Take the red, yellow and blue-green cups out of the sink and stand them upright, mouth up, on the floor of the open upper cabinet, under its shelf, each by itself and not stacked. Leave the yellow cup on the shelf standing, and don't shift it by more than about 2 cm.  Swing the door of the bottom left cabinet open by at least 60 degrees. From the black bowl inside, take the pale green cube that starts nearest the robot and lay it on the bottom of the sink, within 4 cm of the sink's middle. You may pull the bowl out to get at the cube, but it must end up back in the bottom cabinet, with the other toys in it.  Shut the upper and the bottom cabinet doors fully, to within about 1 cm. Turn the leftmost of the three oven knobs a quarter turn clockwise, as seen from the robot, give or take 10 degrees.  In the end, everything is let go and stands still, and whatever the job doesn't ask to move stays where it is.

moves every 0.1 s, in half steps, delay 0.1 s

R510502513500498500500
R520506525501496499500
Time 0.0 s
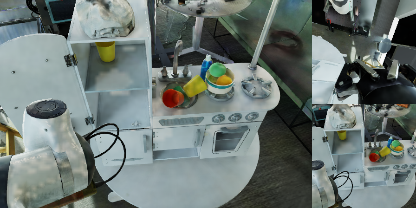C548 R427673314476596485417472452089e513615227

R538510550503492497500
R554514568504488496500
R561514581506486494500
R562512588506484494500
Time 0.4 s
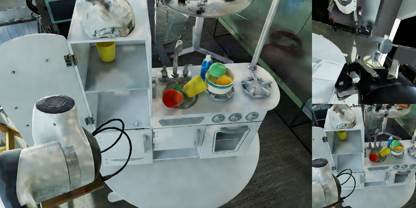C548 R432675319477596485419473449089e512614229

R562510591506482494500
R562508591506482494500
R547504572506486494500
R549502572506486494500
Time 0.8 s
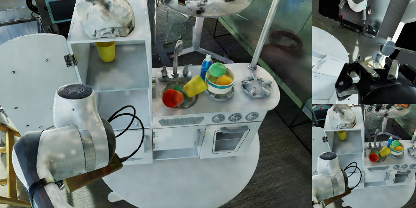C548 R441678330481597485422476442089e510612234

R552500575507484493500
R562502582507480493500
R551500571506484494500
R555500572506484494500
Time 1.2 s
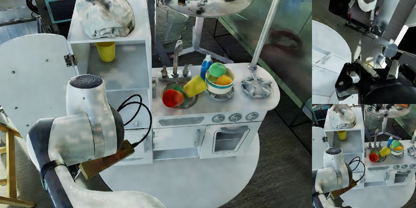C548 R449679339484598486426479436089e509610239

R558500575507482496500
R566500584508480494500
R554498568507484496500
R558498569506484494500
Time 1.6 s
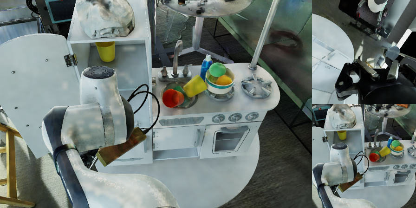C548 R457680348487598488431482430089e507609244

R561498572507482496500
R569498581508478494500
R558498567507482496500
R561498569507482496500
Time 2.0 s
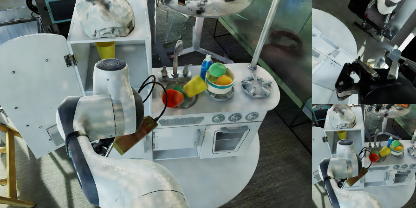C548 R465681356490599490436485424089e506608249

R564498572507480496500
R573496579507478496500
R561496567507482496500
R562496568507482496500
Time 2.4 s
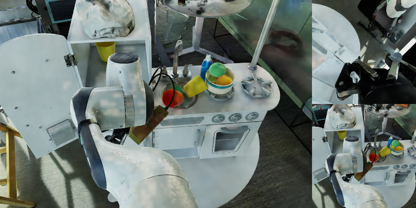C548 R473682364492599491443488419089e505607253

R566494569508478494500
R575494575508476494500
R564494564507482496500
R566494567507480496500
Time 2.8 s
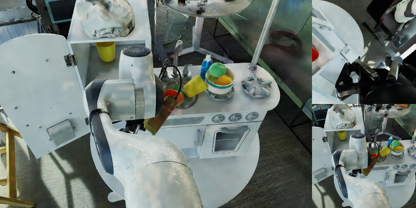C548 R482682372494600494451491413089e504607258

R568494571507478496500
R576492577510474496500
R564492564507480496500
R566492567508480494500
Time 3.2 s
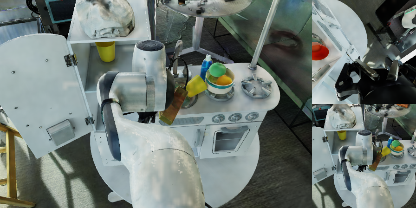C548 R491682380494600496460494409089e503606263

R569492569510476496500
R578492578510474496500
R566492564508478497500
R566492567508478497500
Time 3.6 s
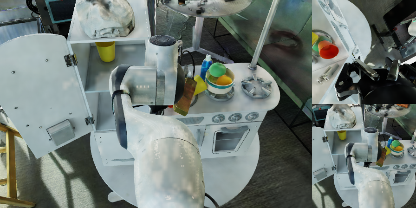C548 R500682388496600500470499405089e502607269

R565492571511474497500
R569490578513472499500
R555492567508478500500
R555492569510476501500
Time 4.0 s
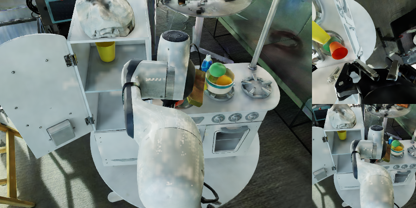C548 R510682396498600504481503402089e501607274

R558492575513472501500
R566492584514468500500
R552492567511476500500
R554492571511472500500
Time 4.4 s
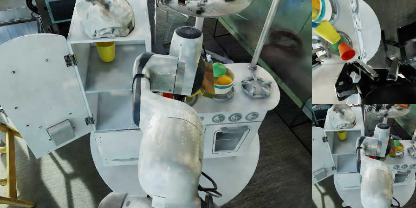C548 R518682404497600508494508401089e500609280

R554492576514468500500
R555492581516468501500
R561494586517464500500
R562494593518462499500
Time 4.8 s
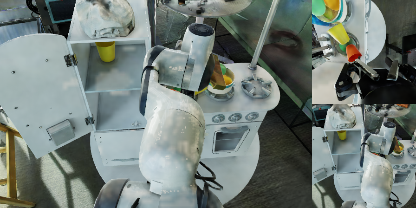C548 R525681413495599514509514401089e499611287

R552494584517466500500
R549496589518464499500
R548496593521460499500
R537496579518466499500
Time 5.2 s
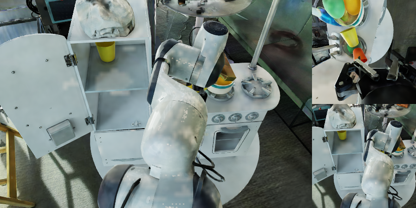C548 R533682423492598521526522406089e499614295

R534498582518466499500
R527498581518468499500
R524498581518468499500
R518498564513478499500
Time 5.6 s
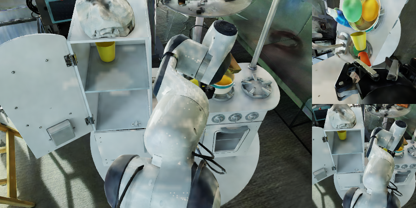C548 R537682432489596527541529413089e500618302

R514496557513480499500
R511496551511482500500
R508494548513484501500
R510494544510486501500
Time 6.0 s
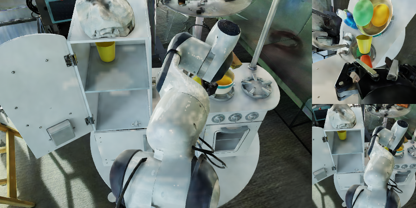C548 R539683439487595530549532419089e502621307

R510494541510488501500
R507494535510490501500
R506494534508490503500
R506494534508490503500
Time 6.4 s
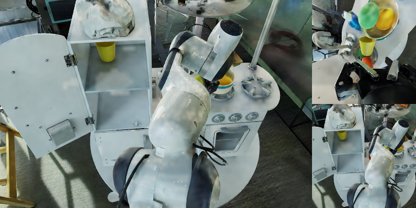C548 R540684442486594532553534422089e503623310

R507494535507490501500e525518517
R506494528507492501500e524514513
R507494521506494500500
R510492516
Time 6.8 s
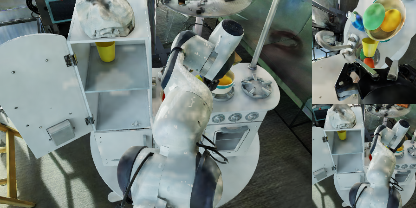C548 R539684445484593533555536425089e504625311

R510492513
R508492511
R508494511
R508496509
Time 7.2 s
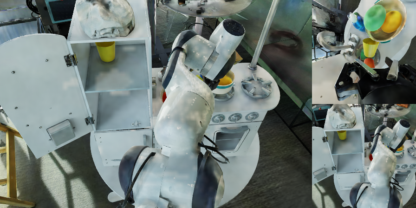C548 R540683446484593534556537426089e505625311

R506498506
R504500504
hold
hold
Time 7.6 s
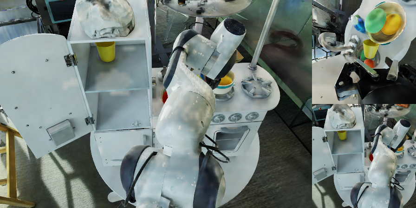C548 R541683447484593534557537426089e506626312

hold
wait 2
R500512503504502499500
R501524507507502496500
R501552516508504494500
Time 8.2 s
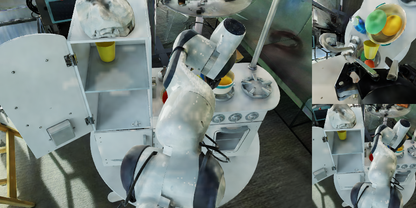C548 R541683448485592536557538427089e506626312

R499578518510504493500
R496570513507504496500
R490568513
R489560514e510510507
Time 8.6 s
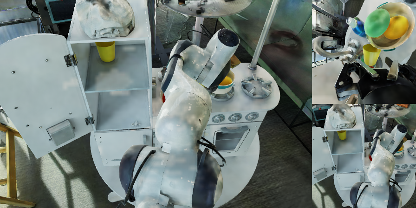C548 R542692452489591540557539427089e505627314

R490556518e516514513
R494556520
R500542511
R499532510
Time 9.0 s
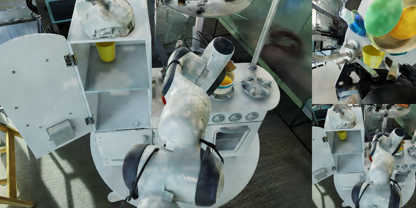C548 R541701455489591541557539428089e507630316

R497524511
R497514508
R499508507e510504501
R500502503500502500460e510502499
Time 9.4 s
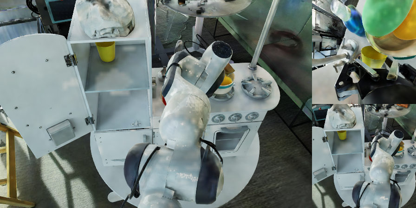C548 R541705456489591541557539428089e507631318

R501500501500502500460
R500500500500504503460
R497500500500504503460
R497500500499504501460
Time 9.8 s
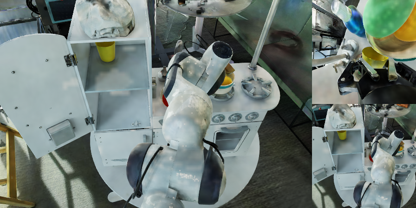C548 R541705457489591541558540429071e508632318

R497500500499504501460
R499500499500502500460
hold
hold
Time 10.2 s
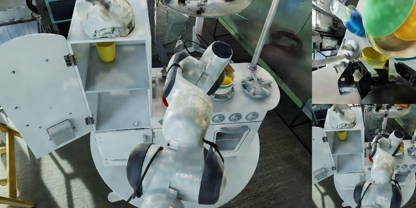C548 R541705457489591541556540428071e509632318

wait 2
R500486497
R499472496
R497462494
R496456493
R496466490
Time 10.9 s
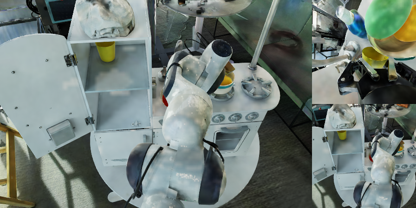C548 R541702458490590542556540428071e508631318

R493478487
R494488486
R494492486494498503490
R494494486494498503490
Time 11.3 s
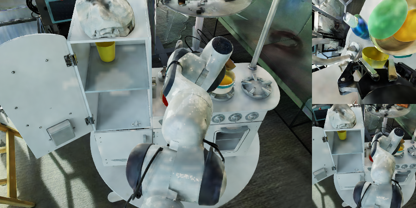C548 R541700458490590543556541428071e508631317

R494494486494498503490
R497494489
R500494492
R501496496
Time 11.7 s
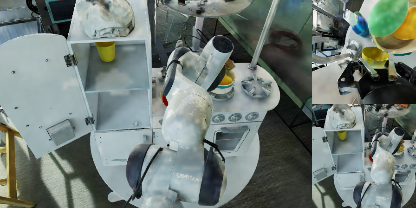C548 R541699457489590541556540428071e508631317

hold
hold
hold
hold
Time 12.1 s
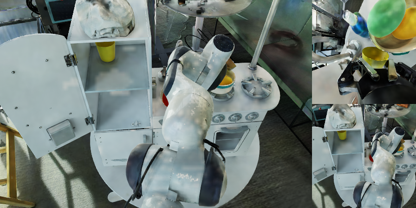C548 R541699456488591541556540428071e508630316

R494492489
R490482479503500497490
R476458448504500493490
R463436418507502490490
R449420390510502484490
R441414370511502483490
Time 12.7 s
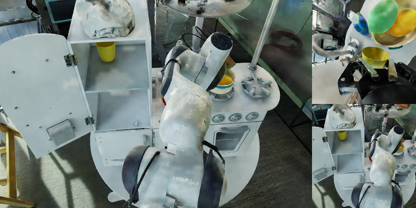C548 R539692452492590542558538428071e506625311

R439430368511500483490
R442446374513500484490
R448462385513500484490
R462482414511500489490
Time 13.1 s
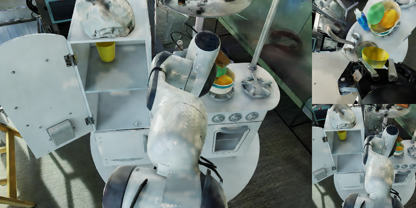C548 R532679437500589545561536429071e501613292

R459488419513500487490
R455488421514498483490
R446484418516498479490
R449486432514498486490
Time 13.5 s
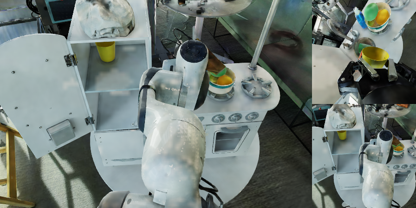C548 R527676426508587549564533430071e500608278

R442490431517496483490
R439496428517494477490
R432504424518494473490
R424516423521494470490
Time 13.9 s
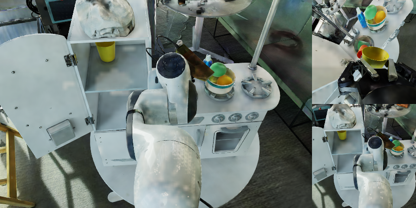C548 R520674417517583553568529433071e498606266

R421524426521492468490
R431528436520492472490
R431538448520492472490
R431546456520490469490
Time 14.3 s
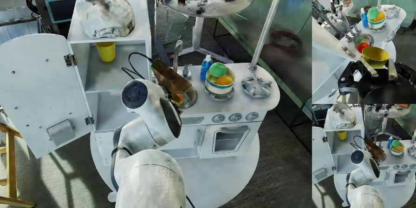C548 R510677409530574560574522436071e494606256

R445540470517492477490
R442548479516490479490
R441550489516488476490
R434558501517486475490e439508524
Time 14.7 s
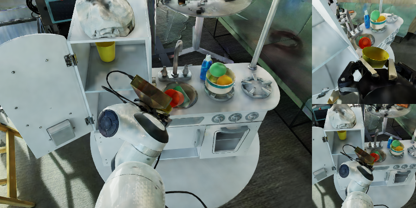C548 R502683405539564566579514440071e487607254

R428566510516486476490e449506540
R428572524513486479490
R432576537511486480490
R439566544509488483490
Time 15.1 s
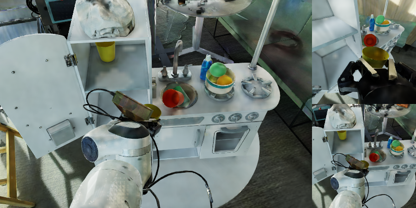C548 R493691406545550574583506445071e480608258

R439562561507486487490
R439564572507484490490
R439568580507484490490
R450562564501488496490
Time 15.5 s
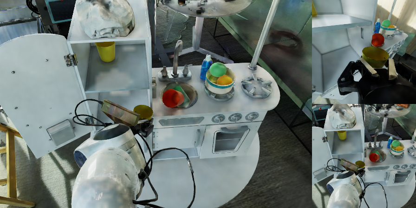C548 R487697412547539579586498450071e484608269

R452562571500488500490
R453558578500486500490
R449558588501484496490
R455556568499486499490
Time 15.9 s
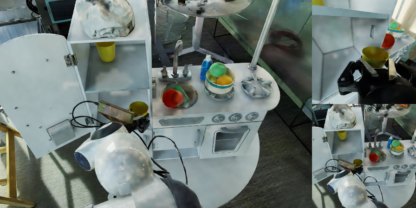C548 R483702422545532583589495454071e492610284

R453558572499486501490
R453552578497486500490
R453548589499484499490
R460546571496486499490
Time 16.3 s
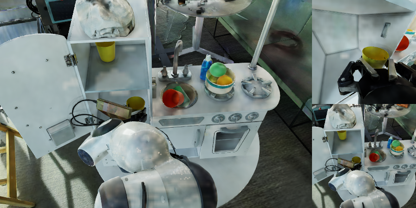C548 R479706433541528587591495458071e500615297

R465546575493486499490
R467544581493484499490
R464538592494482497490
R467538572493484499490e510548561
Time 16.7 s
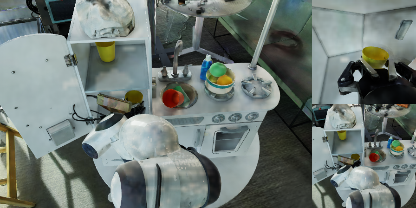C548 R477708444537526589593495463071e504621306

R467540578492484500490e510552561
R464538583492480503490
R463534593492478503490
R466534573490480501490
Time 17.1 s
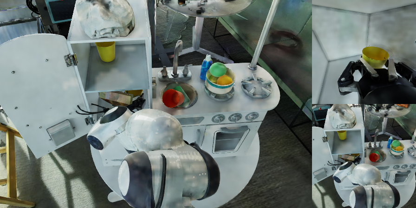C548 R476708456533524591594496467071e506627314

R469540571490480501490
R467542564490480504490
R466540559490480504490
R466538551490482504490
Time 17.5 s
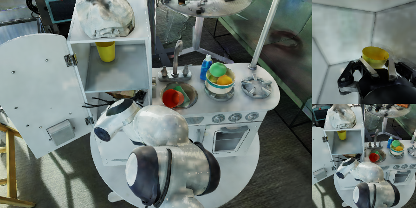C548 R475709466527524593596498472071e509634320

R466542540490482501490
R466546531492484500490
R466548523492486500490
R466550517492488500490e490528524
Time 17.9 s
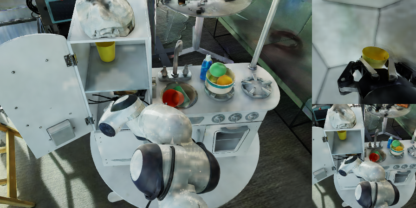C548 R475711472524524594597500476071e510638324

R467544510489488500490
R467542507490488499490
R469540506492488500490
R470542504492490500490
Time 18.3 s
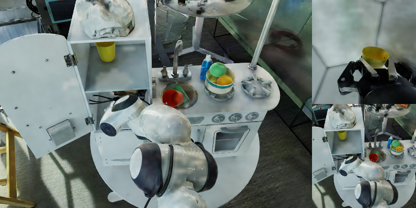C548 R475714474523524594597499476071e509641326

R472542503492490500490
R470538501492490500490
R470532499492490500490
R472528497492490500518
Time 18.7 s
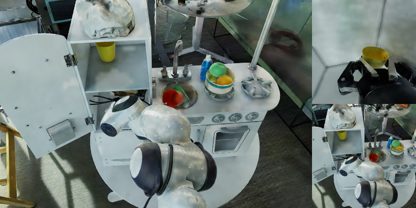C548 R475715475523525594597499477071e509642327

R472526497492490500518
R472528497492490500518
R477524497492492500511
R484518499494494500500
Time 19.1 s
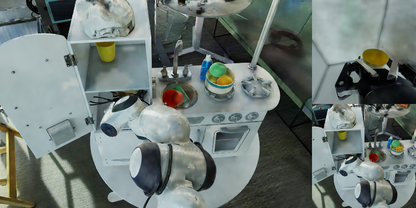C548 R472717475520526594598499479088e509643327

R493510499
R499504499
hold
hold
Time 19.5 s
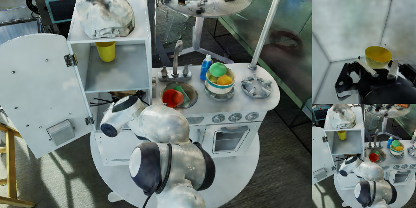C548 R471719475518528594598499481089e509644327

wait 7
R499492484
R494486469
R492476441497502497500
R489468415496504496500
R492464404494506494500
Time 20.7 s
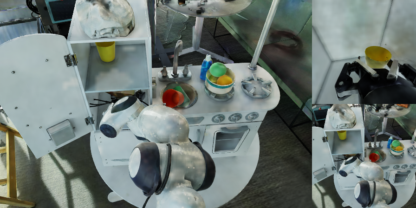C548 R469718473518529594598498482089e508642326

R504468388492512491500
R516478380489516489500
R526486373486518486500
R527490394487514487500
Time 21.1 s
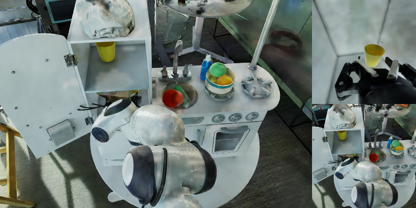C548 R467715461521534592598496480089e506633319

R533490394489514489500
R538490391487516490500e469432421
R543492384486518489500e465432414
R537490401490516490500
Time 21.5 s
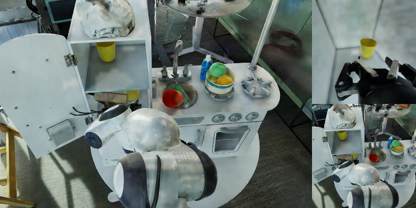C548 R469716448526540588596492475089e503625311

R541484400489516491500
R548484398487520493500
R554484390484520496500
R547484405487516496500
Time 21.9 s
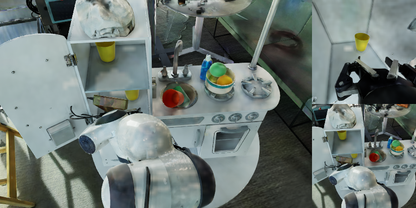C548 R472715437533546582594488468089e500618302

R553482405487516499500
R558480403484520501500
R564478397482522504500
R554480415486518503500
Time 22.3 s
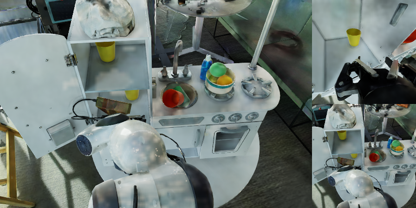C548 R477713426539553575591488461089e496613292

R560474415487518504500
R568472415483520508500
R567474422483520508500
R574466427483522511500
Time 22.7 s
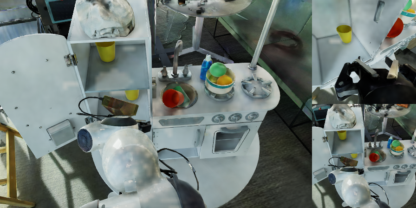C548 R484710416542561567588490454089e492609282

R578464428482524516500
R582460435479526521500
R585456441477526523500
R582454455477524528500
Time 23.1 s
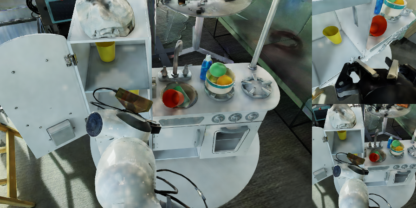C548 R494704410542572555583494444089e489607272

R579458463476524532500
R575460476473522535500
R569462490470522538500
R559466509467518541500
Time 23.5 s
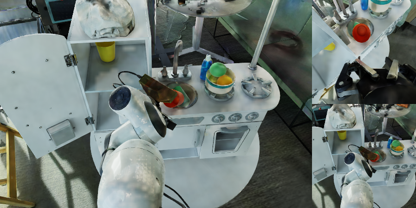C548 R507695407534584543575504434089e489607267

R551472523467514544500
R540482543466510548500
R532492555466508551500
R524500569465504552500
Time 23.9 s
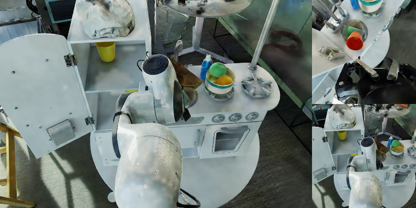C548 R517687409518593531567511427089e494607272

R518504581466500554500
R511512591467496555500
R507516595469492554500
R501518575474492542500
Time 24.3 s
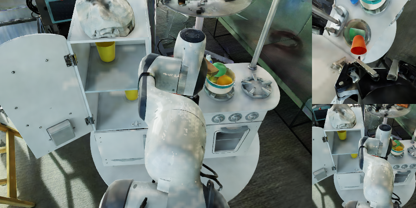C548 R521685420495598518562518423089e503612289

R494522568480490537500
R487520558482490532500
R483516548484490530500
R483512540484490527500
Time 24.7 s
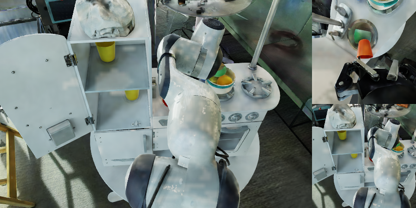C548 R522687430479597511560522423089e511621305

R484512532487490524500
R483510525489492520500
R483510520490492518500
R484510516490492516500
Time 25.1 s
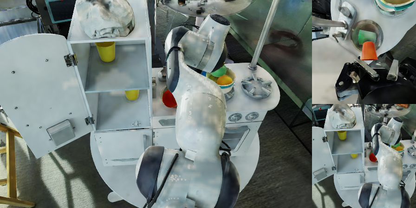C548 R522688436472596507561524424089e515629314

R483510511490492516500
R484510510490494516500
R484512507491494514500
R483510503491496511500
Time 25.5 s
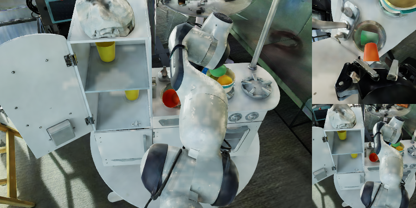C548 R522688439468595505561525425089e517635318

R483510497493496510500
R482508493491496508500
R482506487491496508500
R483506486491496508500
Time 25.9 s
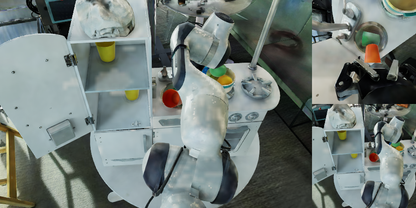C548 R522689440467594505561526425089e517638321

R483506486491496508500
R487506490493498507500
R493506496496498504500
R497504497
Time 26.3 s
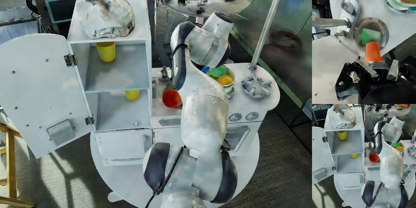C548 R520689439464593502562525425089e518639322

hold
hold
R500496497
R500496497
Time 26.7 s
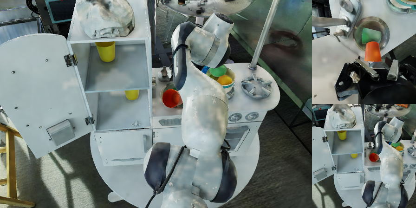C548 R520690439463593501562525425089e518640322

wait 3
R503506494501502501500
R506514494
R503536492503502503500
R501554493506502503500
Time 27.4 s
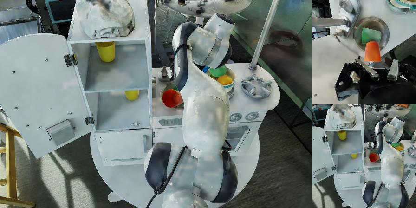C548 R520690439462593501561526425089e519640322

R493562496506502503500
R487564493
R484560493
R483556494504496496500
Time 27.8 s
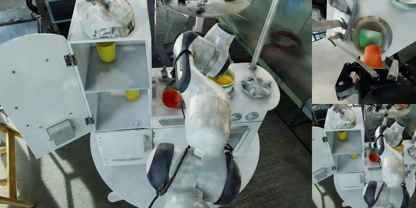C548 R519699440459591503558528424089e520639321

R489538494504496496500
R493528493504496496500
R497522494506496494500
R500516494506496494500
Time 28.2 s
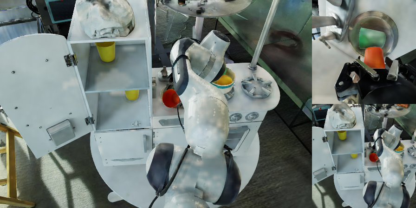C548 R517705440459591502558528423089e519639321

R503510494506496494500
R503506494506496494460
R506504494506496494460
R506504494506496494460
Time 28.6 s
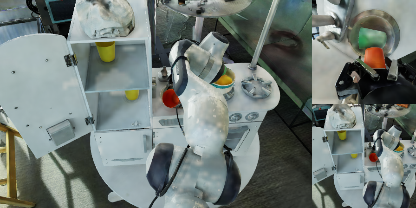C548 R516706440459591502558528424080e519638320

R506504494506496494460
R504506493504498496460
R503506492501498496460
R503506492500498497460
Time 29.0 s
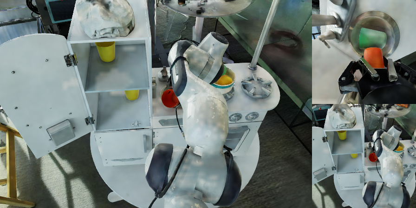C548 R516706440460592504559529425067e519637319

R503506494
R503506494
R503508497
R503508497
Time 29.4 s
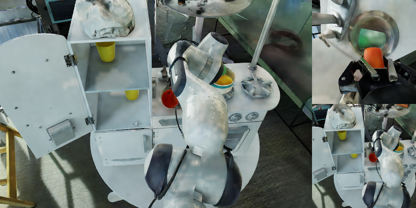C548 R516706439461592505560529426067e519635318

R503492497
R501478496
R501468496
R501458496
R500460500
R501466504
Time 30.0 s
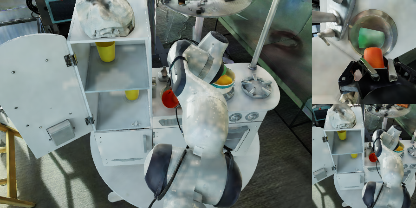C548 R517704438461592504561529426067e519635318

R500474506
R500480508
R500480508
R500480508
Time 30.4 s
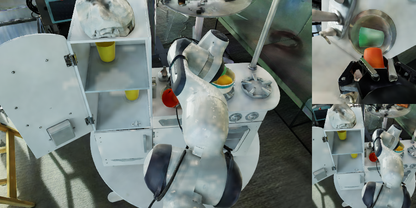C548 R517703438462592504561528426067e518634317

R499482510
R499488510
R497496511
R497502508
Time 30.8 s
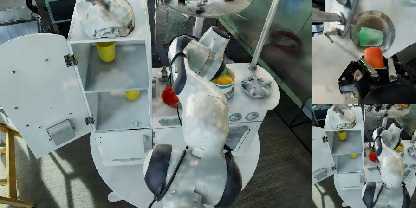C548 R517700438462592504561528426067e518634318

R499506507
R499506504
hold
hold
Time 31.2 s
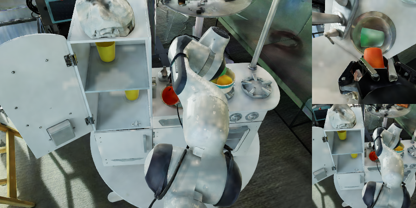C548 R517701439461592504560528425067e519636318

hold
hold
hold
hold
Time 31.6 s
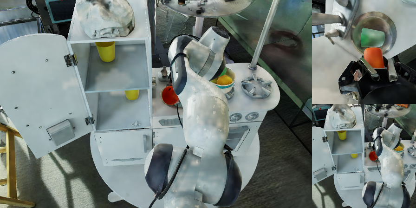C548 R517701439461592504560529425067e519636319

hold
R501494501501506499490
R503490503506510497490
R507480510513522493490
R508470514518532487490
R510468507523540486490
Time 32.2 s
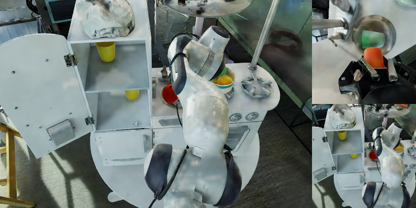C548 R517699442463592509556530423067e518634317

R510466496524546484490
R513472484524548484490
R514478475521552484490
R518484465521552487490
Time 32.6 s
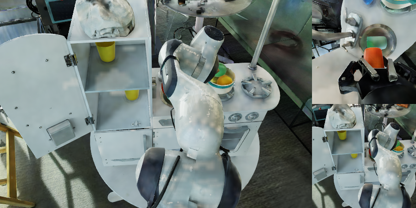C548 R518693447472592527540537416067e514626310

R520488460520554489490
R518492453520554489490
R518494448518556490490
R516496442518556493490
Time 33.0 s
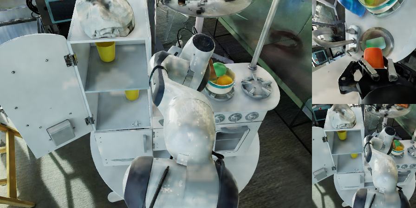C548 R518691446485590542519544412067e509619301

R514496438518556496490
R514500432517556500490
R513502428517556503490
R510504422517556506490
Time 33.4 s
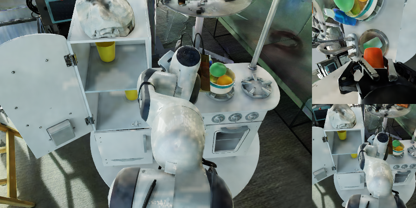C548 R518690441498586551495551414067e504614293

R507506417517556509490
R503510412517554511490
R500512409517554514490
R496516405517552520490
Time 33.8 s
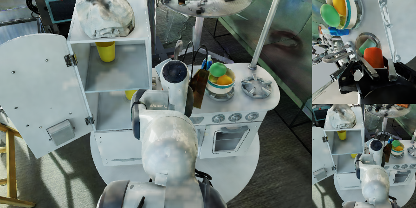C548 R518692433509583555470555422067e500610286

R493518405517552523490
R487520402517550525490
R485520402517548525490
R480524401517546528490
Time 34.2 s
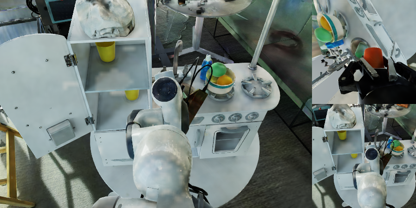C548 R515696423513581557444554437067e497608278

R478526401515544530490
R475528404515542533490
R472530407517542534490
R465530411517540537490
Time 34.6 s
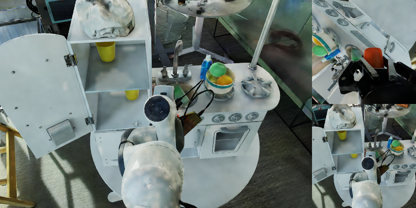C548 R510701412513580559424546454067e493607270

R461532415517540540490
R452534424518538541490
R444534432518534541490
R434534448520532542490
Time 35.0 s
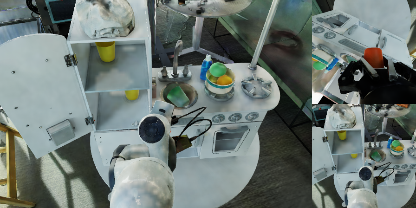C548 R502707403508578562409531472067e491606265

R428534462521528544490
R453522473515522533490
R456522493515516530490
R455520514517514528490
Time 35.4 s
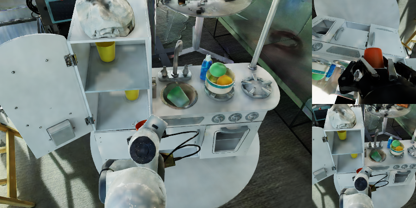C548 R489712398500574567402514485067e491606265

R446524525518514530490
R442526538516510527490
R443524551516506524490
R446518565516504521490
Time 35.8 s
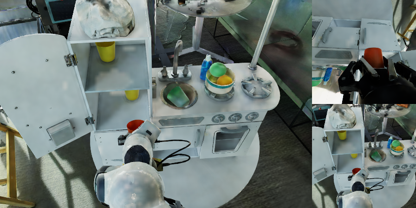C548 R478715401493569572401501489067e493607273

R465512558513502516490
R466510565513500513490
R465504572514498511490
R456502581516496510490
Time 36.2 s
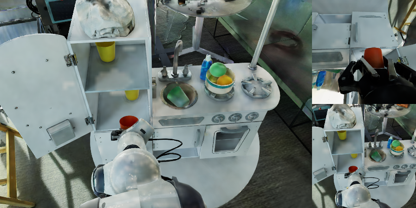C548 R470717409487565575401493489067e492610285

R467502566513496507490
R466502571513494507490
R466500576514494506490
R460498585514492506490
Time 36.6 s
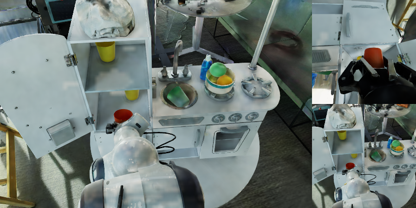C548 R463717419482561577402489486067e492614294

R472498571513494504490
R472498576513492501490
R473496581514490500490
R467496589517488500490
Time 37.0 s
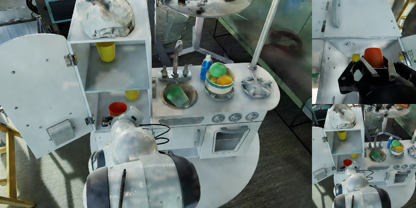C548 R456717429477557579403488481067e492618303

R477496573514490500490
R480500579513490499490
R480498585514488497490
R479498595517486494490
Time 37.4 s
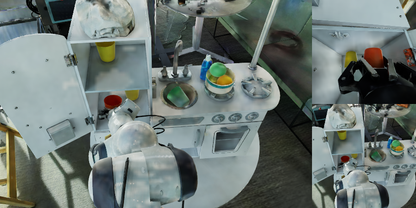C548 R450717439472553580404489475067e492624311

R486500579514488494490
R490506575513486493490
R493508569513484490490
R496508566511484489490
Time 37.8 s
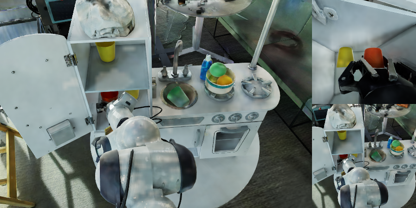C548 R446717449468549581406490468067e494630318

R500506559511486489490
R501512550510490490490
R504518538509492492490
R504520530507492493490
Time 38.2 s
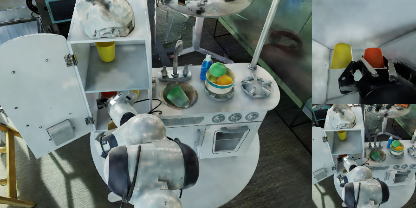C548 R444718457464547581408494462067e496636323

R506520523507494493490
R510518518506496492490
R510518516504496493490
R508518514504496493490e514520514
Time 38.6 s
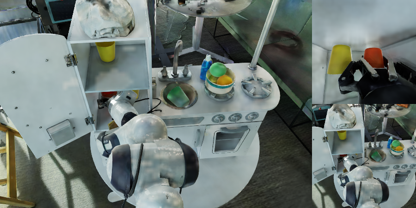C548 R444720460463546581408495461067e497640326

R508514511504496493490
R508512509503498494490
R513508507503500494490
R513504504503500494523
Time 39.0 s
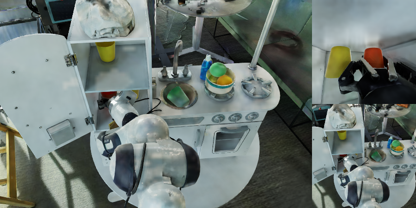C548 R443722461462546580409496459067e498642328

R513504504503500494523
R513504504503500494523
R511504503501500496514
R507504501503500497505
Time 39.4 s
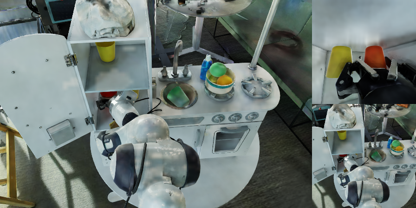C548 R444722461463546581409497459087e498642328

R503502500
hold
hold
hold
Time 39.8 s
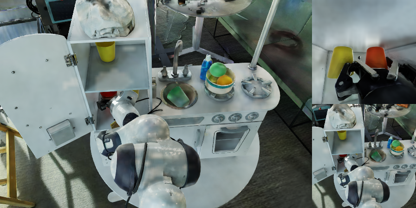C548 R445723461463546581409499459089e499643328

hold
hold
hold
hold
hold
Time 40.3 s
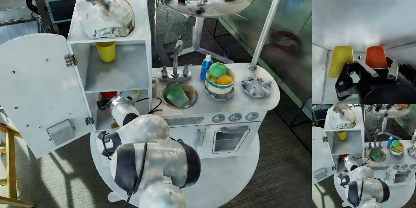C548 R445722461463545581409499459089e498643328

hold
hold
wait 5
R509492486
R514482475
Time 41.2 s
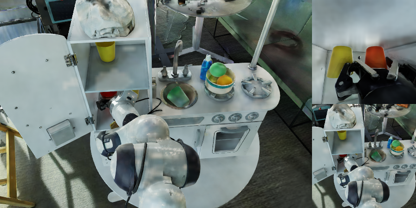C548 R444722461463545581409499459089e498643328

R526470449496502501500
R534458427493506501500
R537456421490506501500
R534466404484512504500
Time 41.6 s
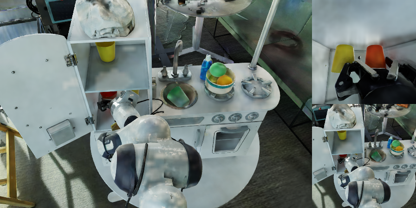C548 R447720458464544582408499460089e499639325

R534478393482516507500
R534490381479520507500
R528494398483516506500
R530496397483516506500
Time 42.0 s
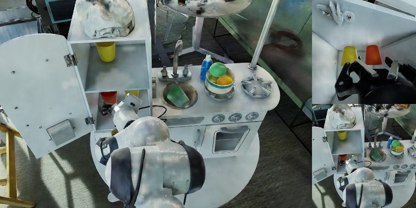C548 R451717447468548582406494467089e498630317

R536496397484516504500
R541500391483518506500
R533496408486514503500
R534496407486514503500
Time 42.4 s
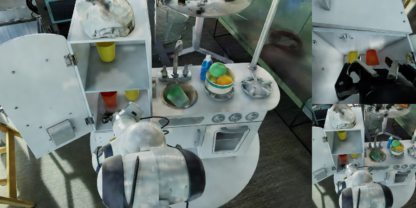C548 R455718435473553580404491474089e496623309

R538496402486516503500
R543498395484518501500
R536496411487514501500
R537492410487514501500
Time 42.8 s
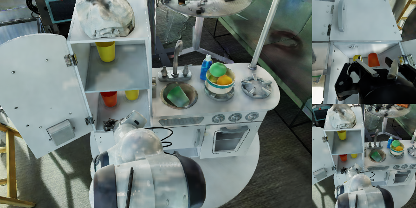C548 R460720423478557579402490481089e495617301

R544494408486514500500
R551496401484516499500
R541496417484512499500
R547492417484512496500
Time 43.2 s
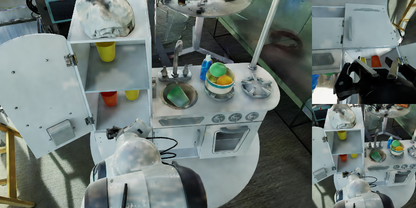C548 R466720413484561578401490487089e493613293

R554490418482514493500
R565490412480514491500
R551488427483510491500
R561482434484508487500
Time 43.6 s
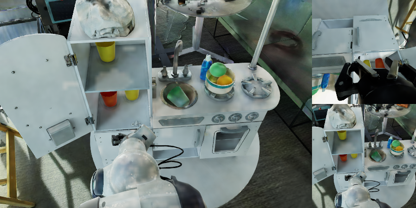C548 R474720404490566574400492494089e492609282

R572480442482506484500
R586478445480506480500
R572478456483504483500
R574472472483502480500
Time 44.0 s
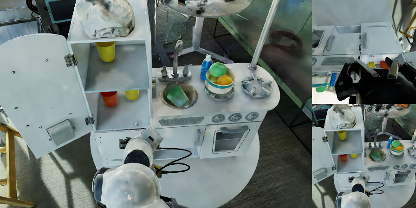C548 R484718397498572569400498498089e491607272

R575470487482498479500
R586466499480496475500
R569468504483496480500
R565464523484494482500
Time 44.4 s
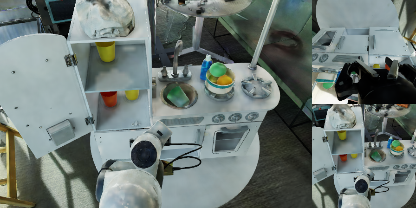C548 R495715396504577564400507498089e489607264

R562464534483490480500
R568462548482488479500
R556468543484492482500
R555472552484490484500
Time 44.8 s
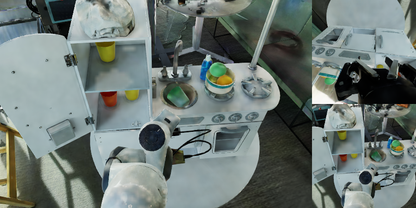C548 R504709400509580560401516494089e488607264

R552476561482488484500
R556474571479484484500
R548478562483488489500
R549480569482486490500
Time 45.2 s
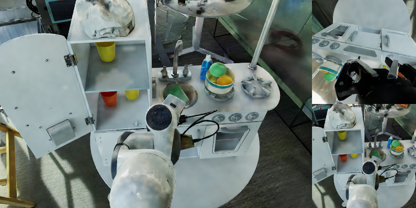C548 R511704407511583555403522487089e490607268

R549480575480484491500
R555476584479482490500
R548480571483486491500
R549484575480484494500
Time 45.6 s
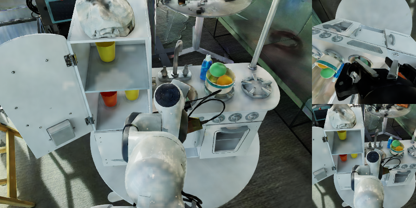C548 R516701417510586550405524478089e495608276

R549486581479482496500
R552482589476480496500
R547486575480484497500
R545490579479482501500
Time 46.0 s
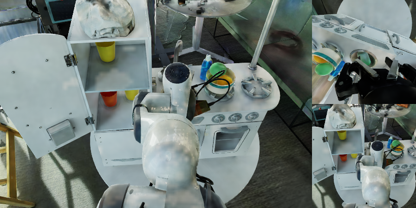C548 R520698427507590543408523468089e502611286

R544494584473480504500
R539494576476480504500
R535498578475480508500
R528504574475480511500
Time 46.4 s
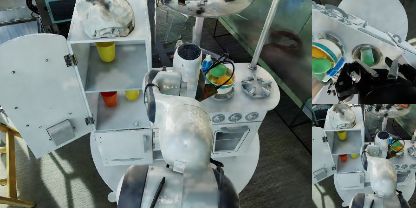C548 R524697436501594534411517457089e509616297

R523506565475482511500
R520508559477484511500
R518510550480488511500
R518510541482490510500
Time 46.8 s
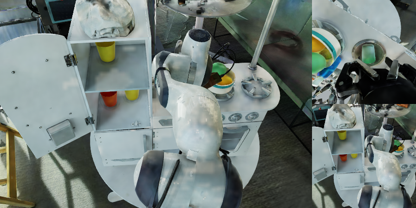C548 R525698443492597523415505447089e515626309

R520508534483492508500
R521504524487494504500
R521504521489496506500
R520506517487496504500
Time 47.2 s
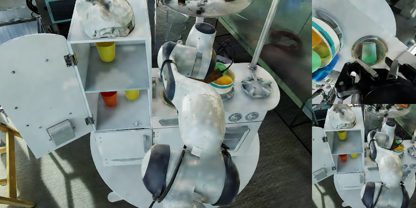C548 R525700448485598516418497443089e517635318

R520504514487496504500
R520504514490498501500
R521506513492498500500
R524504507493500499500
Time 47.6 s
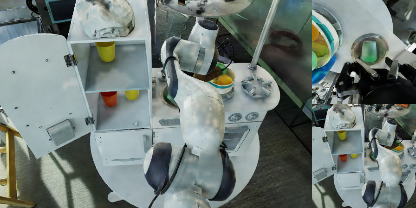C548 R524701450481598511420491440089e518642324

R525500503
R525498500496502496500
R525496497496502496500
R525498494496502496500
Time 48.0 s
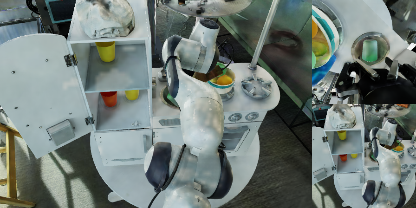C548 R524702451480597510421490440089e518646327

R518498496
R511498497
R504500499
hold
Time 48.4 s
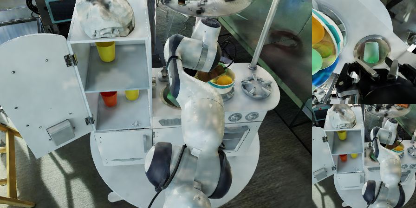C548 R527701450482598509421490440089e518648328

hold
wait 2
R496508496500500500500
R492518497499496499500
R484540499499492499500
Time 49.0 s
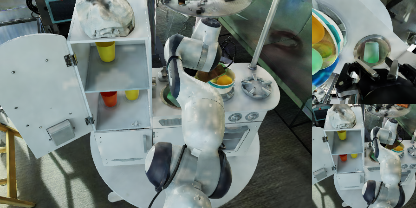C548 R527701451481598509421490440089e518648328

R480560500499490499500
R480568503500492500500
R484568507501492499500
R487564507503494497500
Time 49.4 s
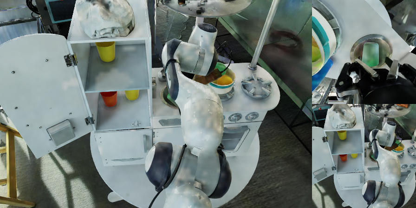C548 R524709450481598506422488439089e518649328

R489560508504494499500
R490548507506494497500
R493538504506496497500
R499524501503496497500
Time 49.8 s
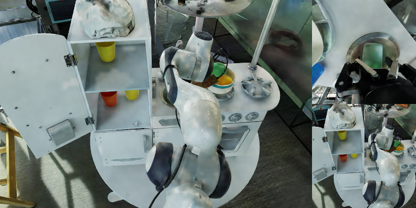C548 R522717451480598506422488438089e519650329

R501512499
R503506500503496497460
R503504500504496499460
R503504500504496499460
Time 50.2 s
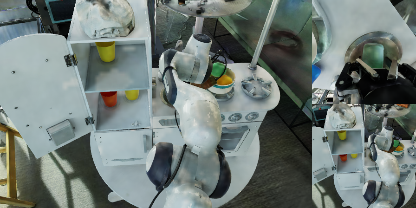C548 R521719451480598506423488438080e519651329

R503504500504496499460
R503504500503496497460
R501504499503498497460
R500504497501498499460
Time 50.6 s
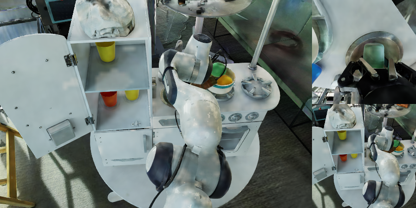C548 R522719452481598507423489437070e519650329

R500504497
R500504497
R500504497
R500504497
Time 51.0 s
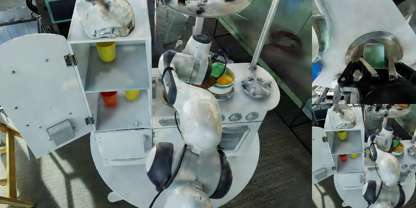C548 R522719452481598508423490436070e519649328

R501490496
R501476496
R501452496
R503426494
R501420496
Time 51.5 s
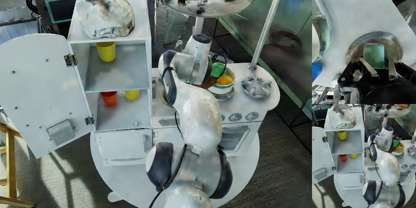C548 R522718452482598508424491436070e519649328

R500424497
R496446499
R494466500
R494476500
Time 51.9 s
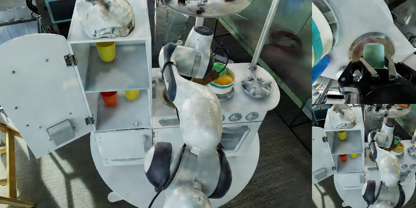C548 R523710451482598508424491436070e518647327

R497480500
R497480500
R499480504
R500484508
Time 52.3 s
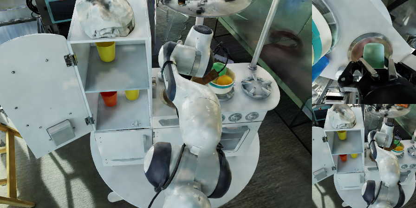C548 R522709450482598506424490436070e518647327

R500488511
R501494510
R501500507
hold
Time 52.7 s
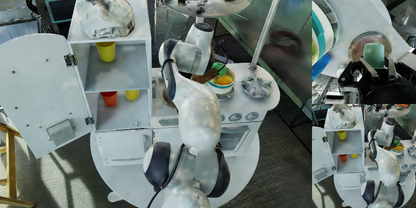C548 R522707451481598507424490436070e517649328

hold
hold
hold
hold
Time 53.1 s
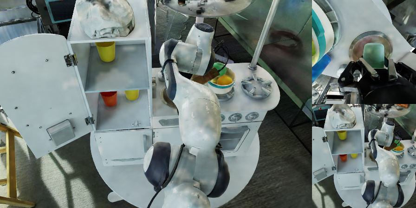C548 R522708451481598507424490436070e517649329

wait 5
R510492496501506496490
R521486493503510494490
R544472487506522486490
R562462480510534479490
R568460466513540473490
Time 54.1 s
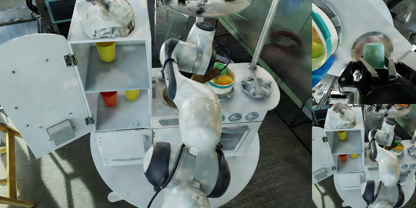C548 R525705452484598510419492441070e517647327

R569460453513544470490
R558468439511544466490
R547474431511546466490
R530484422513544465490
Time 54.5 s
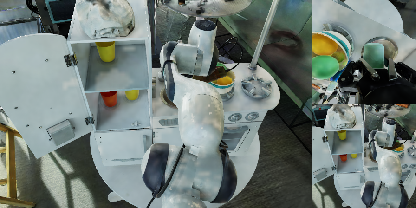C548 R534698450498598519408506461070e516636319

R519488417516544465490
R502494408517542463490
R486496401520542463490
R468502394523538463490
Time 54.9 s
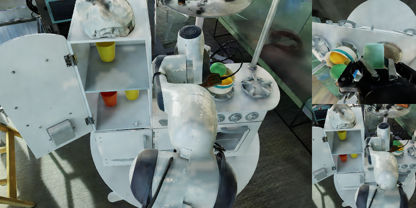C548 R538695443518595524404523485070e511624308

R455504390526536466490
R461506409520524475490
R454510411520518477490
R449510415523516477490
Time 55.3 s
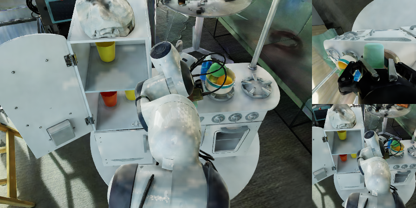C548 R532695431537589528407537506070e503615296

R451512428521514479490
R436516428521512482490
R429516429524508482490
R428514433524506482490
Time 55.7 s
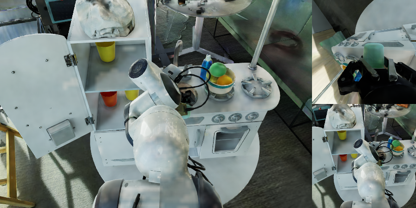C548 R525697422548582532412544520070e498611288

R420516436525504483490
R414518439525502486490
R411518442528500486490
R435514455520498489490
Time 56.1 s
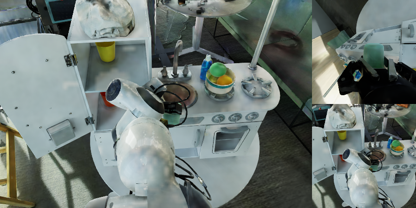C548 R514700415556574538417547531070e495609281

R432514460521496490490
R429514466524494490490
R415518466528494489490
R431514470521494490490
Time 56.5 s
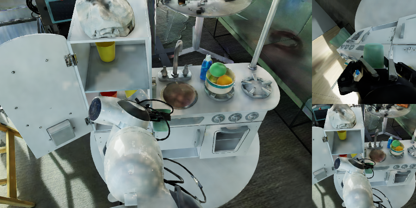C548 R504702411559567546419546537070e492608277

R427514477523492492490
R424512486528490492490
R419514490531488492490
R411520501537484494490
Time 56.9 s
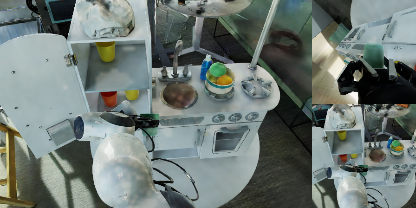C548 R493704409559559555419542542070e490608276

R407524514541482496490
R424524517534482497490
R425526532534480500490
R424526548538478501490
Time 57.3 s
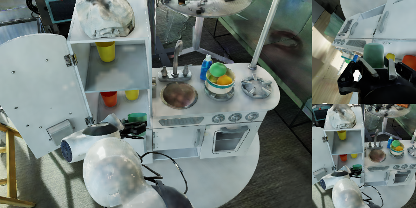C548 R481706411556546569417534544070e489609279

R441520539528482500490
R436524552530478504490
R435520568537476506490
R435518585542472509490
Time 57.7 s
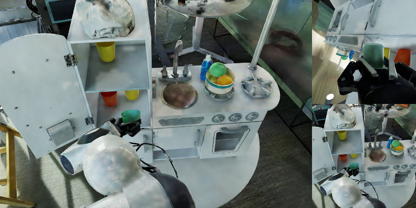C548 R475707417550533580413525543070e489611285

R436524595544470510490
R442530597542470511490
R450532595540472511490
R460532573530476510490
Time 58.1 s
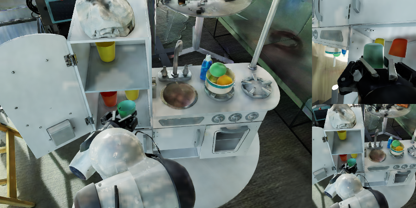C548 R470707429538514591408511537070e489615296

R465530564525478509490e497544571
R466526554524480507490e497542562
R465522544521482507490
R466528534516484504490
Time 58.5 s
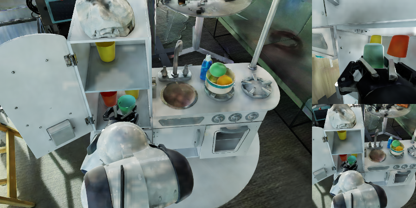C548 R469710439531501595405502531070e490621306

R467532524508486503490
R470532518504488501490
R472528514503490500490
R472528511501490499490
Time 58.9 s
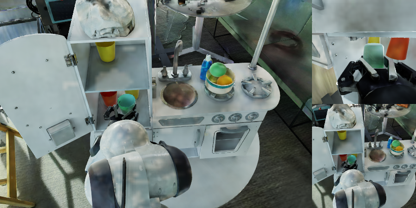C548 R468712442528496596404498528070e490624311

R472528511501492499490e513522527
R473532510500492500490e514524528
R475530508500492500490
R476524507499492499490
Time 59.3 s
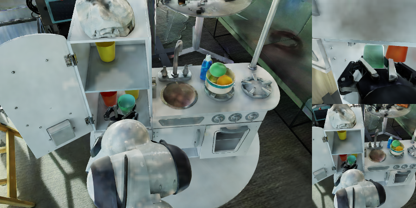C548 R468714443528495596404498528070e490626314

R476518504499492499490
R475512503499492499519
R475510500499492499519
R475512500499492499519
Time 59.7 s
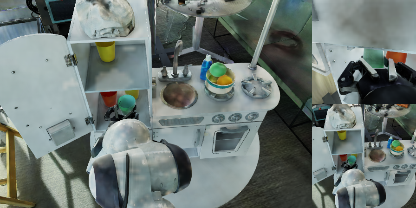C548 R467716444528495596404498528074e491628315

R480512500497494500511
R489510500
R494506500
hold
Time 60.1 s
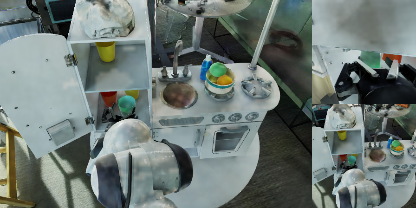C548 R465717444525495597403497525089e492628316

hold
hold
hold
hold
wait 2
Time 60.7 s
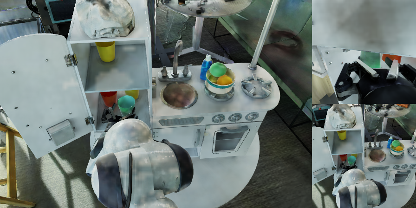C548 R464717444525495597403498525089e492628316

hold
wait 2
R497500486
R493498470
R487496442497500500500
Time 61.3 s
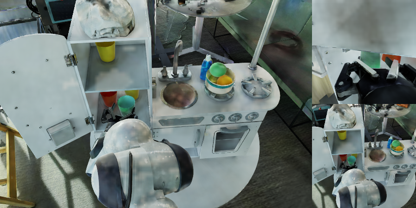C548 R464717444525496597403498525089e492628316

R485492414496502501500
R489486407496506501500
R487476397493510504500
R485470391490512504500e489444424
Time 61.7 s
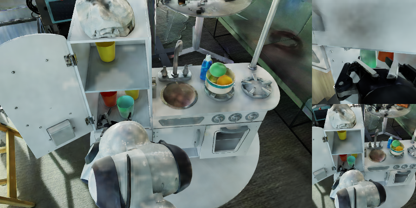C548 R460719437524500597403498524089e491626313

R482468385487512504500e486442415
R492472409492510503500
R492476412490510504500
R486482412487510507500
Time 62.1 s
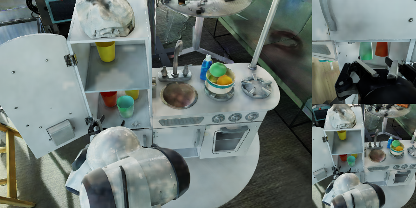C548 R454716424529507596404496529089e489620305

R478484404486512508500
R486482424490510507500
R480482424490510507489
R476484422489512508489
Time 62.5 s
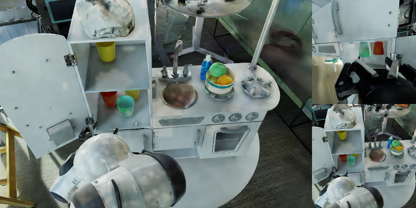C548 R448716414532515594406493533087e486616298

R468486414487514510493
R476484431491510508500
R470484431491510508488
R470486431491512511487
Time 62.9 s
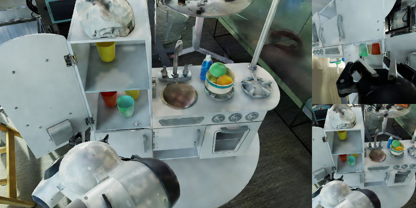C548 R441715405534523591408490537077e484614292

R462488425490514513490
R472488441493512510500
R465486445491512511488
R459488448490514513488
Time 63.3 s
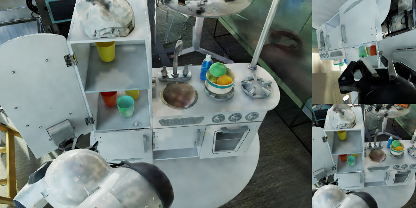C548 R433715396536531588410486542066e482612288

R446488443490516516489
R460488455491512511500
R456490456491514511488
R456492456493516513488
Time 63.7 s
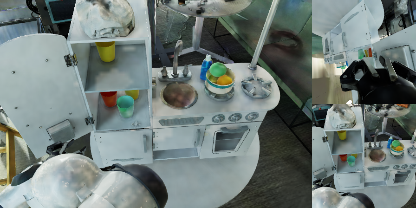C548 R424714389536538585413481546052e480612286

R444494452490520516491
R459498462493518510500
R453502465491518511488
R449508466490520513488
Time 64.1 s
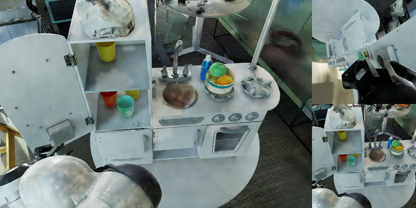C548 R414712383536544582417476550040e478612286

R438510463489522517491
R453510470491520514500
R448512473491522514486
R442514476491524517486
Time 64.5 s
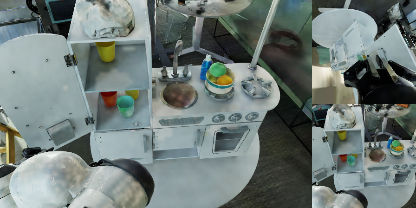C548 R404711379536551578421473554028e476615291

R428514473490528521490
R448514476493524516500e460532537
R443516483493526516485e453536538
R441516489494528517485
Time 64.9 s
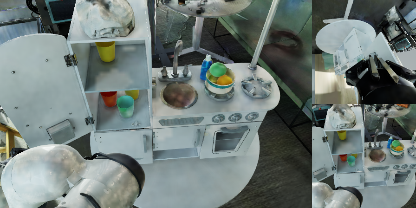C548 R392711377535557574427468560015e472619297

R428514493493530518485
R448516493494526514500
R446518503494528514500
R443520514494532514500
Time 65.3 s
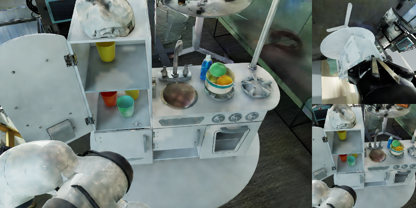C548 R381711377535562570435462566000e466624301

R433518524494536517500
R450520515494530511500
R458522528496532507500e426566517
R465520544497534506500e419574513
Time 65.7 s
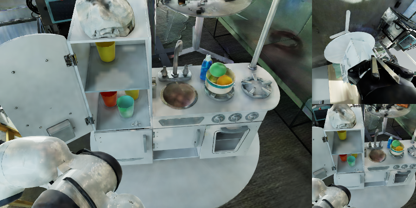C548 R372711382536566566445458572000e459632306

R465514552500534506500
R479510561501534501500
R496510564503534497500
R507510564503530492500
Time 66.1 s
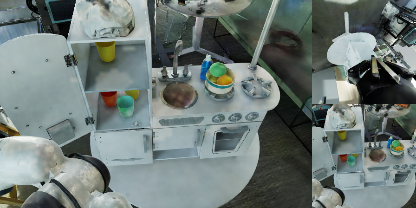C548 R367711392541567562456455578000e450641309

R508510548503524492500
R515508535503520489500
R520506523503516489500
R523502514504514487500
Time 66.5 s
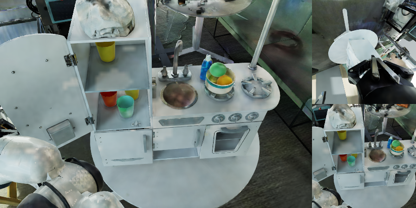C548 R369712402548566559463454581000e444650311

R521498510504512487500
R520498506504510487500
R517498500503510489500
R518498496503510489500
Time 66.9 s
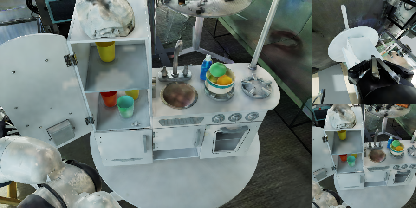C548 R372712406551564558465454582000e442653312

R520498494503510489500
R521498493503508489500
R517498489503508489500
R514500486503506489500e480506483
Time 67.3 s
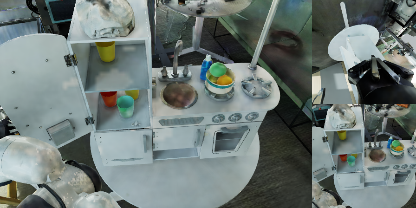C548 R374712407554563557467454582000e442654312

R510500484501506490500
R506500480500506492500
R501500479500504494500
R501500479499504496500
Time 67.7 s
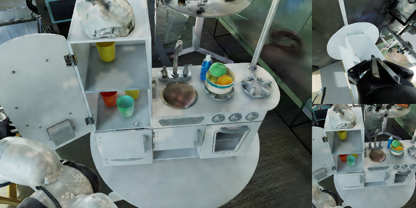C548 R375712408556560557466453582000e441655311

R504500482499504496500
R506498486
R506498492
R506498497
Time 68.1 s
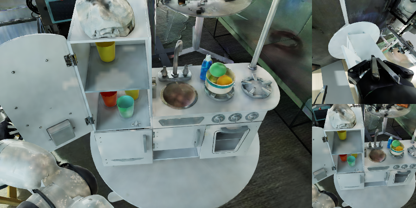C548 R375712406557559556466454582000e440655310

R504498501
hold
hold
hold
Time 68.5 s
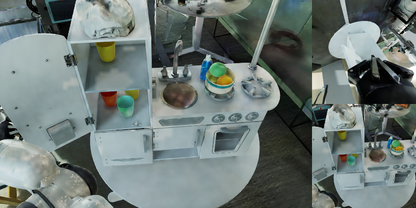C548 R375712406558559556467455583000e440655310

hold
R509500486497500497500
R516500473496502496500
R527498448494498492500
R535498425493494487500
R543498410493492484500
R555496405494490486500
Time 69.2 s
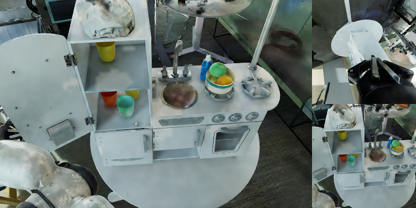C548 R378712399560559553465460584000e441651309

R565496407496490487500
R575498408496490487500e567392459
R567498428500492492500e555412462
R571498435501490493500
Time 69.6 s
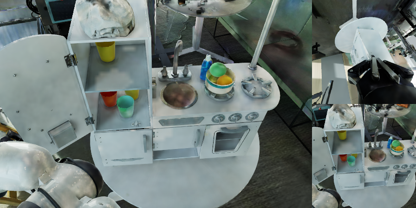C548 R384712387563557552458468585000e447641305

R574502441501488493500
R584506439500488494500
R568506452500490497500
R571506452500488497500
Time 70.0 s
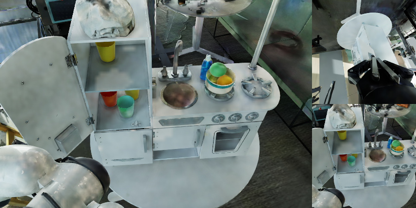C548 R394712378565554553453474584000e453631301

R576506452500488497500
R584508448499486496500
R568506458499488499500e554440441
R574504463499486499500e557440435
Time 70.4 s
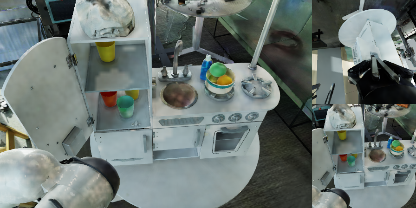C548 R404712372566553554449478583000e460624296

R581502468497484497500
R592502468497482494500
R576500475497484497500
R582502480497484497500
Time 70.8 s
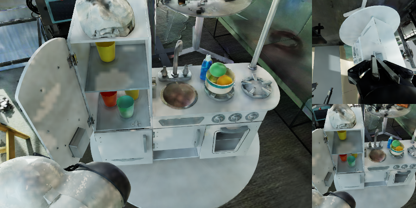C548 R415713367565552556445482582000e466617288

R585502486496484496500
R596504489494482494500
R576504492494484497500
R579502497496482499500
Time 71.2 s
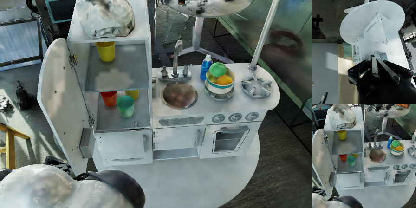C548 R427713366564551557441486579000e473612281

R581502504497482497500
R590502509496480496500
R572500510499480496500
R572500519499478496500
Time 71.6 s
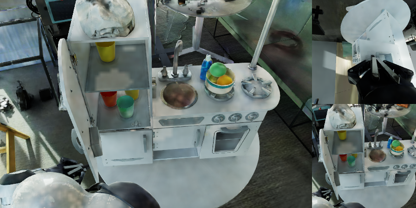C548 R440714366563552558438490578000e479609274

R573500526499478496500
R581502533497476494500
R564502527499480496500
R564502533499478496500
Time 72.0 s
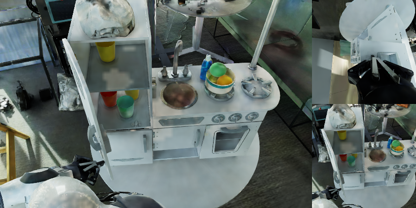C548 R451715370561552560433493574000e484607268

R561504538499476496500
R568506548496476496500
R555506538497480497500
R551508543497478497500
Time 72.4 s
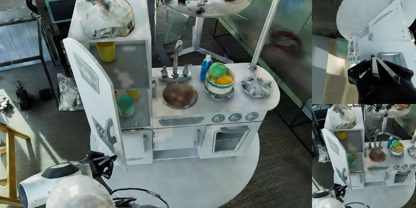C548 R462715376558551563428495570000e487607266

R547508550497476497500
R551510559496474496500
R540510548496478496500
R537512554494478497500
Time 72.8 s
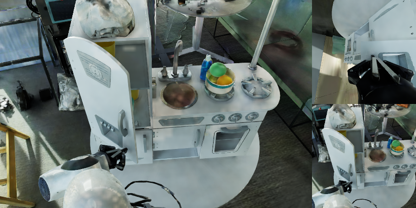C548 R471716385554551567424497564000e489607266

R530516561494476497500
R531520576494474497500
R521520567493478499500
R514526574493478499500
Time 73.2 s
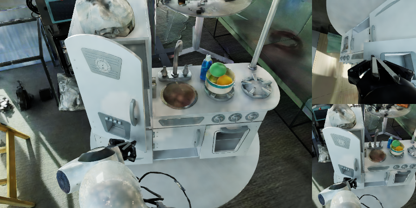C548 R479715393550551570419499559000e491607268

R507526583493476499500
R503528588494474500500
R501530586493476501500
R497530576493478501500
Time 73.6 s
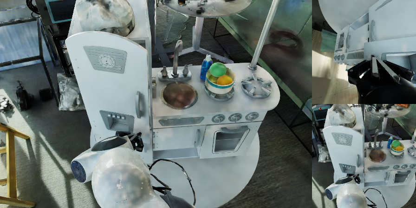C548 R483716403545552573415500552000e491608275

R491530565493480501500
R484526547493482501500
R483526540494482500500
R482522532494484500500
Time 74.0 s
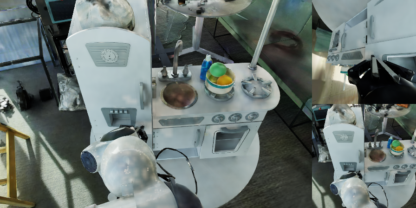C548 R485717411541553574412501548000e492609281

R484522530494484500500
R484522527496486501500
R486522523496486501500
R484522521496488501500
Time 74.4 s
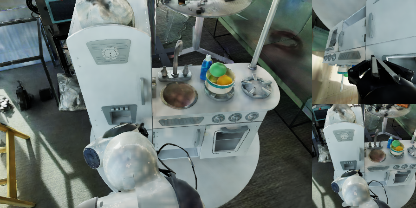C548 R484718415539553575411501546000e492610284

R483522523496488501500
R482520521496488501500
R483520517496488501500
R483520511496490501500
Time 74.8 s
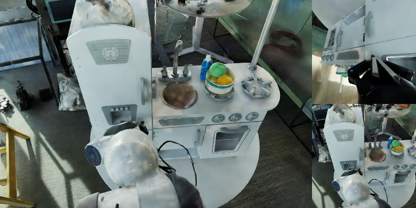C548 R484718417538553575411501545000e492610286

R483520508496490501500
R483518508496490501500
R483518508496490501500
R483518508496490501500
R486516508497490500500
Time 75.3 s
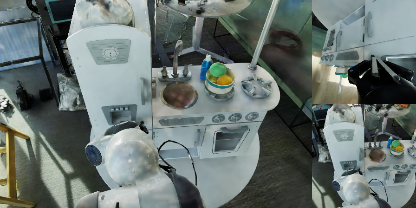C548 R484719418537554575410501544000e492611287

R489512508497494500500
R491506508
R491502508
R491500508
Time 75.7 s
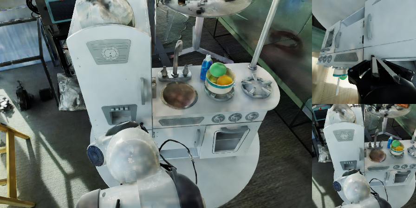C548 R483721418536555575409502542000e492611288

R491498508
R491498508
R491498508
R491498508
R491498508
R491498508
R491498508
R494498494
R494498480
R499516459493490501500
R504532439486480503500
R514558438477472503525
R524576442472470503525
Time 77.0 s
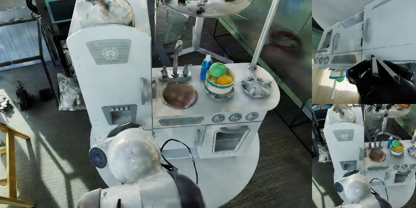C548 R482724415529559575406502535002e492611288

R521558456479478501522
R514564463477476503534
R506566469477474503524
R503558477480476503522
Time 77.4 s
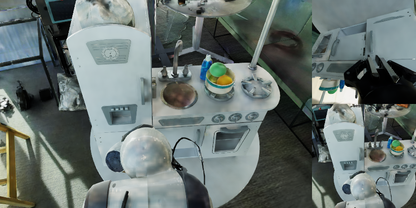C548 R485734409518568571402505520030e495612291

R506554480480478503517
R503546483483480503507
R501540484484482504500
R501532487487484504500
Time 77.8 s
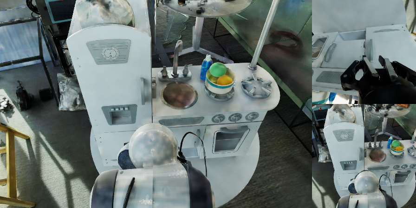C548 R486742407509575565400505508050e497615296

R501522490490488504500
R500518492492490506500
R496516493492490506500
R494518492491490508500
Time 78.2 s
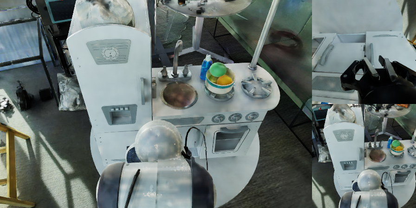C548 R487746406503579561400505499050e498617300

R493516493491492508500
R493514496493494510500
R492510497494496508500
R492506497496498507500
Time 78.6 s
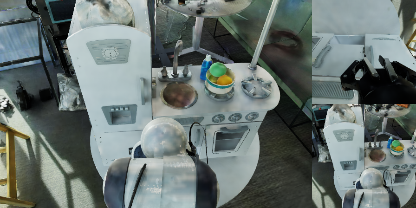C548 R488748406498582558400503492050e501619303

R490502496497502506500
R489498494500502506500
R489496494
R490496493
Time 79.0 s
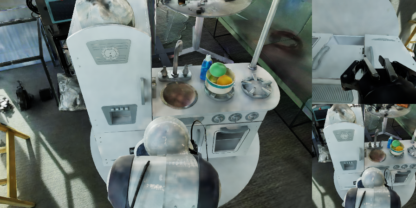C548 R487749406496582557400502490050e502620305

R494496494
R497496494
R499496496
R501496496
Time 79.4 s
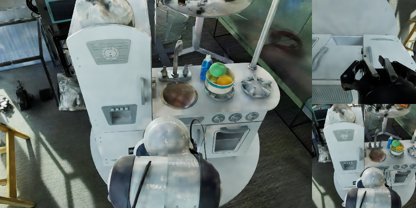C548 R486749406495582557400500492050e502620305

R501496496
R501496496
R501496496
R501496496
R501496496
R501498496
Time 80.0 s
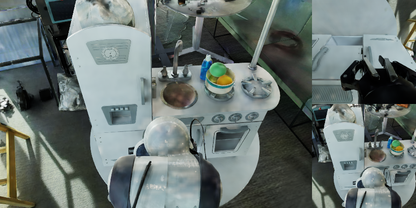C548 R486749406495582557400499492050e502620305

hold
hold
hold
hold
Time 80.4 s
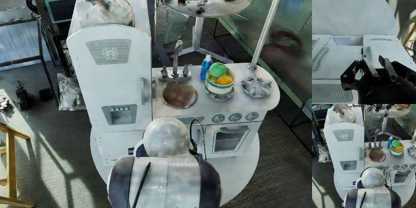C548 R486749405495582557400500492050e502619304

hold
hold
hold
R499506510
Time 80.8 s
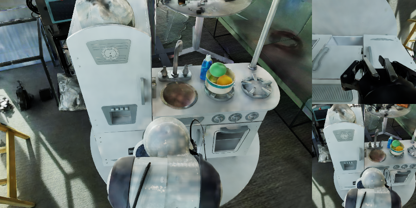C548 R486749405495582557400500492050e502619304

R497512517
R494524531
R491536542
R487546552
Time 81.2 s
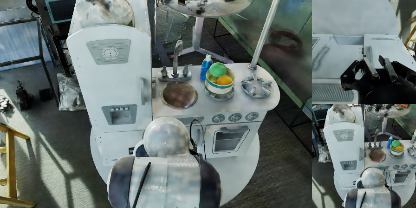C548 R487749406496581558400501492050e502620305

R484552561
R486548554
R489542548
R493532535
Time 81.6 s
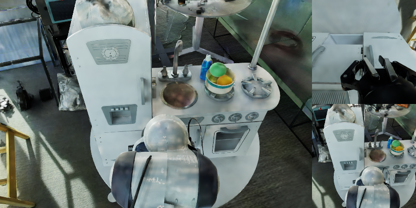C548 R485753412496581558400500493050e502623310

R494524525
R496518518496498499460
R496516516496498499460
R494514514496498499460
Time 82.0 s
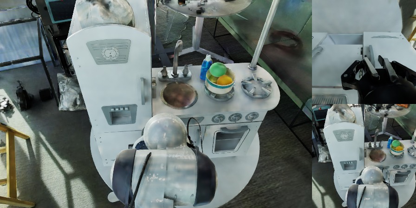C548 R485755414496581558400500494041e502625312

R493514513496496499464
R494514508496496501475
R496512504496496501485
R492512500496498501487
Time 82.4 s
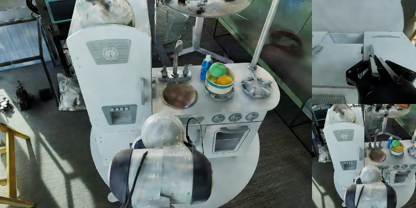C548 R486755415497582558400501493013e501626313

R492512497497498503487
R493512496497500503487
R493512496
R493512496
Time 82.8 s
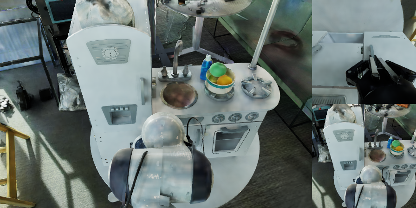C548 R486755416497582557400501493013e500626314

R493512496
R493512496
R492512486497504503490
R492512475497510503490
R487512448497524503490
R483510418499538501490
R475510392499548499490
R466510375499552499490
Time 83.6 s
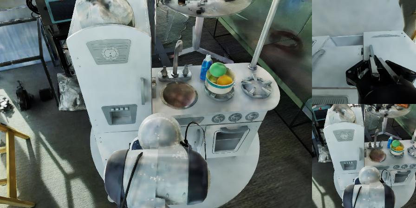C548 R485755413501582557400499503014e498624311

R469510392499540499490
R461510392499540499490
R452510390499542499490
R458510407499534499490
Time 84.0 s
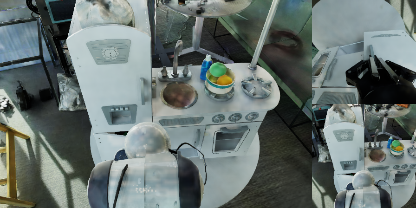C548 R483755402514582555403499526014e493618303

R449510404499536499490
R441510401499540499490
R448510416497532500490
R439510414497534500490
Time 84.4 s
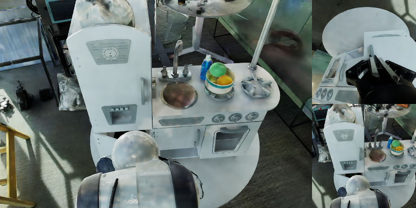C548 R479755391525582551410500545014e490615296

R431510414499538501490
R439510428500530500490
R432510426500534500490
R425510428501540501490
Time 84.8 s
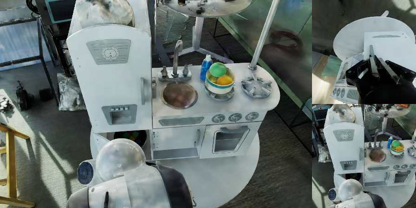C548 R472755382535582545420501560014e487613291

R436510442501532501490
R429510443501536501490
R425508445503540500490
R442508459503532500490
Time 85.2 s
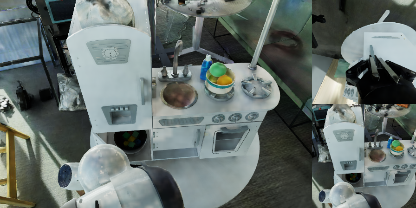C548 R463755374542583537432501573014e483613289

R438508460503536497490
R434508462503542497490
R449508472503536497490
R441508472501540496490
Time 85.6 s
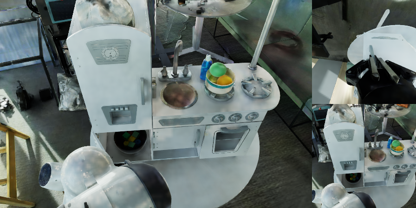C548 R453755368547583530446500584013e478614290

R435508472501544496490
R449508477501536496490
R442508479503540494490
R436508481503544494490
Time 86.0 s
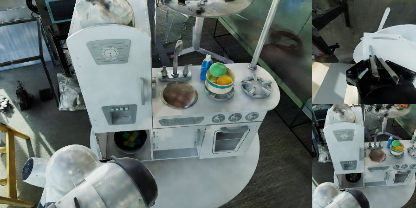C548 R443755365551584521462500593013e473617294

R449508483503536494490
R448508487501538493490
R452508489500536494490
R452508489500536494490
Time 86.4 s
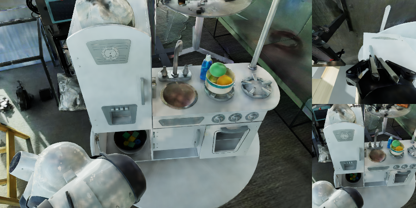C548 R433755363553584512478500598013e468621298

R465508490500528494490
R470508490500526494490
R477510491500522494490
R480510491500520494490
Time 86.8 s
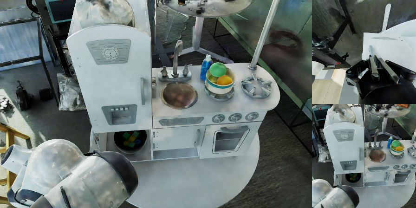C548 R426755364554584505490500600013e464624301

R483510491500518494490e470522507
R484510490500518494490e469520503
R492510489500514494490
R493510490500514494490
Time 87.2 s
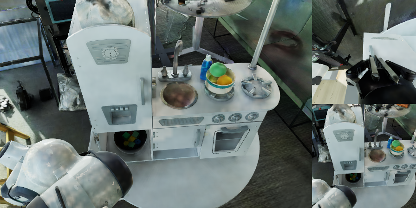C548 R423755364555584501497500600013e461627302

R492510489500514494490
R494510489500512494490
R499510487500510494490
R504510487500508494490e482510499
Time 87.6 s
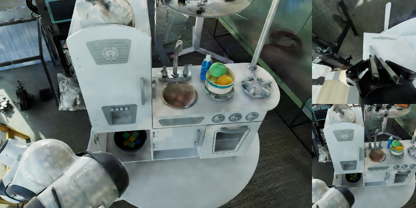C548 R421755364555584499501500600013e459628302

R506510486500506494532e483508497
R507510487499506493532
R509510486499506493531
R510498496501504496521
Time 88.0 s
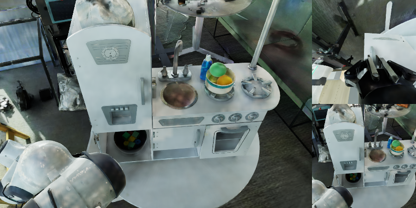C548 R420758363555583498502501600029e458629302

R508484503503504497511
R507476504
R506476503
R506480497
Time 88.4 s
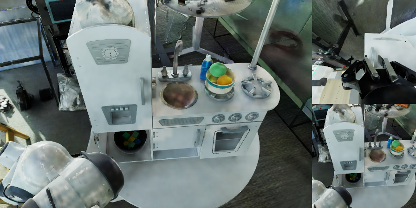C548 R421759363556583497504501600045e457630303

R506486494
R504492493
R504498493
R506502494
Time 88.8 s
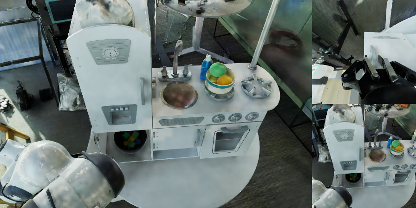C548 R421756363557582497504500600045e457629302

R506504494
R504504496
hold
hold
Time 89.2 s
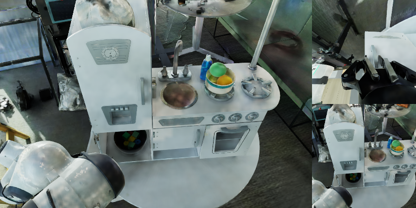C548 R421757362557582497504501600045e457629302

hold
hold
R497502503
R497502503
R497502503
R497502503
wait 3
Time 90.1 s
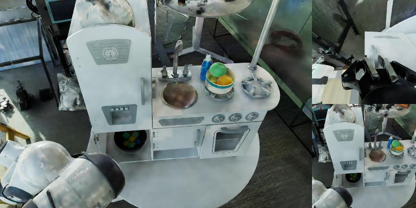C548 R421756363557582497504500600045e457629302

hold
R492488500
R482474501
R462434504501494501500
R443398508500488503500
R458364517501476504500
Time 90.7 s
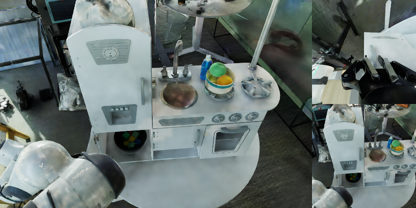C548 R419753364555583499504499600045e458628301

R482346527501464504500e538444436
R537356540504458501500e562432429
R583372550507454499500
R609414547508458494500
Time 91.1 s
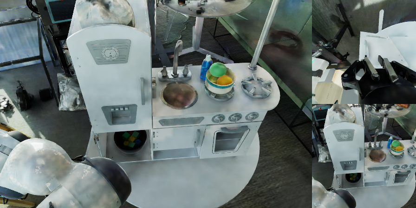C548 R415733369551586509489496599045e463621293

R613452543508462494500
R607476537506464494500
R581490524503472494500
R576498526504474493500
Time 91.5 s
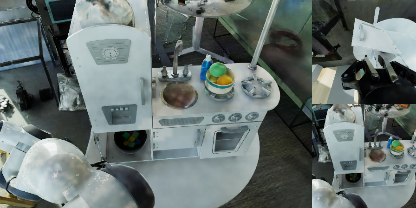C548 R430724376549584521474491596045e474614286

R575502533506474494500
R583506538507472493500
R571504534504476493500
R571510534504476493500
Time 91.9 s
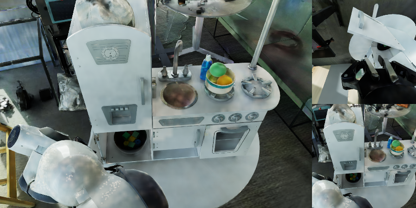C548 R441725380548583528465489593045e479611283

R569514538504476493500
R576520543506476494500
R564516535504478493500
R562522540504478493495
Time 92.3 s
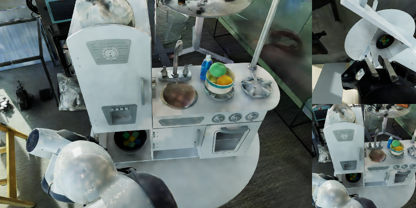C548 R452729385547582534458487590045e482610283

R561528544504478493495
R564536550504476493500
R554532543503480492500
R549542547503482492500
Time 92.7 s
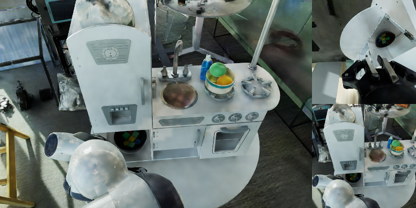C548 R461733390545580540450485585040e484611284

R545550554503482492500
R548560562503480492500
R539552557503484494500
R535558561503486494500
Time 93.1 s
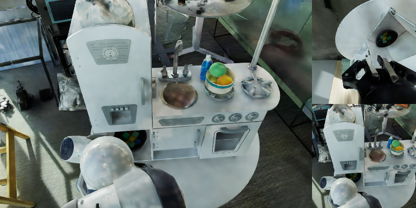C548 R469740395543579544443485581040e484612289

R530560569504484493500
R530568578504484493500
R524560572504486493500
R520566576504486493500
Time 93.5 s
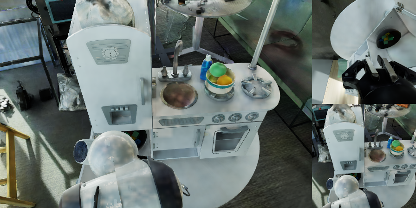C548 R474748401541578547438485577040e483615296

R515570581503484494500
R513578586503484494500
R511568576503486494500
R506572579503486494500
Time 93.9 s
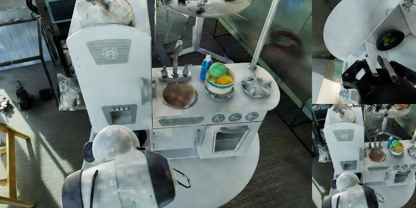C548 R477757408539578549434486574040e481621305

R501576583501484496500
R500578585501484496500
R500570576501486496500
R500566571501486496500
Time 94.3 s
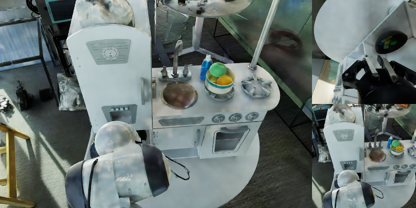C548 R478766415536578550431487571040e478628313

R497556565501486496500
R497548559501488496500
R497542554501488496500
R497538548501490496500
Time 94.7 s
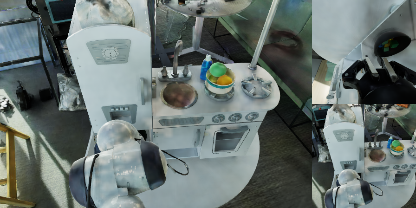C548 R478772420535579551428487569040e477635319

R497534542501490496500
R499526535501490496500
R500524534501490496500
R500524534500490497500
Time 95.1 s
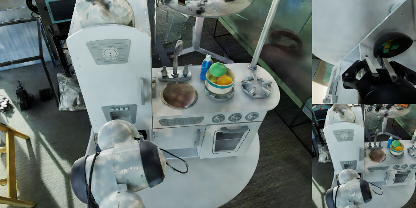C548 R478776423534579551428487568040e477638322

R503526534500488497500
R501526533500488494500
R501522530500490494500
R500518525500490494500
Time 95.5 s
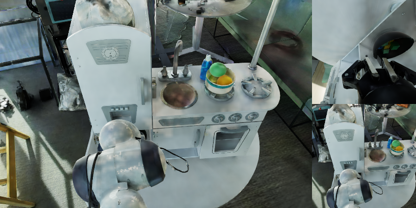C548 R479777425533579551427487567040e477640323

R499514524500490494500
R499512521500490494500
R499512521500490494500
R500512517500492494500
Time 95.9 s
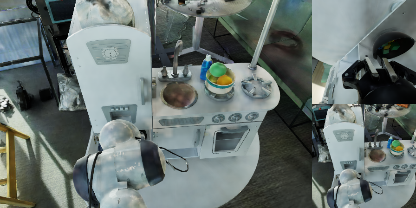C548 R479778426533579552426487566040e477641324

R499510513500494497500
R499506507
hold
hold
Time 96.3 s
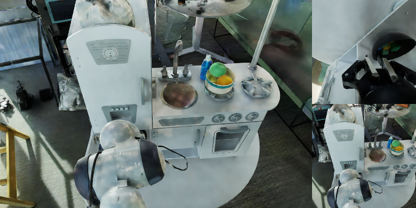C548 R479780428533578553424488564040e476643326

R499496499
R500496497
R500496497
R500496497
R500496497
R500496497
R500496497
R500496497
R501502507501500499500
R503508517504500496500
R507524533506498494500
R514540545507498493500
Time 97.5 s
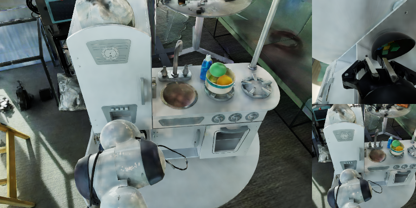C548 R478780429532578554423488563040e477644326

R521556550506502494500
R524562550506504497500
R517552540504504499500
R510542533
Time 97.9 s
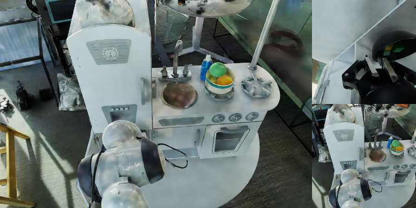C548 R481785434533577555422490562040e477649329

R504534530
R500524523
R497520517
R497516511503502503460
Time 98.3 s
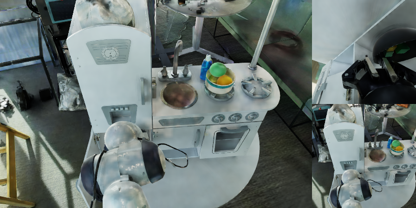C548 R483788436534576555422490562040e477653332

R497514508503502503460
R496514507503502503464
R497514506503502503475
R497512506501502501485
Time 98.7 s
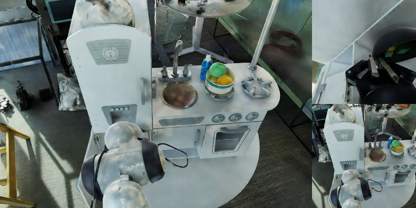C548 R483788437534576555422489562010e477654332

R499508504503502500495
R499508501
R500508500
R501508499
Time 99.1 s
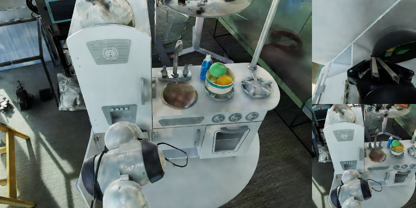C548 R482789438533576556423488563004e477655332

R500506497
R500506497
R501506496
R501506496
R494498489
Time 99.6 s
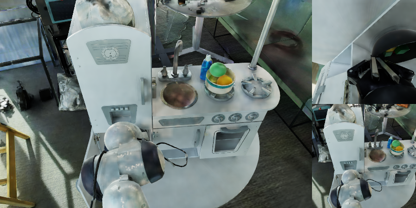C548 R482789438534575556423488563004e477655332

R486490480
R480484475
R476480470
R483478472
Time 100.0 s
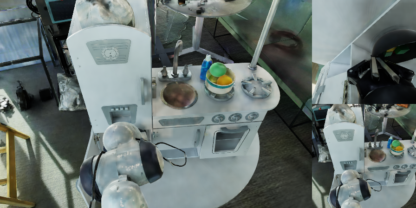C548 R481789438533575557423488562004e476655332

R492478472
R499478476
R503478477
R503478477
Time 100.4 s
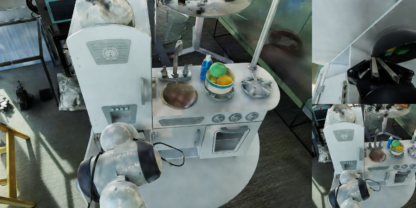C548 R479789437533575557422487562004e475655332

R503478477
R504478479
R504478487
R506480494
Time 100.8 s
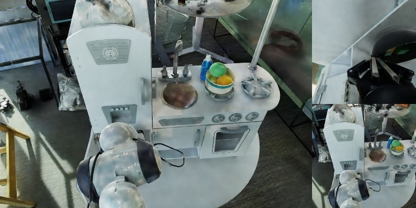C548 R478788435533576556422488562004e474653331

R504486501
R503494503
R501500504
R499504504
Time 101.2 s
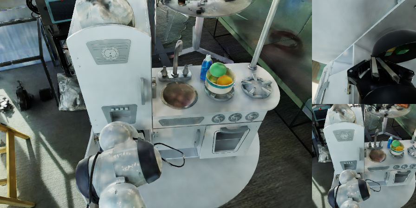C548 R479786434534575556423488563004e475651330

R499506504
R499506504
R499506504
R499506504
R499504504
R499504504
R500504506
R500504506
R500502497497496503497
R501498490496492507497
R503492472491482517497
R506488455486472525497
R516482439484470532497
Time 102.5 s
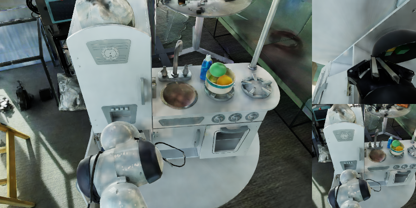C548 R478787433529577556420487559004e477650330

R524474428483470534497
R527476417484470532497
R524478411486470531497e664460483
R526488404490474524497e675464472
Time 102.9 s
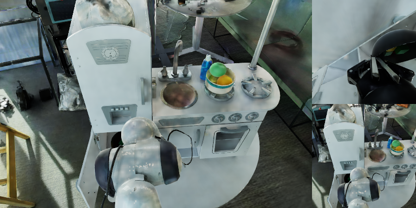C548 R482786425508584554413480545004e490648330

R528494395493478518497
R524496408494484511497
R519504405500490503497e603474456
R511510404504494496497e586474453
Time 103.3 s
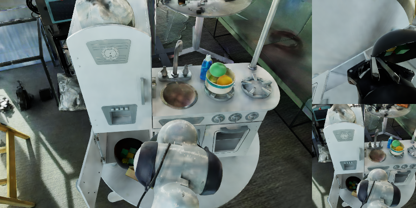C548 R488787414494585552411472537004e513645328

R506510404504496493497
R510520394506502486497
R513524391507506482497e547476462
R509520401507508482497e541480465
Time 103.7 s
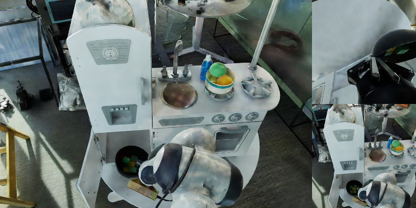C548 R490790404498583555410474536004e524644323

R504526400509512480497
R507536402509516477497
R502536417506514480497e525516497
R492542432503514486497e530534507
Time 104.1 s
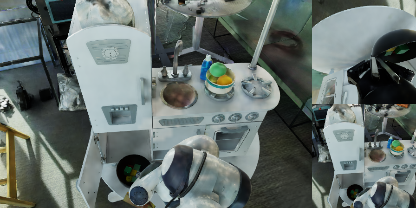C548 R491795393512579560410482540004e528644321

R493544448501516490497
R500548455500514492497
R499538462497510494497e538548507
R497534469496506496497e544548501
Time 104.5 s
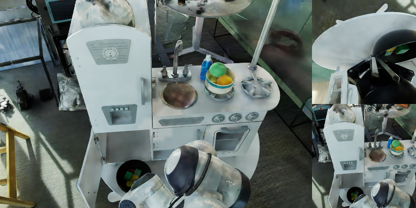C548 R491799389521575563412486546004e531650323

R496532473496504499497
R499532473494502500497
R497532475493500501497
R493530482494498500497e535542496
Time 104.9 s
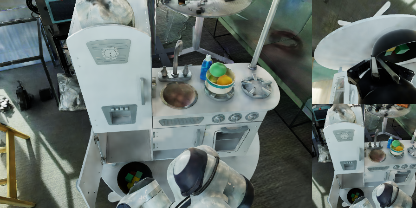C548 R491803387525574562414487549004e535655324

R492528486e538544496
R492530486
R492528483494496503497
R490522484496496504497
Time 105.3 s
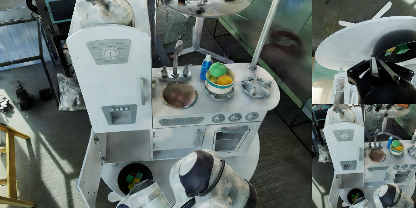C548 R492805387526574562414489550004e538659323

R489516486497496503540
R489510486497496503540
R489510486496496501540
R492512483496496501534
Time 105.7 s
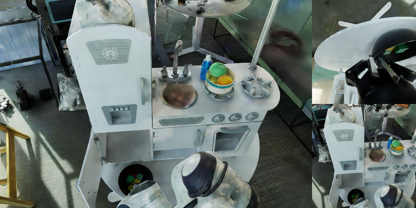C548 R492806387525574562414488550022e540661323

R492512483496496501524
R493510484496496501514
R499508487
R501504490
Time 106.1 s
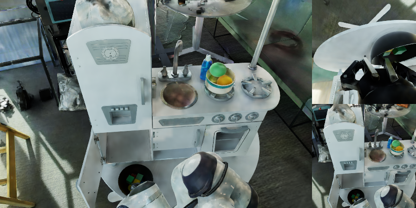C548 R490807386524575561413488549051e540662323

R503502494
hold
hold
hold
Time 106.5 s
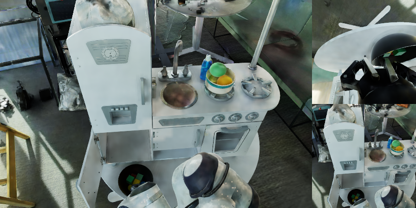C548 R490808385524576561413488548051e541662323

hold
hold
R501496501
R500496503
R500496503
R500496503
R500496503
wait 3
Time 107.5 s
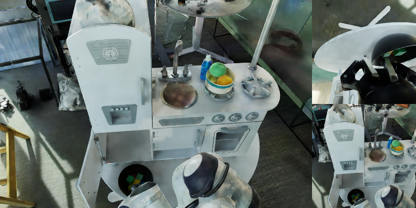C548 R491808385523576561413488548051e541662323

hold
hold
hold
hold
hold
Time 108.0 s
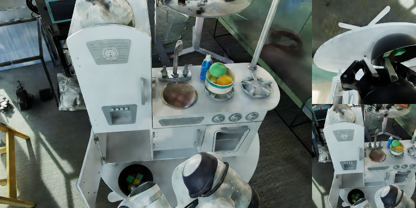C548 R490808385523576561413488548051e540661323

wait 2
R501488496
R499474490
R494452486496496501500
R490434482490492501500e506436463
R489438489483482500500e506436463
R492452497475472497500
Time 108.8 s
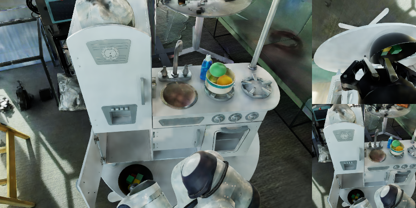C548 R488803384521578560412489545051e539657322

R493472504470464496500
R489484511469460497500
R483494517469458497500
R480500517469458497500
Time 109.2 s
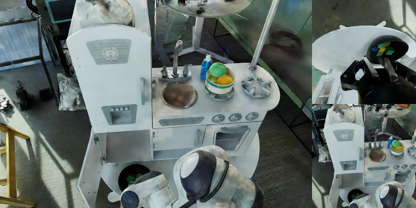C548 R486798384512585551405495530051e538650319

R476506516470458496500
R473506516472456497500
R472504514472456497500
R473504513473458496500
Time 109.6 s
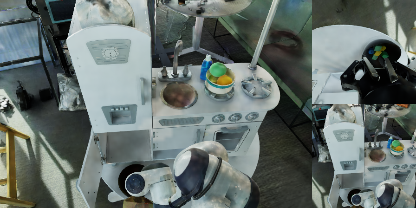C548 R482798385503593538401499510051e534649320

R476504513475462497500
R477504508476464496500
R482506507476468496500
R486508506477470497500
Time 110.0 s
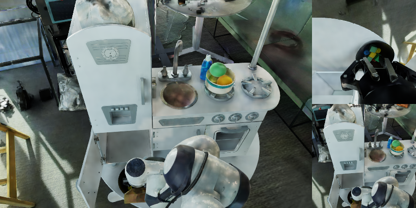C548 R478797387498597525400500492051e529648323

R493510501482476499500
R496512501482480499500
R494514500482482499500
R493516499483486497500
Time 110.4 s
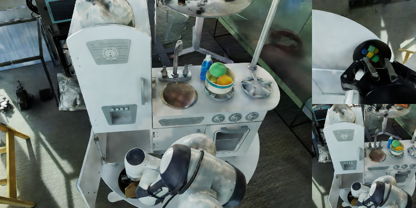C548 R476796389496598517402499481051e527647324

R492518497486488497500
R493522496486490500500
R497524494489494500500
R500524492489496500500
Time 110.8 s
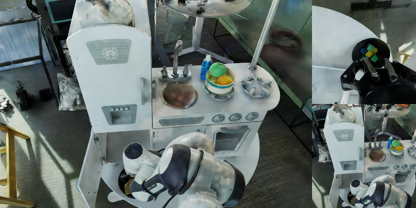C548 R474795390497599513403500477051e527648324

R501524490490496501500
R501522490490496501500
R501522490492498500500
R500520492493498501500
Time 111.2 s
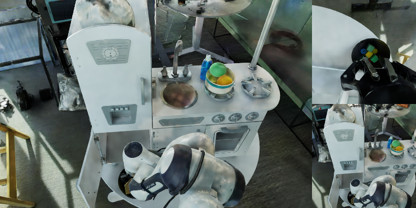C548 R474796390497599511403500476051e527649324

R499514496
R499508499
hold
hold
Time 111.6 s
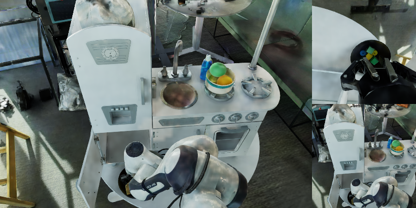C548 R474799389496600508403498475051e530652325

R500496500
R501496499
R503496497
R503496497
R503496497
R503496497
R503496497
R503496497
R503498497500506500500
R503500497500510500500
R503504494497524500500
R503508492496534501500
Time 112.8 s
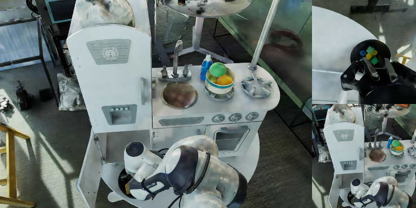C548 R474799389496600508403498477051e530652325

R503512492494544503500
R501516490494550503500
R501522490494552503500e480502511
R499526490494552503500e479506513
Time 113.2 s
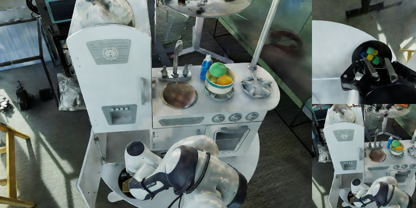C548 R475800388496600506400496497051e530652325

R496532493496546504500
R493536501499540504500
R491546508500528506500
R489558511501518504500
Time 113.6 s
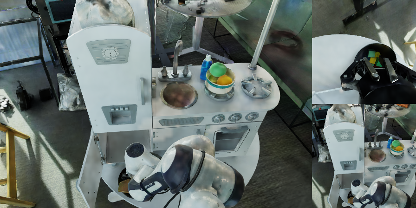C548 R476803386498600503402497517051e528653327

R486566511501510507500
R483570511503508506500
R484566513503506506500e486556531
R486562514504504504500
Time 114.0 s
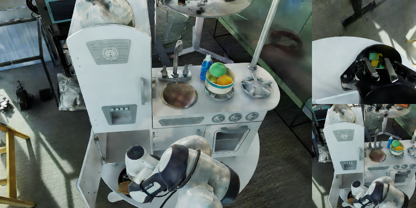C548 R476809386498600502402497522051e526657329

R486554514504502504500
R486546514504502504500
R489536511506502506500
R490528510506502506500
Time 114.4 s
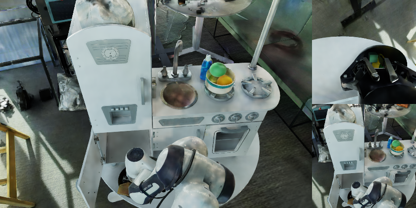C548 R475814386498600502402497522051e525661331

R491524508506504506500
R490522507504504504500
R492522506504502504460
R492522506504502504460
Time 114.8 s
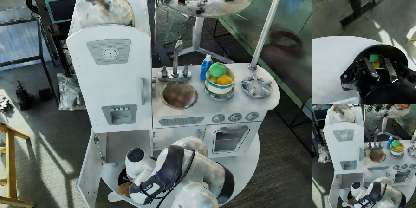C548 R475815387497600503403497522049e525662332

R493520504503502503460
R494514503503502503464
R496508501501502501469
R496508501501502501469
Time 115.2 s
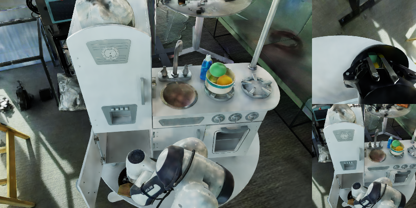C548 R474816387496600504403495523032e525663332

R497508500500500500469
R497508500
R497508500
R497508500
R497506500
R497492494
R499478487
R499452484
R500426480
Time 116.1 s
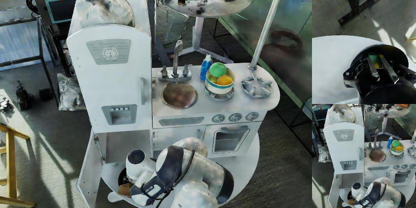C548 R474816388495600505403495523031e524662332

R501418482
R509418480
R511436477
R513454476
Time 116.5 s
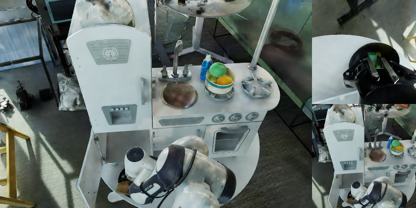C548 R473809388494600506403493523031e525659330

R511466475494500497490
R510472476494500497490
R510474479
R510474479
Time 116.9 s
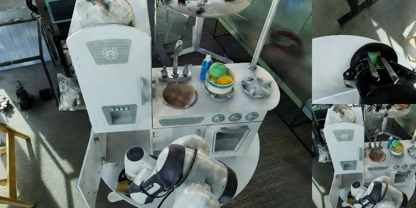C548 R473808388494600506403493523031e525656329

R511476483
R510480487
R507488493
R503496497
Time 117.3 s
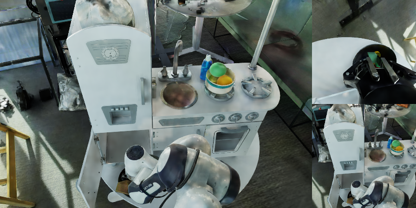C548 R474804385496600505403495524031e526653328

hold
R497506503
R497506503
R499506504
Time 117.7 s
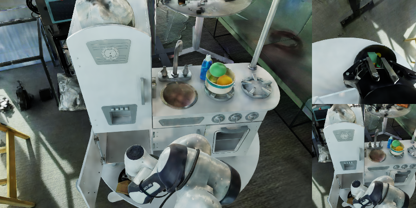C548 R474804385496600504403495523031e526652327

R499506504
R499506504
R499506504
R499506504
R499506504
R508492506501502499490
R518480507501502496490
R545446511501504484490
R569412513501506476490
R586378516503506469490
R593356511504506465490
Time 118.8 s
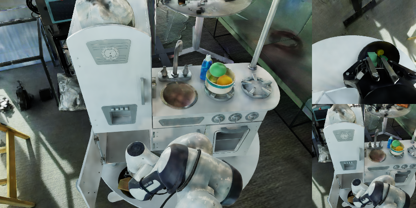C548 R480799388502600504403501525031e525648325

R595346502506506466490
R593344497504506467490e439372408
R589344496504506470490e437380402
R585344497504506473490
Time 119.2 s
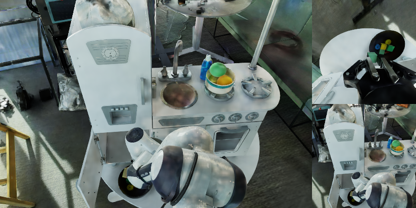C548 R492780392516599506405514529031e521634315

R579342500506506477490
R578344502506506480490
R576346506507506484490
R574346509506506486490
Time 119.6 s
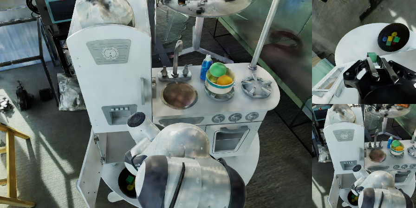C548 R503758396525597507408521533032e514622304

R568348514507504490490
R562346520506504492490
R561346530507504496490
R556346537507502499490
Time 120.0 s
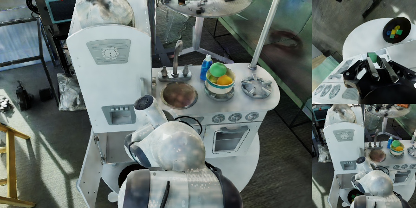C548 R513737400527596509409522536031e508614293

R555348547506502503490
R552352552506502506490
R547358567506500511490
R542362576506498517490
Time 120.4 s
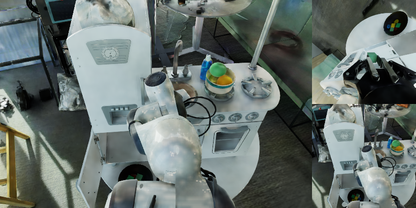C548 R520716407525596512409519538031e505611288

R537380596506496523490
R532396615506496528490e561538567
R521442623504494533490e572556589
R512480623501492533490
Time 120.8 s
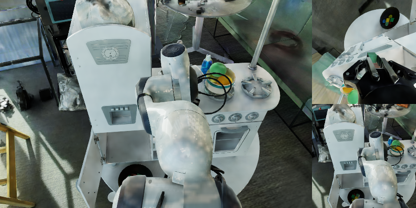C548 R526697419515598515407509536031e508613291

R504510623500492531490
R500516593499494521490
R498532586499494518490
R497540579500494514490
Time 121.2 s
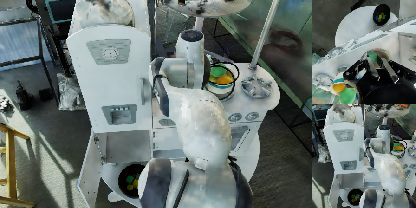C548 R526698433501599516405496532031e517622303

R496550583500494514490
R501538566500496508490
R504542558499496507490
R508542551500496503490
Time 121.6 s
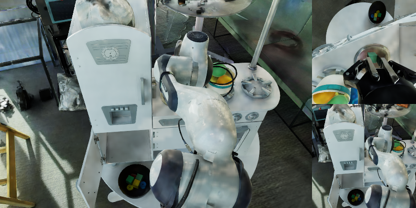C548 R523705442491598516405487528031e522630312

R510540547499496501490
R511536540
R513532533
R514526525500500494490
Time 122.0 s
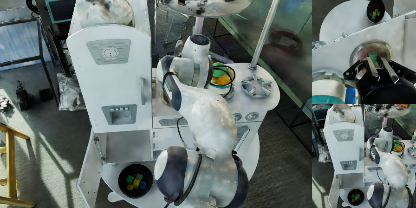C548 R522712447487598515405483526031e524637317

R514522520
R516518518500500494490
R517512517501500493490
R517512517501500493490
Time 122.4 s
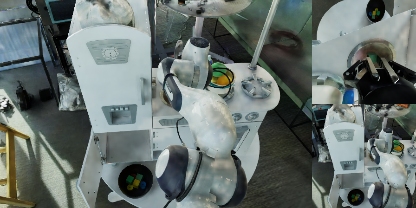C548 R522716448485598514405482525031e525640320

R518514516501502493490
R517516517503502492490
R517512517503502492490
R517508517503502492490
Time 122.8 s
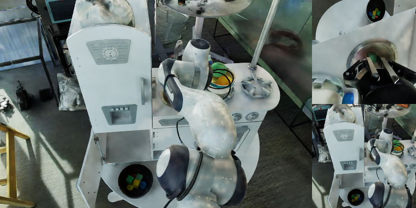C548 R522718448485598513405482525031e525641320

R517502517503502492490
R517500517504502490519
R517500517504502490519
R517500514503502492519
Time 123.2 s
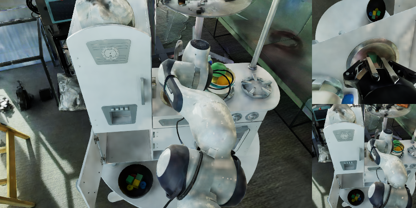C548 R522718449485598513405482525035e525642321

R513500513503502494511
R507500510
R504502507
R501502504
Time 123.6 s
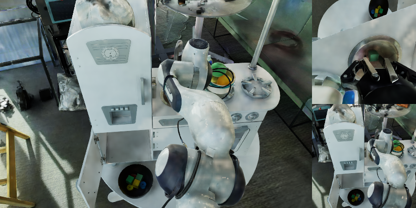C548 R524718450488598514404485524050e524642321

hold
hold
hold
hold
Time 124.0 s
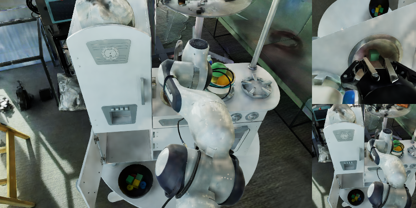C548 R524719451488598515404485525050e524643322

hold
hold
hold
hold
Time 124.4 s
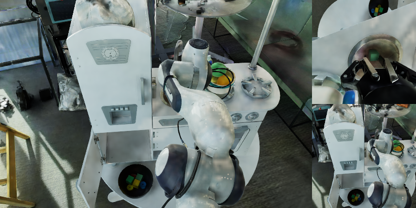C548 R524718451488598515404485525050e524642321

hold
R500484494
R500468492
R501434470503508500500
R502404448501514501500
R499404419503518500500
R496418394501518499500
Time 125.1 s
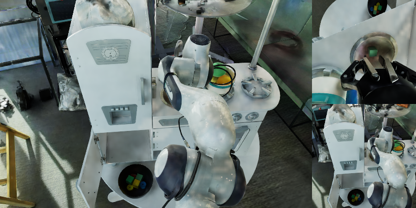C548 R525710451489598518406484529050e524639319

R495440376499520496500
R493470394499514496500
R487492388499514490500
R482506383499516487500
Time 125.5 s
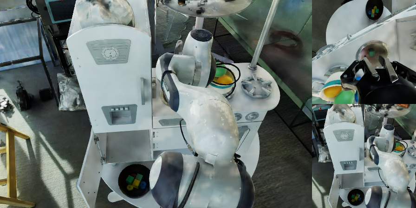C548 R525699440493598521408485536050e521626307

R478510373500518483500
R483508390499514487500
R482518388499514482495
R479532388500514477495
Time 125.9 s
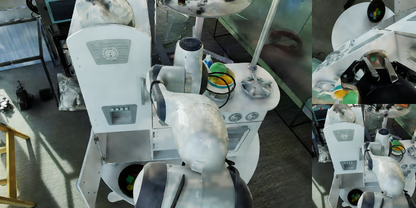C548 R522700429501598522410491542050e514617297

R473544385500516475495
R482538402500512477500
R483544409500510475500
R482552414501510473500
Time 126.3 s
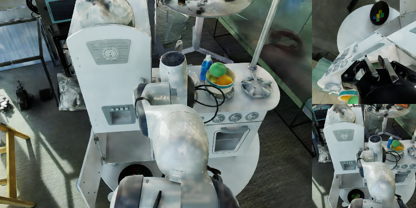C548 R518704419511597522412499547045e506612289

R476564414501510470500
R480552429500508477500
R479556433501506479500
R480560438503504477500
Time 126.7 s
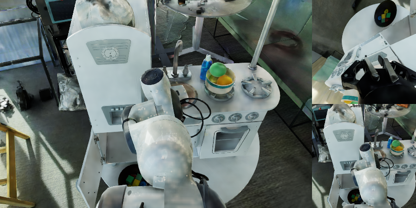C548 R514712411523595522414509551045e500610285

R476572436504504476500
R482558445503504483500
R479562448503502483495
R480566452504502484495
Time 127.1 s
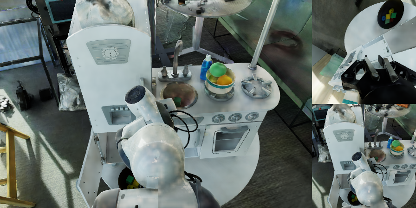C548 R509722405532592523416516553045e498610284

R476578450506502483495
R469590452506500486500
R469596455506500489500
R468598459504500490500
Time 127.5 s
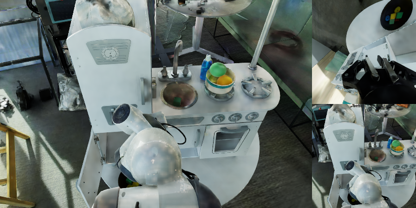C548 R506732400541587527419522554040e499610286

R477574469
R482574470503498497500e511514534
R486576469504498496500e508516537
R483588466506498494500
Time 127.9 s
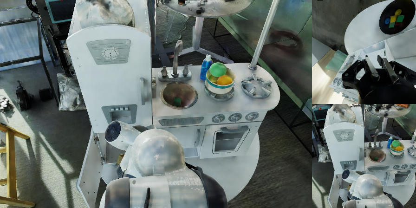C548 R501743396544585530419523554040e502613292

R483572469
R485576467504498499500
R487578470507496499500
R489590466508496500500
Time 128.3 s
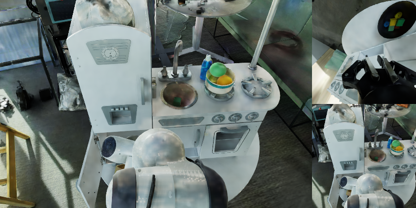C548 R498754394544583535418522553040e504616298

R492572469
R493576470506496503500
R493578473508494503500
R492586472513494504500
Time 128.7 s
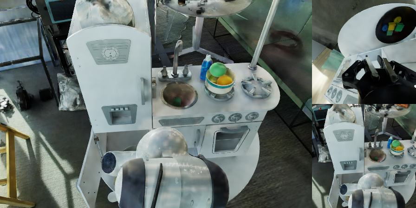C548 R495765391542582540416517552040e507621305

R490596467513492507500
R492600469514492511500
R494586472513492510500
R497578475513494513500e525546542
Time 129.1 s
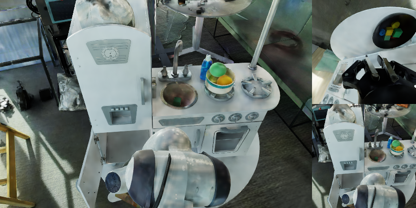C548 R493778388535580549413509548040e510627313

R499566482513494513500e528542534
R500556486513494513500
R500544489510494510500
R501538490508496509500
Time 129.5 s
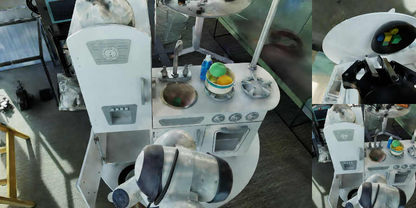C548 R492788386527578556410500544040e514634318

R504532493508496509500e559538509
R506526494507498507500e569538504
R506524494506498508500
R504522493506498508500
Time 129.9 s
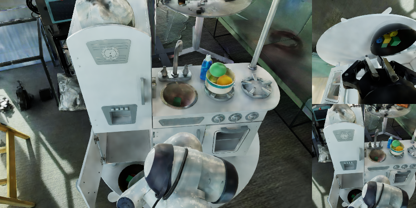C548 R492793386523576561409494541040e519638320

R501520496506498508500
R496516499507498507500e575542493
R496510499504500504500e566534490
R499506496
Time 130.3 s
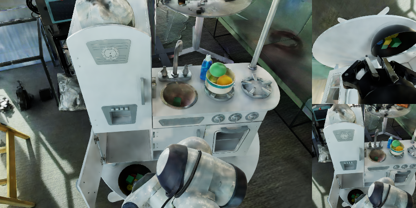C548 R492796386519575563409489540040e526643321

R503504492
R500498494
R499494496
R501494496
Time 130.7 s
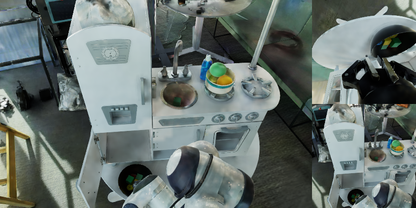C548 R492797386518575564410487541040e531646320

R504498493
R504500490
R503500492
R501500493
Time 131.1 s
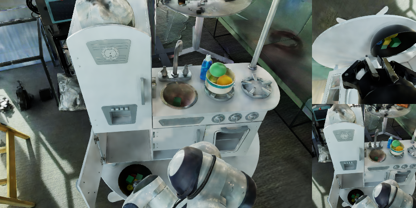C548 R492796386518575564409488540040e532646320

hold
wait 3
R500508506
R500518511
R501534518499498501500e533548510
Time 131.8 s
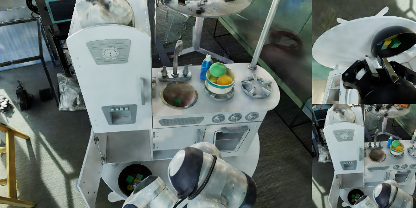C548 R492796385518575564409489540040e533646320

R500548525e541568516
R500560534
R499566535
R496554530
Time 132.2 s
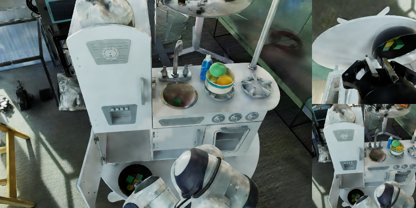C548 R493801388519575563409490540040e536651321

R494546525e528562511
R499540521e525554509
R500530517
R499520513
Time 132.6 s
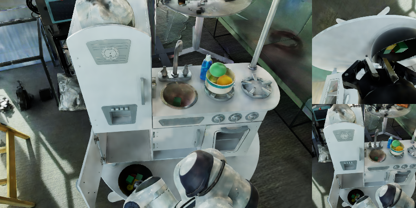C548 R493806390519576563409489540040e539658323

R497514511501496501460
R494508511501496501460
R496506510501496501464
R496506510501496501475
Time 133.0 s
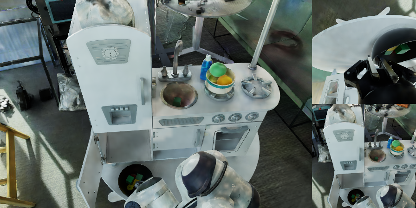C548 R493807391518576563409489540021e540660323

R496508507501498501485
R497508503500498503495
R499506501
R499506499
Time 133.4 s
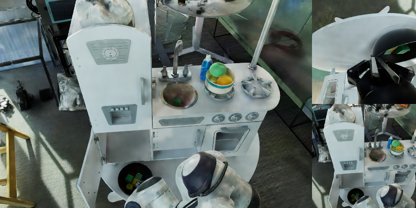C548 R493807392518575564408489539005e540661323

R499506499
R499506499
R499506499
R499506499
R497498497
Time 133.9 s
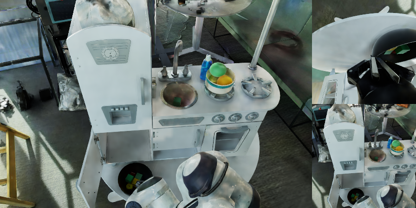C548 R493807392517575564408488539005e541661323

R497490497
R497478497
R497466497
R499460496
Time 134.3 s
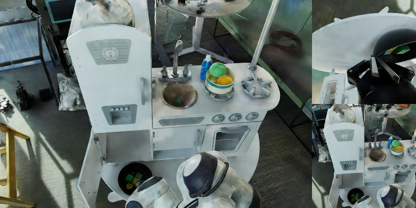C548 R493807392516576563409488538005e541661323

R503456497
R506460497e499466484
R507464493e497466486
R509466492
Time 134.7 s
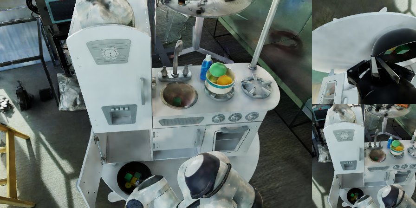C548 R492806393515576563409486538005e542661322

R506470489
R506470489
R506472492
R508474497
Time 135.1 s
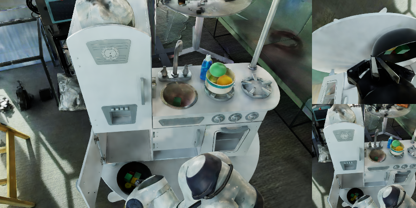C548 R492805392515576563409487538005e542660321

R508482500
R507490501
hold
hold
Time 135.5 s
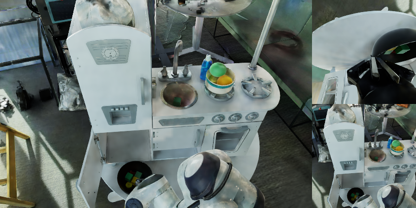C548 R493801391516576563408488538005e541656320

R499506501
R497506503
R497506503
R497506503
R497506503
R497506503
R497506503
R497506503
R497504503
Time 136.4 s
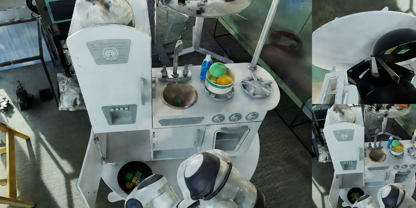C548 R493801391517576563408488538005e541656320

R499502504
R499500504
R500500506
hold
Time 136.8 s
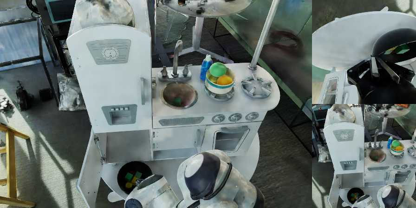C548 R493802391517576563409488539005e541657320

hold
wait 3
R506496500497496503496
R510492501496492507496
R517480506489484517496
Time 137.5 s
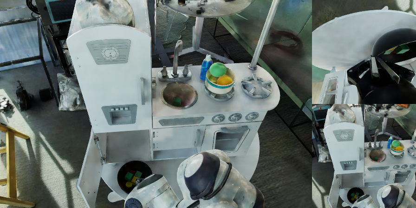C548 R492802392516576563409488539005e541657320

R528466509482474524496
R534450520477468528496
R534438528476464530496e530478462
R507428547476468527496e487472493
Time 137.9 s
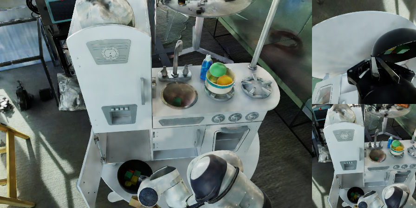C548 R494799394500583556408478532005e544655317

R477422565477474525496
R453428575484486516496
R438432582492494503496
R439442572496498496496
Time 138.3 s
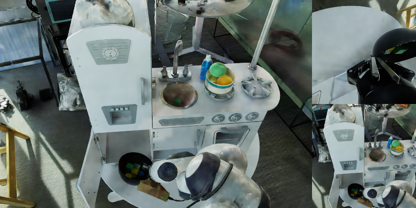C548 R493790402484588545409469528005e539652318

R445446569500506489496
R457452568504512484496e409458517
R474460559506514483496e438468506
R489474562510522476496
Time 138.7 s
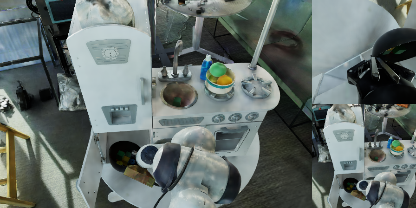C548 R481784414489588546410472533005e522647325

R496484566513528470496
R503498574518532468496
R504506578521534468496
R506508557516524479496
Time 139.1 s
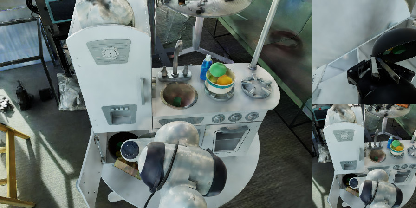C548 R479782424509585552412482544005e514646328

R511518551514518483496
R521526547513514487496
R528528548513512487496
R523524540510506490496
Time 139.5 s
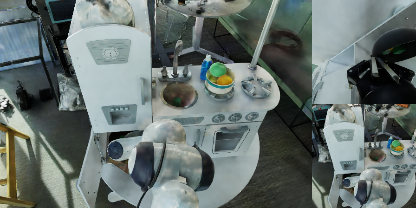C548 R479783431523579557416487552005e508649331

R514524534507502493496
R511522528506500494496
R510522527504500496496
R510520524
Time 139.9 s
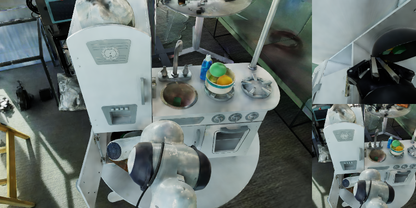C548 R480786435526577558417487554005e507653333

R510520524
R510522521
R511522520
R510518516501498496496
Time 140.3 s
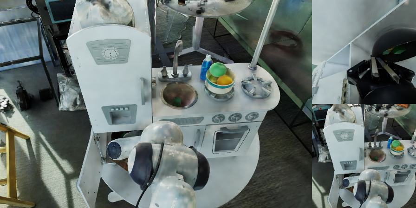C548 R480788438526577559417487555005e507656334

R510514513501498493496
R510512507500498494496
R510512504500498494536
R511512503500498494536
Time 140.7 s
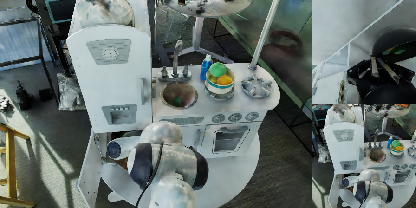C548 R479789439527576559418486555006e506657335

R513512501500498494533
R510510501499498496523
R507508501500498497513
R504504501
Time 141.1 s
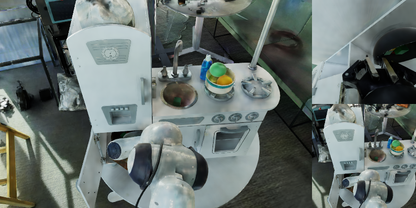C548 R481790439528576559417488555039e506658335

hold
hold
hold
hold
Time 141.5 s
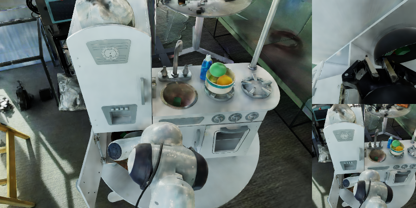C548 R481790440528575559417488554041e506658335

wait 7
R494486489
R492474480
R482442456499498499500
R476414433499496496500
R476382411499494493500
R483362395499494490500
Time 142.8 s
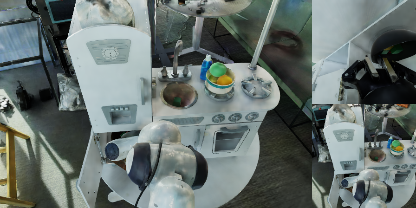C548 R477785437527575561415488551041e505653333

R499390411497498492500
R500386407497496492500
R496384402497496492500
R480376395497494492490
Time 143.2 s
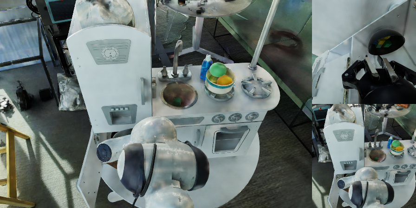C548 R473768428526573563412491547041e502637324

R466366392497494492490
R454364391499494493485
R444368392499494493492
R432378395499494496487
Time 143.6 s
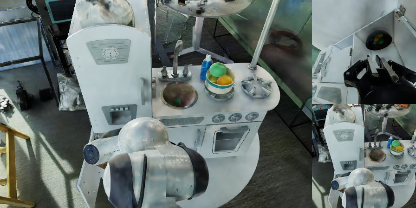C548 R465751418526572564410494544025e498624310

R424386398500494497493
R425408411499496499487
R432426421497498500493
R439440431497500500495
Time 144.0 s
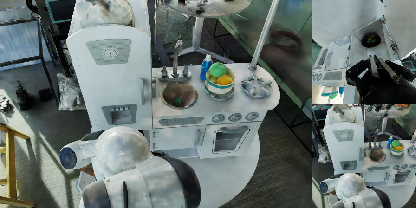C548 R452735406525572565409495540010e492614295

R462460448
R460468452499502499493
R453472450497502500493
R441472446497502500495
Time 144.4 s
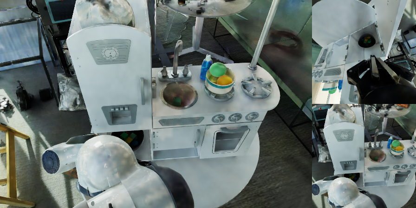C548 R442728400523572565408494539003e488611288

R455476455
R452480452496504499500
R448486450494506500500
R436490445494506500500
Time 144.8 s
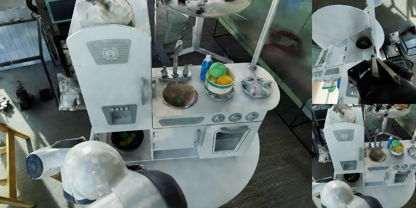C548 R432726394523573565408494539001e485611285

R449490457494504500500
R449502455494506500500
R451516453490508501500
R442528445487508501500
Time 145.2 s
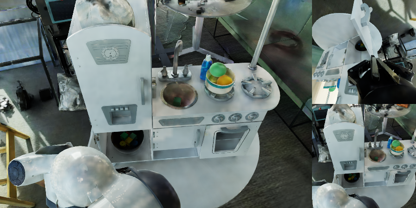C548 R424725386523574563408495540001e483610283

R452526457489508503500
R470548462486510503500
R490566465483514503500
R499584462480516503500e490522552
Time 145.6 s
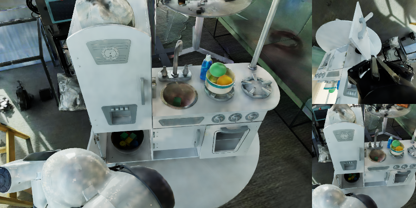C548 R418730379525577559409499540001e482611286

R528568466484514504500e497508523
R555546473489512506500
R582522478494512506500
R568508480496510507500
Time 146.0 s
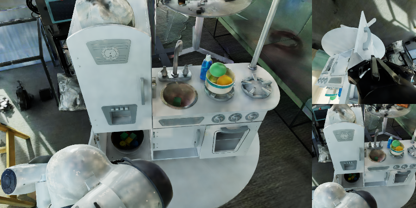C548 R422739376528580553410502544001e482613290

R578500485499508507500
R586498490499506507500
R598498496500504508500
R581496496500504506500
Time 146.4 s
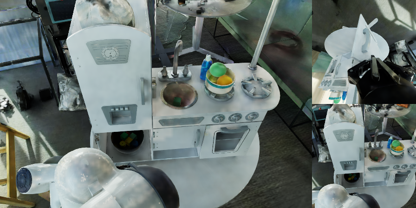C548 R432741375528582551412501547001e483611286

R582494506500502506500
R582494514503500506500
R589496524501498507500
R572496519501498507500
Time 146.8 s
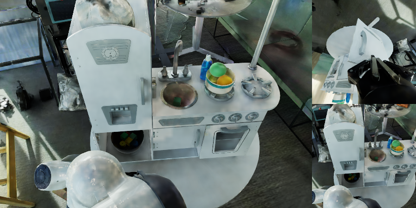C548 R444741378527582550412500548001e486610282

R571498526501498507500
R568498534501498507500
R573498543501498507500
R557498534501498507500
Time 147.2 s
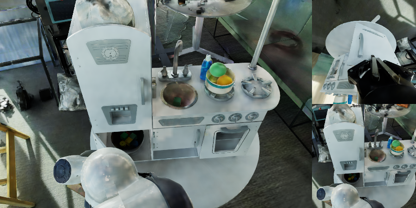C548 R455742383525582551412497548001e488609282

R551502543500498508500
R547504555501496510500
R548506571500496511500
R537508559499496510500
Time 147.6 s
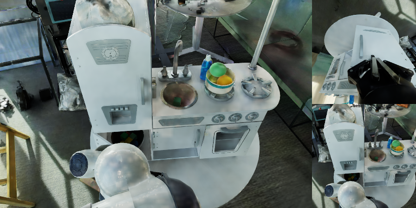C548 R464741389524582552412495548001e491610284

R531512568500496511500
R524512578500496514500
R522512585500496514500
R517510568499496513500
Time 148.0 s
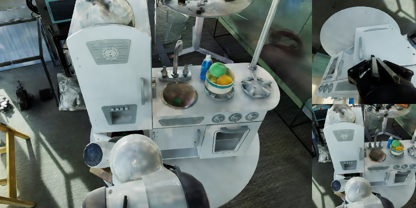C548 R470741398521582553412493547001e494612290

R511512565500494511500
R506510559500494511500
R503508557500496511500
R500506548501496510500
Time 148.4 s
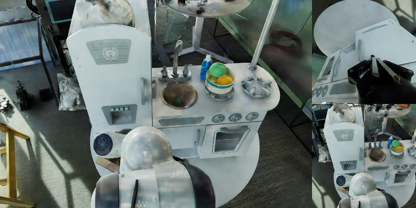C548 R473742407518583553412490546001e498614296

R500506542501496510500
R497506537501496510500
R499506533500496508500
R499504530500496508500
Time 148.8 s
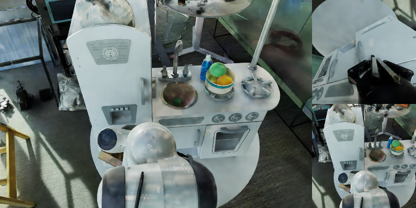C548 R474742412516583553412488545001e499617300

R499504524500496508500
R499504524500498508500
R497502525500498508500
R496502524499498507500
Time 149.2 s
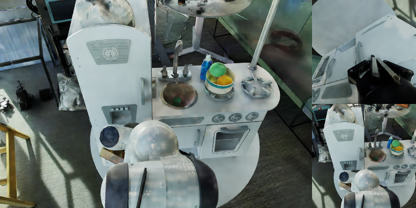C548 R474743415515583554411487544001e500618302

R496502518499498507500e499508513
R496502513499500507500e499506510
R496502507499500507500
R493500507500500506500
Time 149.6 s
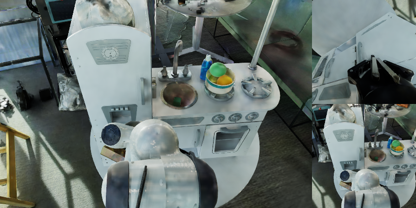C548 R474743417514583554411487544001e500618303

R493500507500500506500
R493500507
R493500507
R494500508
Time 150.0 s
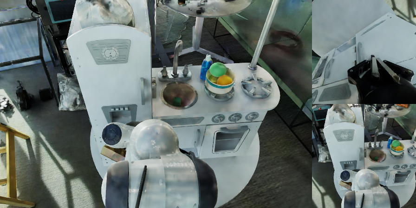C548 R474743417513583554411486544001e500618303

R494500508
R494500508
R496498507
R496498507
R496498507
R497498492
R499498476
R509490449497512506500
R519482422493524510500
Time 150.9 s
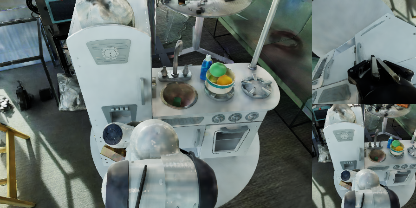C548 R473743416512584553411484544001e500618302

R538464411490538516500
R557446407490544516500
R569436414490542516500
R575436420490540516500
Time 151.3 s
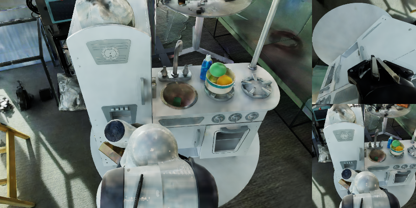C548 R476740411511587547422478559001e499615296

R575442425491538517514
R574448429491536517500
R575452434493536518505
R575456437493536521495
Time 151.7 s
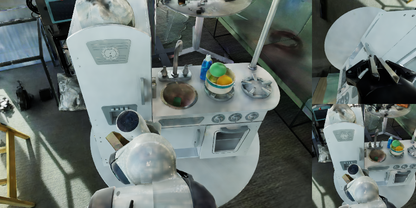C548 R486730406508590542439471574014e496610285

R579458441493538524500
R584460442493538527500
R582464446493538530509
R575468448494536534509
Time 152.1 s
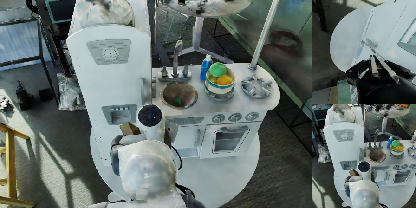C548 R498722404502591542460463583010e495608277

R569474451497534537510
R565478455499534538500
R561482459501532541507
R557484463503530542500
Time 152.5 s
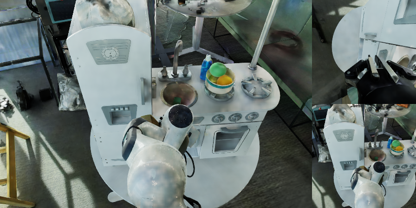C548 R511717402493589545484455588022e496607273

R552486470506528545507
R550486476507526547500
R548488483510526547508
R547492487513526547500
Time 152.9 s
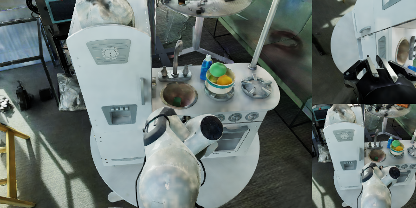C548 R523715400483584552509449585031e498607272

R545496492515524547505
R547502496515524547500
R550508499518522547500
R551510503520522545500
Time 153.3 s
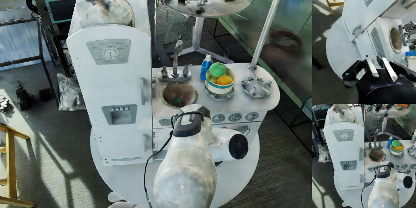C548 R533714400475573563533445577037e501607273

R555512504523524545500
R557512506523524545500
R555514507525524545500
R554514509525522545500
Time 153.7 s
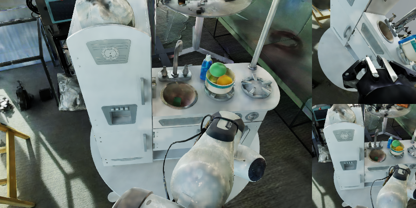C548 R543715401471559575555446564036e505609277

R552516510528522545500
R552516510530524544500
R551518511530524544500
R549518513530524544500
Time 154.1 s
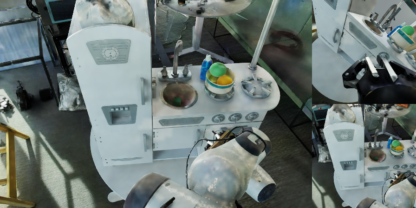C548 R553717402473541587573450547036e511611284

R545518517531524542500
R541516518530522541500
R524512513523514531500
R520510514521512530500
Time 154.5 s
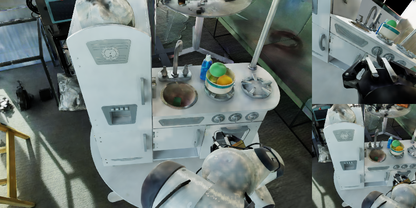C548 R562721405480524595586458529036e517615291

R514502517521512530500
R511500517521512530500
R504500510516508524500
R497500511514506523500
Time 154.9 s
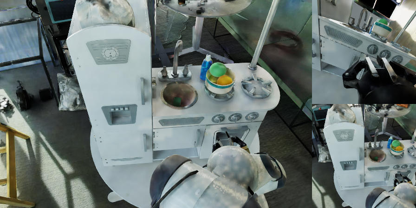C548 R566722407486513598592465518036e520619296

R496496513516506521500
R493492516516506521500
R491494514514506520500
R489494511511504520500
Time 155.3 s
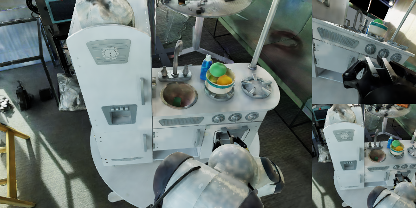C548 R568723410491507599595470511036e522621299

R489492511513502518500
R487490507510500516500
R487490501508498514500e501504504
R487490499507498513500
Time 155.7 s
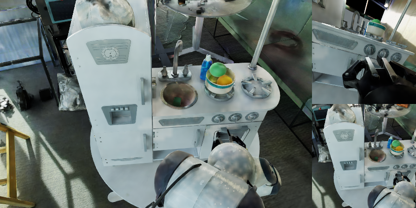C548 R568723412493503600596472507036e522622301

R486490497504498513500
R484492496504496513500
R483492497504496513500
R484494496503496511500
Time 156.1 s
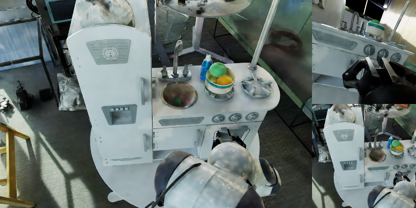C548 R568723412493502600596473507036e522623302

R487498493501498510500
R490498493500498506500
R492498494
R496496496
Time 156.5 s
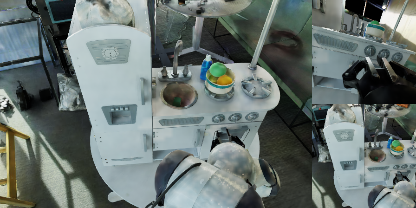C548 R567723412493500600597477507036e522623302

R497496497
R497496497
R497496497
R497496497
R497496497
R499496499
hold
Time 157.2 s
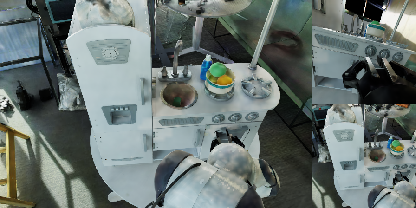C548 R566722412492500600597478508036e522623302

hold
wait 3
R504500510500500494500
R504496521500500489500
R504496538500500486490
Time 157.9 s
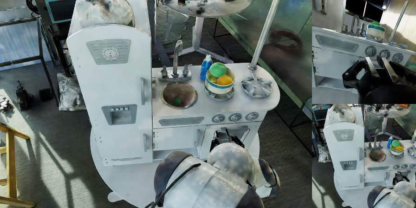C548 R566722411492500600597477508036e522622301

R504496552501498484490
R503500559499500484493
R503508551499500487500
R504516547499502490500
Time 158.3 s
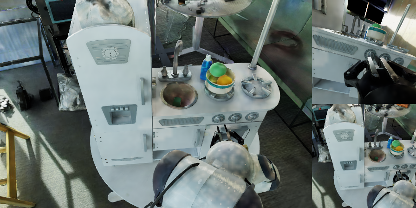C548 R566719416491499600596473509026e521623302

R507520544499502493500
R508522542499504493500
R508522540500504494500
R508520540499504496500
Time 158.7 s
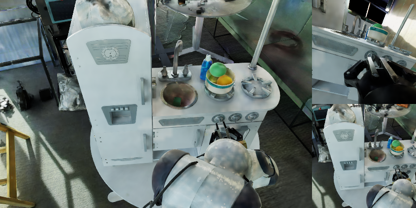C548 R565718419489500599595471510026e521623303

R508520540499504496500
R510520538499506496500
R510518535499506496492
R508518531499506496492
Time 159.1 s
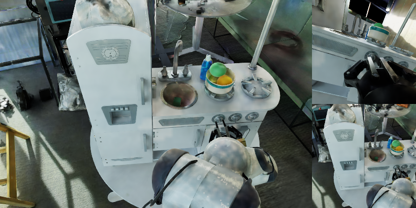C548 R565719421489500599595471510025e521624304

R508518528500504497489
R508518525500504497494
R508518525500504497492
R508518525
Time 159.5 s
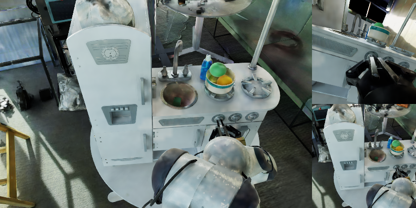C548 R565719422489500599595471510012e521624305

R508518525500506497489
R507516521500504497492
R504514516500502497495
R503512511
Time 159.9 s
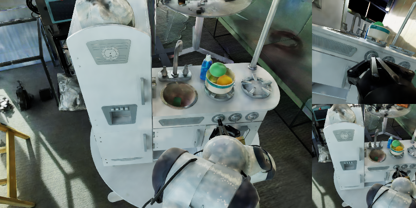C548 R565720423490500600595471509004e522625306

R503512511
R503512511
R503512511
R503512511
R503512511
R503512511
R503512511499502507496
R503512511497502517496
R503512511494502545496
R503512511493502569496
R503512511491502588496
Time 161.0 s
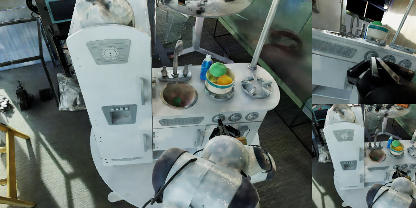C548 R566720423490500600598482509004e522625306

R501512510489502596496
R499512510488500602496
R496512510488500605496
R494512511488500605496
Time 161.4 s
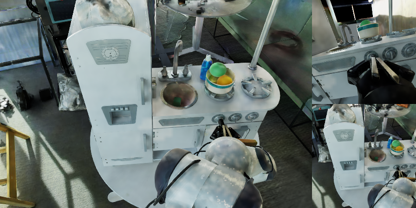C548 R567720424491499600595529508004e523625305

R493510510488498605496
R490510510488498605496
R487508510488498602496
R486508508491496590496
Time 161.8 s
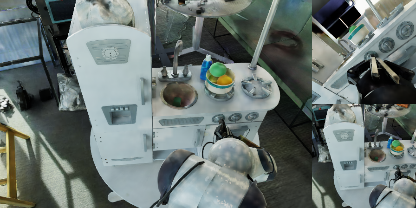C548 R568720424493499600568573505004e525625304

R484506510491496579496
R483504508494496559496
R483502508496496544496
R482502510499496527496
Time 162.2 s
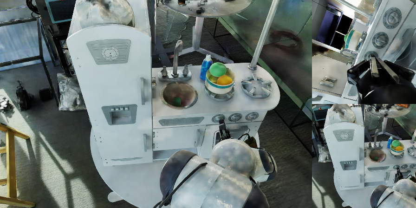C548 R568721424493500600536593502004e526625303

R482500510499494516496
R482500510500494508496
R482500510500494506496
R482500510500494506496
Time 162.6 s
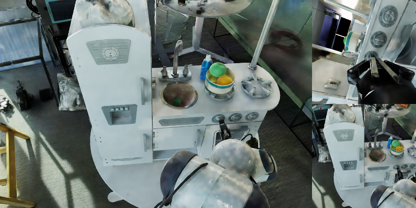C548 R568721424493500600529596502004e526625303

R482500510499494504496
R482500510
R482500510
R482500510
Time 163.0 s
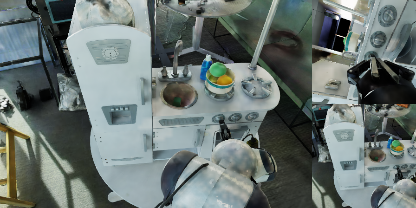C548 R568721424493500600527596502004e526625303

R482500510
R482500510
R482500510
R482500510
R482500504500496500514
R482500499
R484500493500496500508
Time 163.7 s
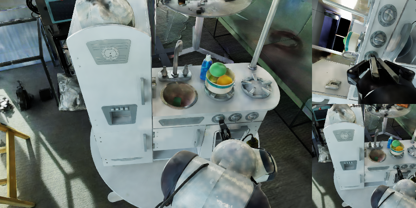C548 R567721424493500600527596502010e526625303

R494498483
R500496463501498499506
R503494446501500499510
R509492446501500499507
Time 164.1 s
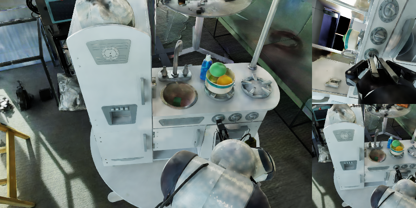C548 R565722424490501600527596502020e526625303

R513488436503502500516
R516484434503502500517
R516482434503504500513
R513482436
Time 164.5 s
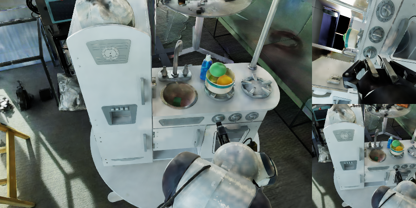C548 R565723419489501599527596501039e527625301

R513482442
R511482446
R511482449
R511482449
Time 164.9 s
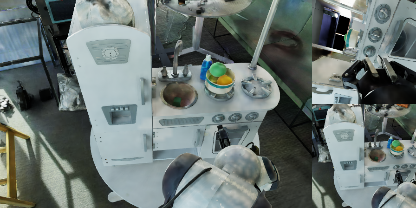C548 R566723415490502599526597501040e526623299

R513482448
R513484453
R513484459
R511484466
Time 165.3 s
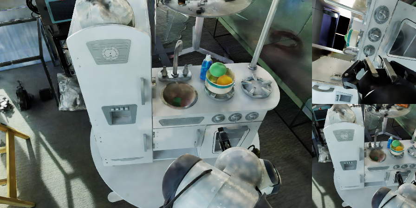C548 R566723412490502599526597501040e526622298

R511482469
R510482470
R510484473
R506490480
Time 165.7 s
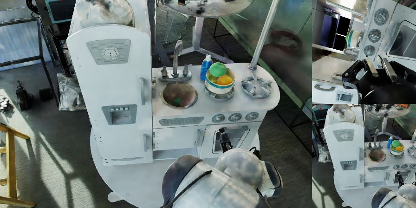C548 R567722410491501600526597502040e526622297

R501494490
hold
hold
R499504504
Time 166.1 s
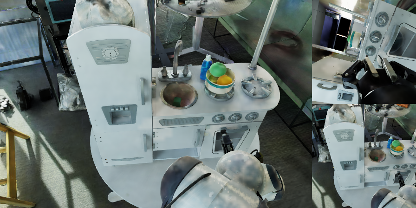C548 R567720408491500600526596502040e525620296

R500504506
R500504506
R500504506
R500504506
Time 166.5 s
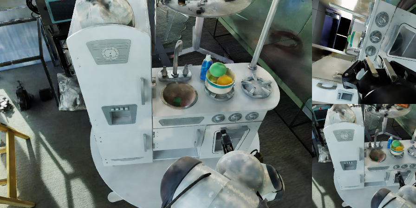C548 R567721408491500600527596502040e525620296

R500504506
R501504504
R501504504
R501504504
R501504504
R501504504
R501502504
R503500503
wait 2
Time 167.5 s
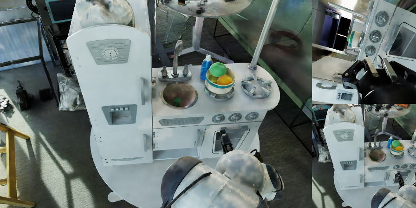C548 R567721408491500600527596502040e525621296

hold
hold
hold
hold
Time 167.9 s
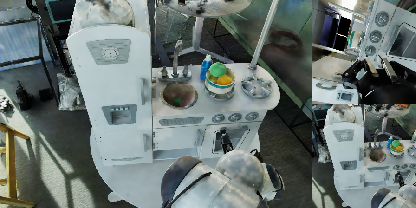C548 R567721408491500600527596502040e525621296

done
